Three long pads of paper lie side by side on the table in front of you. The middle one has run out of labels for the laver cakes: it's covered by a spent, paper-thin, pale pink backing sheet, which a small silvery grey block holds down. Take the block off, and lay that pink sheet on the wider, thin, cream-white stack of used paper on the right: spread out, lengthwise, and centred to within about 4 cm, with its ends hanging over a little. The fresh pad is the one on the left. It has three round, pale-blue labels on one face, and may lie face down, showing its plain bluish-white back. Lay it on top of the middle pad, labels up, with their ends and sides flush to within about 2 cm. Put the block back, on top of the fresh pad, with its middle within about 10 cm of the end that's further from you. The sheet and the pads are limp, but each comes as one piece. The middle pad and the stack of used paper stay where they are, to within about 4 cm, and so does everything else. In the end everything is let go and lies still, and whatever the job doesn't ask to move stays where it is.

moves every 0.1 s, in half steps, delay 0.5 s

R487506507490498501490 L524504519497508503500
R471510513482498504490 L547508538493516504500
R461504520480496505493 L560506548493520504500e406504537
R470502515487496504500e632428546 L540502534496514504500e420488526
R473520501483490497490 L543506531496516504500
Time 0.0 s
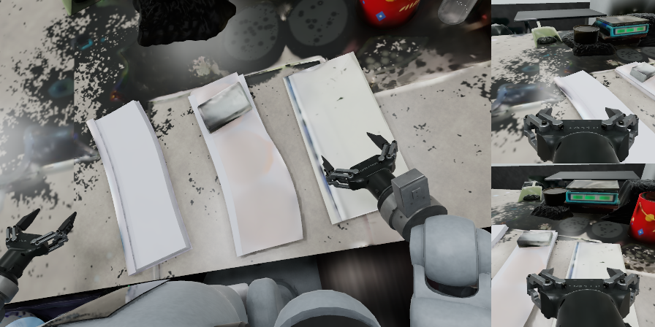C570 R518670310463556575591503542102e539631166 L353669281510557582599499489102e376622135

R469518508479494504490 L554510540493518504500
R469518510476494501493e624406614 L557508545493520504500
R479516507483494500500e581432586 L536506532496514504500e415480550
R476514506486494500490 L536508532496514504500e397456562
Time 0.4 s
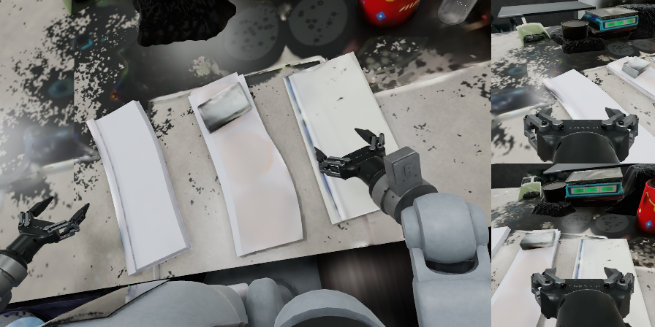C570 R513671314461562568590511541093e553628174 L361671287516561578598501480102e364624140

R474518511480496502490 L549516537491518505500
R468514516477494502493e554444617 L554514542491520505500
R483510514486496500500e539446590 L536510529494512506500e417450587
R481510515486496500490 L533510529494512506500e428452593
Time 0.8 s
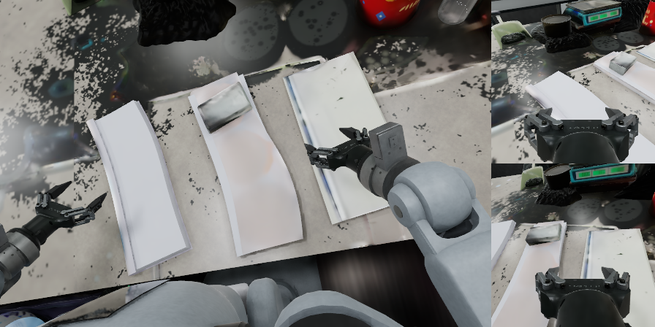C570 R507674316457570557589520542083e576612192 L371672295523565573595503468102e348625151

R471516511479496504490 L549514537491518505500
R473512521480496502493 L548512545493520507500
R484510515486498500500e510420598 L530510532494514506500e464468592
R484512515487496498490e499408606 L529510533494512506500e472470593
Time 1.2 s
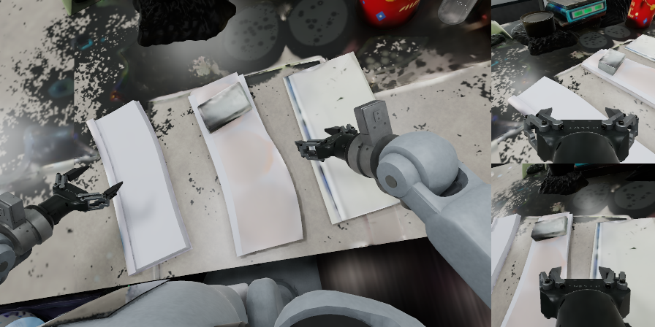C570 R501676317454576546587528541074e586604208 L380674302529568567590503457102e329617166

R474518511480496502490 L544512541491516505500
R471520513477494502493 L550514547493520507500
R484514512486496500500e468420597 L532512536493514507500e490466603
R484512515486496500490e458418598 L536512541493516507500e497460610
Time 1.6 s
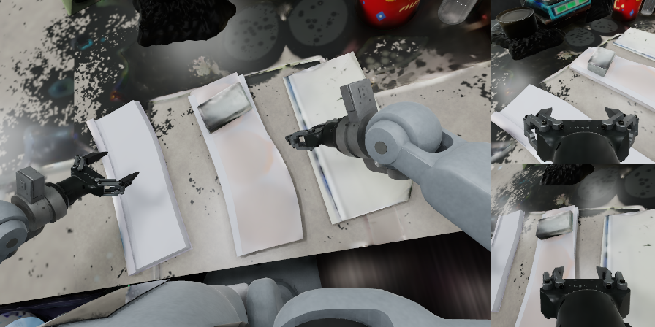C570 R495678319450579535585536539065e590593228 L390676309534572560585504447102e316610188

R483516511479496501490 L544512546493518507500
R478518521480496502493 L548514548493518507500
R486516511486498500500 L530510535494512506500
R487516510490498498495e459472556 L527510535494512506500
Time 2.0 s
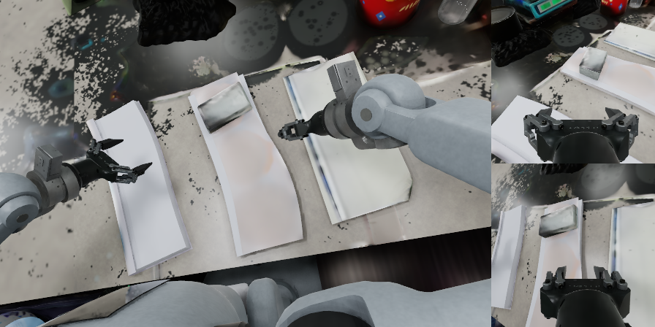C570 R489680322448582522583543536055e587575253 L399678317538576552578504437102e312603211

R480520505490498501495e453474561 L541512541493516507500
R480524508489498500500 L550510549493518507500
R489520503492498500500 L529508536496512504500
R487520501 L526510536496510504500
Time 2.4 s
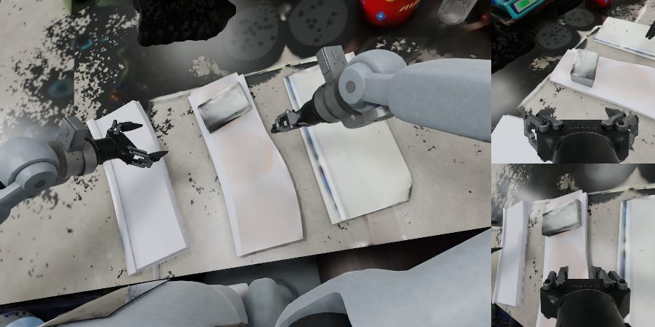C570 R484682324445583510581549532045e578564271 L409680325541580543569503428102e314597234

R486524497e474496530 L533512535494512506500e542468570
R485524495e472494529 L533506538496512504500e546460569
R492520497 L519506532496510504500
R494516497 L512506524496506504500
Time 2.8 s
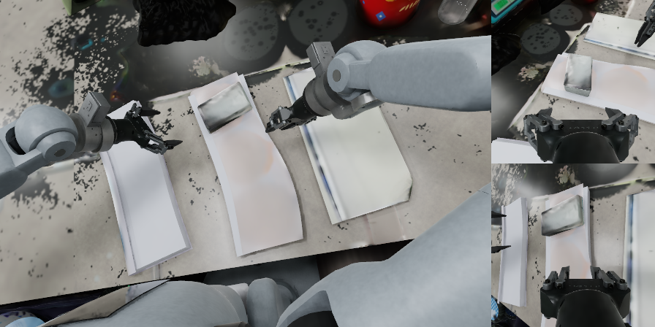C570 R480686326445583503580552529041e570560281 L418681332543584534560502420102e320591251

R492516497 L505502514
R490516498 L497502506e511462514
R492516497 Le511454514
R493514498 L496500504
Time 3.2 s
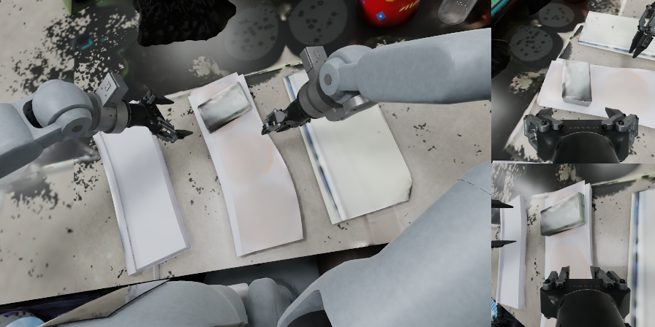C570 R477690325445583502580552529041e566560286 L426683338544586527553500415102e327585263

R494512497e485500514
R493512498e485500514 Le511466509
R494512497 Le515454513
R496512498 L494498503
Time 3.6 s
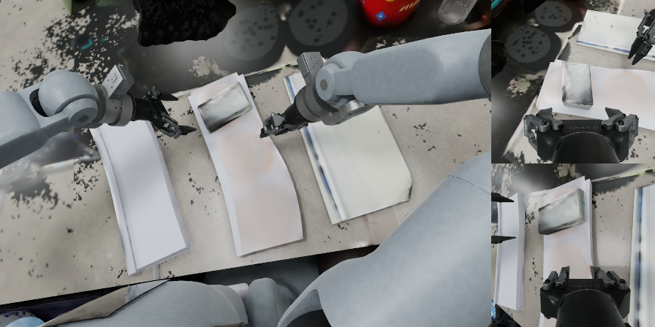C570 R476693325445583502580553529041e564561288 L427684340544587525551499414102e331582268

R497506500
Le508478506
Le508478506
hold
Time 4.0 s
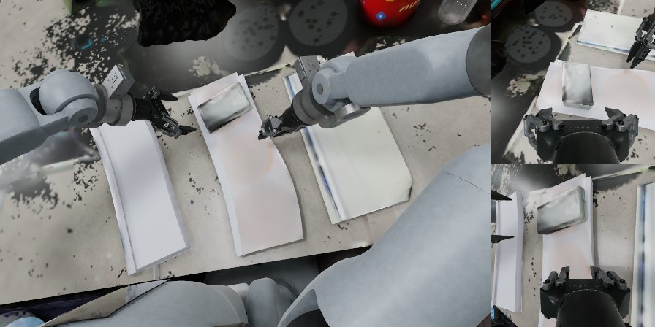C570 R474695324445583502580552529041e562562291 L427684340543587525551499414102e333577269

hold
hold
hold
hold
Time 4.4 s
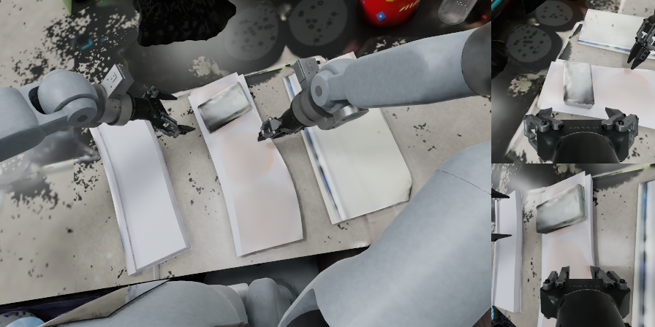C570 R474696324445583502580552529041e561563291 L426684340543587525551499414102e333574270

hold
hold
R500508500 L525514515
R500516500 L547526530
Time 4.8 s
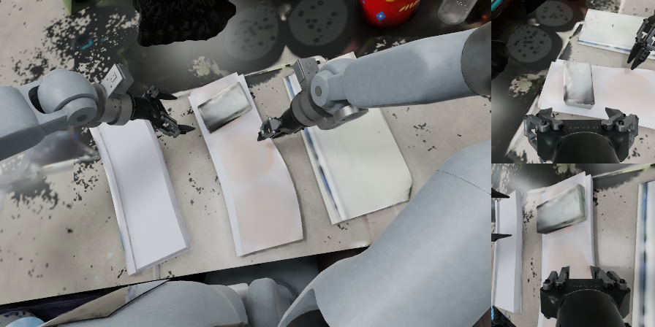C570 R473696324445583502580553529041e561563292 L426684340543587525551500414102e334573271

R501514499 L540522525
R500512497 L533522529e544496535
R499514499 L544528535e558498544
R499512499 L533522526
R500514500 L519528523
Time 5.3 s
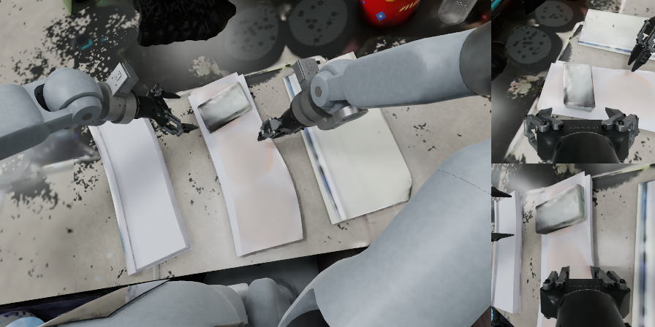C570 R474697324445583502580552529041e561563292 L430685342543587525551500414102e337573273

R500514500 L521536519
R500512497 L522530515500498500500e538504522
R499510499 L512526513e531496518
R499510499 L503526511
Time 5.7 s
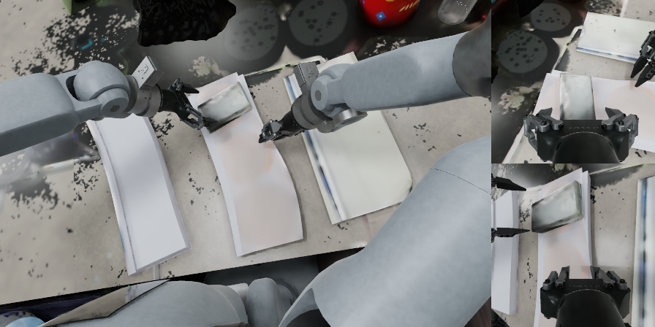C570 R474700324445583502580552529041e560565293 L439690346543587525551499414102e346574281

R499508499 L501524510
R499506499 L503522506
R499504499 L501518504
R500504500 L500514503
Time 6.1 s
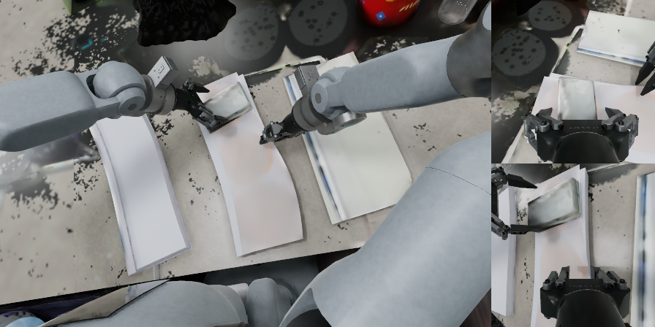C570 R474703324445583502580552529041e559567294 L445696350543587525551499414102e353577285

R500504500 L501514501
R500504500 L501514501e511500506
R499504499 L500516500e511500506
L499510501
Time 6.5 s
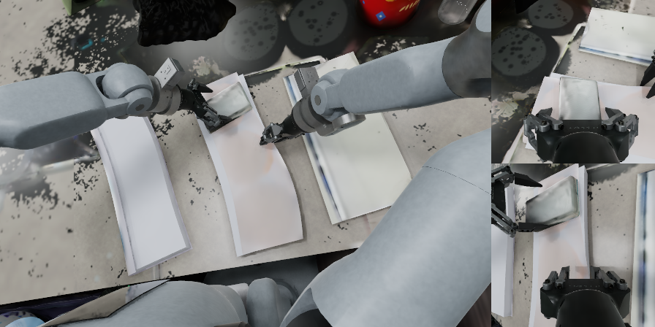C570 R474704324445583502580552529041e559568295 L445699352543587526552500414102e356579287

L497504503500500500460
L499504499500500500460
L499504499500500500469
L497504500500500500486
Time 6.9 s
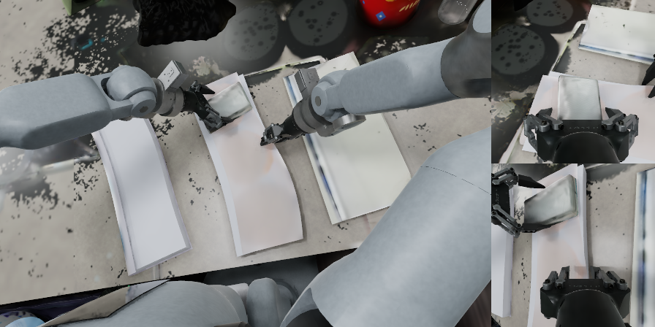C570 R474705324445583502580552529041e558568295 L446703352543587525552500414102e358580288

L497504500500500500486
L497504500500500500485
L497502500
hold
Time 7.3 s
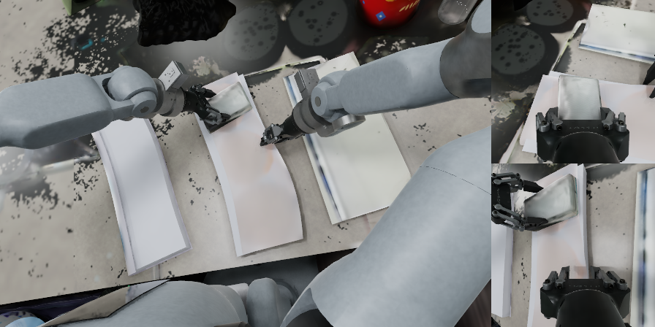C570 R474706324445583502580552529041e558568295 L446703352543587526552500414076e359580288

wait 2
L490464496
L483424491
L468412481
L460420472
L450450459
L450466459
L456474462
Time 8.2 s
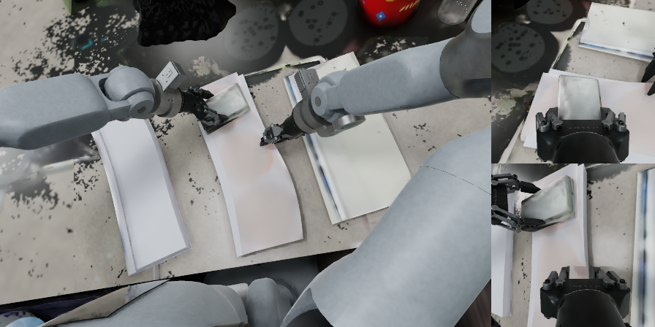C570 R474705324445583502580552529041e558568295 L443700351542587525552500414076e356577287

L474478478
L481478483
L479478484e486470480
L478480485e488468481
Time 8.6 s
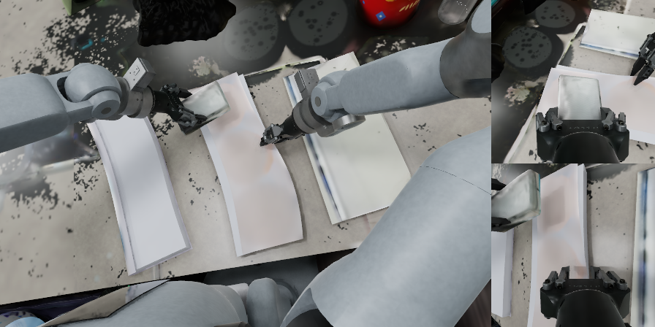C570 R474705324445583502580552529041e558568295 L434689346542587526552500415076e346568280

L486480488
L490482493
L493484496
L494484497
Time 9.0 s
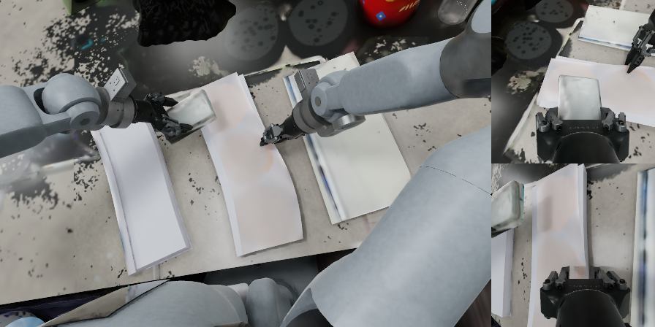C570 R474705324445583502580552529041e558568295 L425686339542587525552500414076e339565273

L497486497
L497486497e500482494
L497486497e503480494
L499486499
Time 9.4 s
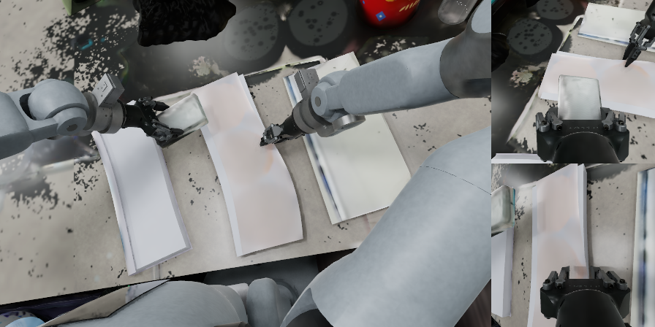C570 R474705324445583502580552529041e558568295 L420685336542587525552500414076e336561270

L506486500
L507488504
L507488504
L507488504
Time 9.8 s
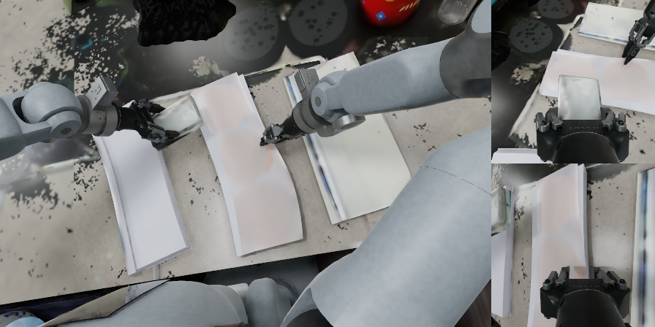C570 R474705324445583502580552529041e558568295 L418684335542587525552500415076e335560269

L506490503
L503494503
L503496503
hold
hold
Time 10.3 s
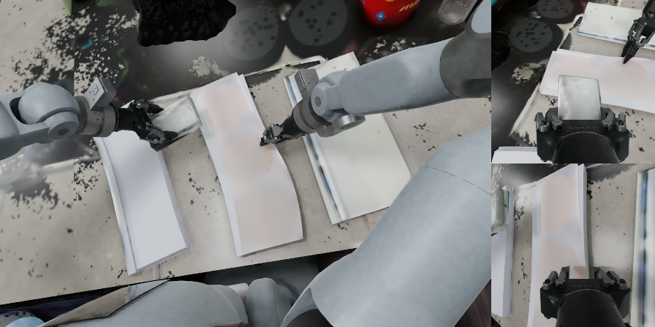C570 R474705324445583502580552529041e558568295 L417683334542587525552500414076e335558268

hold
hold
R499504499
R496508498
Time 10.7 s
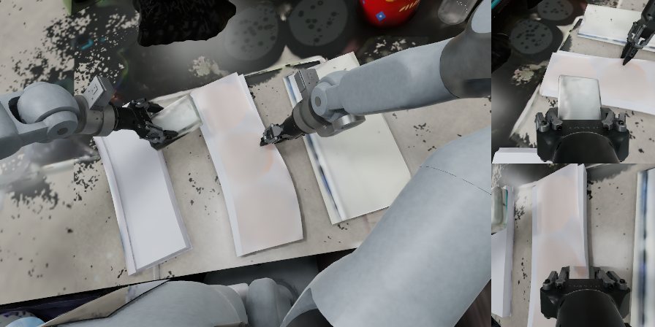C570 R474705324445583502580552529041e558568295 L418683335543587525552500414076e335558268

R496510498
R496510498
R499512499
R499512499
R500512500
R500500500
R500500500
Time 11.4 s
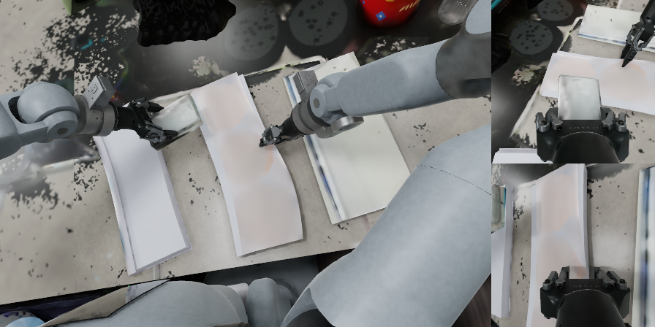C570 R473707324445583502580552529041e557569296 L418683335543587525552500414076e335558268

hold
hold
R501504499
R501508499
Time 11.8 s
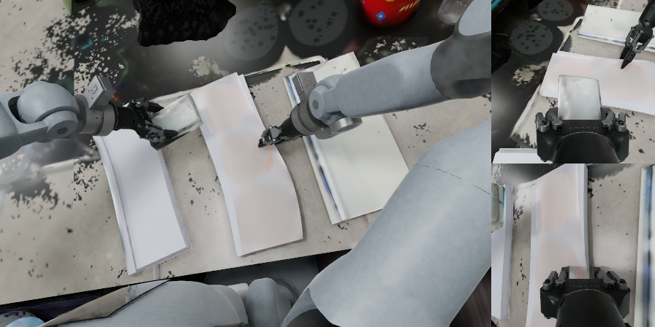C570 R472708324444583502580553529041e557570297 L418683335543587526552500414076e335558268

R518508505
R535506511
R548506515
R553508518
R538498511
R518488505
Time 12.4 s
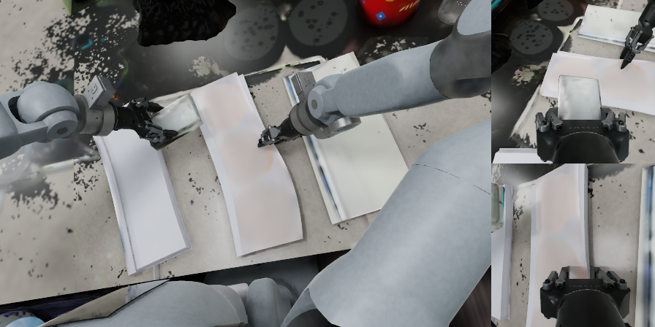C570 R472708324444583502580553529041e557570297 L418683335543587526552500414076e335558268

R492488497
R478494491
R475498488e500508500
R479498490e503508500
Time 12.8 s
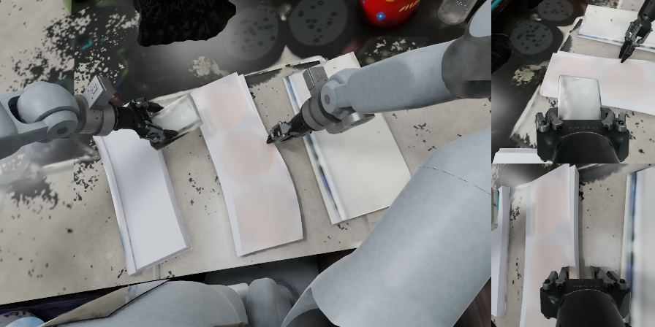C570 R477708326444583502579553530041e559570296 L418683335543587526552500414076e335558268

R485500490
R486500491
R485500493
R485500493
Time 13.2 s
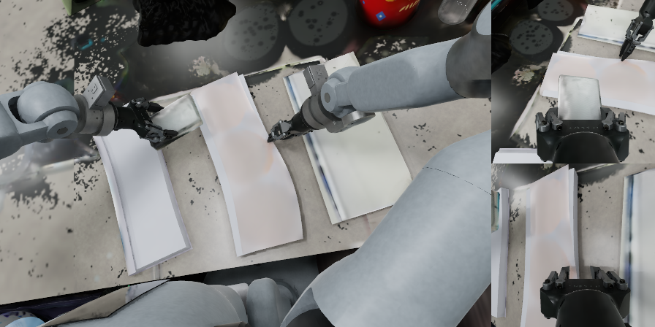C570 R478707326445583503580552529041e559569295 L418683335543587526552500414076e335558268

R486500491
R492500494
R496500496
hold
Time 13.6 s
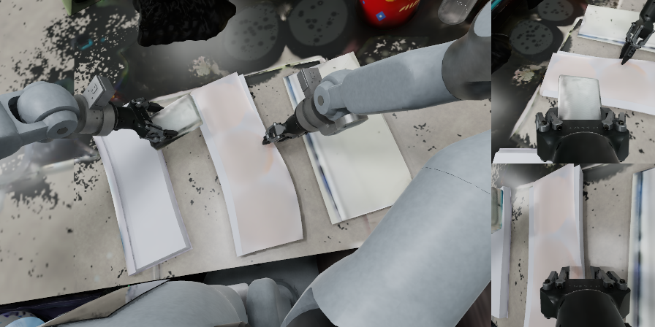C570 R475707325445583502580552529041e559570295 L418683335543587526552500414076e335558268

hold
R496502496
R493506493500500503500
R494510494
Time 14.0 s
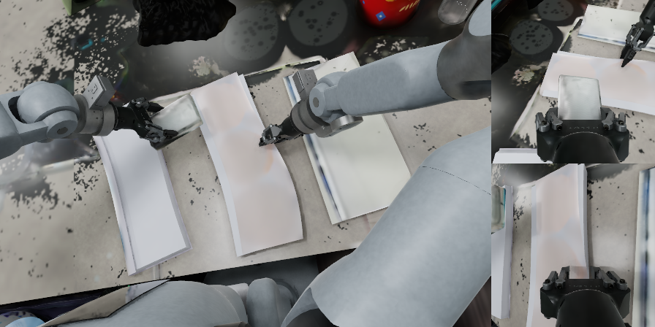C570 R473707324445583502580552529041e558570296 L418683335543587526552500414076e335558268

R502514496
R517508506
R535506511
R549506517
R555508520
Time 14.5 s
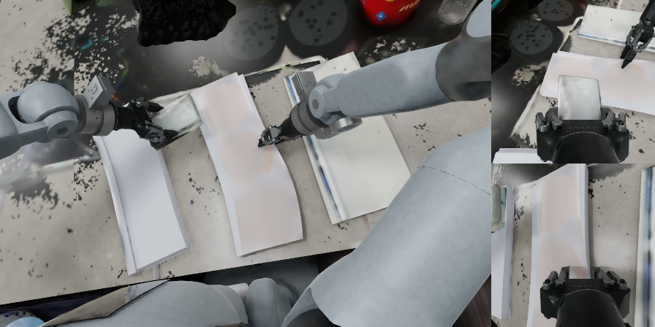C570 R472708324444583502580553529041e558571296 L418683335543587526552500414076e335558268

R538496514
R520484506
R492486497
R478494491
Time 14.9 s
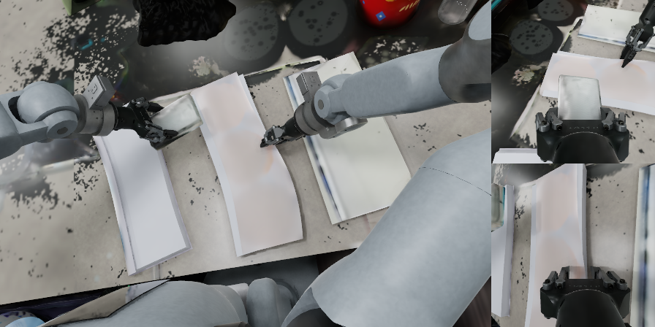C570 R474708324442582502578555529041e559571295 L418683335543587526552500414076e335558268

R476498489
R480500491
R485500493
R485500493
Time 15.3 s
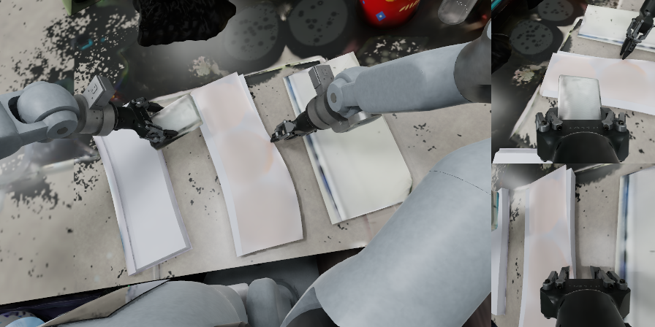C570 R480707326444583502580553529041e561570293 L418683335543587526552500414076e335558268

R485500493
R486500491
R486500494e504508499
R492500497
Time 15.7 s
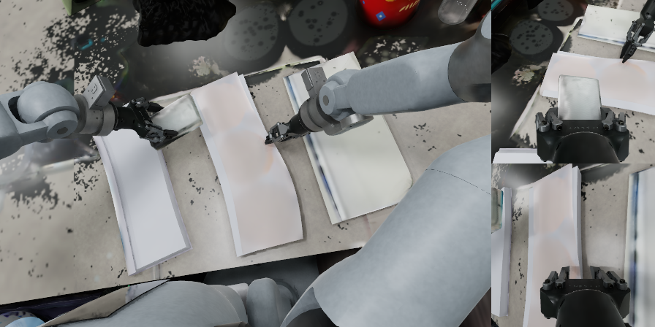C570 R476707325444583502580553529041e560570294 L418683335543587526552500414076e335558268

R497498497
hold
hold
hold
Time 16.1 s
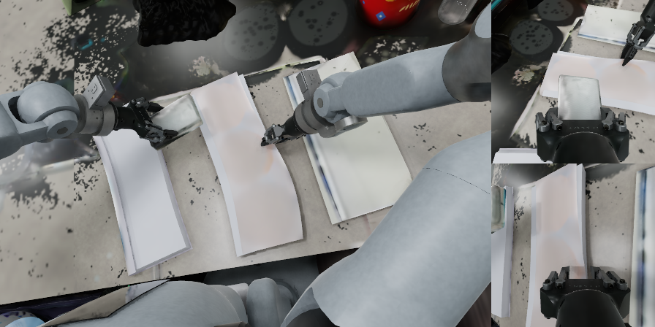C570 R474707324444583502580553529041e560570295 L418683335543587526552500414076e335558268

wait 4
R496504498
R490508496
R493514496
R499516499
R518510508
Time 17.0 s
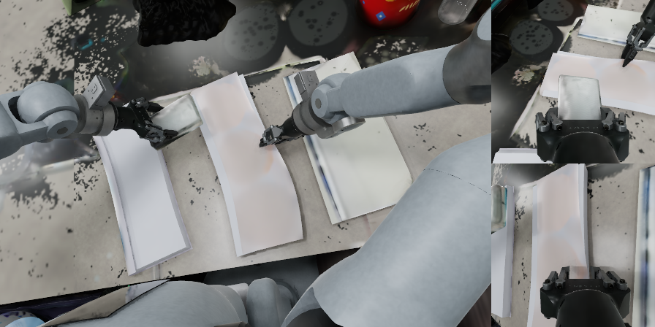C570 R473706324444583502580553529041e560571295 L418682335543587526552500414076e335558268

R535506514
R549508517
R552508520
R536498512
R517484506
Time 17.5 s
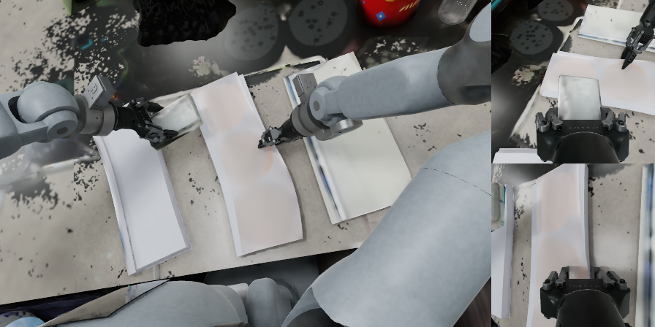C570 R472708323443582502579554529041e560572295 L418682335543587526552500414076e335558268

R490486498
R479496492
R476500489
R479500490
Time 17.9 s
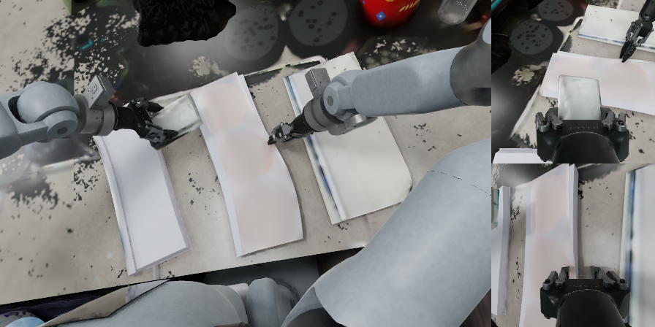C570 R479708326443582502579554529041e562572293 L418682335543587526552500414076e335558268

R482500492
R485502493
R486502494
R486502494
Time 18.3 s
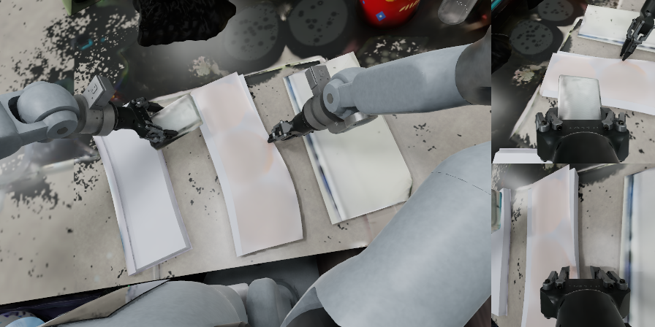C570 R478706326444583503580553529041e562571293 L418682335543587526552500414076e335558268

R486502494
R492502494
R496500496
hold
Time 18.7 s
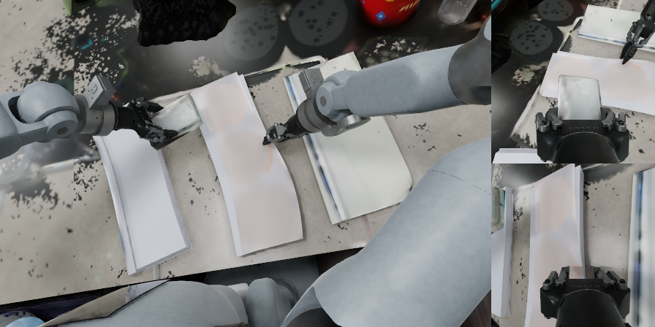C570 R475706325444583502580553529041e561571294 L418682335543587526552500414076e335558268

hold
hold
hold
R499500501497500506489
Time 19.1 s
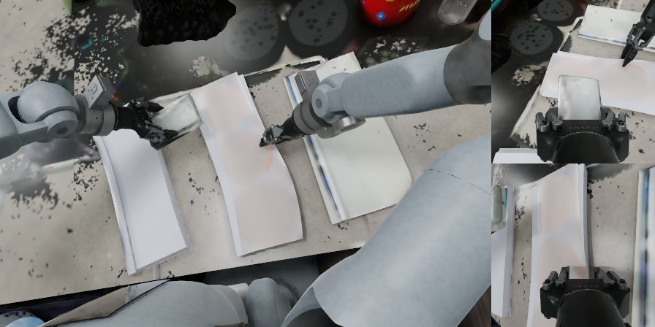C570 R473706324444583502580553529041e560571294 L418682335543587526552500414076e335558268

R500500500496500510489
R506508503497502506492
R503512500
R501512501
R500512500
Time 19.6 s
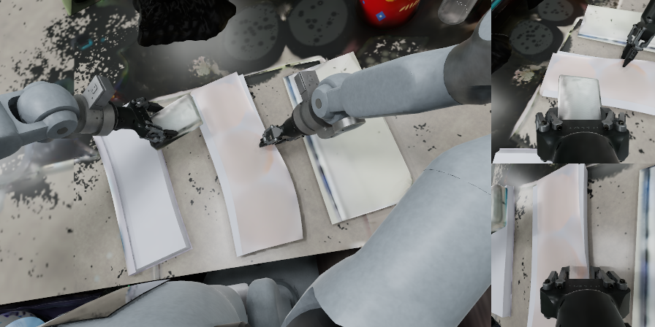C570 R473706323443582502579554529039e560571294 L418682335543587526552500414076e335558268

R500500500
R500500500
hold
hold
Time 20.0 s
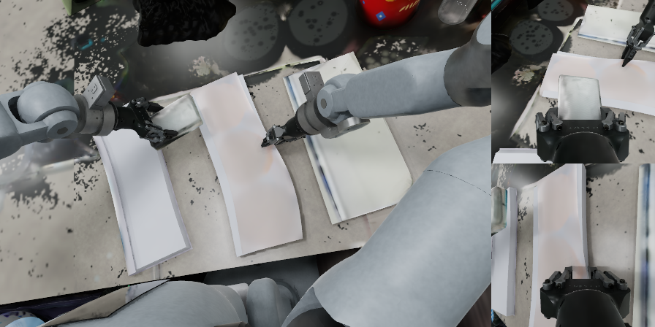C570 R473707323440580501577558527030e561573294 L418682335543587526552500414076e335558268

R500504500
R500508500
R514506503
R527506508
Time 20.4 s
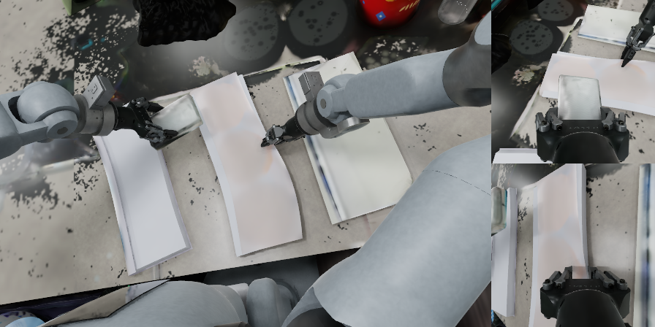C570 R473707324440580501577558527030e560573294 L418682335543587526552500414076e335558268

R538506511
R543506514
R532498511
R514486506
R494488500
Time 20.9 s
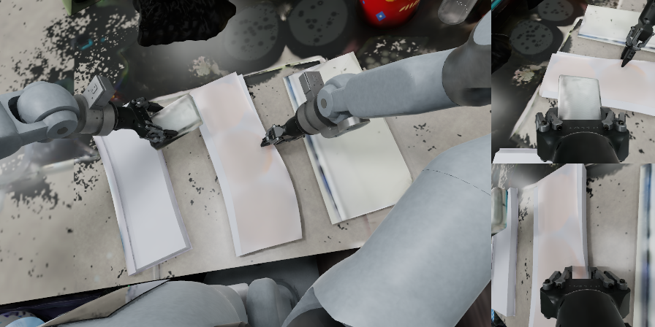C570 R473707324439579500576558528030e561573294 L418682335543587526552500414076e335558268

R483496494
R480498491
R483500491
R486500494
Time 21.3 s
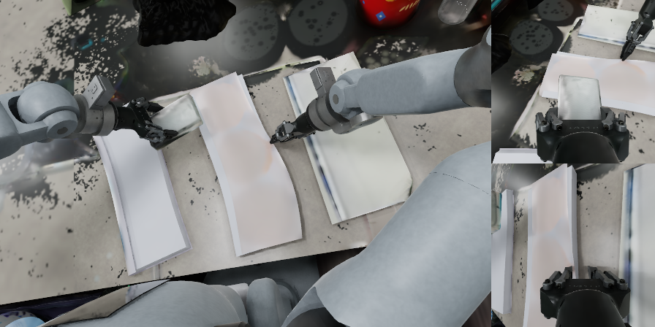C570 R479707326440580501577558527030e562573293 L418682335543587526552500414076e335558268

R486500494
R486500494
R487502493
R493502496
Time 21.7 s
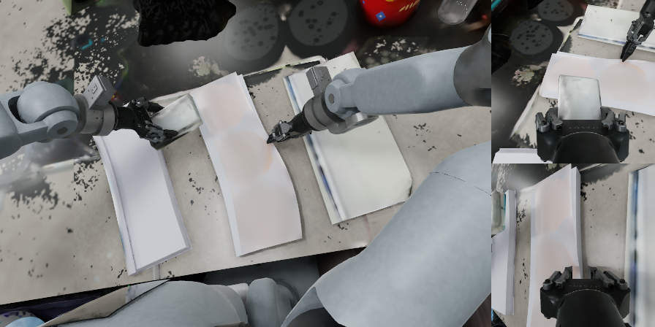C570 R476706325440580501577557527030e562572293 L418682335543587526552500414076e335558268

hold
hold
hold
R496500498503500494508
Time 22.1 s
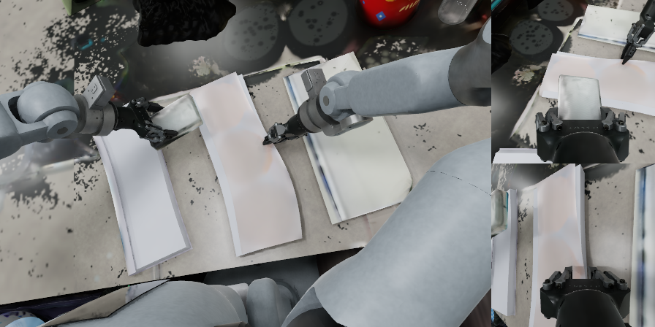C570 R474706324440580501577557527030e561572294 L418682335543587526552500414076e335558268

R494502500505500487508
R489498497505498485514
R490498498506498486509
R492500497504498493506
R494506497
R499510499
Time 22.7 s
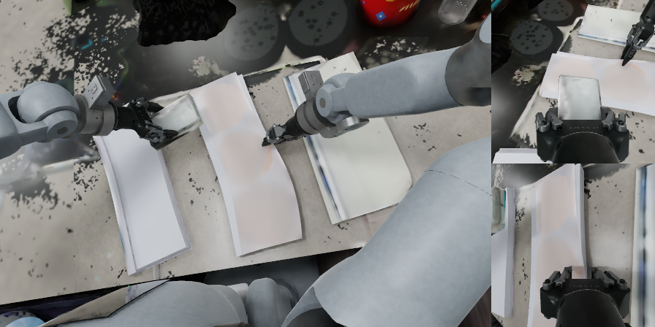C570 R473707324443582502579554527034e560572294 L418682335543587526552500414076e335558268

R500512500
R501506501
R504506502
R504506502
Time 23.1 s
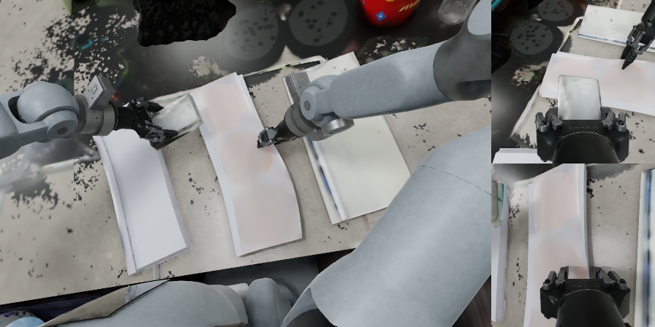C570 R472707323449586504583547530045e558570296 L418682335543587526552500414076e335558268

R504504502
R504504502
R504504502
R504504502
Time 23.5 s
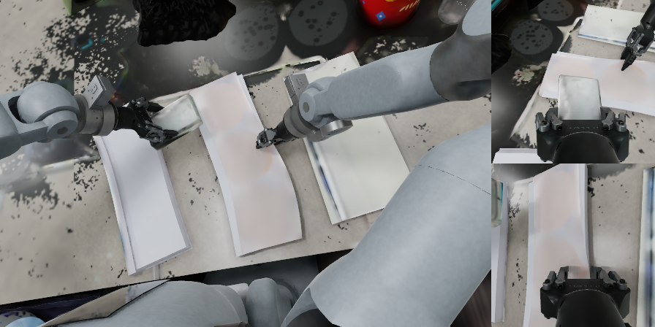C570 R471708323449586504583547530046e557571297 L418682335543587526552500414076e335558268

R504504502
R504504502
R504504502
R504504502
R504504502
R506504500497500506494
R508504500494500514494
R514506503492500518491
R515506505491502520493
R517506503492502518493
R517506503494500517495
R520506506496500510500
R521506508
R521506508500502500500
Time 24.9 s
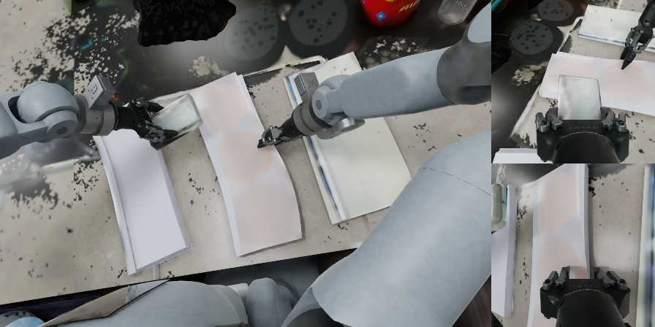C570 R471708323441581501578556529040e559573295 L418682335543587526552500414076e335558268

R521506508
R521506505
R517506503e494494506
R513504502e493494507
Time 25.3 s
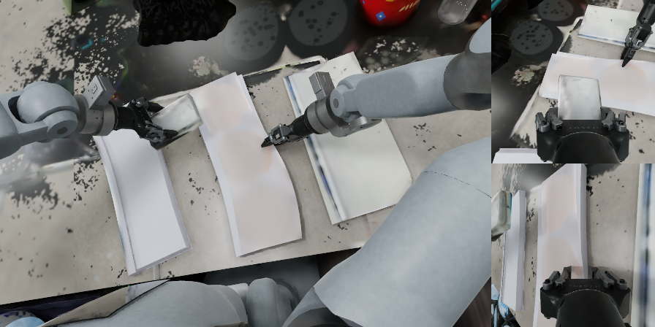C570 R473708323431573497570567526034e561577294 L418682335543587526552500414076e335558268

R507502502
R506502503
R506502503
R506502503
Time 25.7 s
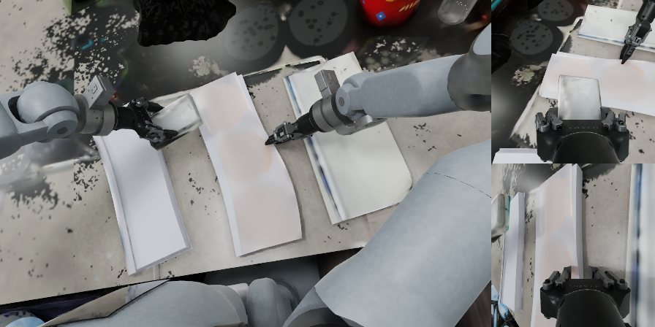C570 R475708325431572498569567526034e562578294 L418682335543587526552500414076e335558268

R504502502
R504502502
R504502502
hold
R499484499500500494492 L472498491500496500490
R492464497502500490492 L442498483500494500490
R482448492503500492494 L427500478500494500490
R480460491 L457500483
R466476485504498493494 L458498485499496499490
R457486480507500485494 L445498480499494499490
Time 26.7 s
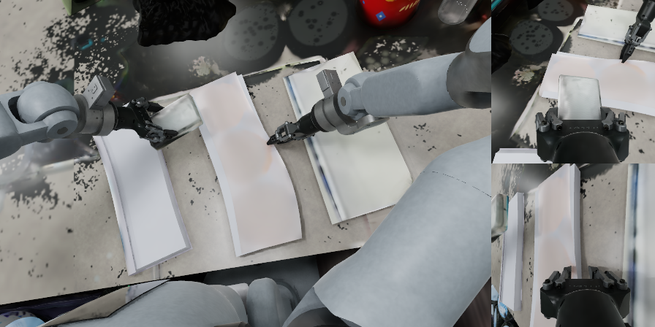C570 R476708325431572497570567525033e561577295 L418682335543587526552500414076e335558268

R436476473507498485500 L427500478500492500490
R452482479504496490500 L458500482e473508460
R451486478504496490493 L459498483500496500490e474510461
R447492479509500483493e467492523 L447498479500496500490
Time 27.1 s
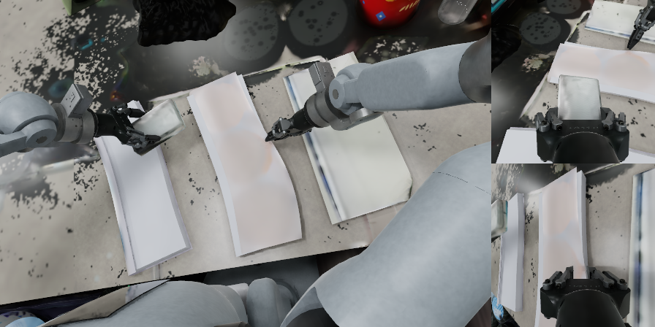C570 R476702325436577499574562526026e562570292 L406682332541587527555500416076e329557260

R429484468509496483495e452492531 L430500478499494501490
R447488473503496492500 L458500485
R450492473503496492495 L458498488500496500490
R448494477506500483495 L440498483501494499490
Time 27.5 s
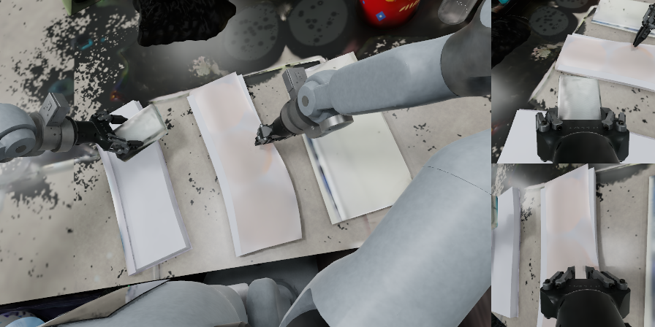C570 R469701323448585504583549529019e558565295 L394682329541587529558500419076e322558250

R430488467508496482500 L427500478499492499490e471522434
R450492473504496490500 L455500488
R454496472504496490500e463518522 L455496493500494500490
R453498476506500483500e446528527 L444494487503494500490
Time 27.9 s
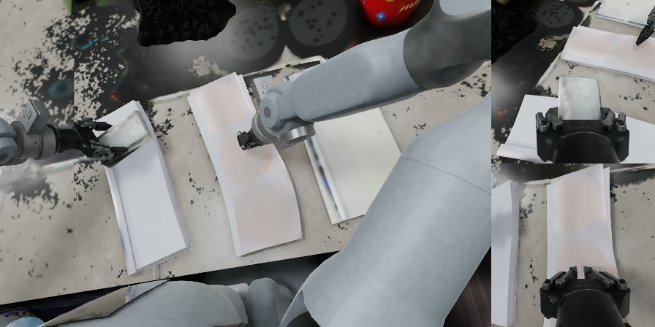C570 R460699320459591510588537531013e549563301 L383681326539587530561500420076e318559242

R430492467506498483500 L427500481500492500490
R451494478504496490500 L455500485
R459504481501496499493e481538512 L455498490500494500490
R466516485500500497493e488556511 L441498484
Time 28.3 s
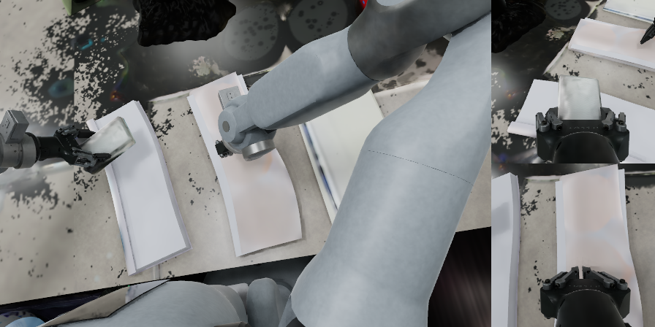C570 R451699317470594515592524532008e537562307 L372681322539587531563499423076e313562232

R458520479499500499500 L426502480500492500490
R468510486 L452498490500494500490e493526457
R482508490 L455498488500494500490e493528460
R486508491e504534502 L445496486501494499490
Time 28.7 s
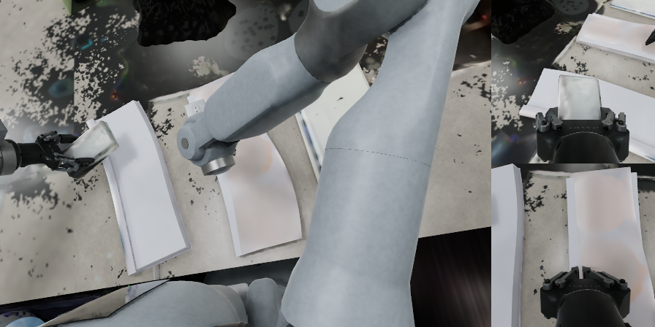C570 R443698314481596519593512534005e525566312 L361680319538587533566500425076e311564223

R485510490e504538502 L425500482500492500490
R488506490 L454500489
R492500494 L455498490500494500490
R493498496 L444498482500494500490
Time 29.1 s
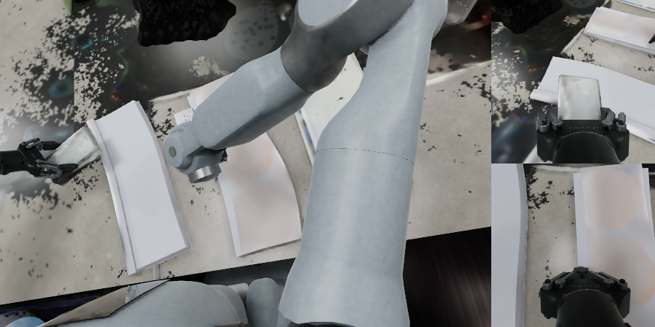C570 R438702312483597519594510534000e522574314 L349680316536587534569500427076e309568214

R493498496 L430502481500492500490
R493498496 L454500489501494499490
R494498494 L463498493501496499490
R494500494 L468496492499496499490
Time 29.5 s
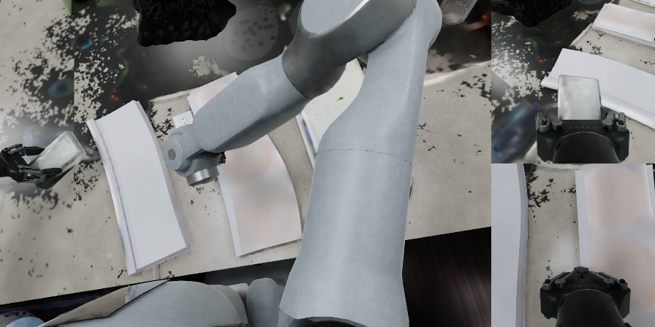C570 R436703311483597519594510533000e522578314 L338680313535587535571500430076e309573206

R496500496e504512499 L465496495
Re506510500 L472496496
L479498495501498499490
L482498498
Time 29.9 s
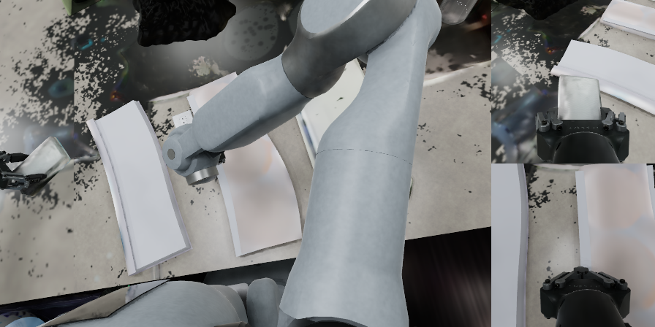C570 R436703311483597519594510533000e522578314 L328680310533587537574500433076e309579200

L487498498500498500490
L487498498
L490496498501498499490
L487496498
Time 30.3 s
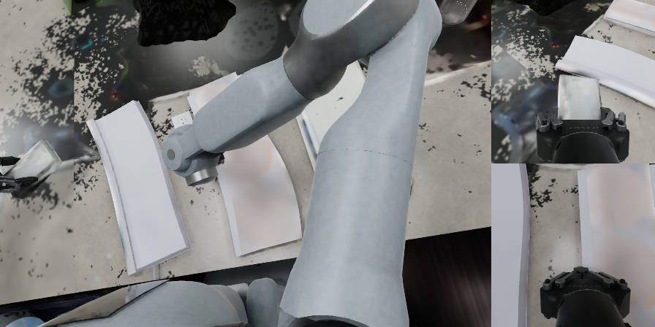C570 R435703311482596519593511534000e523579314 L321680308533587537575499434076e309581198

L490498498
L494498503
hold
hold
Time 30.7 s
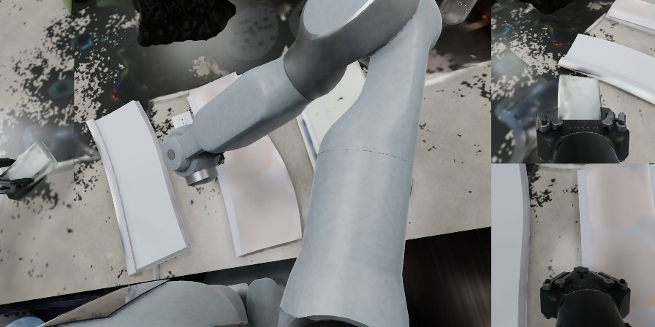C570 R436703311482597519594511534000e523579314 L318680308533587537576499434076e309582197

hold
hold
R500504500
R500510500
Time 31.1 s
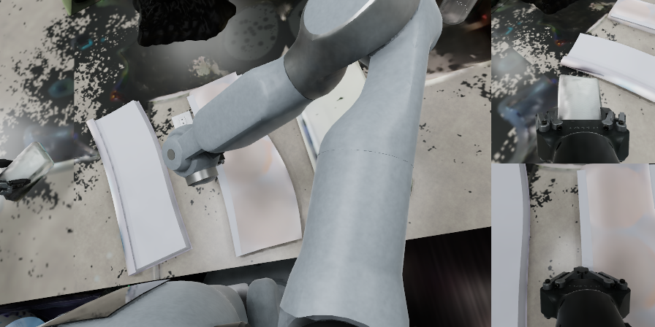C570 R436703311482597519594511534000e523579314 L316679307533587538576499435076e309583196

R500512500
R500510500
R499508501
R499506501
R500506503
R499506501
R500508503
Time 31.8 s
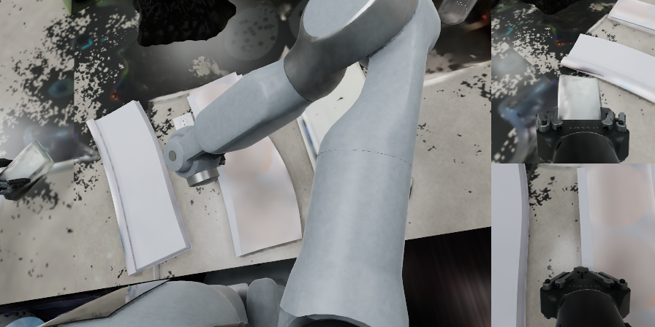C570 R436705310482597519593511534000e523580314 L316679308533587538576499435076e309583196

R500500500
R500500500
hold
hold
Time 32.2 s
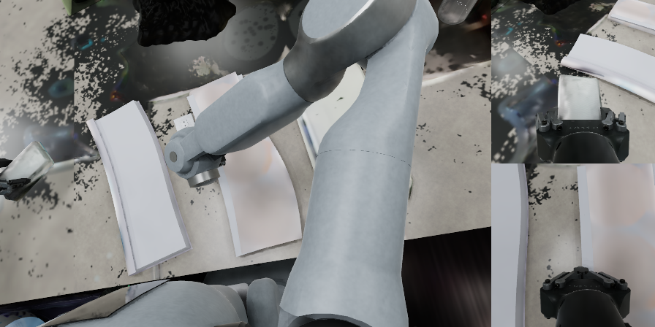C570 R436706310482597519593511534000e522581314 L316679308533587538576499435076e309583196

hold
hold
hold
hold
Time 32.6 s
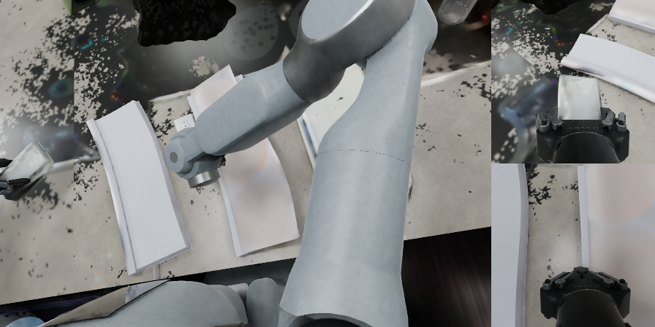C570 R435706310482597519593511534000e522581314 L316679307533587538576499435076e309583196

hold
hold
R499492501
R496484501501500499500
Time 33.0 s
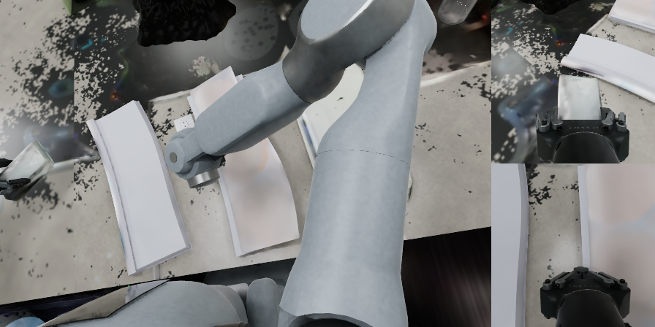C570 R435706310482597519593511534000e522581314 L316679307533587538576499435076e309583196

R466486491
R438492479
R450510482
R473524489e482536501
R506518500e510524499
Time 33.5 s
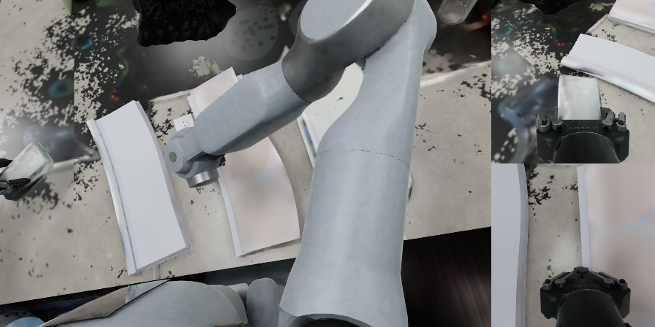C570 R436705311483597519594510533000e521581314 L316679307533587538576499435076e309583196

R523506503
R529498511
R527498508
R521498505
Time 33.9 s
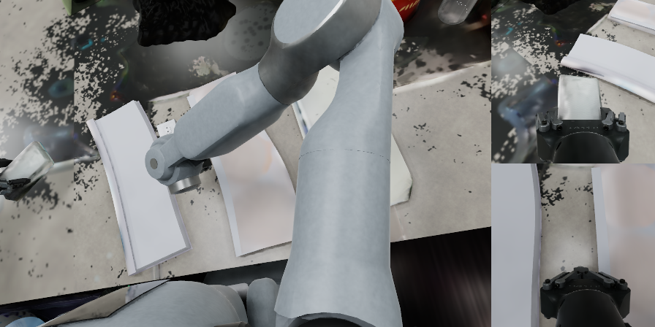C570 R427705308483596520594510534000e515582315 L316679307533587538576499435076e309583196

R511498500
R508496500
R510496502
R511496503
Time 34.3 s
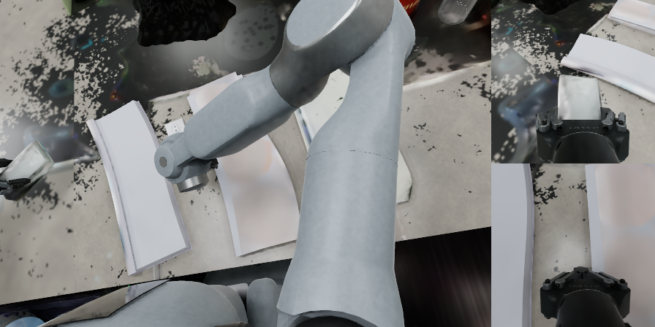C570 R431707310483597520594510534000e518584315 L316679307533587538576499435076e309583196

R510498502e504486499
R510498502e503484500
R513498502
R508498500
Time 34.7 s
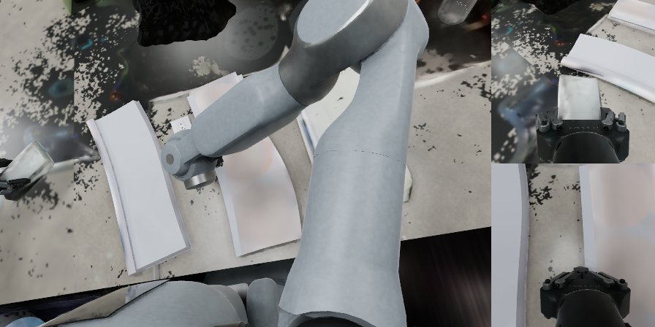C570 R434707310483597520594510533000e521583314 L316679307533587538576499435076e309583196

R506498500
hold
hold
hold
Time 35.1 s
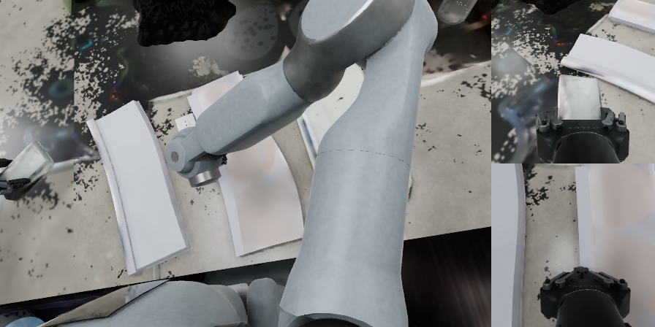C570 R437706311482596520594510534000e522581314 L316679307533587538576499435076e309583196

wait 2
R506498500
R510498502
R510500504
R508500503
R504500502
hold
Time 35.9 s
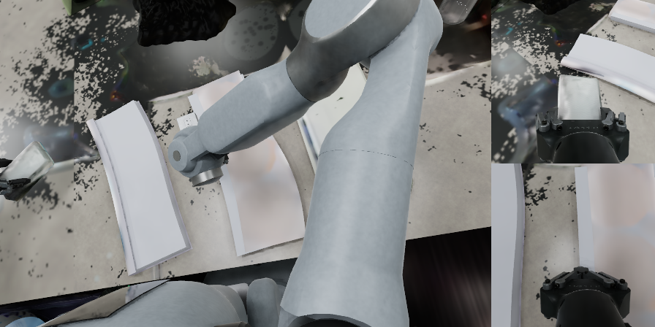C570 R437706312482596520594510534000e523580314 L316679307533587538576499435076e309583196

hold
hold
R508500503
R518502508
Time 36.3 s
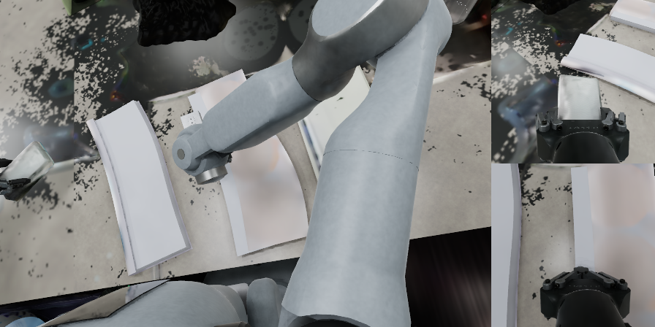C570 R440706312483597520594510534000e525580313 L316679307533587538576499435076e309583196

R525502509
R525500509
R525502509
R521502508
R518500505
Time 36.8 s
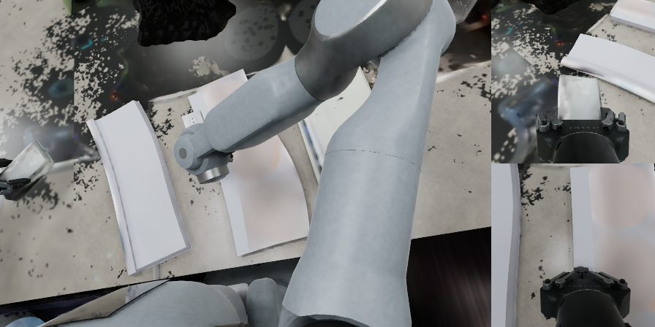C570 R441706313482596519593510534000e526579313 L316679307533587538576499435076e309583196

R511500503
R508502503e500490500
R511502503e500488500
R515500505
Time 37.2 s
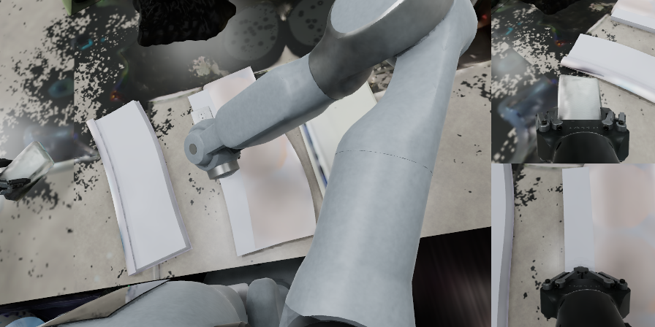C570 R445706314482596519593511534000e530578312 L316679307533587538576499435076e309583196

R515500505
R508502503
hold
hold
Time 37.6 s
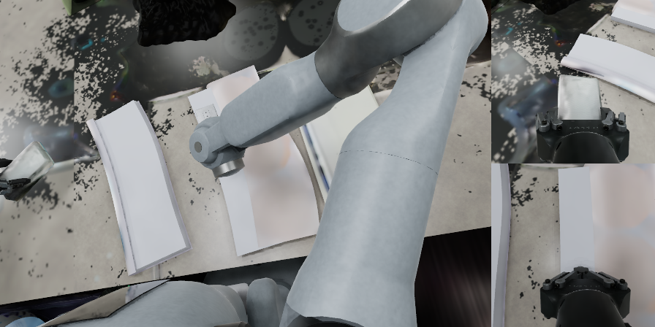C570 R447706315482596519593511534000e532577311 L316679307533587538576499435076e309583196

hold
R506484503498500504500
R508466503496500510500
R522462512494500520514
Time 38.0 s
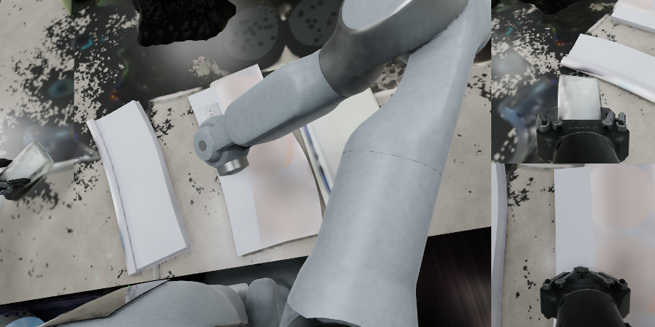C570 R449706316482596519594510534000e534575310 L316679307533587538576499435076e309583196

R534470515492500524507
R560482520488504525507
R565486521487502529500
R549494522494504517500
R547494524494504517508
R550488521491500528508
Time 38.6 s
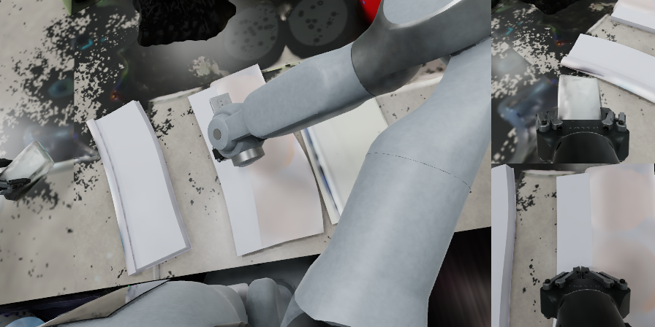C570 R452701317472595515591521535005e544573305 L316679307533587538576499435076e309583196

R552498528494504517505
R549498525493504515508
R552488520489500527507
R552500523494504517505
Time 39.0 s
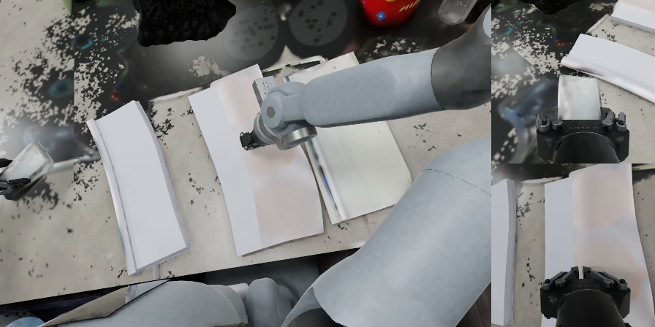C570 R462698319457590508586539532010e561572293 L316679307533587538576499435076e309583196

R552502525493504515507
R549492520489500527507
R552504525494504514505e497498503
R543516520494502514505e484502521
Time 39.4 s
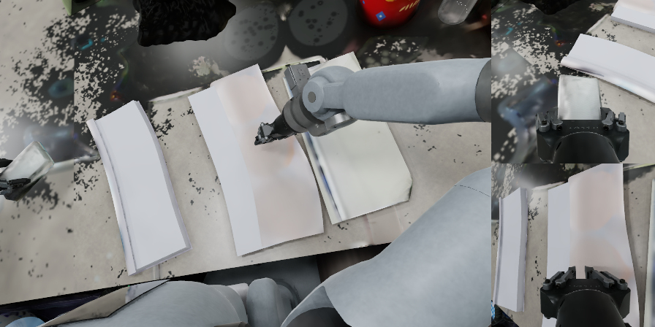C570 R469696321444583502579553531018e569574286 L316679307533587538576499435076e309583196

R532510516492498521500
R543522520493502515500
R528524512494502511500
R515524510497500508500e466512537
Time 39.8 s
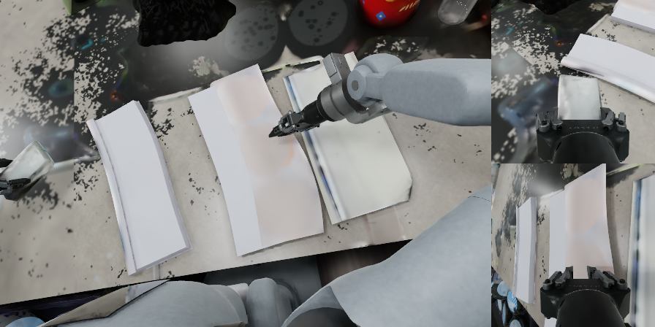C570 R481695325430571497569568525028e573577281 L316679307533587538576499435076e309583196

R510520507497500508500e464508540
R513520505497500506500
R510518504498500504500
R507514504500500506500
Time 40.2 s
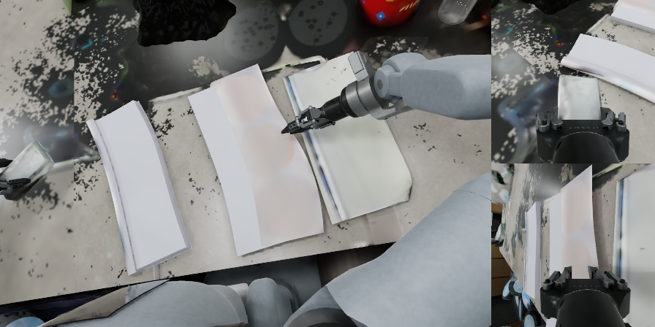C570 R487697327422562493559577521032e571579284 L316679307533587538576499435076e309583196

R503510506500500506500e472510526
R504514504498500504500e467508529
R504512502
R503506503
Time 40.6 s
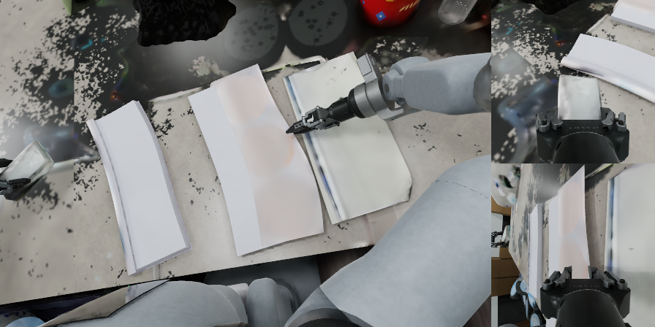C570 R490701328418556492554582519032e565582291 L316679307533587538576499435076e309583196

hold
hold
hold
hold
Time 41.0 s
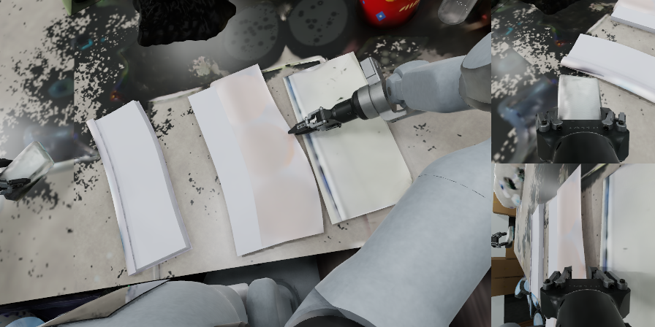C570 R490703329416553491551584518032e561585294 L316679307533587538576499435076e309583196

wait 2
R480502494
R465506489
R462504483
R475502488
R480502491e480496516
R479502492e477494519
R483500488
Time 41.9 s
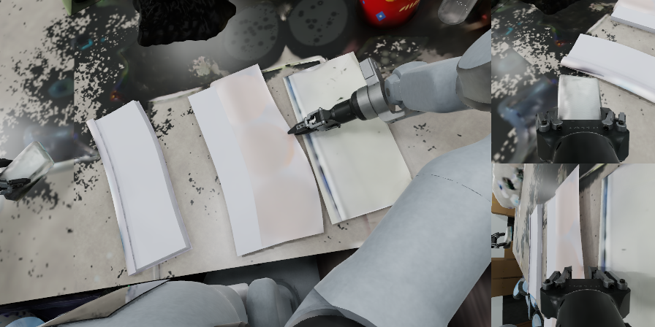C570 R489704329416553492551584518032e560585295 L316679307533587538576499435076e309583196

R487500493
R487500495
R487500495
R486498497e484496512
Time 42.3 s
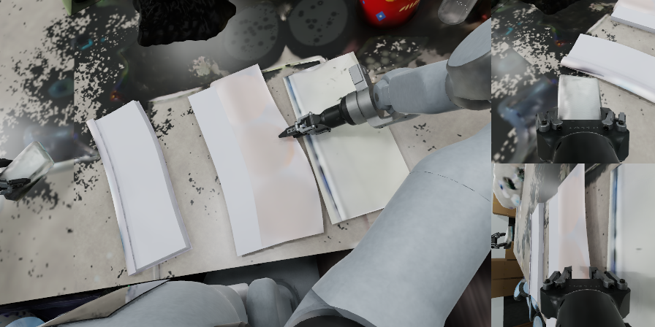C570 R483705327415553492551584518032e558585297 L316679307533587538576499435076e309583196

R489498497e481494515
R494500494499498501468
R500500497499500501468
R503502500500500500480
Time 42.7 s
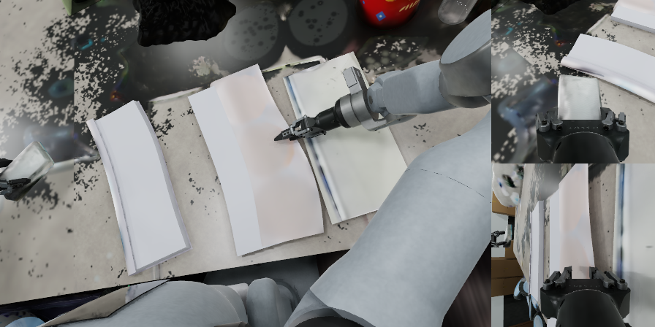C570 R481705326416553491551584518032e556584298 L316679307533587538576499435076e309583196

R503504500501500499490
R504504499501500499490
R504504499500500497490
R503504500
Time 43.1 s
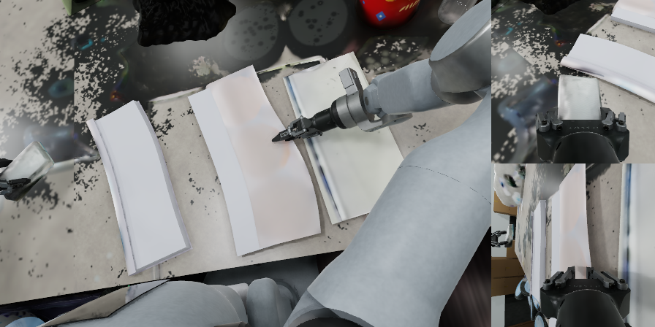C570 R479704325415552491550585518016e554583300 L316679307533587538576499435076e309583196

R503504500
R504504499
R503504500
R503504500
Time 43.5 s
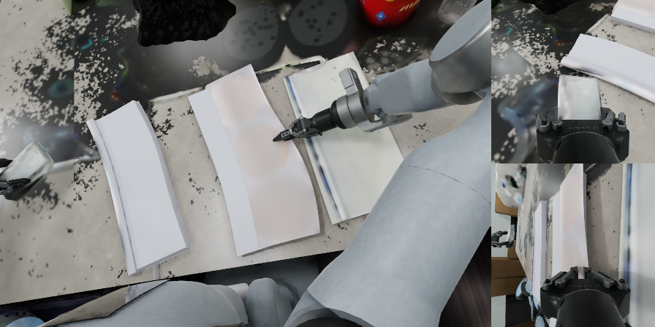C570 R478704325415552491550585518011e554583300 L316679307533587538576499435076e309583196

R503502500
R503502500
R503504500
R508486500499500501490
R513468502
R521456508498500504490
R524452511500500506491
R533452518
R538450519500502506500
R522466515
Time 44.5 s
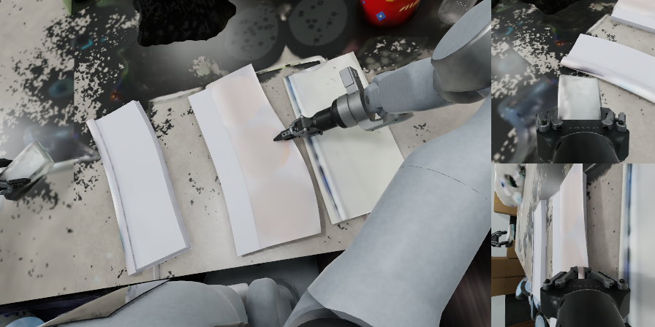C570 R479703325415552491550585518010e555582299 L316679307533587538576499435076e309583196

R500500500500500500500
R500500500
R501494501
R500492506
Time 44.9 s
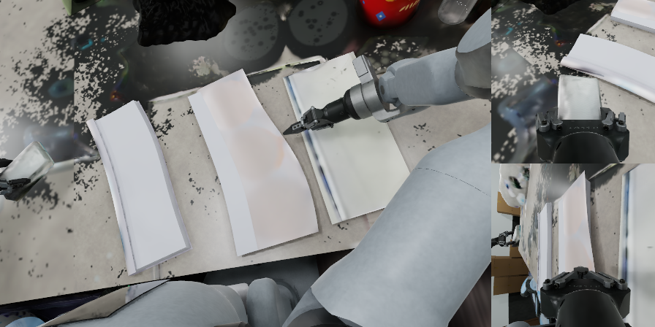C570 R486695327414551490549586517000e558577296 L316679307533587538576499435076e309583196

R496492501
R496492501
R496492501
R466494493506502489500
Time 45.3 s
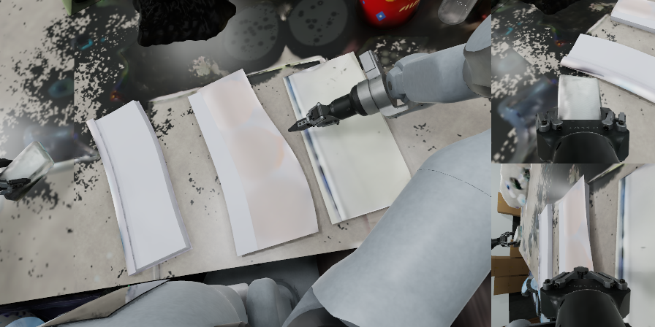C570 R488694328415551490549585517000e559576296 L316679307533587538576499435076e309583196

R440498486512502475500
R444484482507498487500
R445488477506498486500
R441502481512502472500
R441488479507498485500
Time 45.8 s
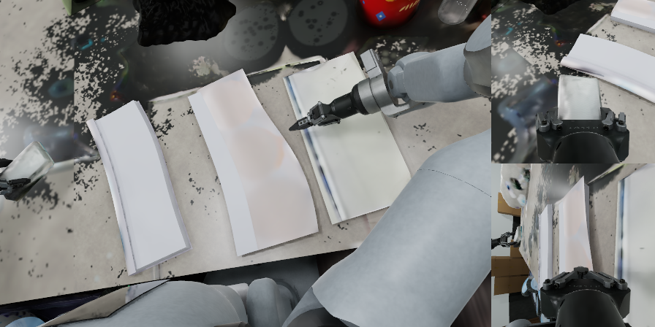C570 R489694328414551490549585517000e559576296 L316679307533587538576499435076e309583196

R441488476506496486500e487476504
R440502483511500473500e474472511
R441488481506498486500
R443490477507496485500
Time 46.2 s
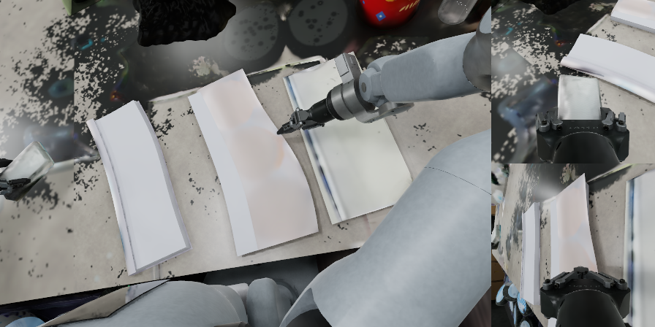C570 R479696327427568498566572523000e559566295 L316679307533587538576499435076e309583196

R442502483512500472500
R441490476507496485500
R444492476507496485500
R441502481511502473500
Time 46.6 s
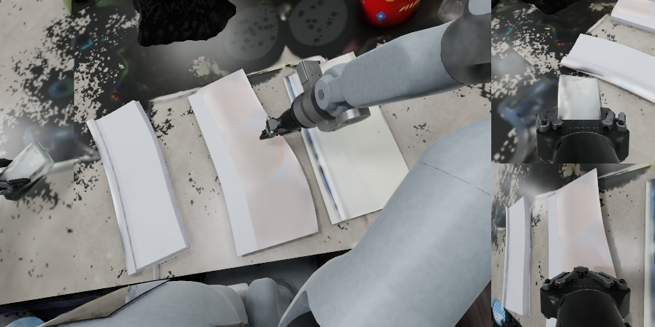C570 R468695323438578502576559527000e554559297 L316679307533587538576499435076e309583196

R441492476507496485500e460506522
R445498475506496483500e463520522
R441506479509502475500
R440496477506496486500
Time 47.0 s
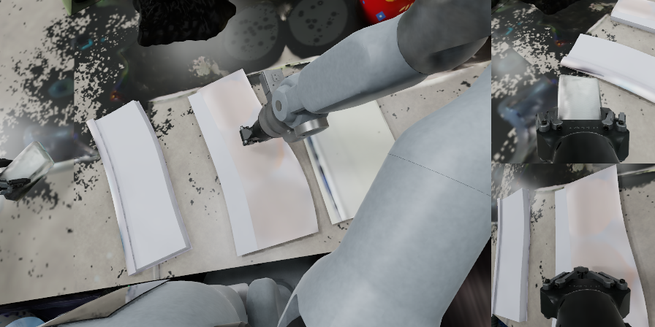C570 R459695321449586506583547531000e546555301 L316679307533587538576499435076e309583196

R454512478505494487500e461540523
R459528486508500479500e453562528
R452534482505500487500
R468538489503498494500
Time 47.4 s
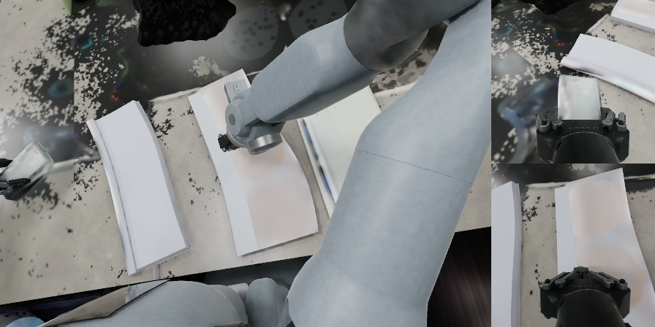C570 R450696319468593515591527531000e534556306 L316679307533587538576499435076e309583196

R492532497e508558509
R497520497e532558502
R503510497
R507504502
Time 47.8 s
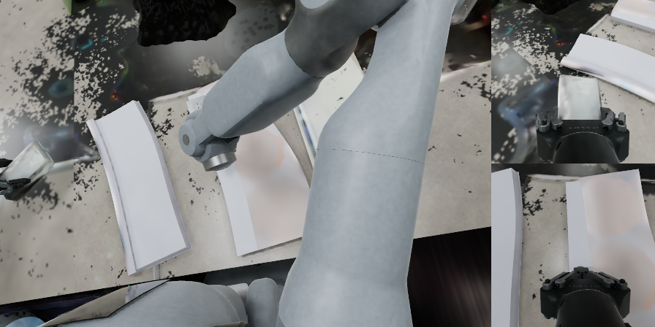C570 R441699316480596519593513533000e522563312 L316679307533587538576499435076e309583196

R514502506
R518502505e536514494
R520498506e538516491
R518500502
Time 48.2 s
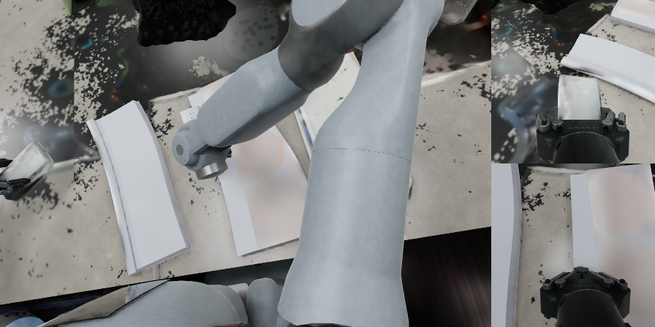C570 R440705315482596521593510534000e520572314 L316679307533587538576499435076e309583196

R510500502
R508500500
R511498503
R514498503
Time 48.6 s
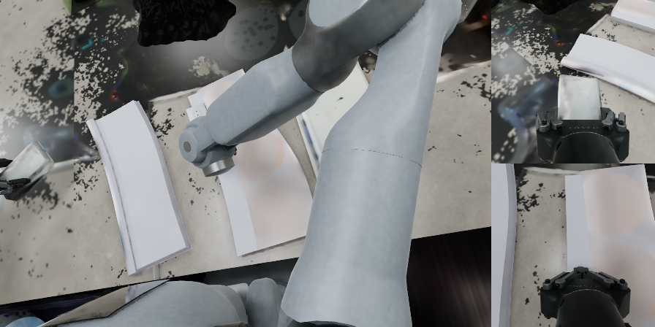C570 R443705317482596521593510534000e525574313 L316679307533587538576499435076e309583196

R507498502
R504498499e516506496
R507498502e517506495
R508500500
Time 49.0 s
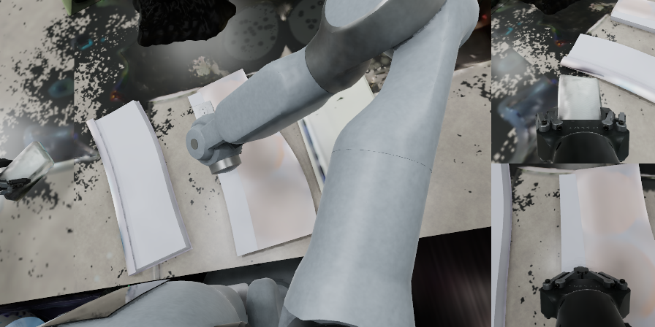C570 R446705317482596520593510534000e529574312 L316679307533587538576499435076e309583196

R508500500
R504500499
hold
R496498498
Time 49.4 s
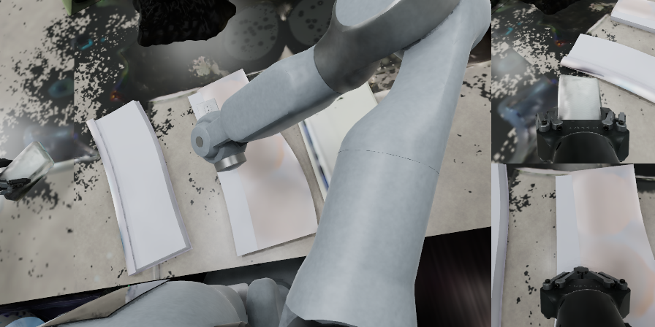C570 R448705319482596521593510534000e531574311 L316679307533587538576499435076e309583196

R496498498
R497498497
hold
hold
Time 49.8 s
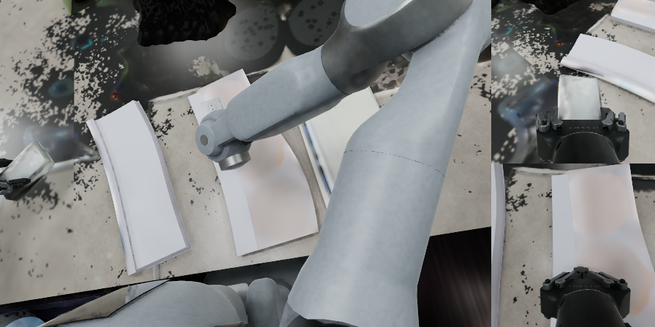C570 R450705319482596521594510534000e533575310 L316679307533587538576499435076e309583196

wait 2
R475496491499500499500
R452494482
R445498483
R458504485
R478510491
R493512498e499520501
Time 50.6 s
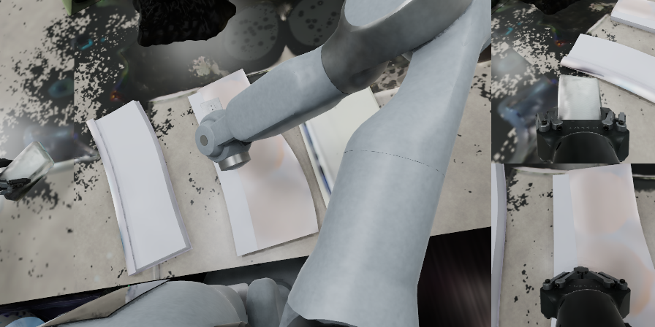C570 R449705318482596520594510534000e532575311 L316679307533587538576499435076e309583196

R506510503e507516499
R511508503
R515504505
R521504505
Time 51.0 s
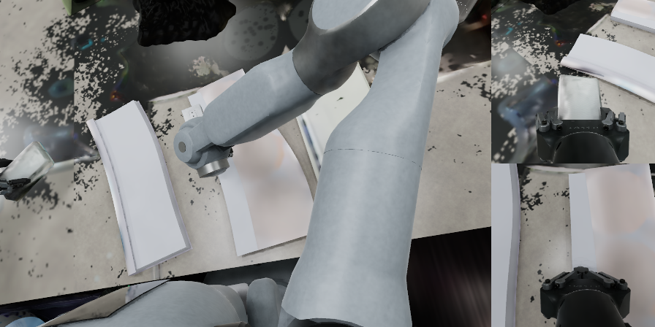C570 R440704315482596520593510534000e525576313 L316679307533587538576499435076e309583196

R524502508
R528502509
R527502508
R522502506
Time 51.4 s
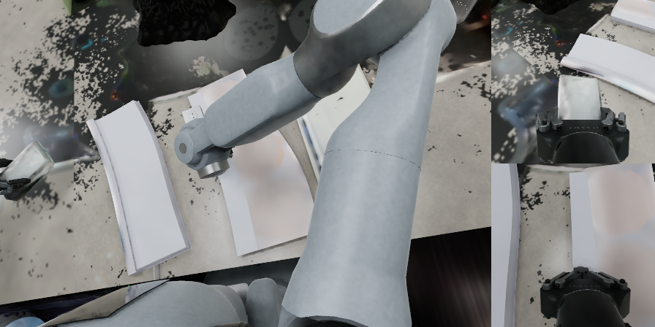C570 R440706315482596520593510534000e526578313 L316679307533587538576499435076e309583196

R518502505
R511502503
R511502503
R514502503
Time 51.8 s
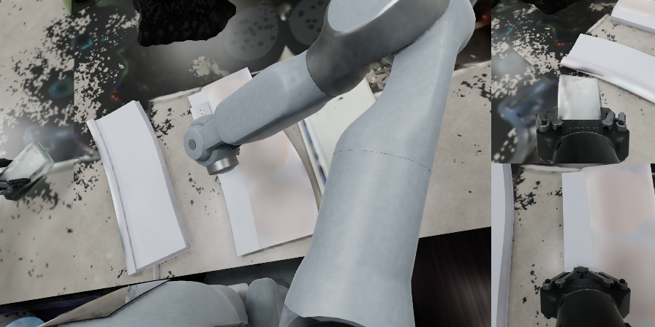C570 R444706317482596520593511534000e529577312 L316679307533587538576499435076e309583196

R517502503
R517502503
R511502503
R506502500
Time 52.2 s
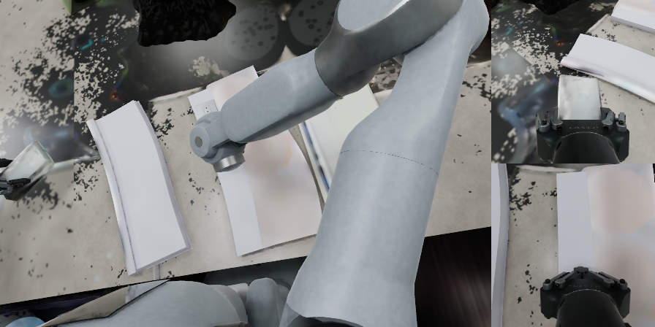C570 R447706318482596520593511534000e532577311 L316679307533587538576499435076e309583196

hold
hold
hold
hold
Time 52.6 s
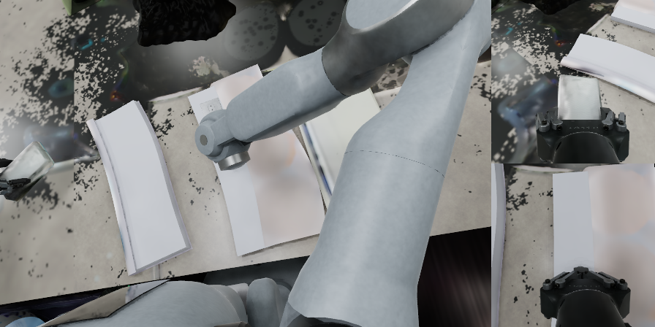C570 R449706318482596520593511534000e534576310 L316679307533587538576499435076e309583196

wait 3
R507484502496502504500
R508464503496502510500
R521460513494500520514
R534468512491498525506
R560482520489502527506
R565486519488502531500
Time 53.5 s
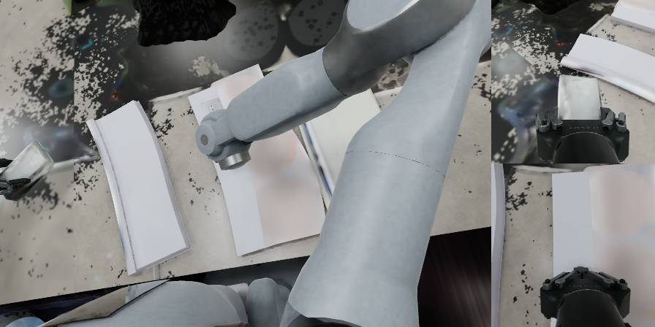C570 R450706318482596519593511534000e536576309 L316679307533587538576499435076e309583196

R548494518492504518500
R548494521494504517506
R550486518489500527506
R552496525493504515500
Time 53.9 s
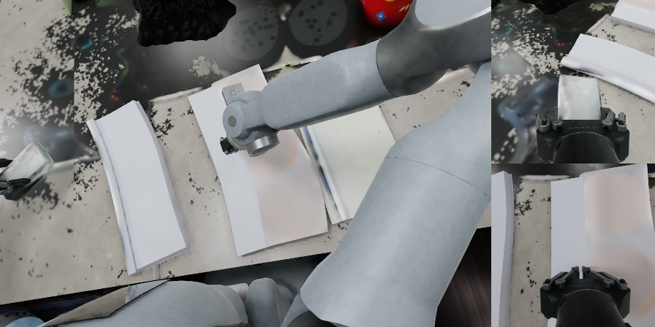C570 R455700319467594513590527534006e550572302 L316679307533587538576499435076e309583196

R550494527494504517506
R552486520489500529505
R552500523494504517500
R552502523494504517506
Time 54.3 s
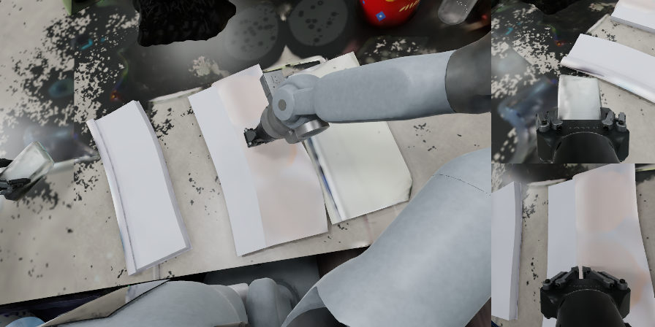C570 R465697321451587505583545532010e565573291 L316679307533587538576499435076e309583196

R549490517488500528506e500502500
R553504524493504515500e494494508
R543514520495500513500
R532512516492498521500
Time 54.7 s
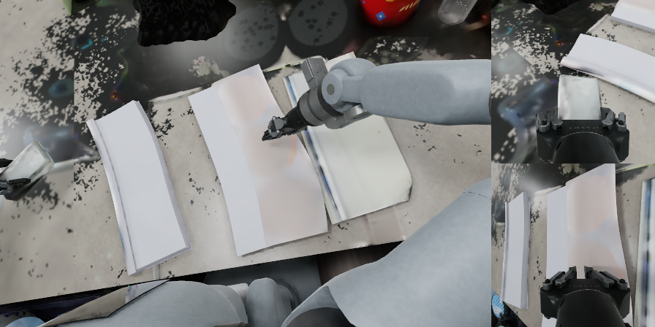C570 R474695324439579500576559529016e572575283 L316679307533587538576499435076e309583196

R541524517493502515500
R528524515495502513500e468516536
R514522512497502511500e462512541
R514524506497500506500
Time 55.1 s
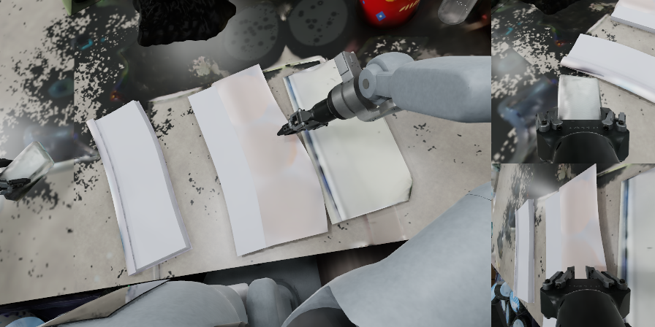C570 R484695326427568495566572523022e572577282 L316679307533587538576499435076e309583196

R513518505497500506500
R508514506498500507500
R504512507500500506500e470512529
R504512507500500506500e465508530
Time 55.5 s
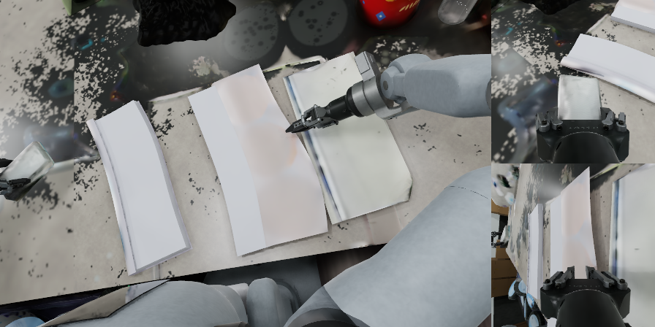C570 R488697328419558493556580520022e569581287 L316679307533587538576499435076e309583196

R506512503498498504500
R507510504
R503506503
R498500504e487502510
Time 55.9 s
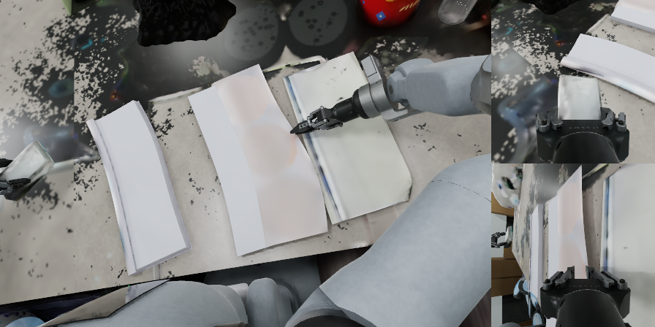C570 R491702329416553492552584518022e564585291 L316679307533587538576499435076e309583196

R497498503e490500510
R497496503
R497496506
R496496504
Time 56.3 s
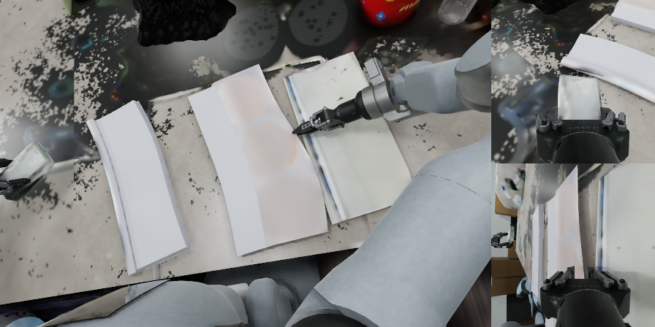C570 R492704329415552491550585517022e560586295 L316679307533587538576499435076e309583196

R497498503
hold
hold
hold
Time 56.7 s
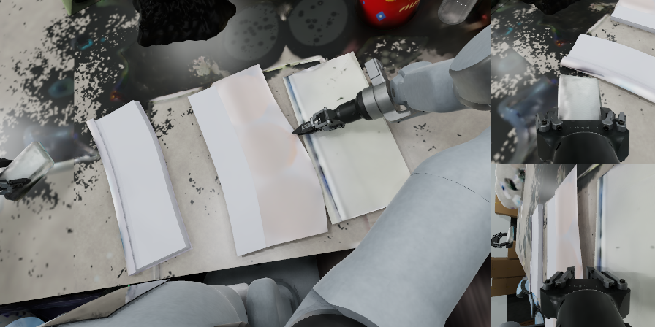C570 R492704329415551491550585517022e559586296 L316679307533587538576499435076e309583196

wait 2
R486504488
R469510477
R455508471
R450506473e481496515
R450498476e480492516
R455494476499498501500
R474474484
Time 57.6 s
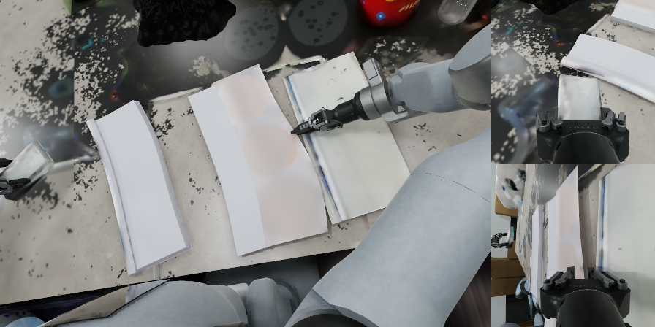C570 R490705329415552492550585518022e559586296 L316679307533587538576499435076e309583196

R489458491497498503500
R494452497497500503495
R492454494499500501495
R486454491499500501490
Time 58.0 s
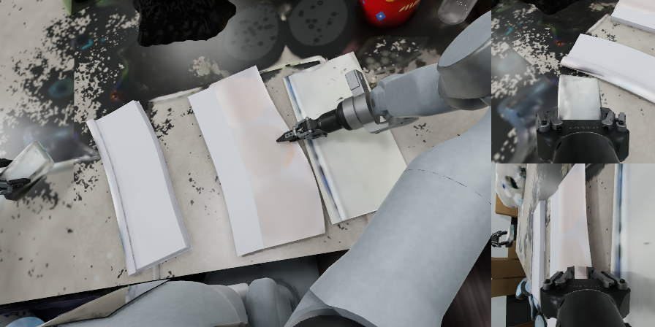C570 R482705325414551492549585518022e557585298 L316679307533587538576499435076e309583196

R483454491500500500492
R490474493500500500495
R496490496
R502500496
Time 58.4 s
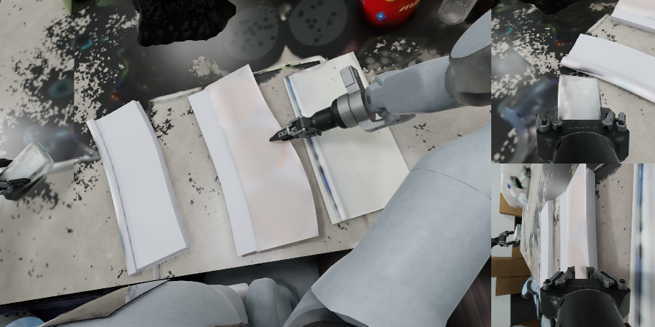C570 R478698323414549491548586517021e558580297 L316679307533587538576499435076e309583196

R502500496
R502500496
hold
hold
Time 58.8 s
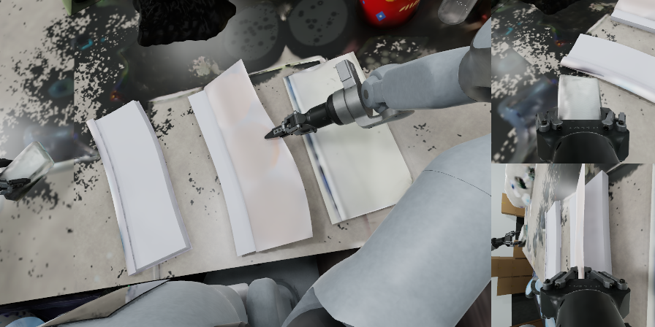C570 R475690322413549491547586517011e560574294 L316679307533587538576499435076e309583196

hold
R499498499
R496496498
R496498498500500500490
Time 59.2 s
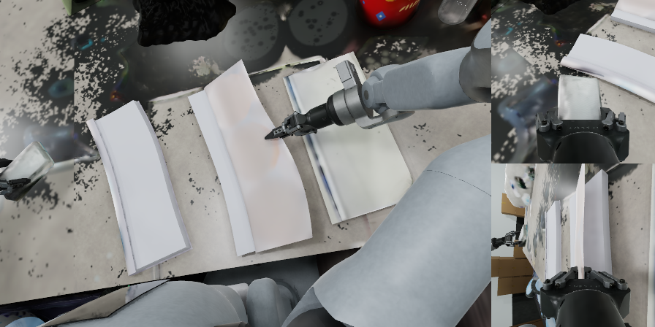C570 R475690322413549491547587517011e561574294 L316679307533587538576499435076e309583196

R497500500500500500490
hold
hold
hold
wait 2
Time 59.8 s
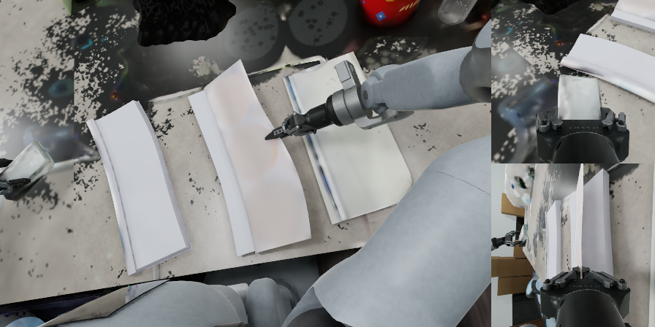C570 R474690322413549491547587517003e561574294 L316679307533587538576499435076e309583196

hold
hold
hold
R500490500
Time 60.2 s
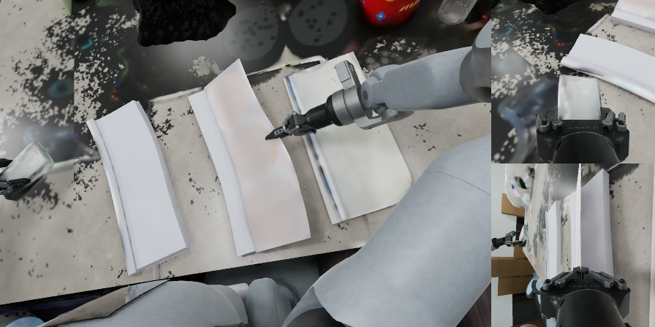C570 R474690322413549491547587517002e561574294 L316679307533587538576499435076e309583196

R499480499
R503470500
R510468502
R508480503
R501492501
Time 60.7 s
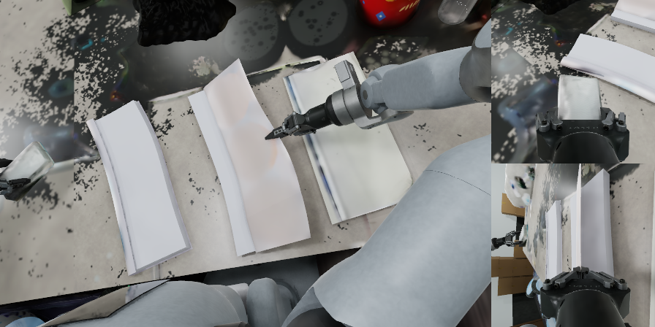C570 R474690322413549490547587517002e561573294 L316679307533587538576499435076e309583196

R500496497
R500496497
hold
hold
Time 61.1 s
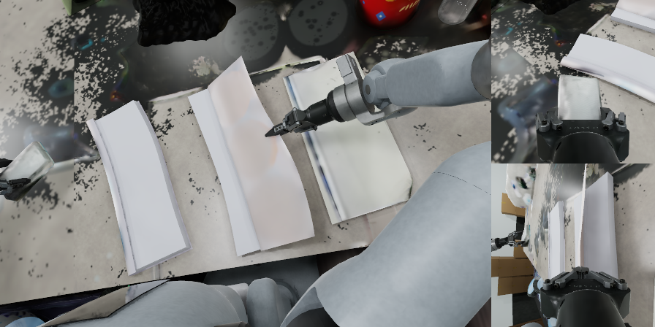C570 R475685322414549490548586517002e562570292 L316679307533587538576499435076e309583196

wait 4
R528498506
R559498513500502500500
R556502518
R555502517501506499500
R562498516
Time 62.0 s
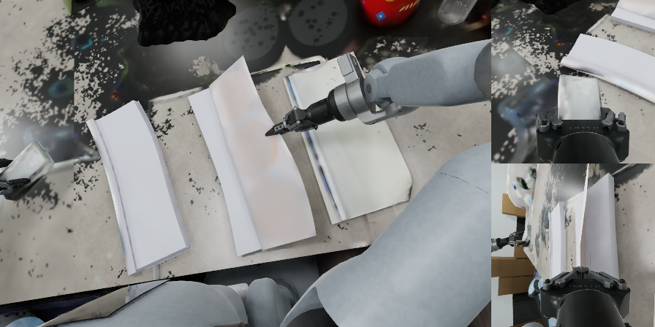C570 R475684322413549491547586517002e563569291 L316679307533587538576499435076e309583196

R555502514
R555500517501504499500
R563498517500504500500
R556502516e500496500
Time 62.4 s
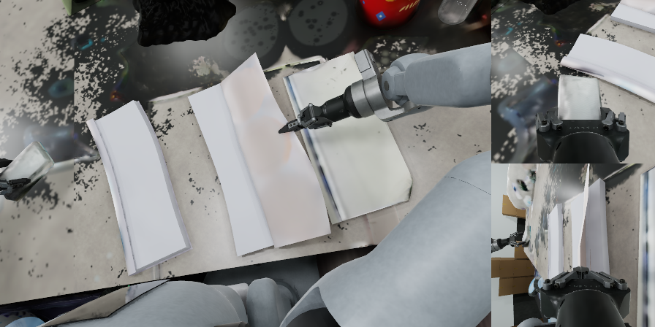C570 R483684323413549491547587516002e565569289 L316679307533587538576499435076e309583196

R555504517500504497500e497500503
R563504517
R553504516501504499500
R556510516
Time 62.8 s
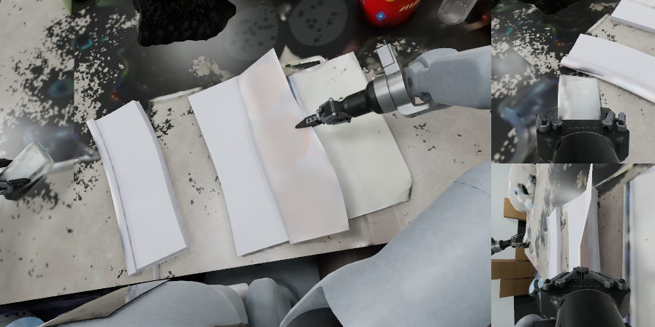C570 R495683325413548493547587515002e568570287 L316679307533587538576499435076e309583196

R565510516
R555512517
R553512518
R560510520
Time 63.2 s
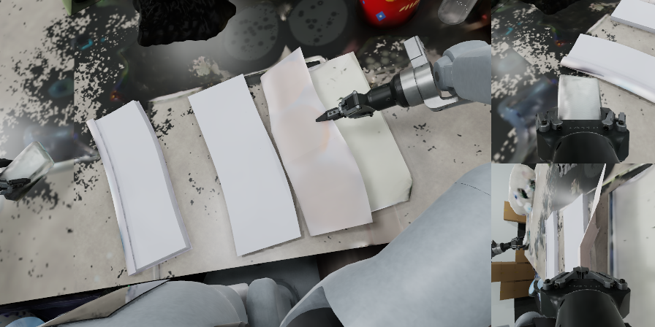C570 R505682328413548494547587514002e568570286 L316679307533587538576499435076e309583196

R552514517
R545524515
R542528515
R531524512
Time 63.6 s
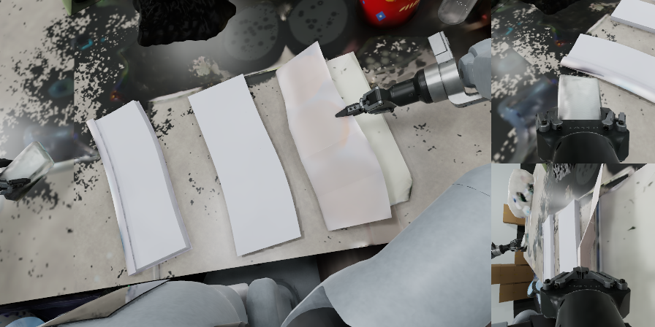C570 R517684331413548495547587514002e569574287 L316679307533587538576499435076e309583196

R520526509
R513528507
R514530506
R510518507
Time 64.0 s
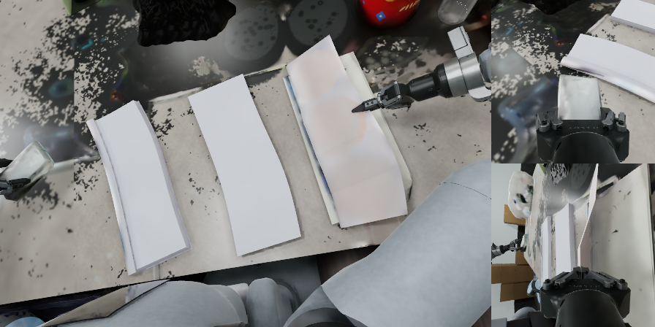C570 R527686334412548495547587513002e567581288 L316679307533587538576499435076e309583196

R508512509
R510514507503500497500e500514497
R510516507e496510501
R510518504
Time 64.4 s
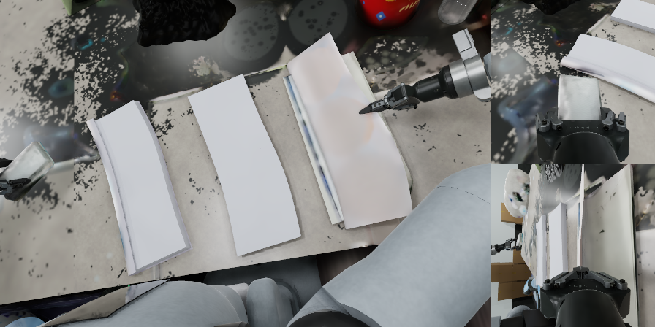C570 R531692335413549495548587514002e568588288 L316679307533587538576499435076e309583196

R510518502
R511518500
R511518500
R508514500
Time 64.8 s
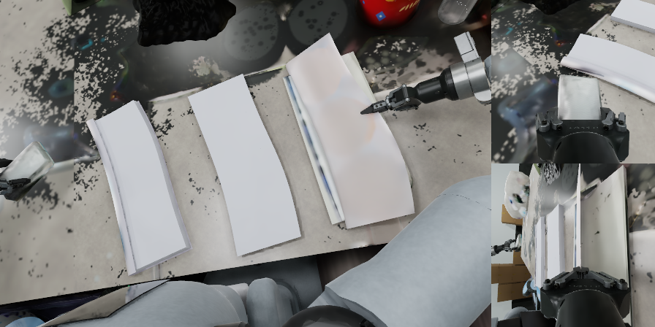C570 R532694336413549496548587514002e569593285 L316679307533587538576499435076e309583196

R507510499
R507508499
R507508499
R507508499
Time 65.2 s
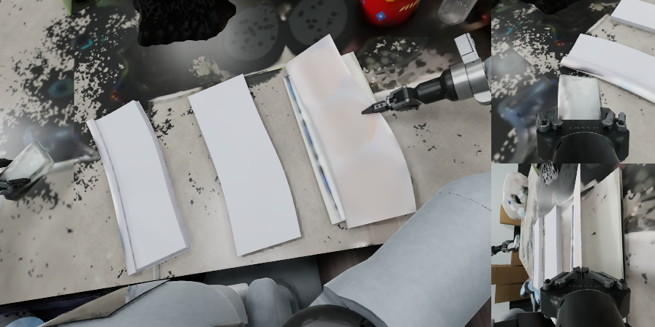C570 R533696336413550497549586514002e568594286 L316679307533587538576499435076e309583196

R504506499
R504504499
R503502500
hold
hold
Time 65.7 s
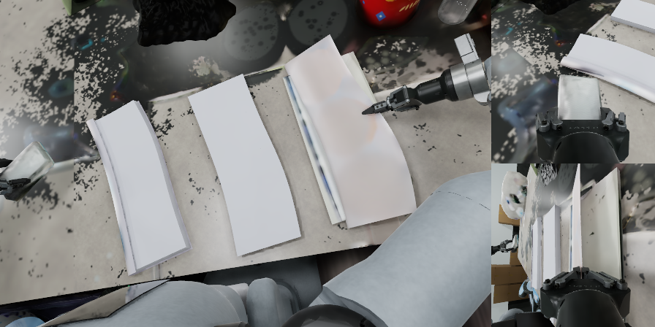C570 R534697336414550497550586515003e568595286 L316679307533587538576499435076e309583196

R501504499501500499514
R503506500500500497508
R500506503501500499513
R503514506502500496509
R518518510503500492513
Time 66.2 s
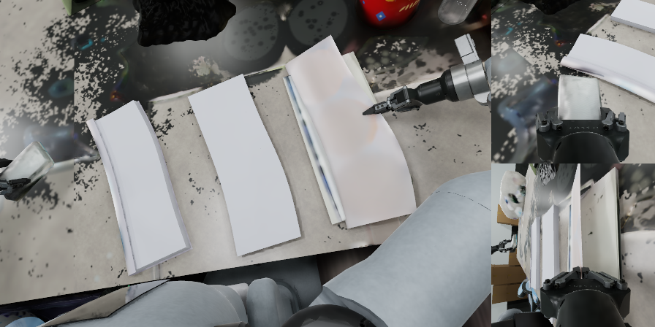C570 R534697336414551497550585515003e568595286 L316679307533587538576499435076e309583196

R532520514504500490508
R545502518504500490509e481502518
R553488513503498489506
R524444516506502489507
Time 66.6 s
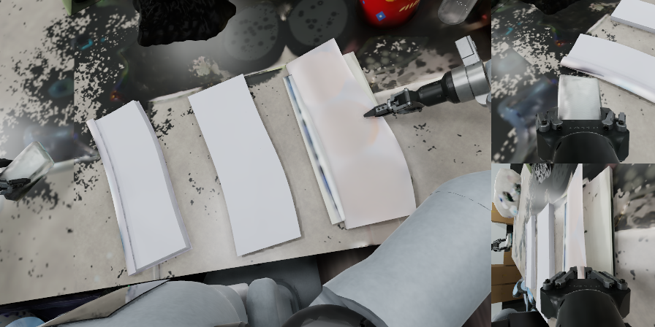C570 R536700336416554497553583515015e567595287 L316679307533587538576499435076e309583196

R493412510507502485500
R442406506509500489505
R415424495507500493500
R401452489507498499500e527434453
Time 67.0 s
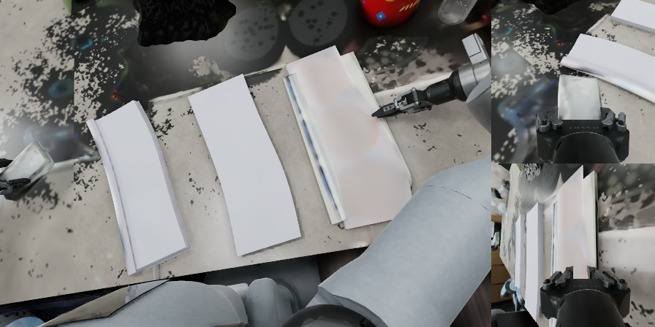C570 R542704337420560497559579517027e564596290 L316679307533587538576499435076e309583196

R405472490506498500500
R408484488504498499500
R438486493
R439486491503498503500e490474507
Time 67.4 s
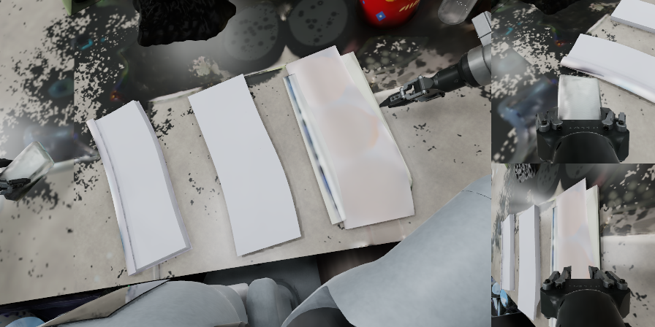C570 R544692338431572501571567519035e572574282 L316679307533587538576499435076e309583196

R431492494506500497500e484468509
R414490488504496496500
R437488488
R437490491503498500500
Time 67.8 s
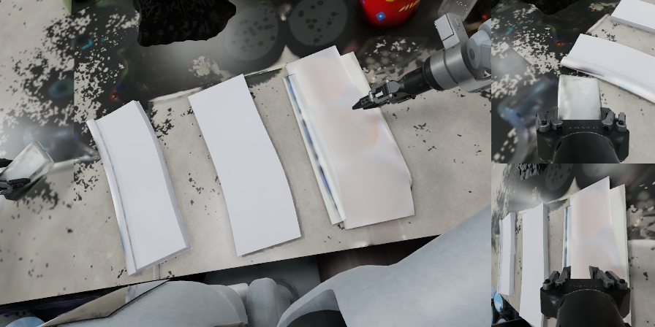C570 R530689337435576503574563522036e575565276 L316679307533587538576499435076e309583196

R427492495506500497500e483476514
R408486488506496497500e477472519
R439490489
R438490490503498500500
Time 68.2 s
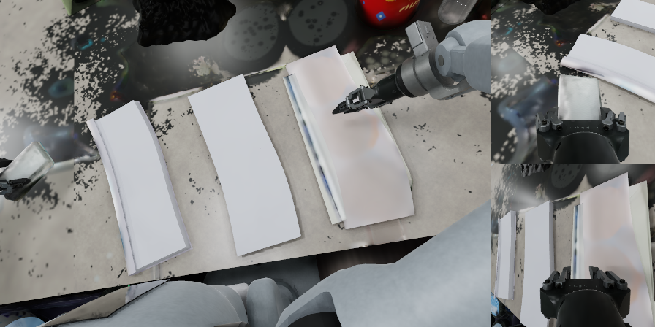C570 R518689334437577505576561524036e573560277 L316679307533587538576499435076e309583196

R428492494504500496500
R411488485503496497500
R437488488
R439494489503498500505
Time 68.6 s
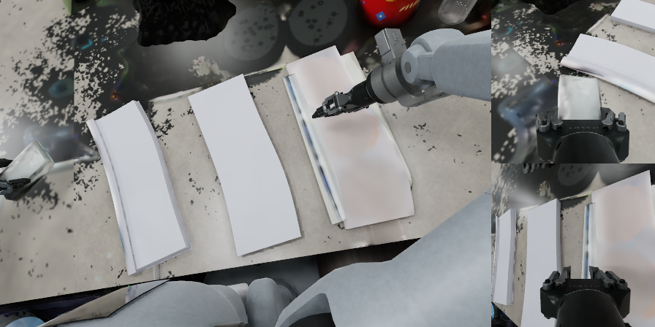C570 R506689333440580507578557526036e570556279 L316679307533587538576499435076e309583196

R428496491504500496505
R411492482504496496500
R437490486
R438492484501496499500
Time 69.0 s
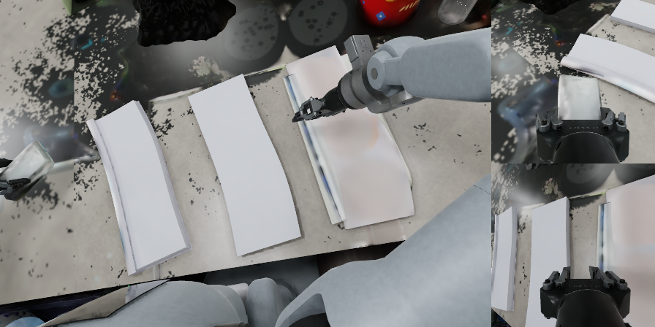C570 R494689332443582509580553528036e567554282 L316679307533587538576499435076e309583196

R430496490503500497500
R413492481503496497500e470506529
R440494483e484508518
R438492487503498500500
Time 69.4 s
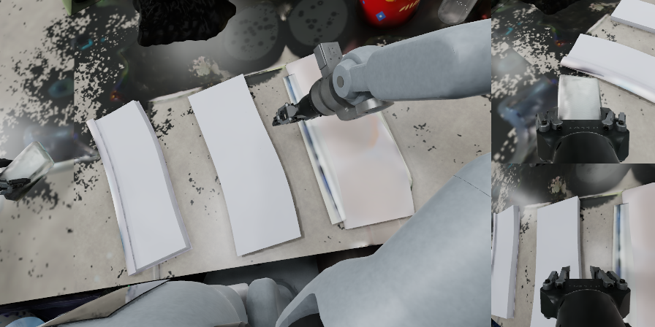C570 R483689330446584511582549530040e562553287 L316679307533587538576499435076e309583196

R430496490504500496500
R413492478504496496500
R440492483
R441494484501496499500
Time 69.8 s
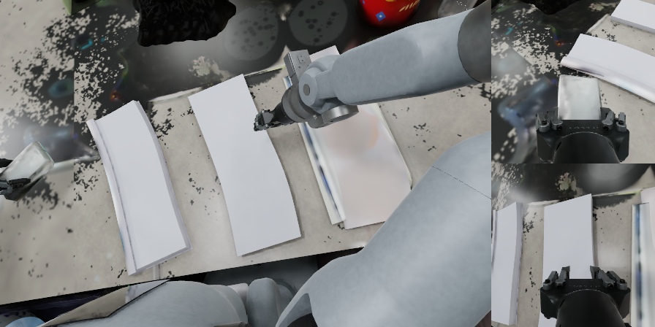C570 R471689329450586513584545531040e556553292 L316679307533587538576499435076e309583196

R431496488503498497500
R414492482503496497500e457522530
R441496484e481524518
R440494486501498499500
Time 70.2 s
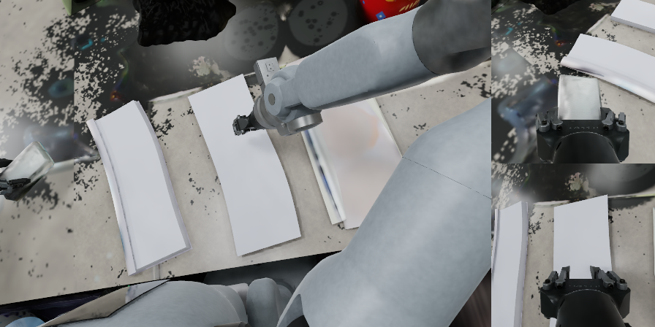C570 R459689327453587515585540533040e549554298 L316679307533587538576499435076e309583196

R431496488504500496500
R413492484504496496500e450528528
R442494486e480534516
R441494487503498500505
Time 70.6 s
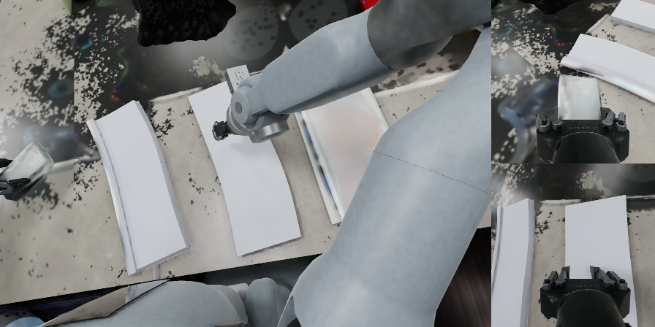C570 R448689325456588517587536534040e540556303 L316679307533587538576499435076e309583196

R432496490504500496505
R414496482504498496500e443540524
R444494490e480546514
R444502484500498500500
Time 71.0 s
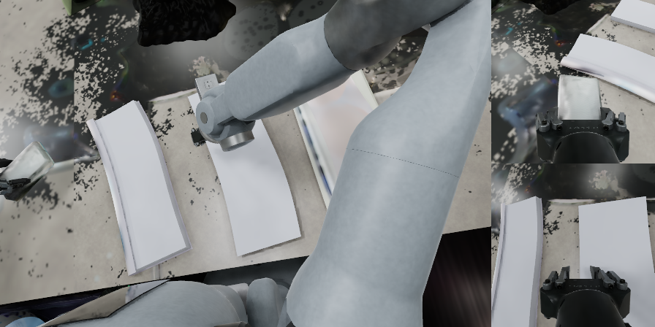C570 R437690324460590519588531535040e533559308 L316679307533587538576499435076e309583196

R435508487500500497500
R425508482501498499500e450556514
R433516481e463570510
R436524476
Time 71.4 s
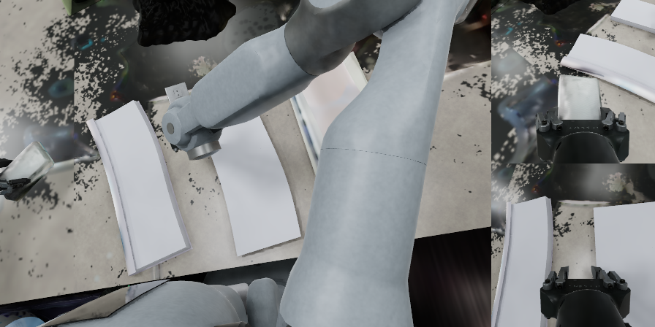C570 R424690322464590522589527537044e523566312 L316679307533587538576499435076e309583196

R443522480
R465510489e482536501
R473510489e489536500
R472512488
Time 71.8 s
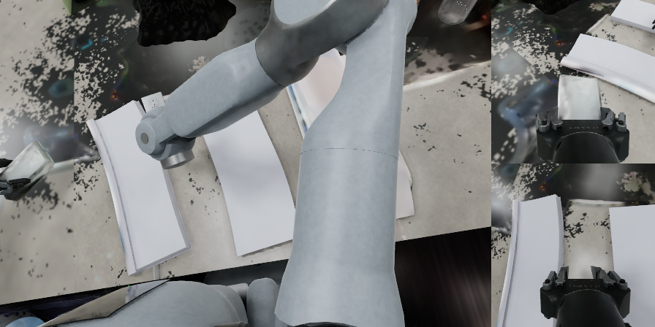C570 R413693320466591523590524538044e515574315 L316679307533587538576499435076e309583196

R471510489
R475506491
R479504492
R482504492
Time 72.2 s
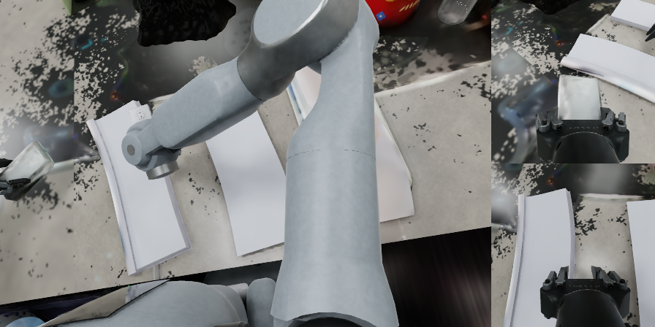C570 R405697317466591523589524538044e508583316 L316679307533587538576499435076e309583196

R483502494e493518498
R483502494e493518498
R482502492
R483500494
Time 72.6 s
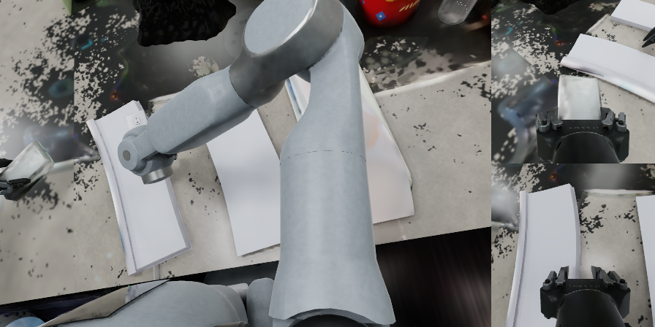C570 R401700316466591523590524537044e505587316 L316679307533587538576499435076e309583196

R489498494
R492494497
R493494498
R494494497
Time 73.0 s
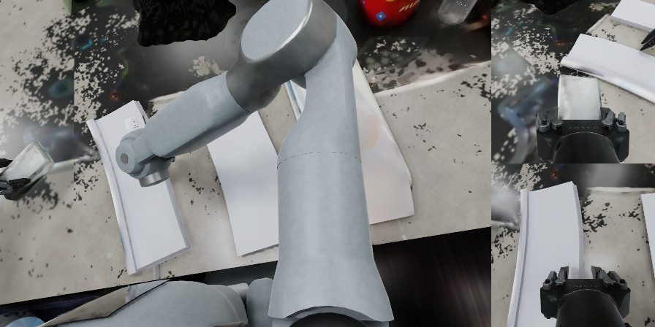C570 R399702315466591523590524537044e503590315 L316679307533587538576499435076e309583196

R494494497
R494494497
R496496498
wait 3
R500504500
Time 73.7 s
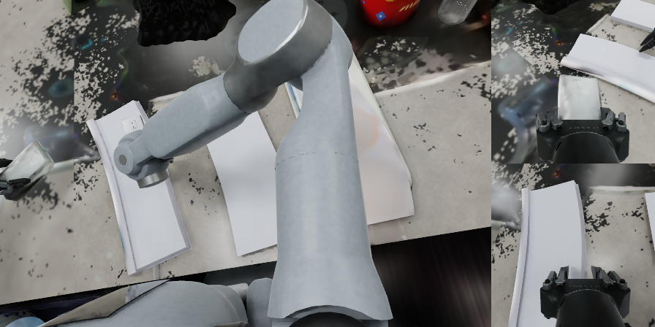C570 R398702314465591523589525537044e502591315 L316679307533587538576499435076e309583196

R500510500
R501514501500498500500
R504516502
R503516503501498499500
R503516503
R503516500
R504516502
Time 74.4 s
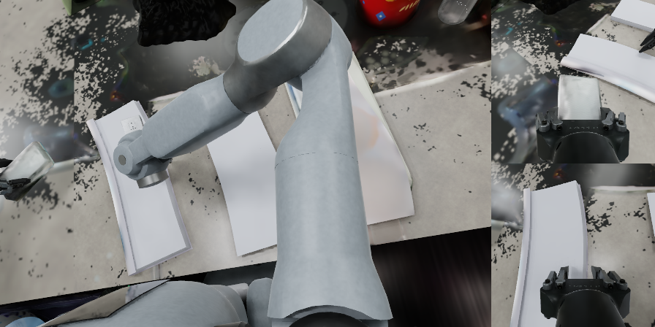C570 R397703314465591522589525538044e502591315 L316679307533587538576499435076e309583196

R503516500
R501516501
R501516501
R500500500
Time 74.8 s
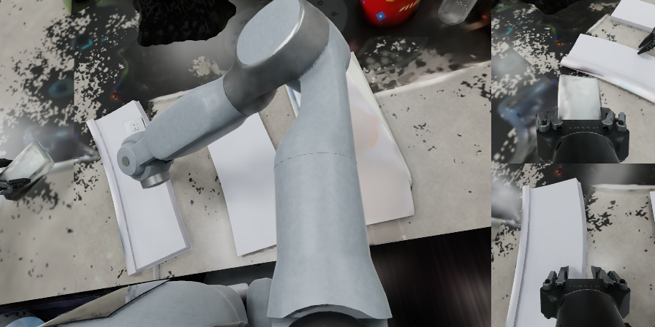C570 R397705314464591523589525539044e501592315 L316679307533587538576499435076e309583196

R500500500
hold
hold
R501500501500500500486
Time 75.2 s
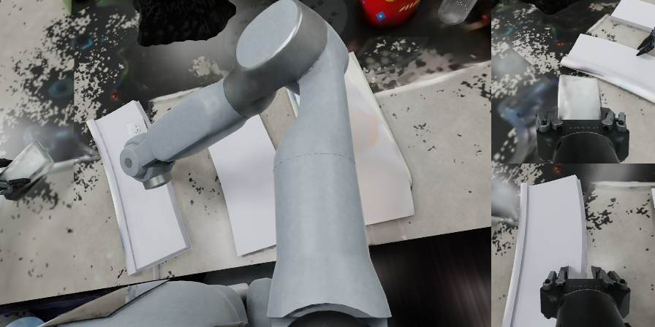C570 R397707314464591522588525540044e501593315 L316679307533587538576499435076e309583196

R501498501500500500486
R501498501500500500475
R501498501500500500482
R501498501500500500489
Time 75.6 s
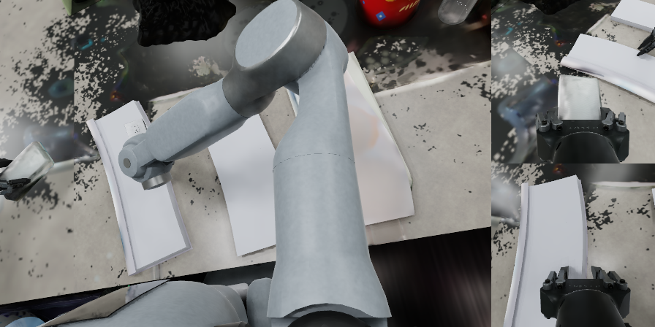C570 R397706314464591522588525539044e501593315 L316679307533587538576499435076e309583196

hold
hold
hold
hold
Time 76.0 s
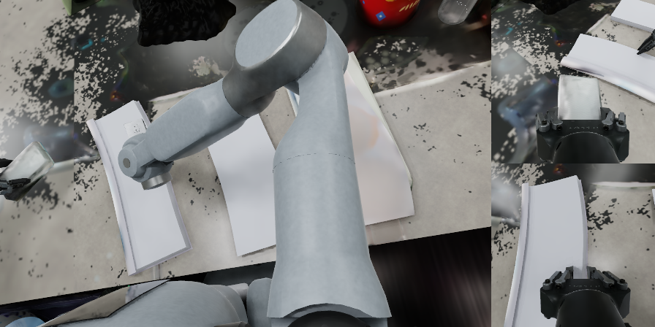C570 R397706314464591522588525539022e501593315 L316679307533587538576499435076e309583196

R500490500
R500482500
R499486501
R500496500
R501500499500500500485
R501500499500500500485
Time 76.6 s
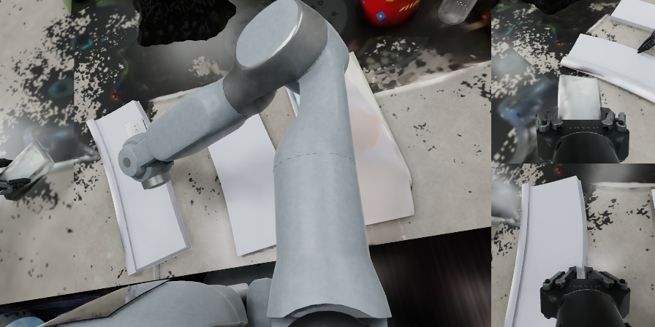C570 R397706314464591522588525539016e501592315 L316679307533587538576499435076e309583196

R500500500500500500493
R500500500500500500494
R500500500500500500494
R500500500500500500494
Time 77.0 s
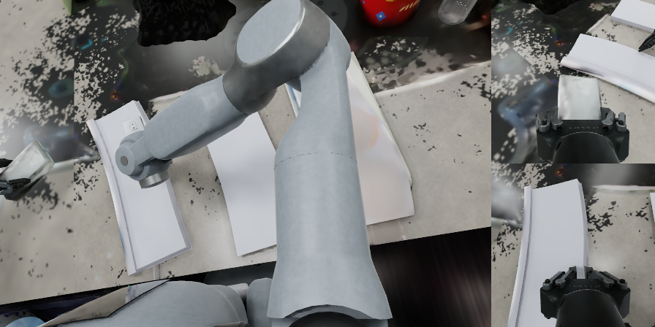C570 R397704314464591522588525539016e501591315 L316679307533587538576499435076e309583196

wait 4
R500498500500500500517
R501496501499500501517
R503494503499500501536
R503494503500500500526
R500496500500498500516
hold
hold
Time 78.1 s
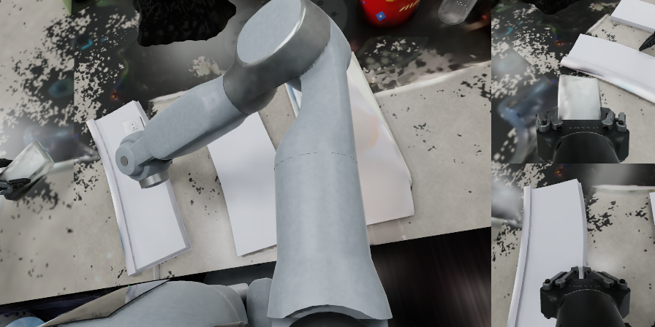C570 R397704314464591522588525539014e502591315 L316679307533587538576499435076e309583196

hold
hold
R500504500
R500510500
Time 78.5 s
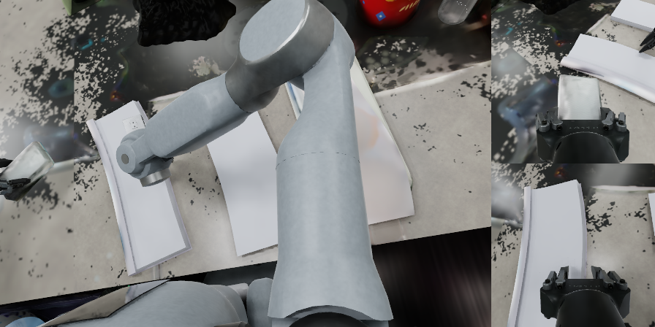C570 R397703314464591522588525540045e503590315 L316679307533587538576499435076e309583196

R500510500
R501514499
R500514497
R500512497
R499512499
R499514499
R501516499
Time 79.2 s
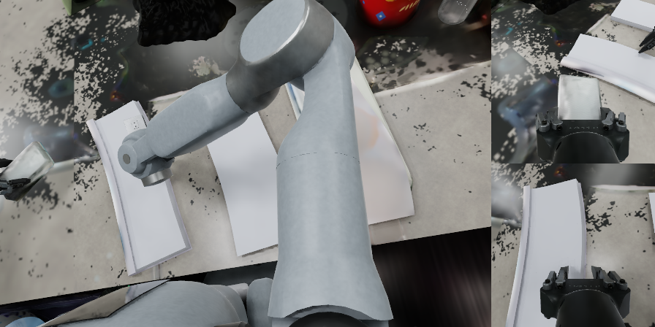C570 R397704314464591522588525540045e503591315 L316679307533587538576499435076e309583196

R500516500
R500516500
R500500500
R500500500
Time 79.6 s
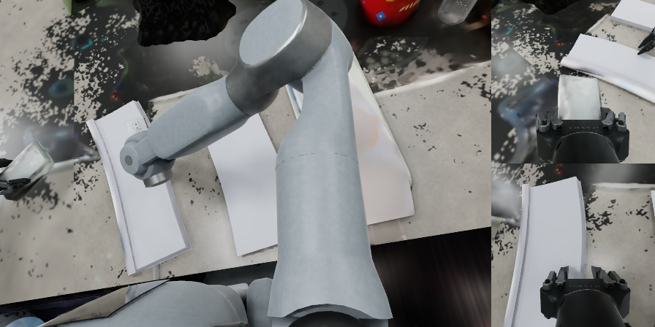C570 R397706314464591522588526540045e502592315 L316679307533587538576499435076e309583196

hold
hold
R500500500500500500485
R500498500500500500485
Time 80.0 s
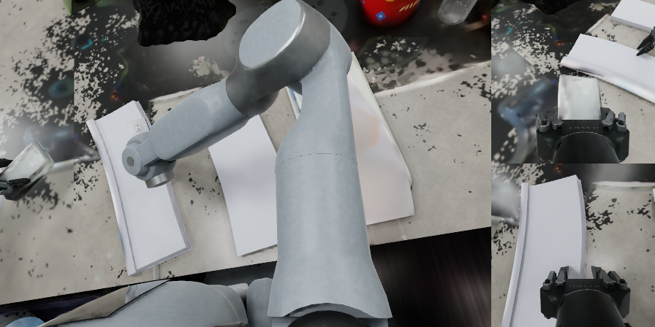C570 R397707314463590522588526540045e502593315 L316679307533587538576499435076e309583196

R501498501500500500475
R503500500500500500482
R506502500500500500489
R506504500
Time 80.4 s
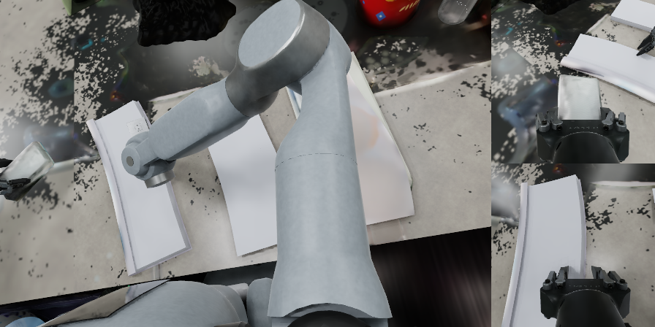C570 R397707314464591522588526540043e502593315 L316679307533587538576499435076e309583196

R506504500
R504504502
R504504502
R504496502
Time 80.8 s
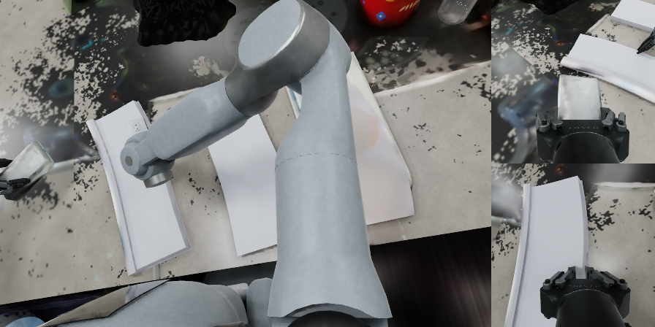C570 R396706314463590521588527540018e502593315 L316679307533587538576499435076e309583196

R504488502
R503488500
R496492498
R494494500500500500484
R494496500500500500484
R494496500501498501490
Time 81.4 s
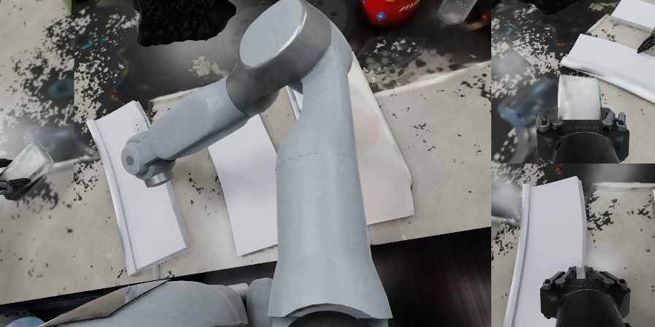C570 R397706314463590522588526540016e502593315 L316679307533587538576499435076e309583196

R494496500501498501490
R494496500500500500490
R496496498
R496496498
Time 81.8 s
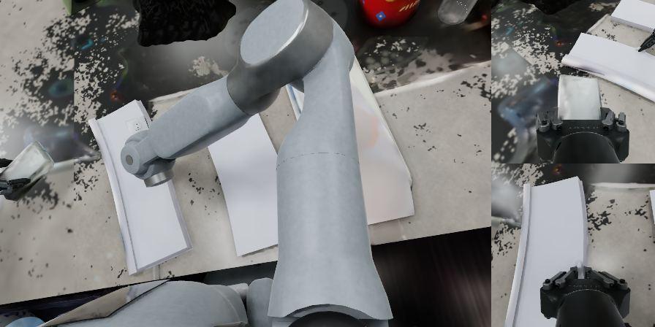C570 R398705314464591522588526540012e502592315 L316679307533587538576499435076e309583196

R497496500
R497496500
hold
hold
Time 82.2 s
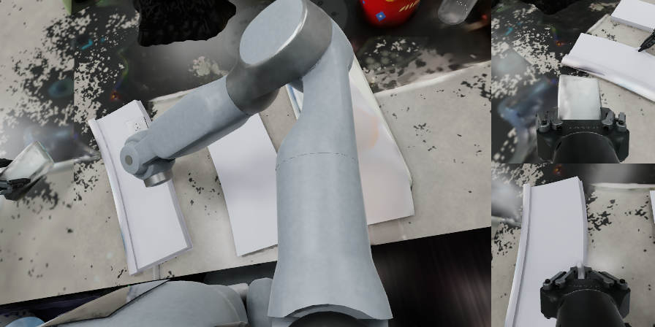C570 R398705314464591522588525540012e502592315 L316679307533587538576499435076e309583196

hold
R500496497500500500514
R500492497499500501512
R501490499499500501532
R506492500499502499525
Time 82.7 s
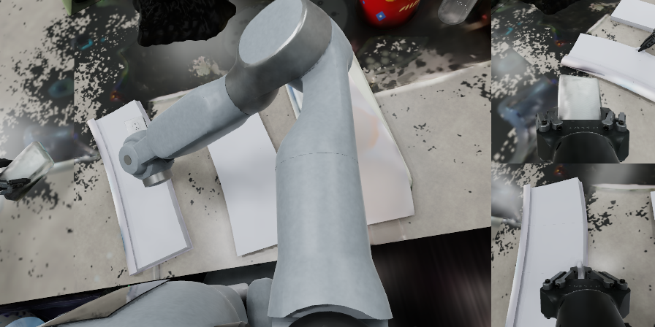C570 R397705315464591522588525540012e502592315 L316679307533587538576499435076e309583196

R506496500499502499515
hold
R506504500
R504504499
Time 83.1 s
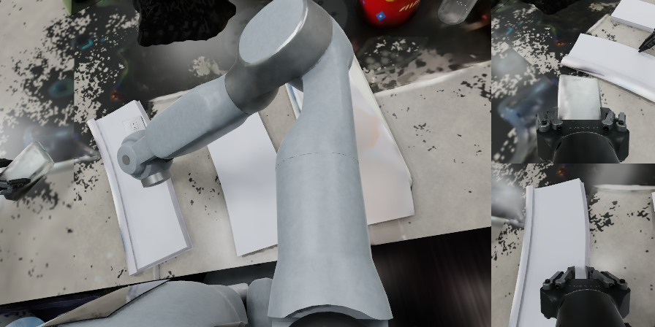C570 R397703314463590521588526540025e502591315 L316679307533587538576499435076e309583196

R504504499
R504502499
R503502500
hold
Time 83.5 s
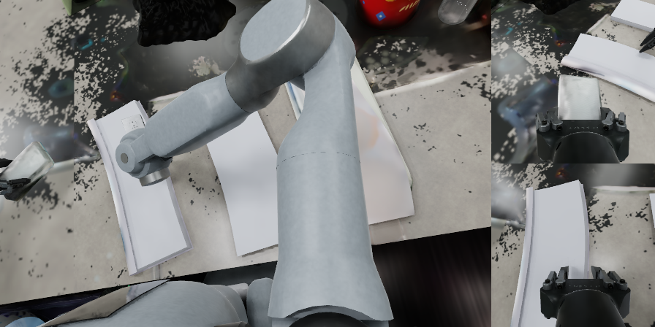C570 R397702314463591521588526540044e503590315 L316679307533587538576499435076e309583196

hold
R503506500
R504512502
R503510503
R503510503
R503510503
R504510502
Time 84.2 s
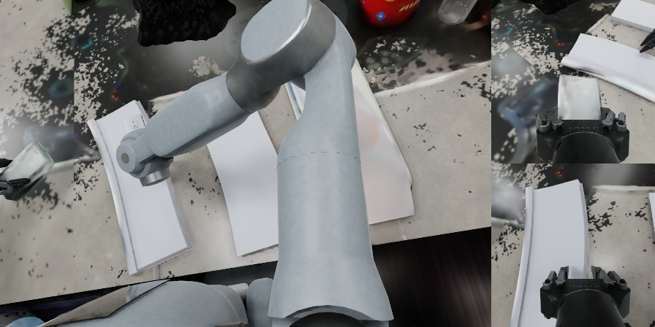C570 R397703314464591521588526540044e503590315 L316679307533587538576499435076e309583196

R500510503
R499512501
R499512501
R497512500e489496500
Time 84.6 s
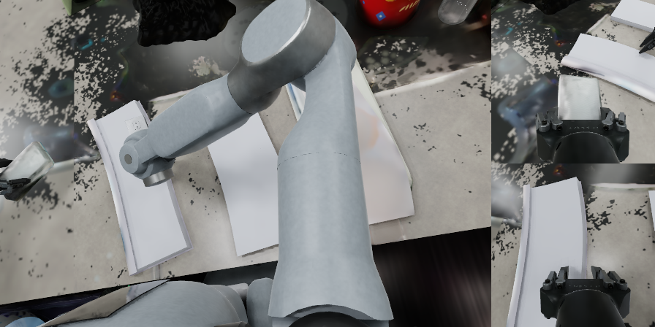C570 R398705314464591521588526540044e503591315 L316679307533587538576499435076e309583196

R500500500
R500500500
hold
hold
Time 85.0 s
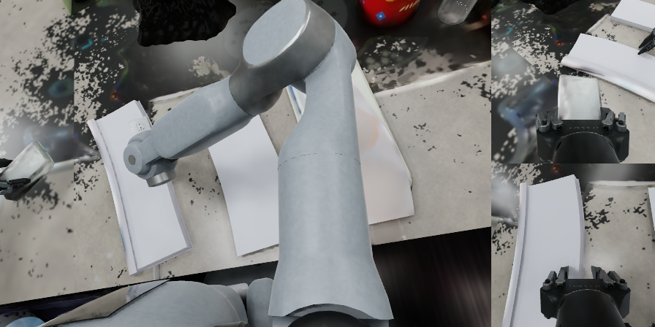C570 R399707314464591521588526539044e503592315 L316679307533587538576499435076e309583196

R500498500500500500486
R500496500500500500486
R500498500500500500475
R501500501500500500482
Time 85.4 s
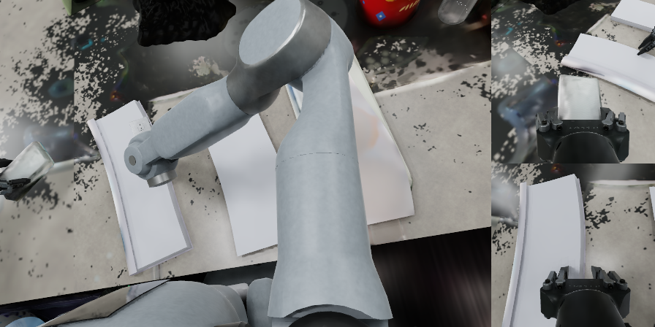C570 R398707314463591521588526539044e502592315 L316679307533587538576499435076e309583196

R504502502500500500489
R506502503
R507502502
R506502503
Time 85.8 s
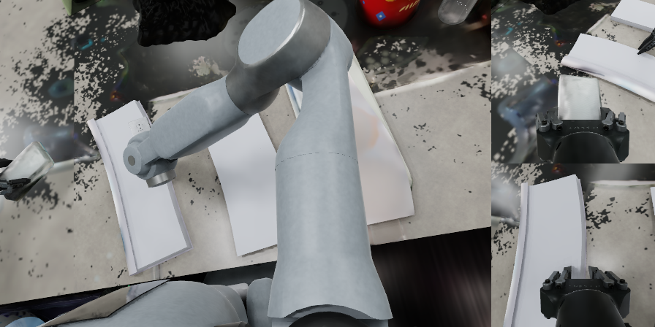C570 R398707314463591521588527539030e502591315 L316679307533587538576499435076e309583196

R504502502
R504494502
R504484502
R500484500
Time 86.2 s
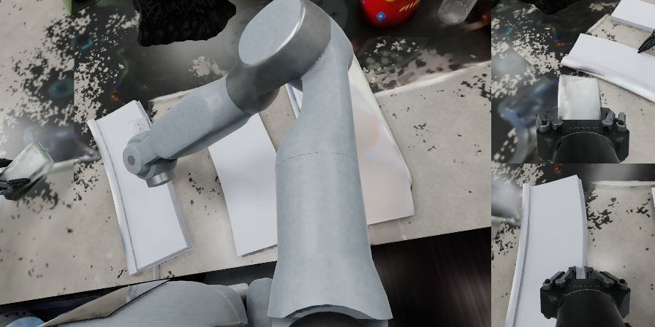C570 R397706314463590521588527540017e502591315 L316679307533587538576499435076e309583196

R493488498
R492494497499500501484
R492494497499500501484
R492494500501500501491
R492494500501500501491
R493496498500500503491
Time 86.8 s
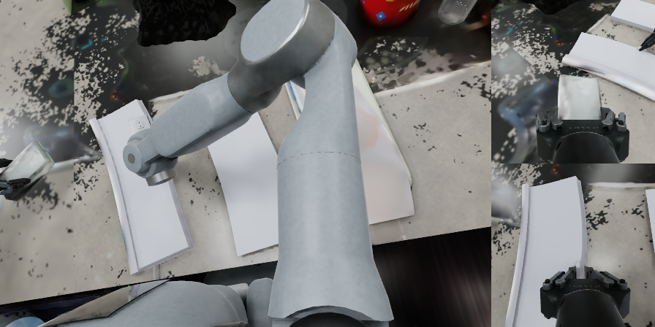C570 R399705315464591521588526539016e503590315 L316679307533587538576499435076e309583196

R496496498
hold
hold
hold
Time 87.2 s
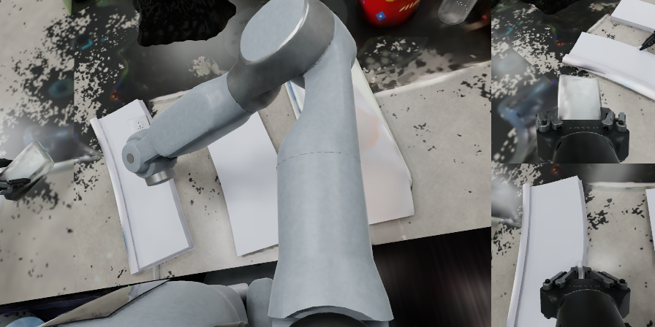C570 R399705314464591521588526539010e503590315 L316679307533587538576499435076e309583196

hold
R504476502
R508454503
R513432507
R517422509
R519414512e545466498
R520410509e551474496
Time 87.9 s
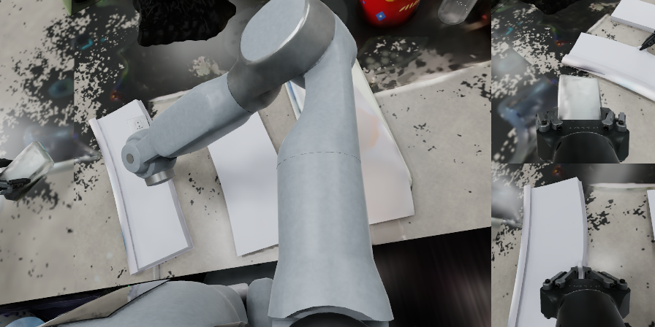C570 R398704314463591521588527539010e504589315 L316679307533587538576499435076e309583196

R525416501501502499491
R531422492
R539434483503502494491
R544442477503506492491e536496494
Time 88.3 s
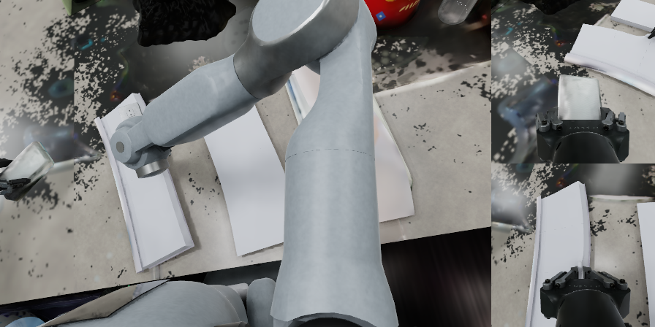C570 R401690315463591521588527539010e509581316 L316679307533587538576499435076e309583196

R543444470504506493491e537510492
R543448467502506496491
R543450464503504494491
R546446470504504493491e526492492
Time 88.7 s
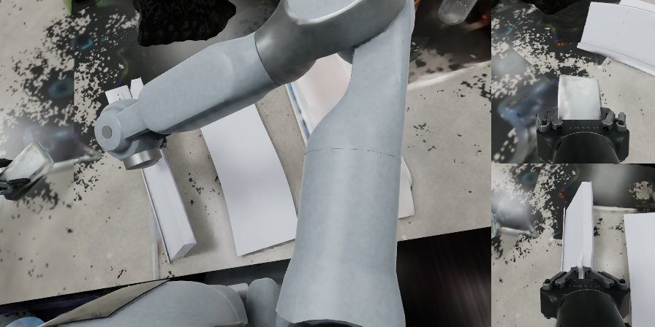C570 R407674315465591522589525538010e518575314 L316679307533587538576499435076e309583196

R526468481e518506496
R504490493
hold
hold
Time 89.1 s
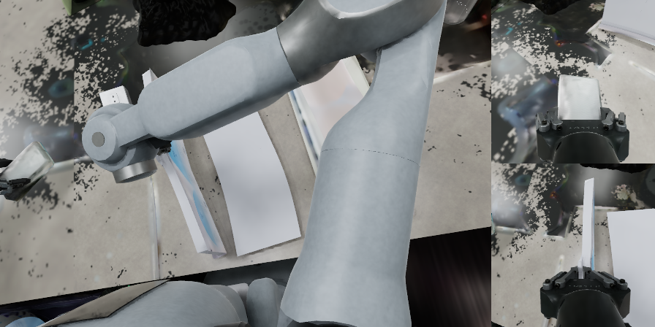C570 R417663309471592525592519534010e524574313 L316679307533587538576499435076e309583196

hold
hold
hold
hold
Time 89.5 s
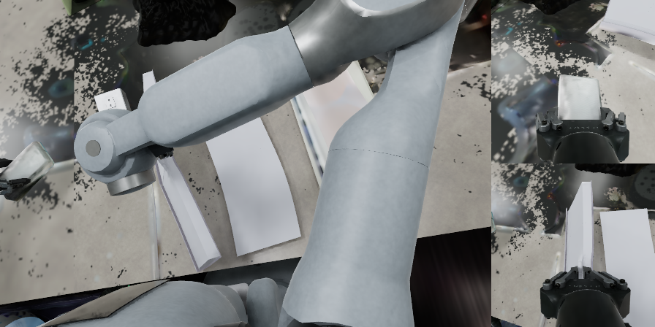C570 R421658306474593527593517533010e527573312 L316679307533587538576499435076e309583196

hold
hold
hold
hold
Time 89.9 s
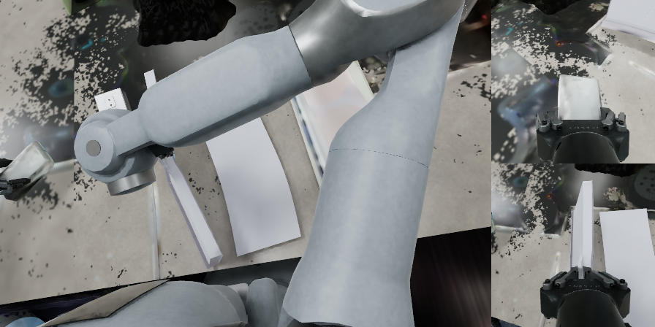C570 R421658306474593527593517533010e527573312 L316679307533587538576499435076e309583196

hold
hold
hold
hold
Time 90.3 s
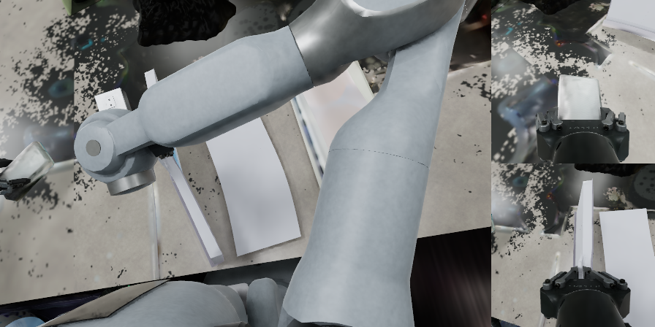C570 R421658306474593527593517533010e527573312 L316679307533587538576499435076e309583196

hold
hold
hold
hold
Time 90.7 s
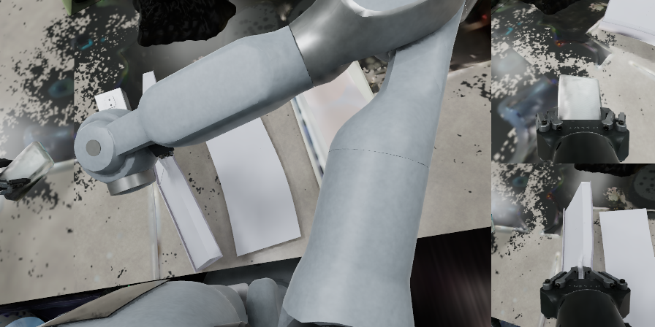C570 R421658306474593527593517533010e527573312 L316679307533587538576499435076e309583196

hold
hold
hold
hold
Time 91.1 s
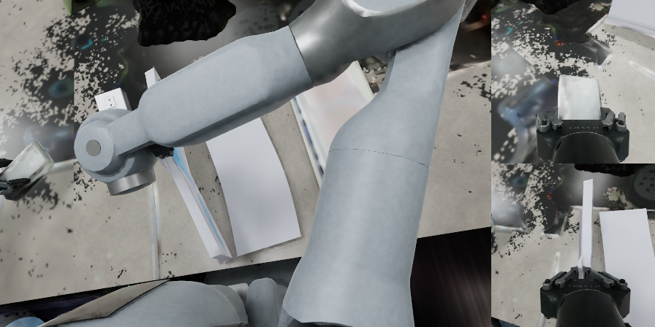C570 R421658306474593527593517533010e527573312 L316679307533587538576499435076e309583196

hold
hold
hold
hold
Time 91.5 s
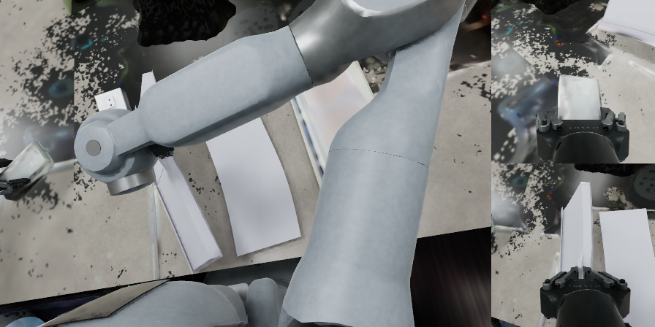C570 R421658306474593527593517533010e527573312 L316679307533587538576499435076e309583196

hold
hold
hold
hold
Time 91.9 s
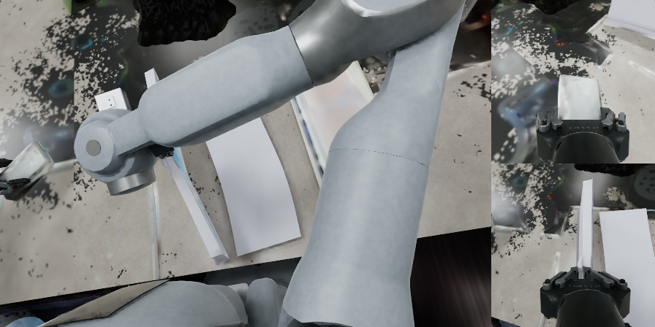C570 R421658306474593527593517533010e527573312 L316679307533587538576499435076e309583196

hold
hold
hold
hold
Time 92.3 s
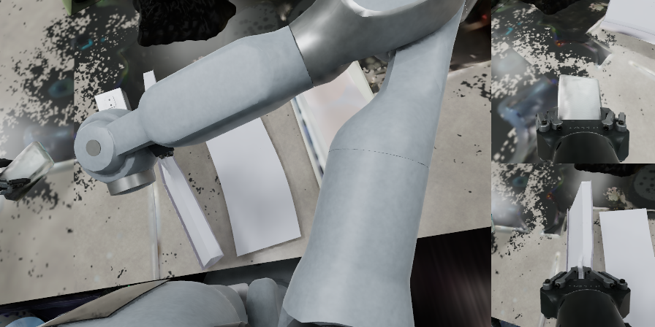C570 R421658306474593527593517533010e527573312 L316679307533587538576499435076e309583196

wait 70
R529498511502500496491
R557496520503500492491
R546496517503500494491
R543496514503500494491
R557496520503500492491e549500481
R543496517e540502484
R542496515502500496491
R559498519503498494492
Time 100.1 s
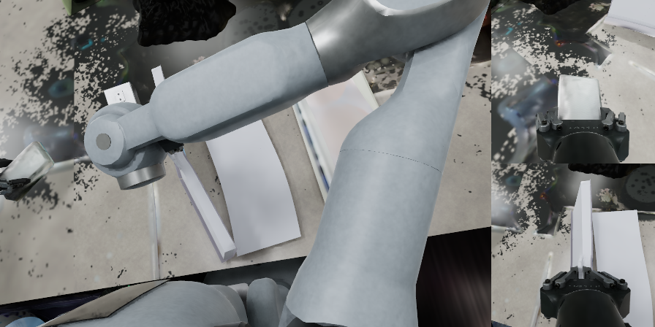C570 R428658308477593528594513533010e532572310 L316679307533587538576499435076e309583196

R550498518503500494491
R551502515503500494491
R560504520503500492491
R549502517502502493491e532482478
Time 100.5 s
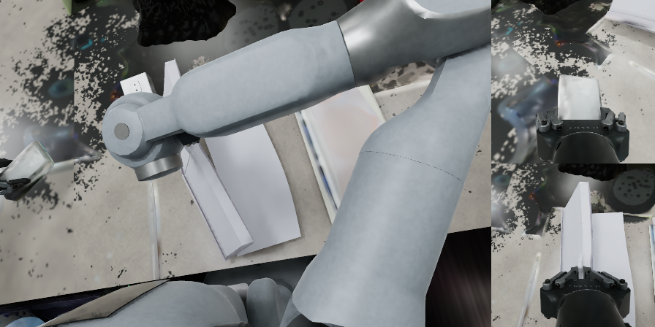C570 R437657311481594529594509533010e540571307 L316679307533587538576499435076e309583196

R549504517503500494491e535482473
R557506520503498494492
R543506514
R534506512
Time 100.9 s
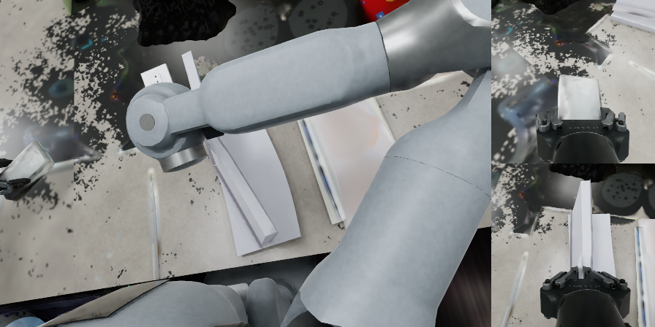C570 R448657315485594531594504533010e549570303 L316679307533587538576499435076e309583196

R536508512
R538510511
R521506505e517492483
R516506502e512490486
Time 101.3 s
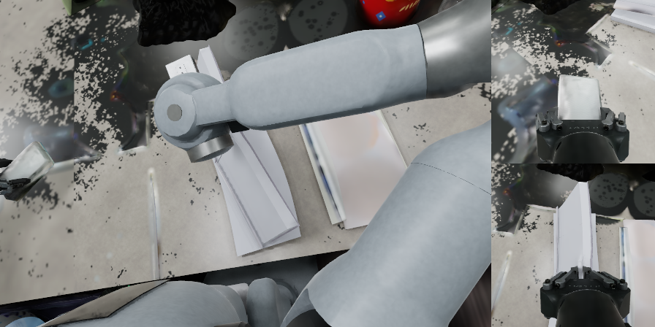C570 R459659319489594532594499533010e556569297 L316679307533587538576499435076e309583196

R518504505
R518504505
R514504503
R511504503
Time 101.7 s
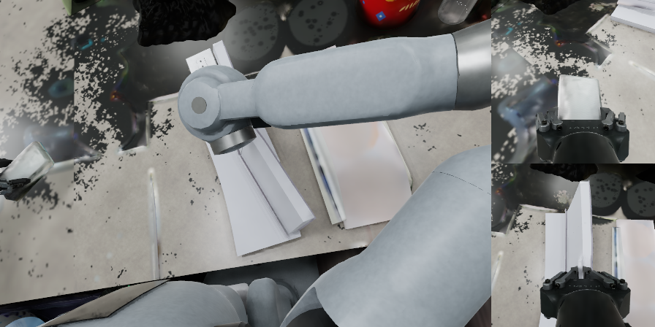C570 R465660322489594532594499533010e562570292 L316679307533587538576499435076e309583196

R511504503
R513504502
R514504503
R507502502
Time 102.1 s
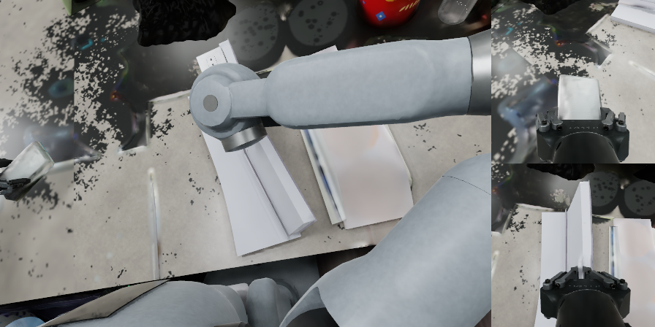C570 R469661323489594532594499533010e565569290 L316679307533587538576499435076e309583196

hold
hold
hold
R518502502500502500492
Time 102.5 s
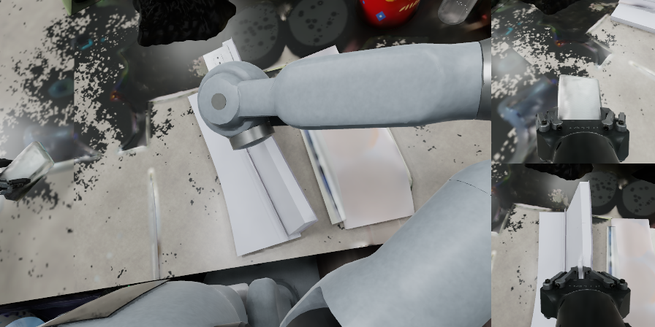C570 R471662323489594532594499533010e567570288 L316679307533587538576499435076e309583196

R535504505500506500491
R544502508500506500491
R542502507500506500491
R524500505
R521500505
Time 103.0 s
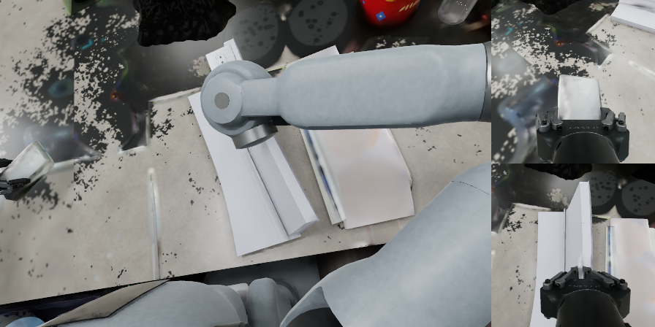C570 R472662324489594532594499533010e568570286 L316679307533587538576499435076e309583196

R525500506
R527500508
R514500506e507490487
R511500506e506486489
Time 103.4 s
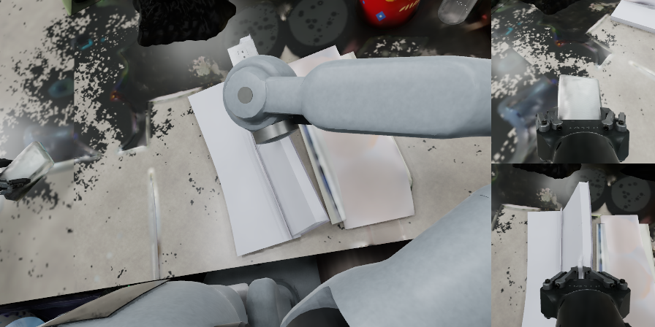C570 R480663325491594532596499529010e573571280 L316679307533587538576499435076e309583196

R513498507
R515500507
R514500506
R513500505
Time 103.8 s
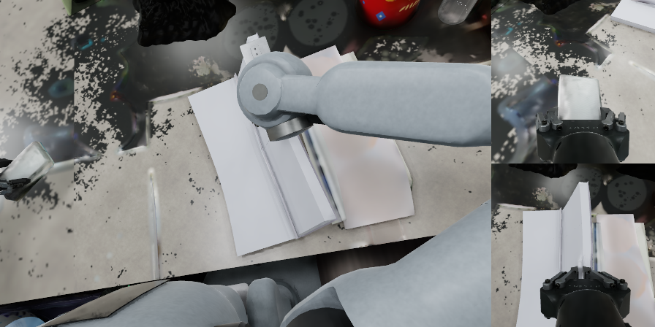C570 R484664326491594532596499529010e576572276 L316679307533587538576499435076e309583196

R514500506
R510498504
R504498504e502488496
Re499486499
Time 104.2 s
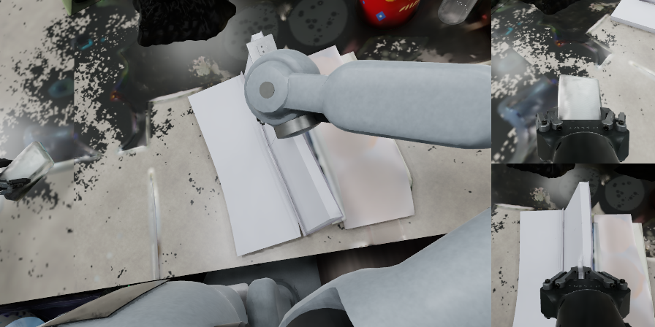C570 R487664327491594532596499529010e577571274 L316679307533587538576499435076e309583196

R500498503
hold
hold
hold
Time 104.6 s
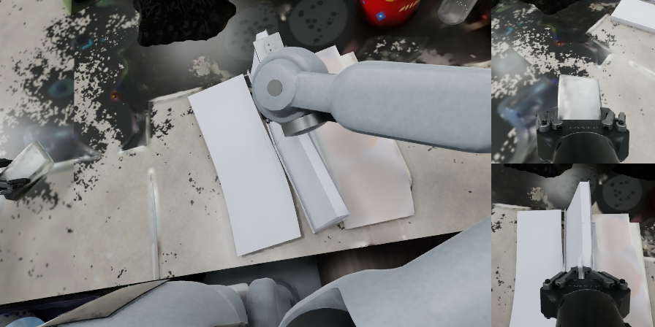C570 R489664327491594532596499529010e579571272 L316679307533587538576499435076e309583196

hold
hold
hold
hold
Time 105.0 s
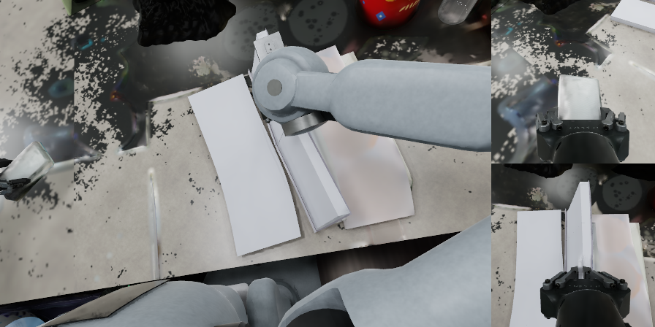C570 R489664328491594533596499529010e578570273 L316679307533587538576499435076e309583196

hold
hold
hold
hold
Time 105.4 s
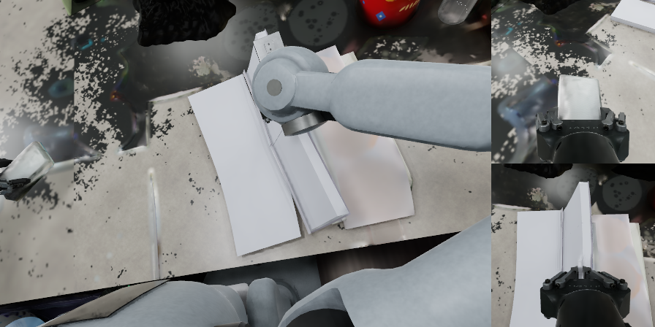C570 R489664328491594533596499529010e578570273 L316679307533587538576499435076e309583196

hold
hold
hold
hold
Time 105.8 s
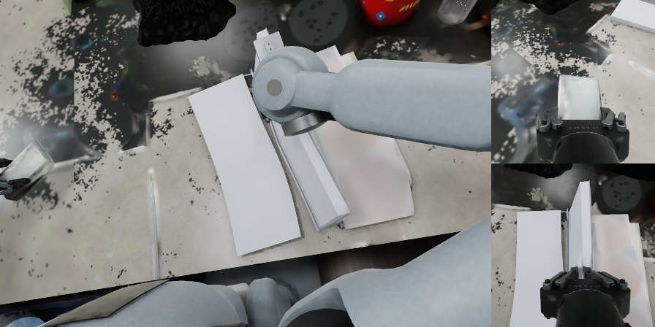C570 R489664328491594533596499529010e578570273 L316679307533587538576499435076e309583196

hold
hold
hold
hold
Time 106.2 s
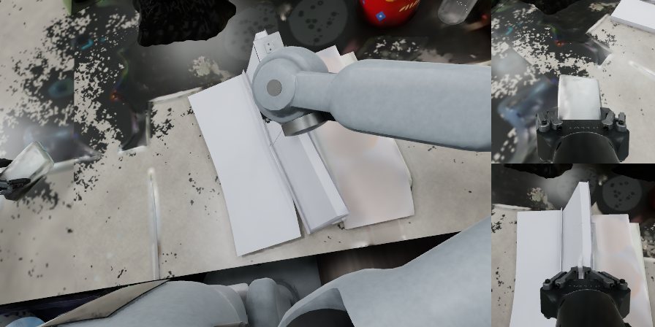C570 R489664328491594533596499529010e578570273 L316679307533587538576499435076e309583196

hold
hold
hold
hold
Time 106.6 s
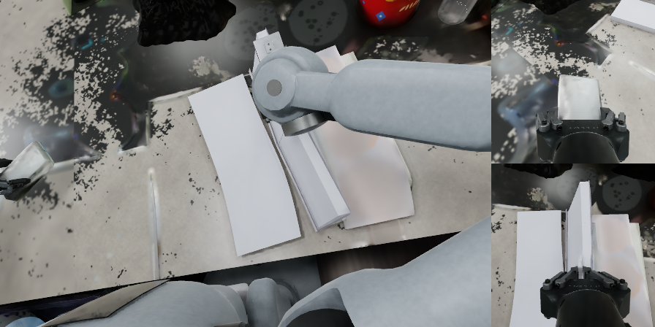C570 R489664328491594533596499529010e578570273 L316679307533587538576499435076e309583196

hold
hold
hold
hold
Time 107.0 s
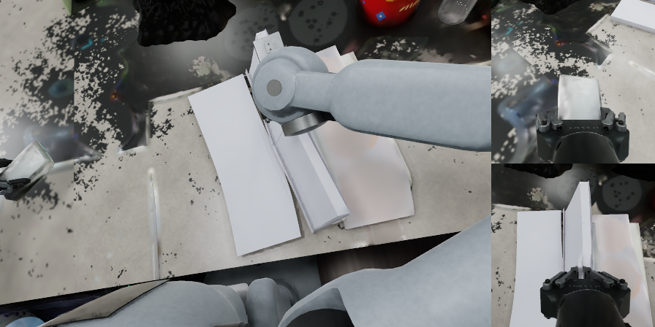C570 R489664328491594533596499529010e578570273 L316679307533587538576499435076e309583196

hold
hold
hold
hold
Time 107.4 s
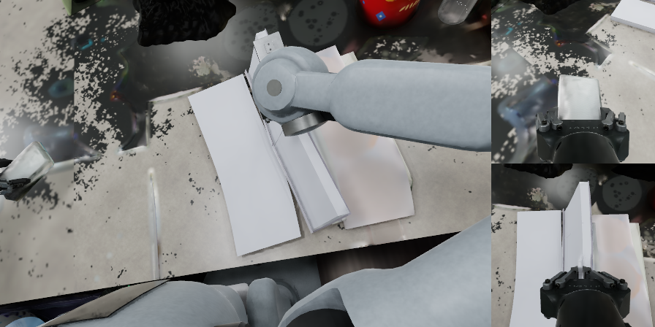C570 R489664328491594533596499529010e578570273 L316679307533587538576499435076e309583196

hold
hold
hold
hold
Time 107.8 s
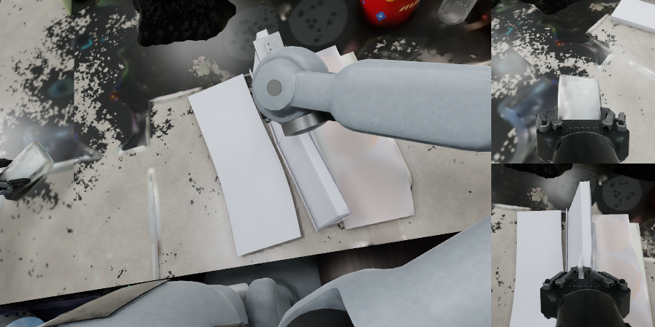C570 R489664328491594533596499529010e578570273 L316679307533587538576499435076e309583196

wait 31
R486490497
R472480494
R455480490
R449488487
R444496482
R445500483
R466502488
R472502491
R471502489
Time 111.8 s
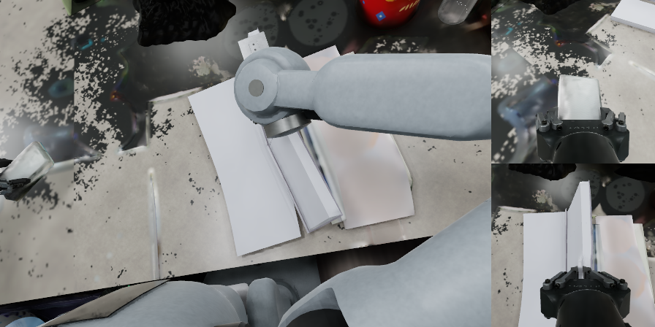C570 R484661326491594533596500528010e575568277 L316679307533587538576499435076e309583196

R469502488
R483502494
R500508500
R510514502
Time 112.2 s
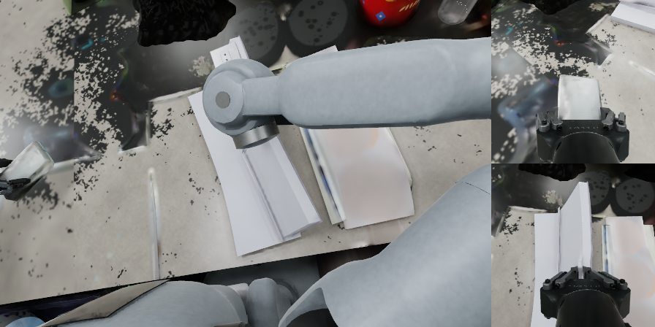C570 R473661323491594533596499529010e567565286 L316679307533587538576499435076e309583196

R510514502
R510512502
R510512502
R511512500
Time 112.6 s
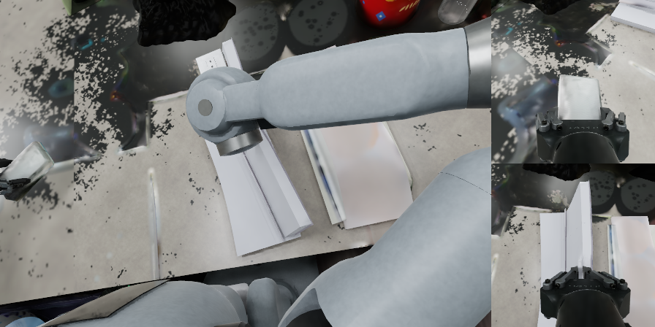C570 R468661322491594533596499529010e563564291 L316679307533587538576499435076e309583196

R513514499
R513514499
R509510497
R503506497
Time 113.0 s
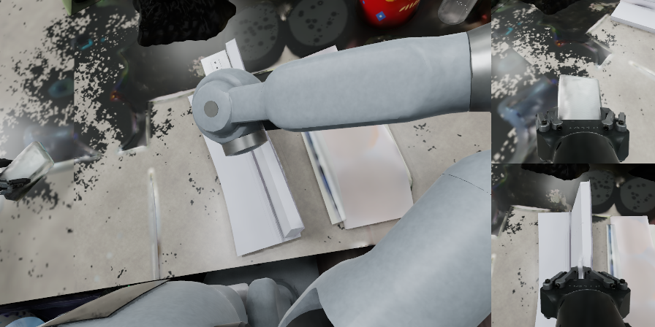C570 R470663322491594533596499529010e564565290 L316679307533587538576499435076e309583196

R502504496
R502504496e506510497
R502504496e506510497
R503506497
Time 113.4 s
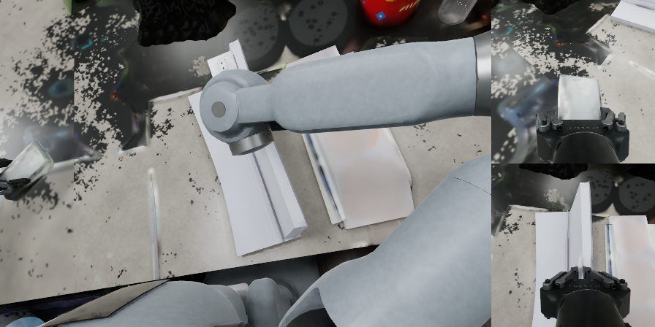C570 R471664323491594534596499529010e565566289 L316679307533587538576499435076e309583196

R503504497
R503502497
hold
hold
hold
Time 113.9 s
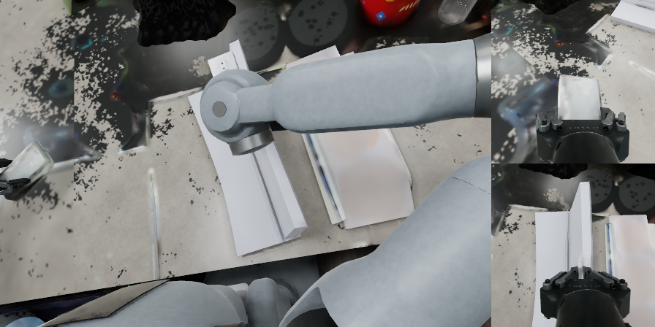C570 R471665323491594533596499529010e565567289 L316679307533587538576499435076e309583196

hold
R478502494500498500491
R457502486
R444504484500496500491
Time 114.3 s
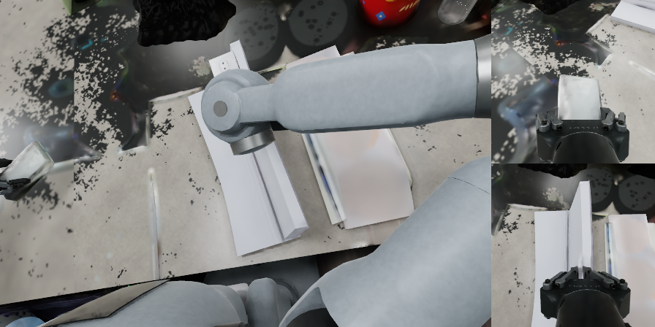C570 R472665323491594533596499529010e566567289 L316679307533587538576499435076e309583196

R442504486
R438508484502498496492
R437512483503498492492
R435520481504498490492
R435524481503500489492
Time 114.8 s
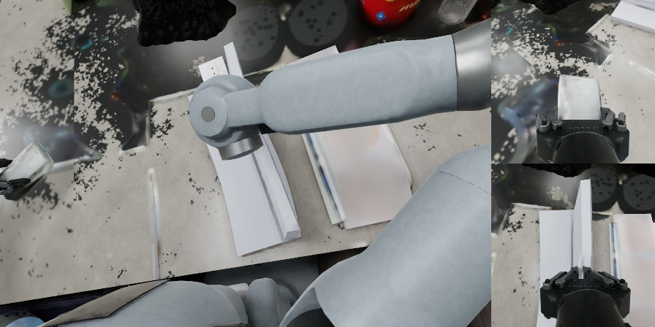C570 R466665321491594533596499529010e560567293 L316679307533587538576499435076e309583196

R459518489502500493492
R461522490503500492492
R452530487505500487491
R458528490503500492491
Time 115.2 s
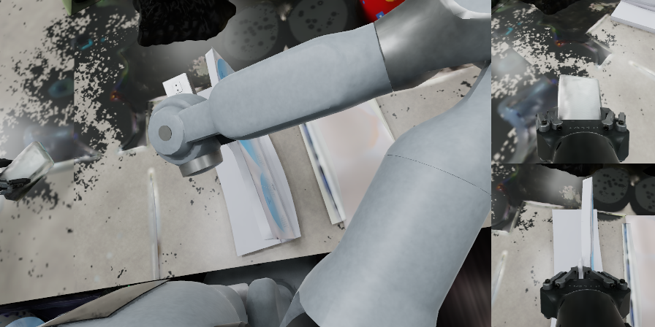C570 R454667317493594534595496531010e545566304 L316679307533587538576499435076e309583196

R462532492503500492491
R458542490505502487491
R465534492504500490491
R470538495503500492491
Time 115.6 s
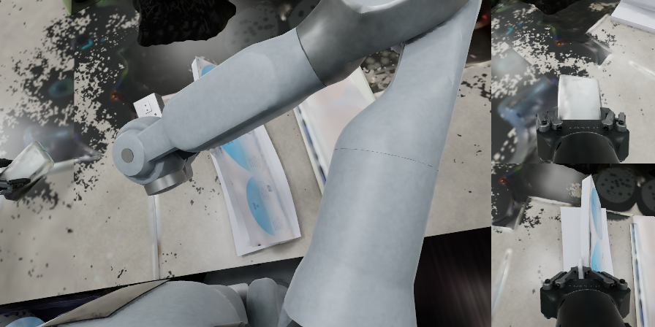C570 R444671313500593536594488531010e526568312 L316679307533587538576499435076e309583196

R470548498504502490491
R477536499504502493491
R491532503503500494491
R497538506
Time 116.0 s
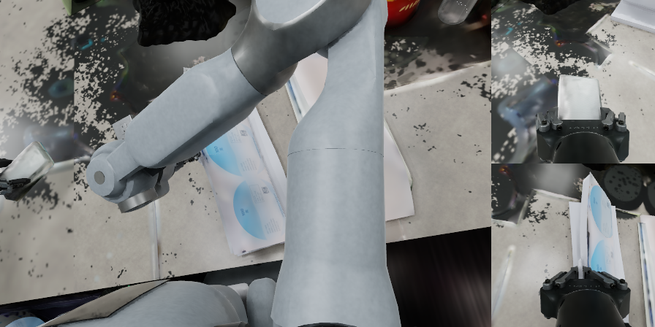C570 R435678310506592538593481531010e508573315 L316679307533587538576499435076e309583196

R501532507502502496492
R510526507e484504498
R511524509503502497491e490502498
R514522509
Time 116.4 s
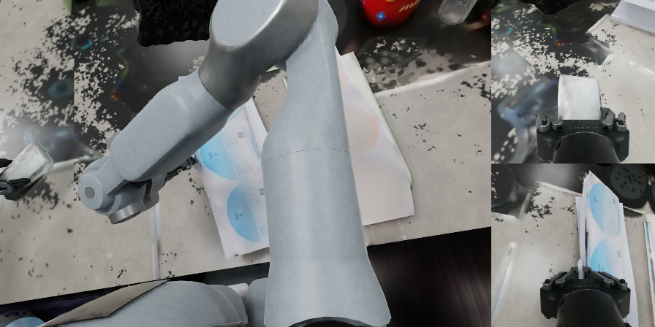C570 R431686309511591539592475531010e497578315 L316679307533587538576499435076e309583196

R508516506
R508514506
R508514506
R510514507
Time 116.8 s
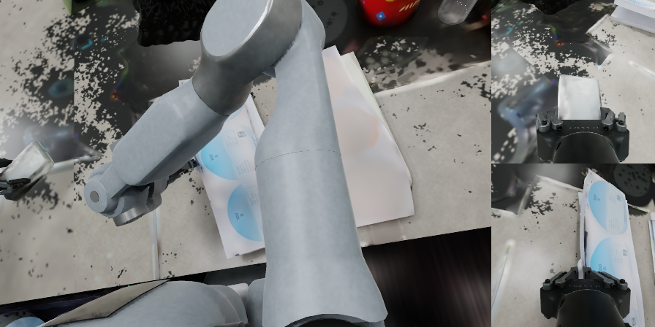C570 R430692309513591540592474530010e493581315 L316679307533587538576499435076e309583196

R510514507
R510514507
R508508506
R506504506
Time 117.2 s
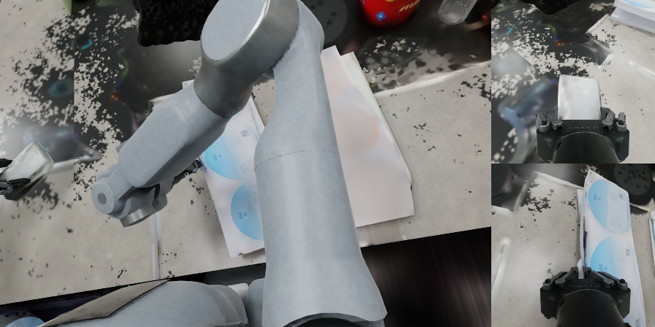C570 R431694310513590540591473531010e493582315 L316679307533587538576499435076e309583196

R503502506
R503502506
R503502506
R503502506
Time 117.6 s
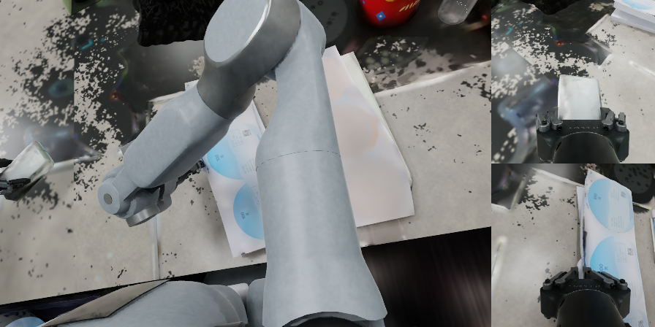C570 R433697310514590540591473531010e494583315 L316679307533587538576499435076e309583196

R501500504
hold
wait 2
R501506501
R501512501
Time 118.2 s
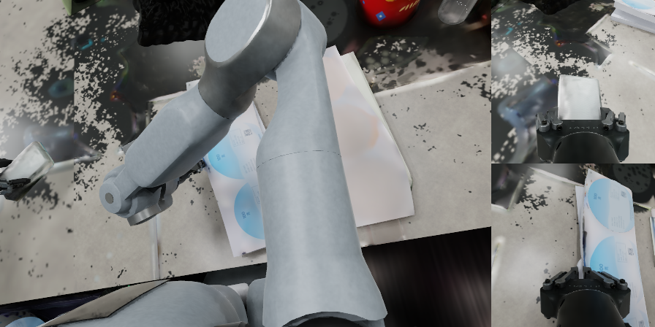C570 R433697310514590540591472530010e494583315 L316679307533587538576499435076e309583196

R503512500500498500492
R501512499
R503514497
R503514497
R503508497
hold
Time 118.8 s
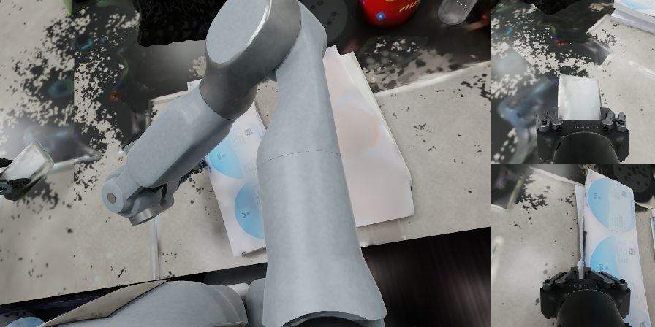C570 R433698311514590541591473530010e494584315 L316679307533587538576499435076e309583196

hold
hold
hold
hold
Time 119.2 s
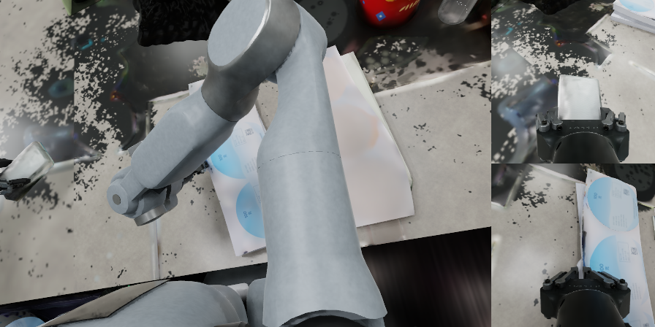C570 R434701311514590541591472530010e494585315 L316679307533587538576499435076e309583196

R494496497499498499514
R490494496499498499506
R491476503500500500514
R496462510501500501509
R504446521501498501511 L508500503
R516436526503500500507 L517500506
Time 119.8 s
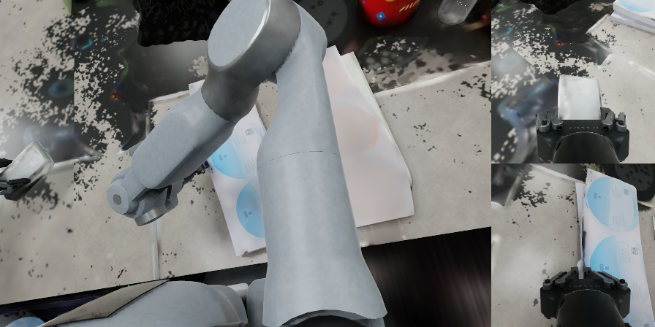C570 R434701311514590541591472531010e494585315 L316679307533587538576499435076e309583196

R513444526 L521500505
R526464522500498508500 L541504511499504501490
R545476527495498515500 L560506520499508501490
R559476530495500515500 L576504522500510500490
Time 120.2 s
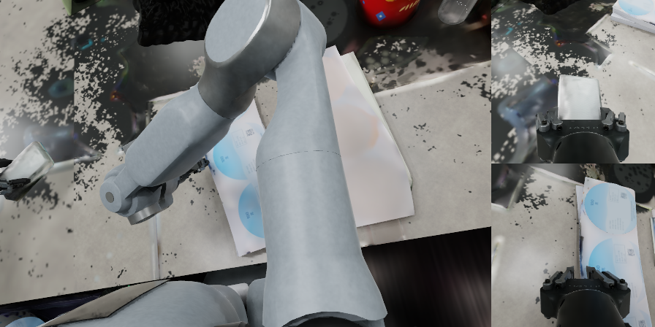C570 R434696311514591540591472531025e495582315 L316679308533587538576499435076e309583196

R535484516498500510500 L545506510
R538488517498500510500 L544506508499506499490
R550488524497498514500 L555506520499506499490
R570486533497502514500 L573502525500508500490
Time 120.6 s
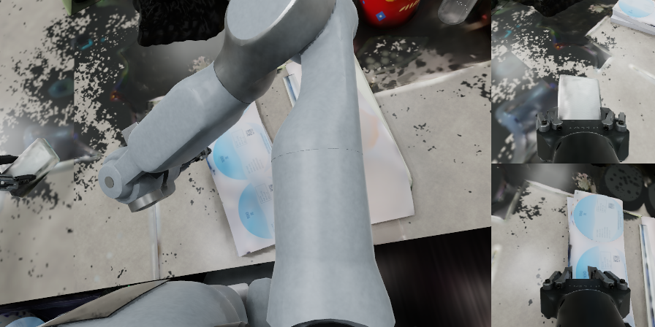C570 R438688316510591540592476531030e504576315 L322679311533587538576500434076e309580199

R543490517497502508500 L543502514500506500490e501496524
R542490518498500510500 L545502512500506500490e501500524
R550486524498498516500 L553504521500506500490
R570486530495502515500e618500432 L573500525500508500490
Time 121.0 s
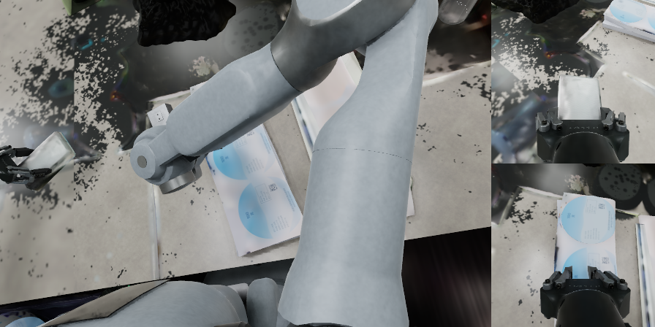C570 R447685320502593537594485532030e523572313 L333680314534587536573500431076e309573206

R542490518497502508500e572504457 L545500515
R542490521498502510500 L542504512499506499490
R549486525498498516500 L553506521500506500490
R571486534497504517500 L567500530500508500490e510498548
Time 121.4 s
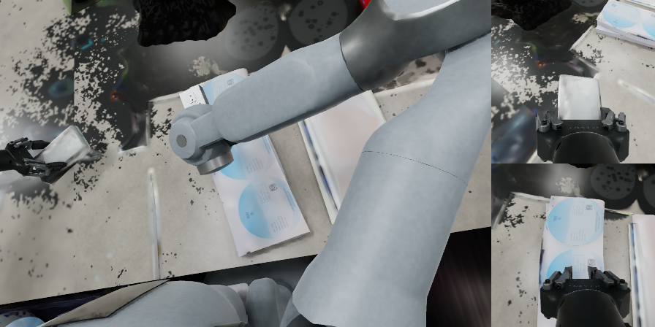C570 R458684325493593535594495533030e541570306 L343681318536587535570500429076e309569214

R543490522498504510500 L543500514e505504526
R545490527500502508500 L543502514500504500490
R550486527497498514500 L553504524501504501490
R574486537497504514500 L573500527501508499490
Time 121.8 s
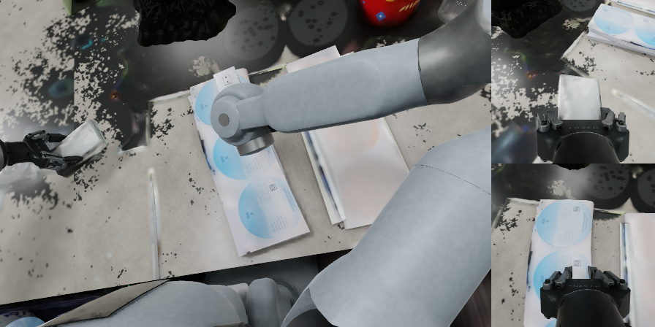C570 R467682328485593532594504533030e559570295 L354681322537587533567500426076e311566223

R545490527500504508500 L543500514
R545490527498504510500 L539502515500506500490
R553486527497500514500 L552504523500506500490
R575486542498504516500e528500443 L569500529500508500490
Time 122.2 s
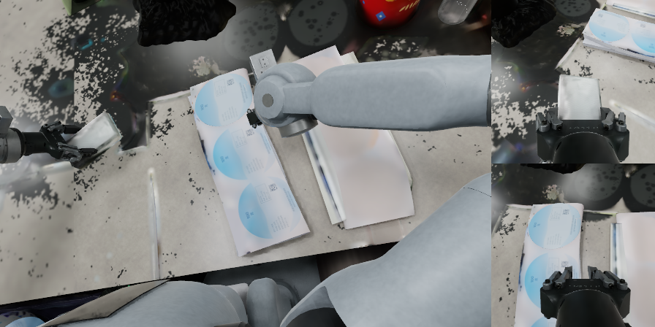C570 R477681332476592529593514533030e571571282 L364681327538587532564500423076e312565231

R545490527500502508500e513490471 L536500518
R538492522501502504500 L535500519500504500490
R532490516500500508500 L549504525500504500490
R543492522498502507500 L563500529503506500490
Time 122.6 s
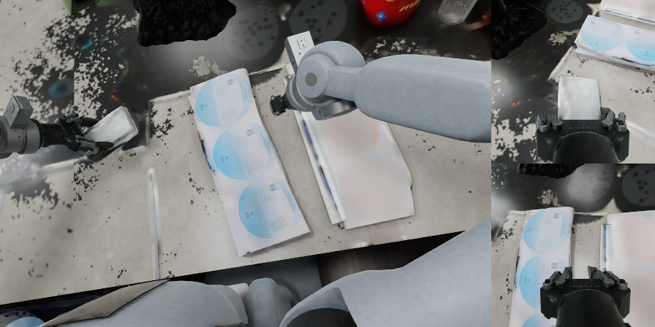C570 R487679337467591527592523532030e579573271 L376682331540587530561499420076e316564240

R528494518e502488493 L538500519
R511494512e497482503 L525502515500502500490
R503496506 L526502516
R500496503 L528500518500502500490
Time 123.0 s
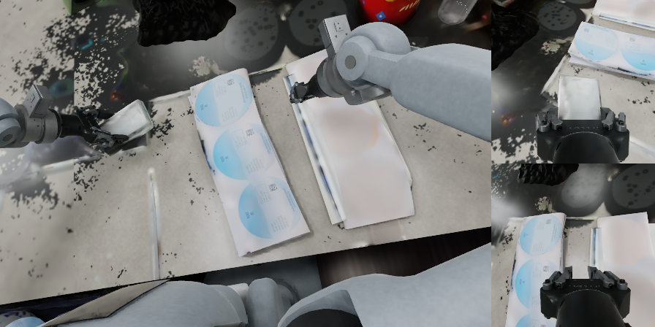C570 R496677341461588526590531531030e583573264 L386682335541587528557499418076e320563249

R500496503 L522500515
R498494504e496480507 L515500513500502500490
R498496504e493474510 L512500510
R500496503 L510500510
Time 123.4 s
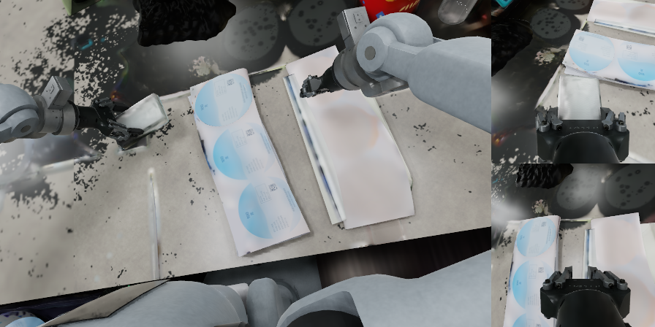C570 R501677343459588525589533530030e584572262 L394683338542587527555500416076e323563255

L511498509
L510498510503502500490
Re490470510 L508500509
Re488466514 L507500507e512488513
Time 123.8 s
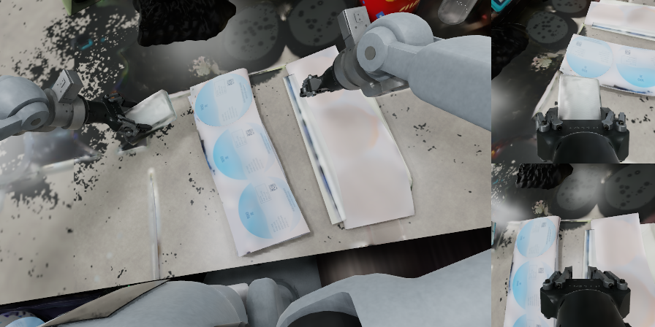C570 R501677343459588525589533530030e583570263 L400683340542587526553499415076e327564260

L504498507e511488509
L496498507
L494500506
L493500504
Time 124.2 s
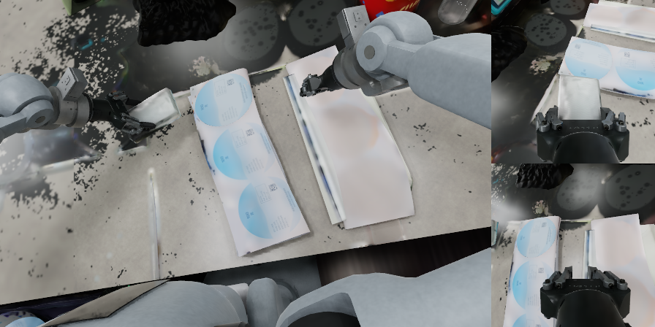C570 R501677343459588525589533531030e583569263 L403683341543587526552499415076e328564261

L494500503
L496500504
L496498504
L497498503
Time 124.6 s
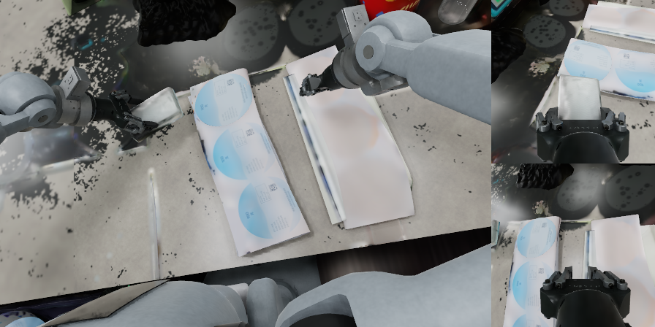C570 R501677344459588525589533531030e582566264 L404683342543587526552500415076e329563263

hold
hold
hold
hold
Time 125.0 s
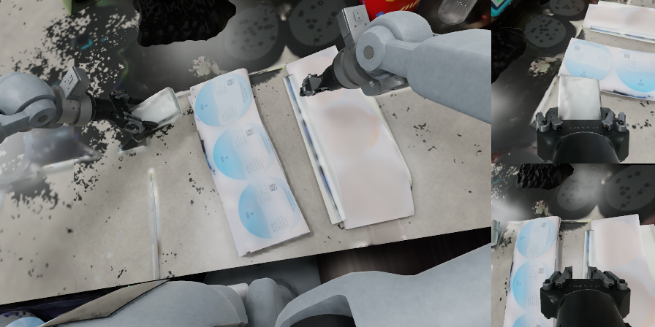C570 R501677344459588525589533531030e582565265 L404683342543587526552500415076e330563263

L528502509
L556506518
L576506522
L553504516
L549506517
L559508521
L576506522
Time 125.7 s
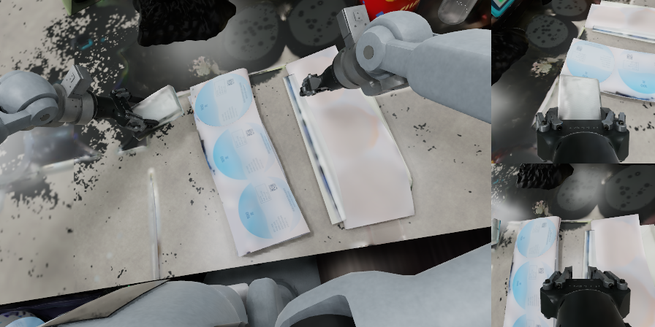C570 R501677344459588525589533531030e582565265 L406683344542587527553500415076e331563265

L552504517
L549506517
L557510523e549506537
L572508520e557506540
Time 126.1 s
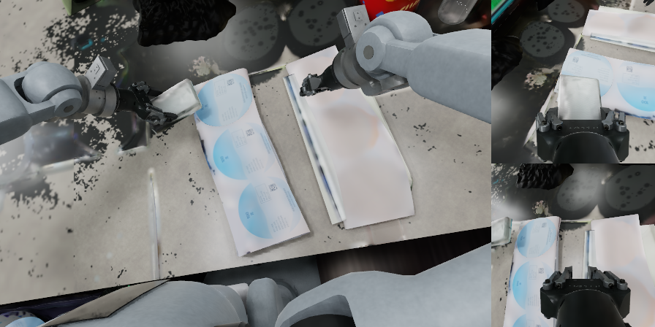C570 R501677344459588525589533531030e582565265 L416684347542587527553500415076e337564271

L545506515
L528518512
L528522512
L532522508
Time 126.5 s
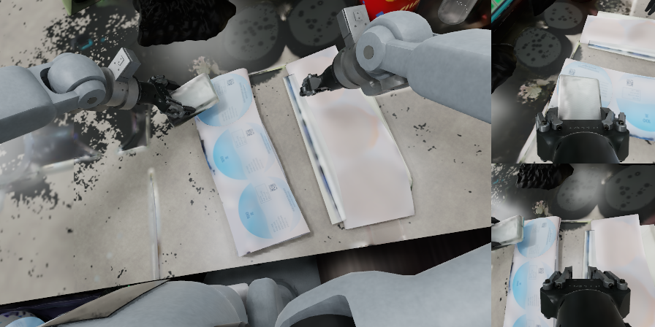C570 R501677344459588525589533531030e582565265 L428685351542587527553501415076e344567278

L522514506e528502515
L514514506e522500512
L506518503
L503518503
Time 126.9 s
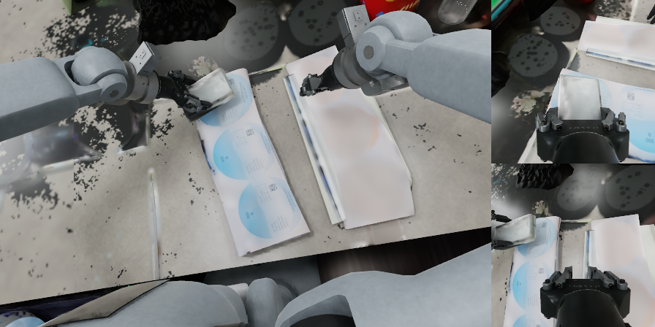C570 R501677344459588525589533531030e582565265 L438687354542587527552501415076e352568284

L504518499
L506516500
L506516500
L506516500
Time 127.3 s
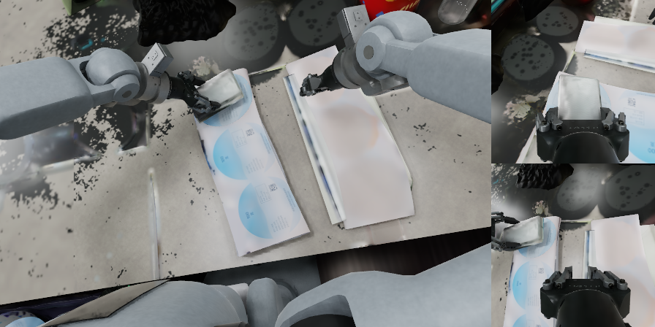C570 R501677344459588525589533531030e582565265 L442691355543586526552500415076e357570287

L506512500
L504508499
L503504500
L501504499
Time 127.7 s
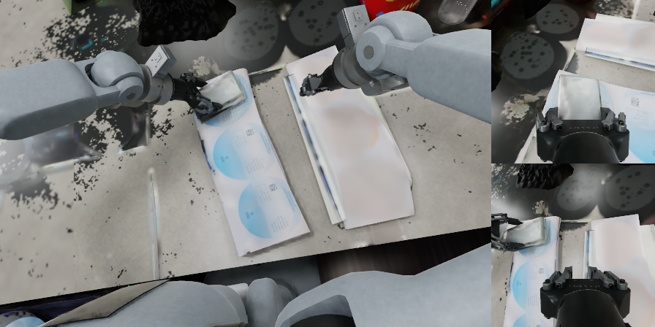C570 R501677344459588525589533531030e582565265 L443694356543586526552500415076e358572288

L503504497
L503504497
hold
hold
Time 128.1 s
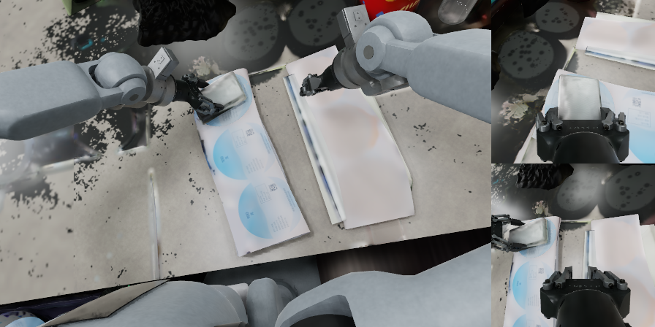C570 R501677344459588525589533531030e582565265 L443696356543586526552500415076e359573288

hold
L501498499499500501524
L501496499500500500524
L500494500500500500522
L497498494497500500509
L486468491
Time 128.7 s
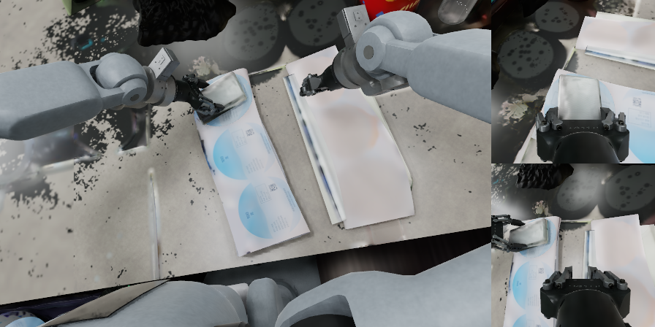C570 R501677344459588525589533531030e582565265 L443696356543587526552500415076e359573288

L475440488
L458428482
L448434469
L437454466
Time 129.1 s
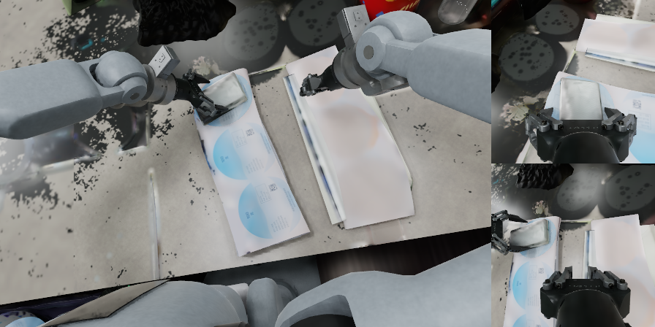C570 R501677344459588525589533531030e582565265 L444695357543586527552500415100e359572288

L436472467
L440484466
L464490476
L472494479e491476484
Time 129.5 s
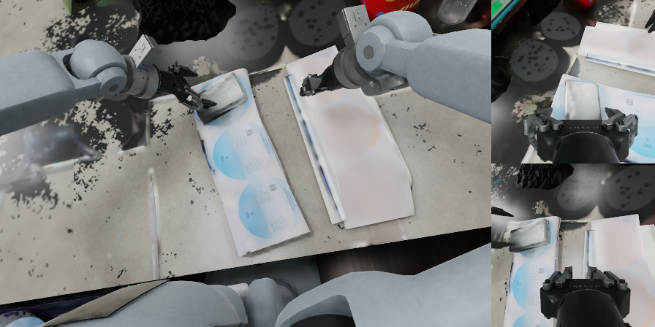C570 R501677344459588525589533531030e582565265 L438682355543586527552500415101e353564283

L468494478e492474483
L464494482
L472496482
L479498484
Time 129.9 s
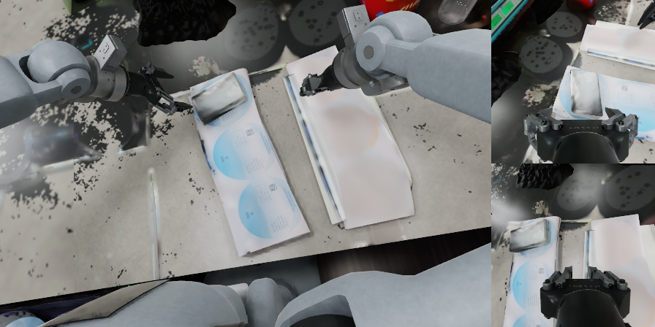C570 R501677344459588525589533531030e582565265 L426675351543586527552500415101e344558276

L483500485
L485502487
L485502487e503484494
L486500488e503482494
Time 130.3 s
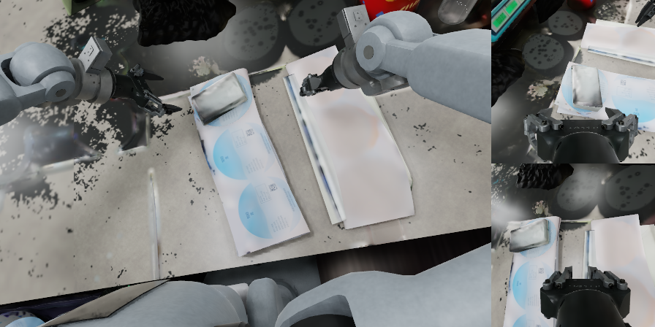C570 R501677344459588525589533531030e582565265 L421673349543586526552500415101e342554272

L486500488
L489502488
L490504490
L496506490
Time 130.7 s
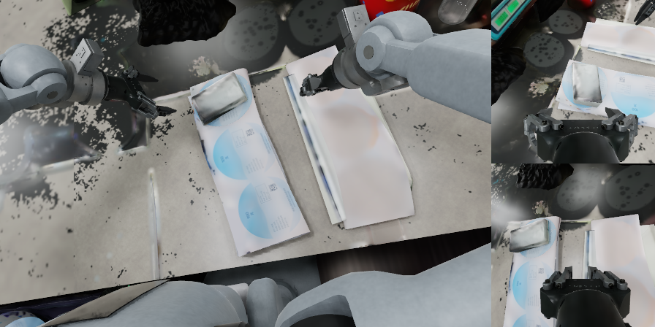C570 R501677344459588525589533531030e582565265 L418671348543586527552500415101e340552270

L497506491
L496506493
L496506493
L497504494
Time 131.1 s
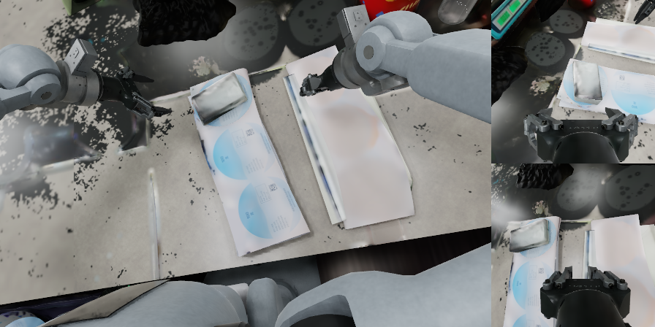C570 R501677344459588525589533531030e582565265 L416670347543586526552500415101e340550269

L497504497
hold
hold
hold
hold
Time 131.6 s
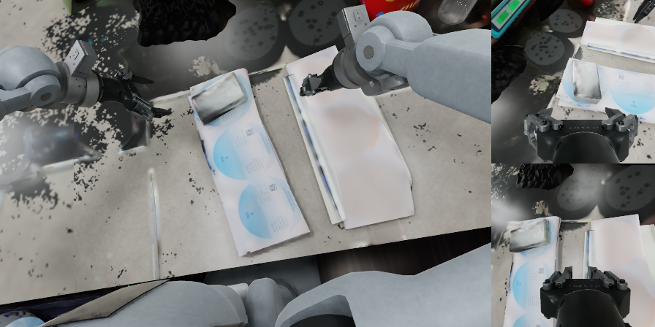C570 R501677344459588525589533531030e582565265 L416671346543586526552500415101e340550269

hold
hold
hold
hold
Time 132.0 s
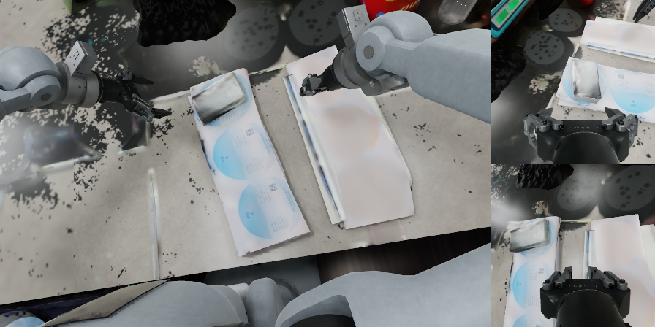C570 R501677344459588525589533531030e582565265 L416671346543587526552500415101e340550269

hold
hold
hold
hold
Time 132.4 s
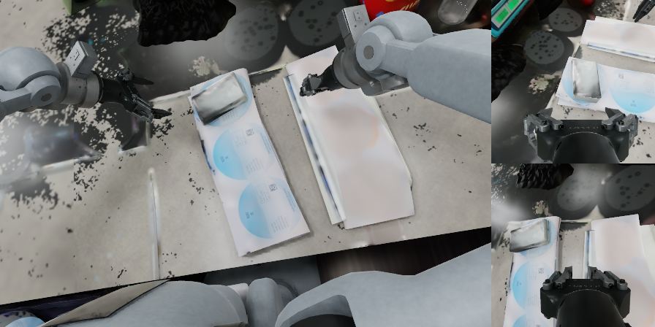C570 R501677344459588525589533531030e582565265 L416671346543587526552499415101e340550269

done
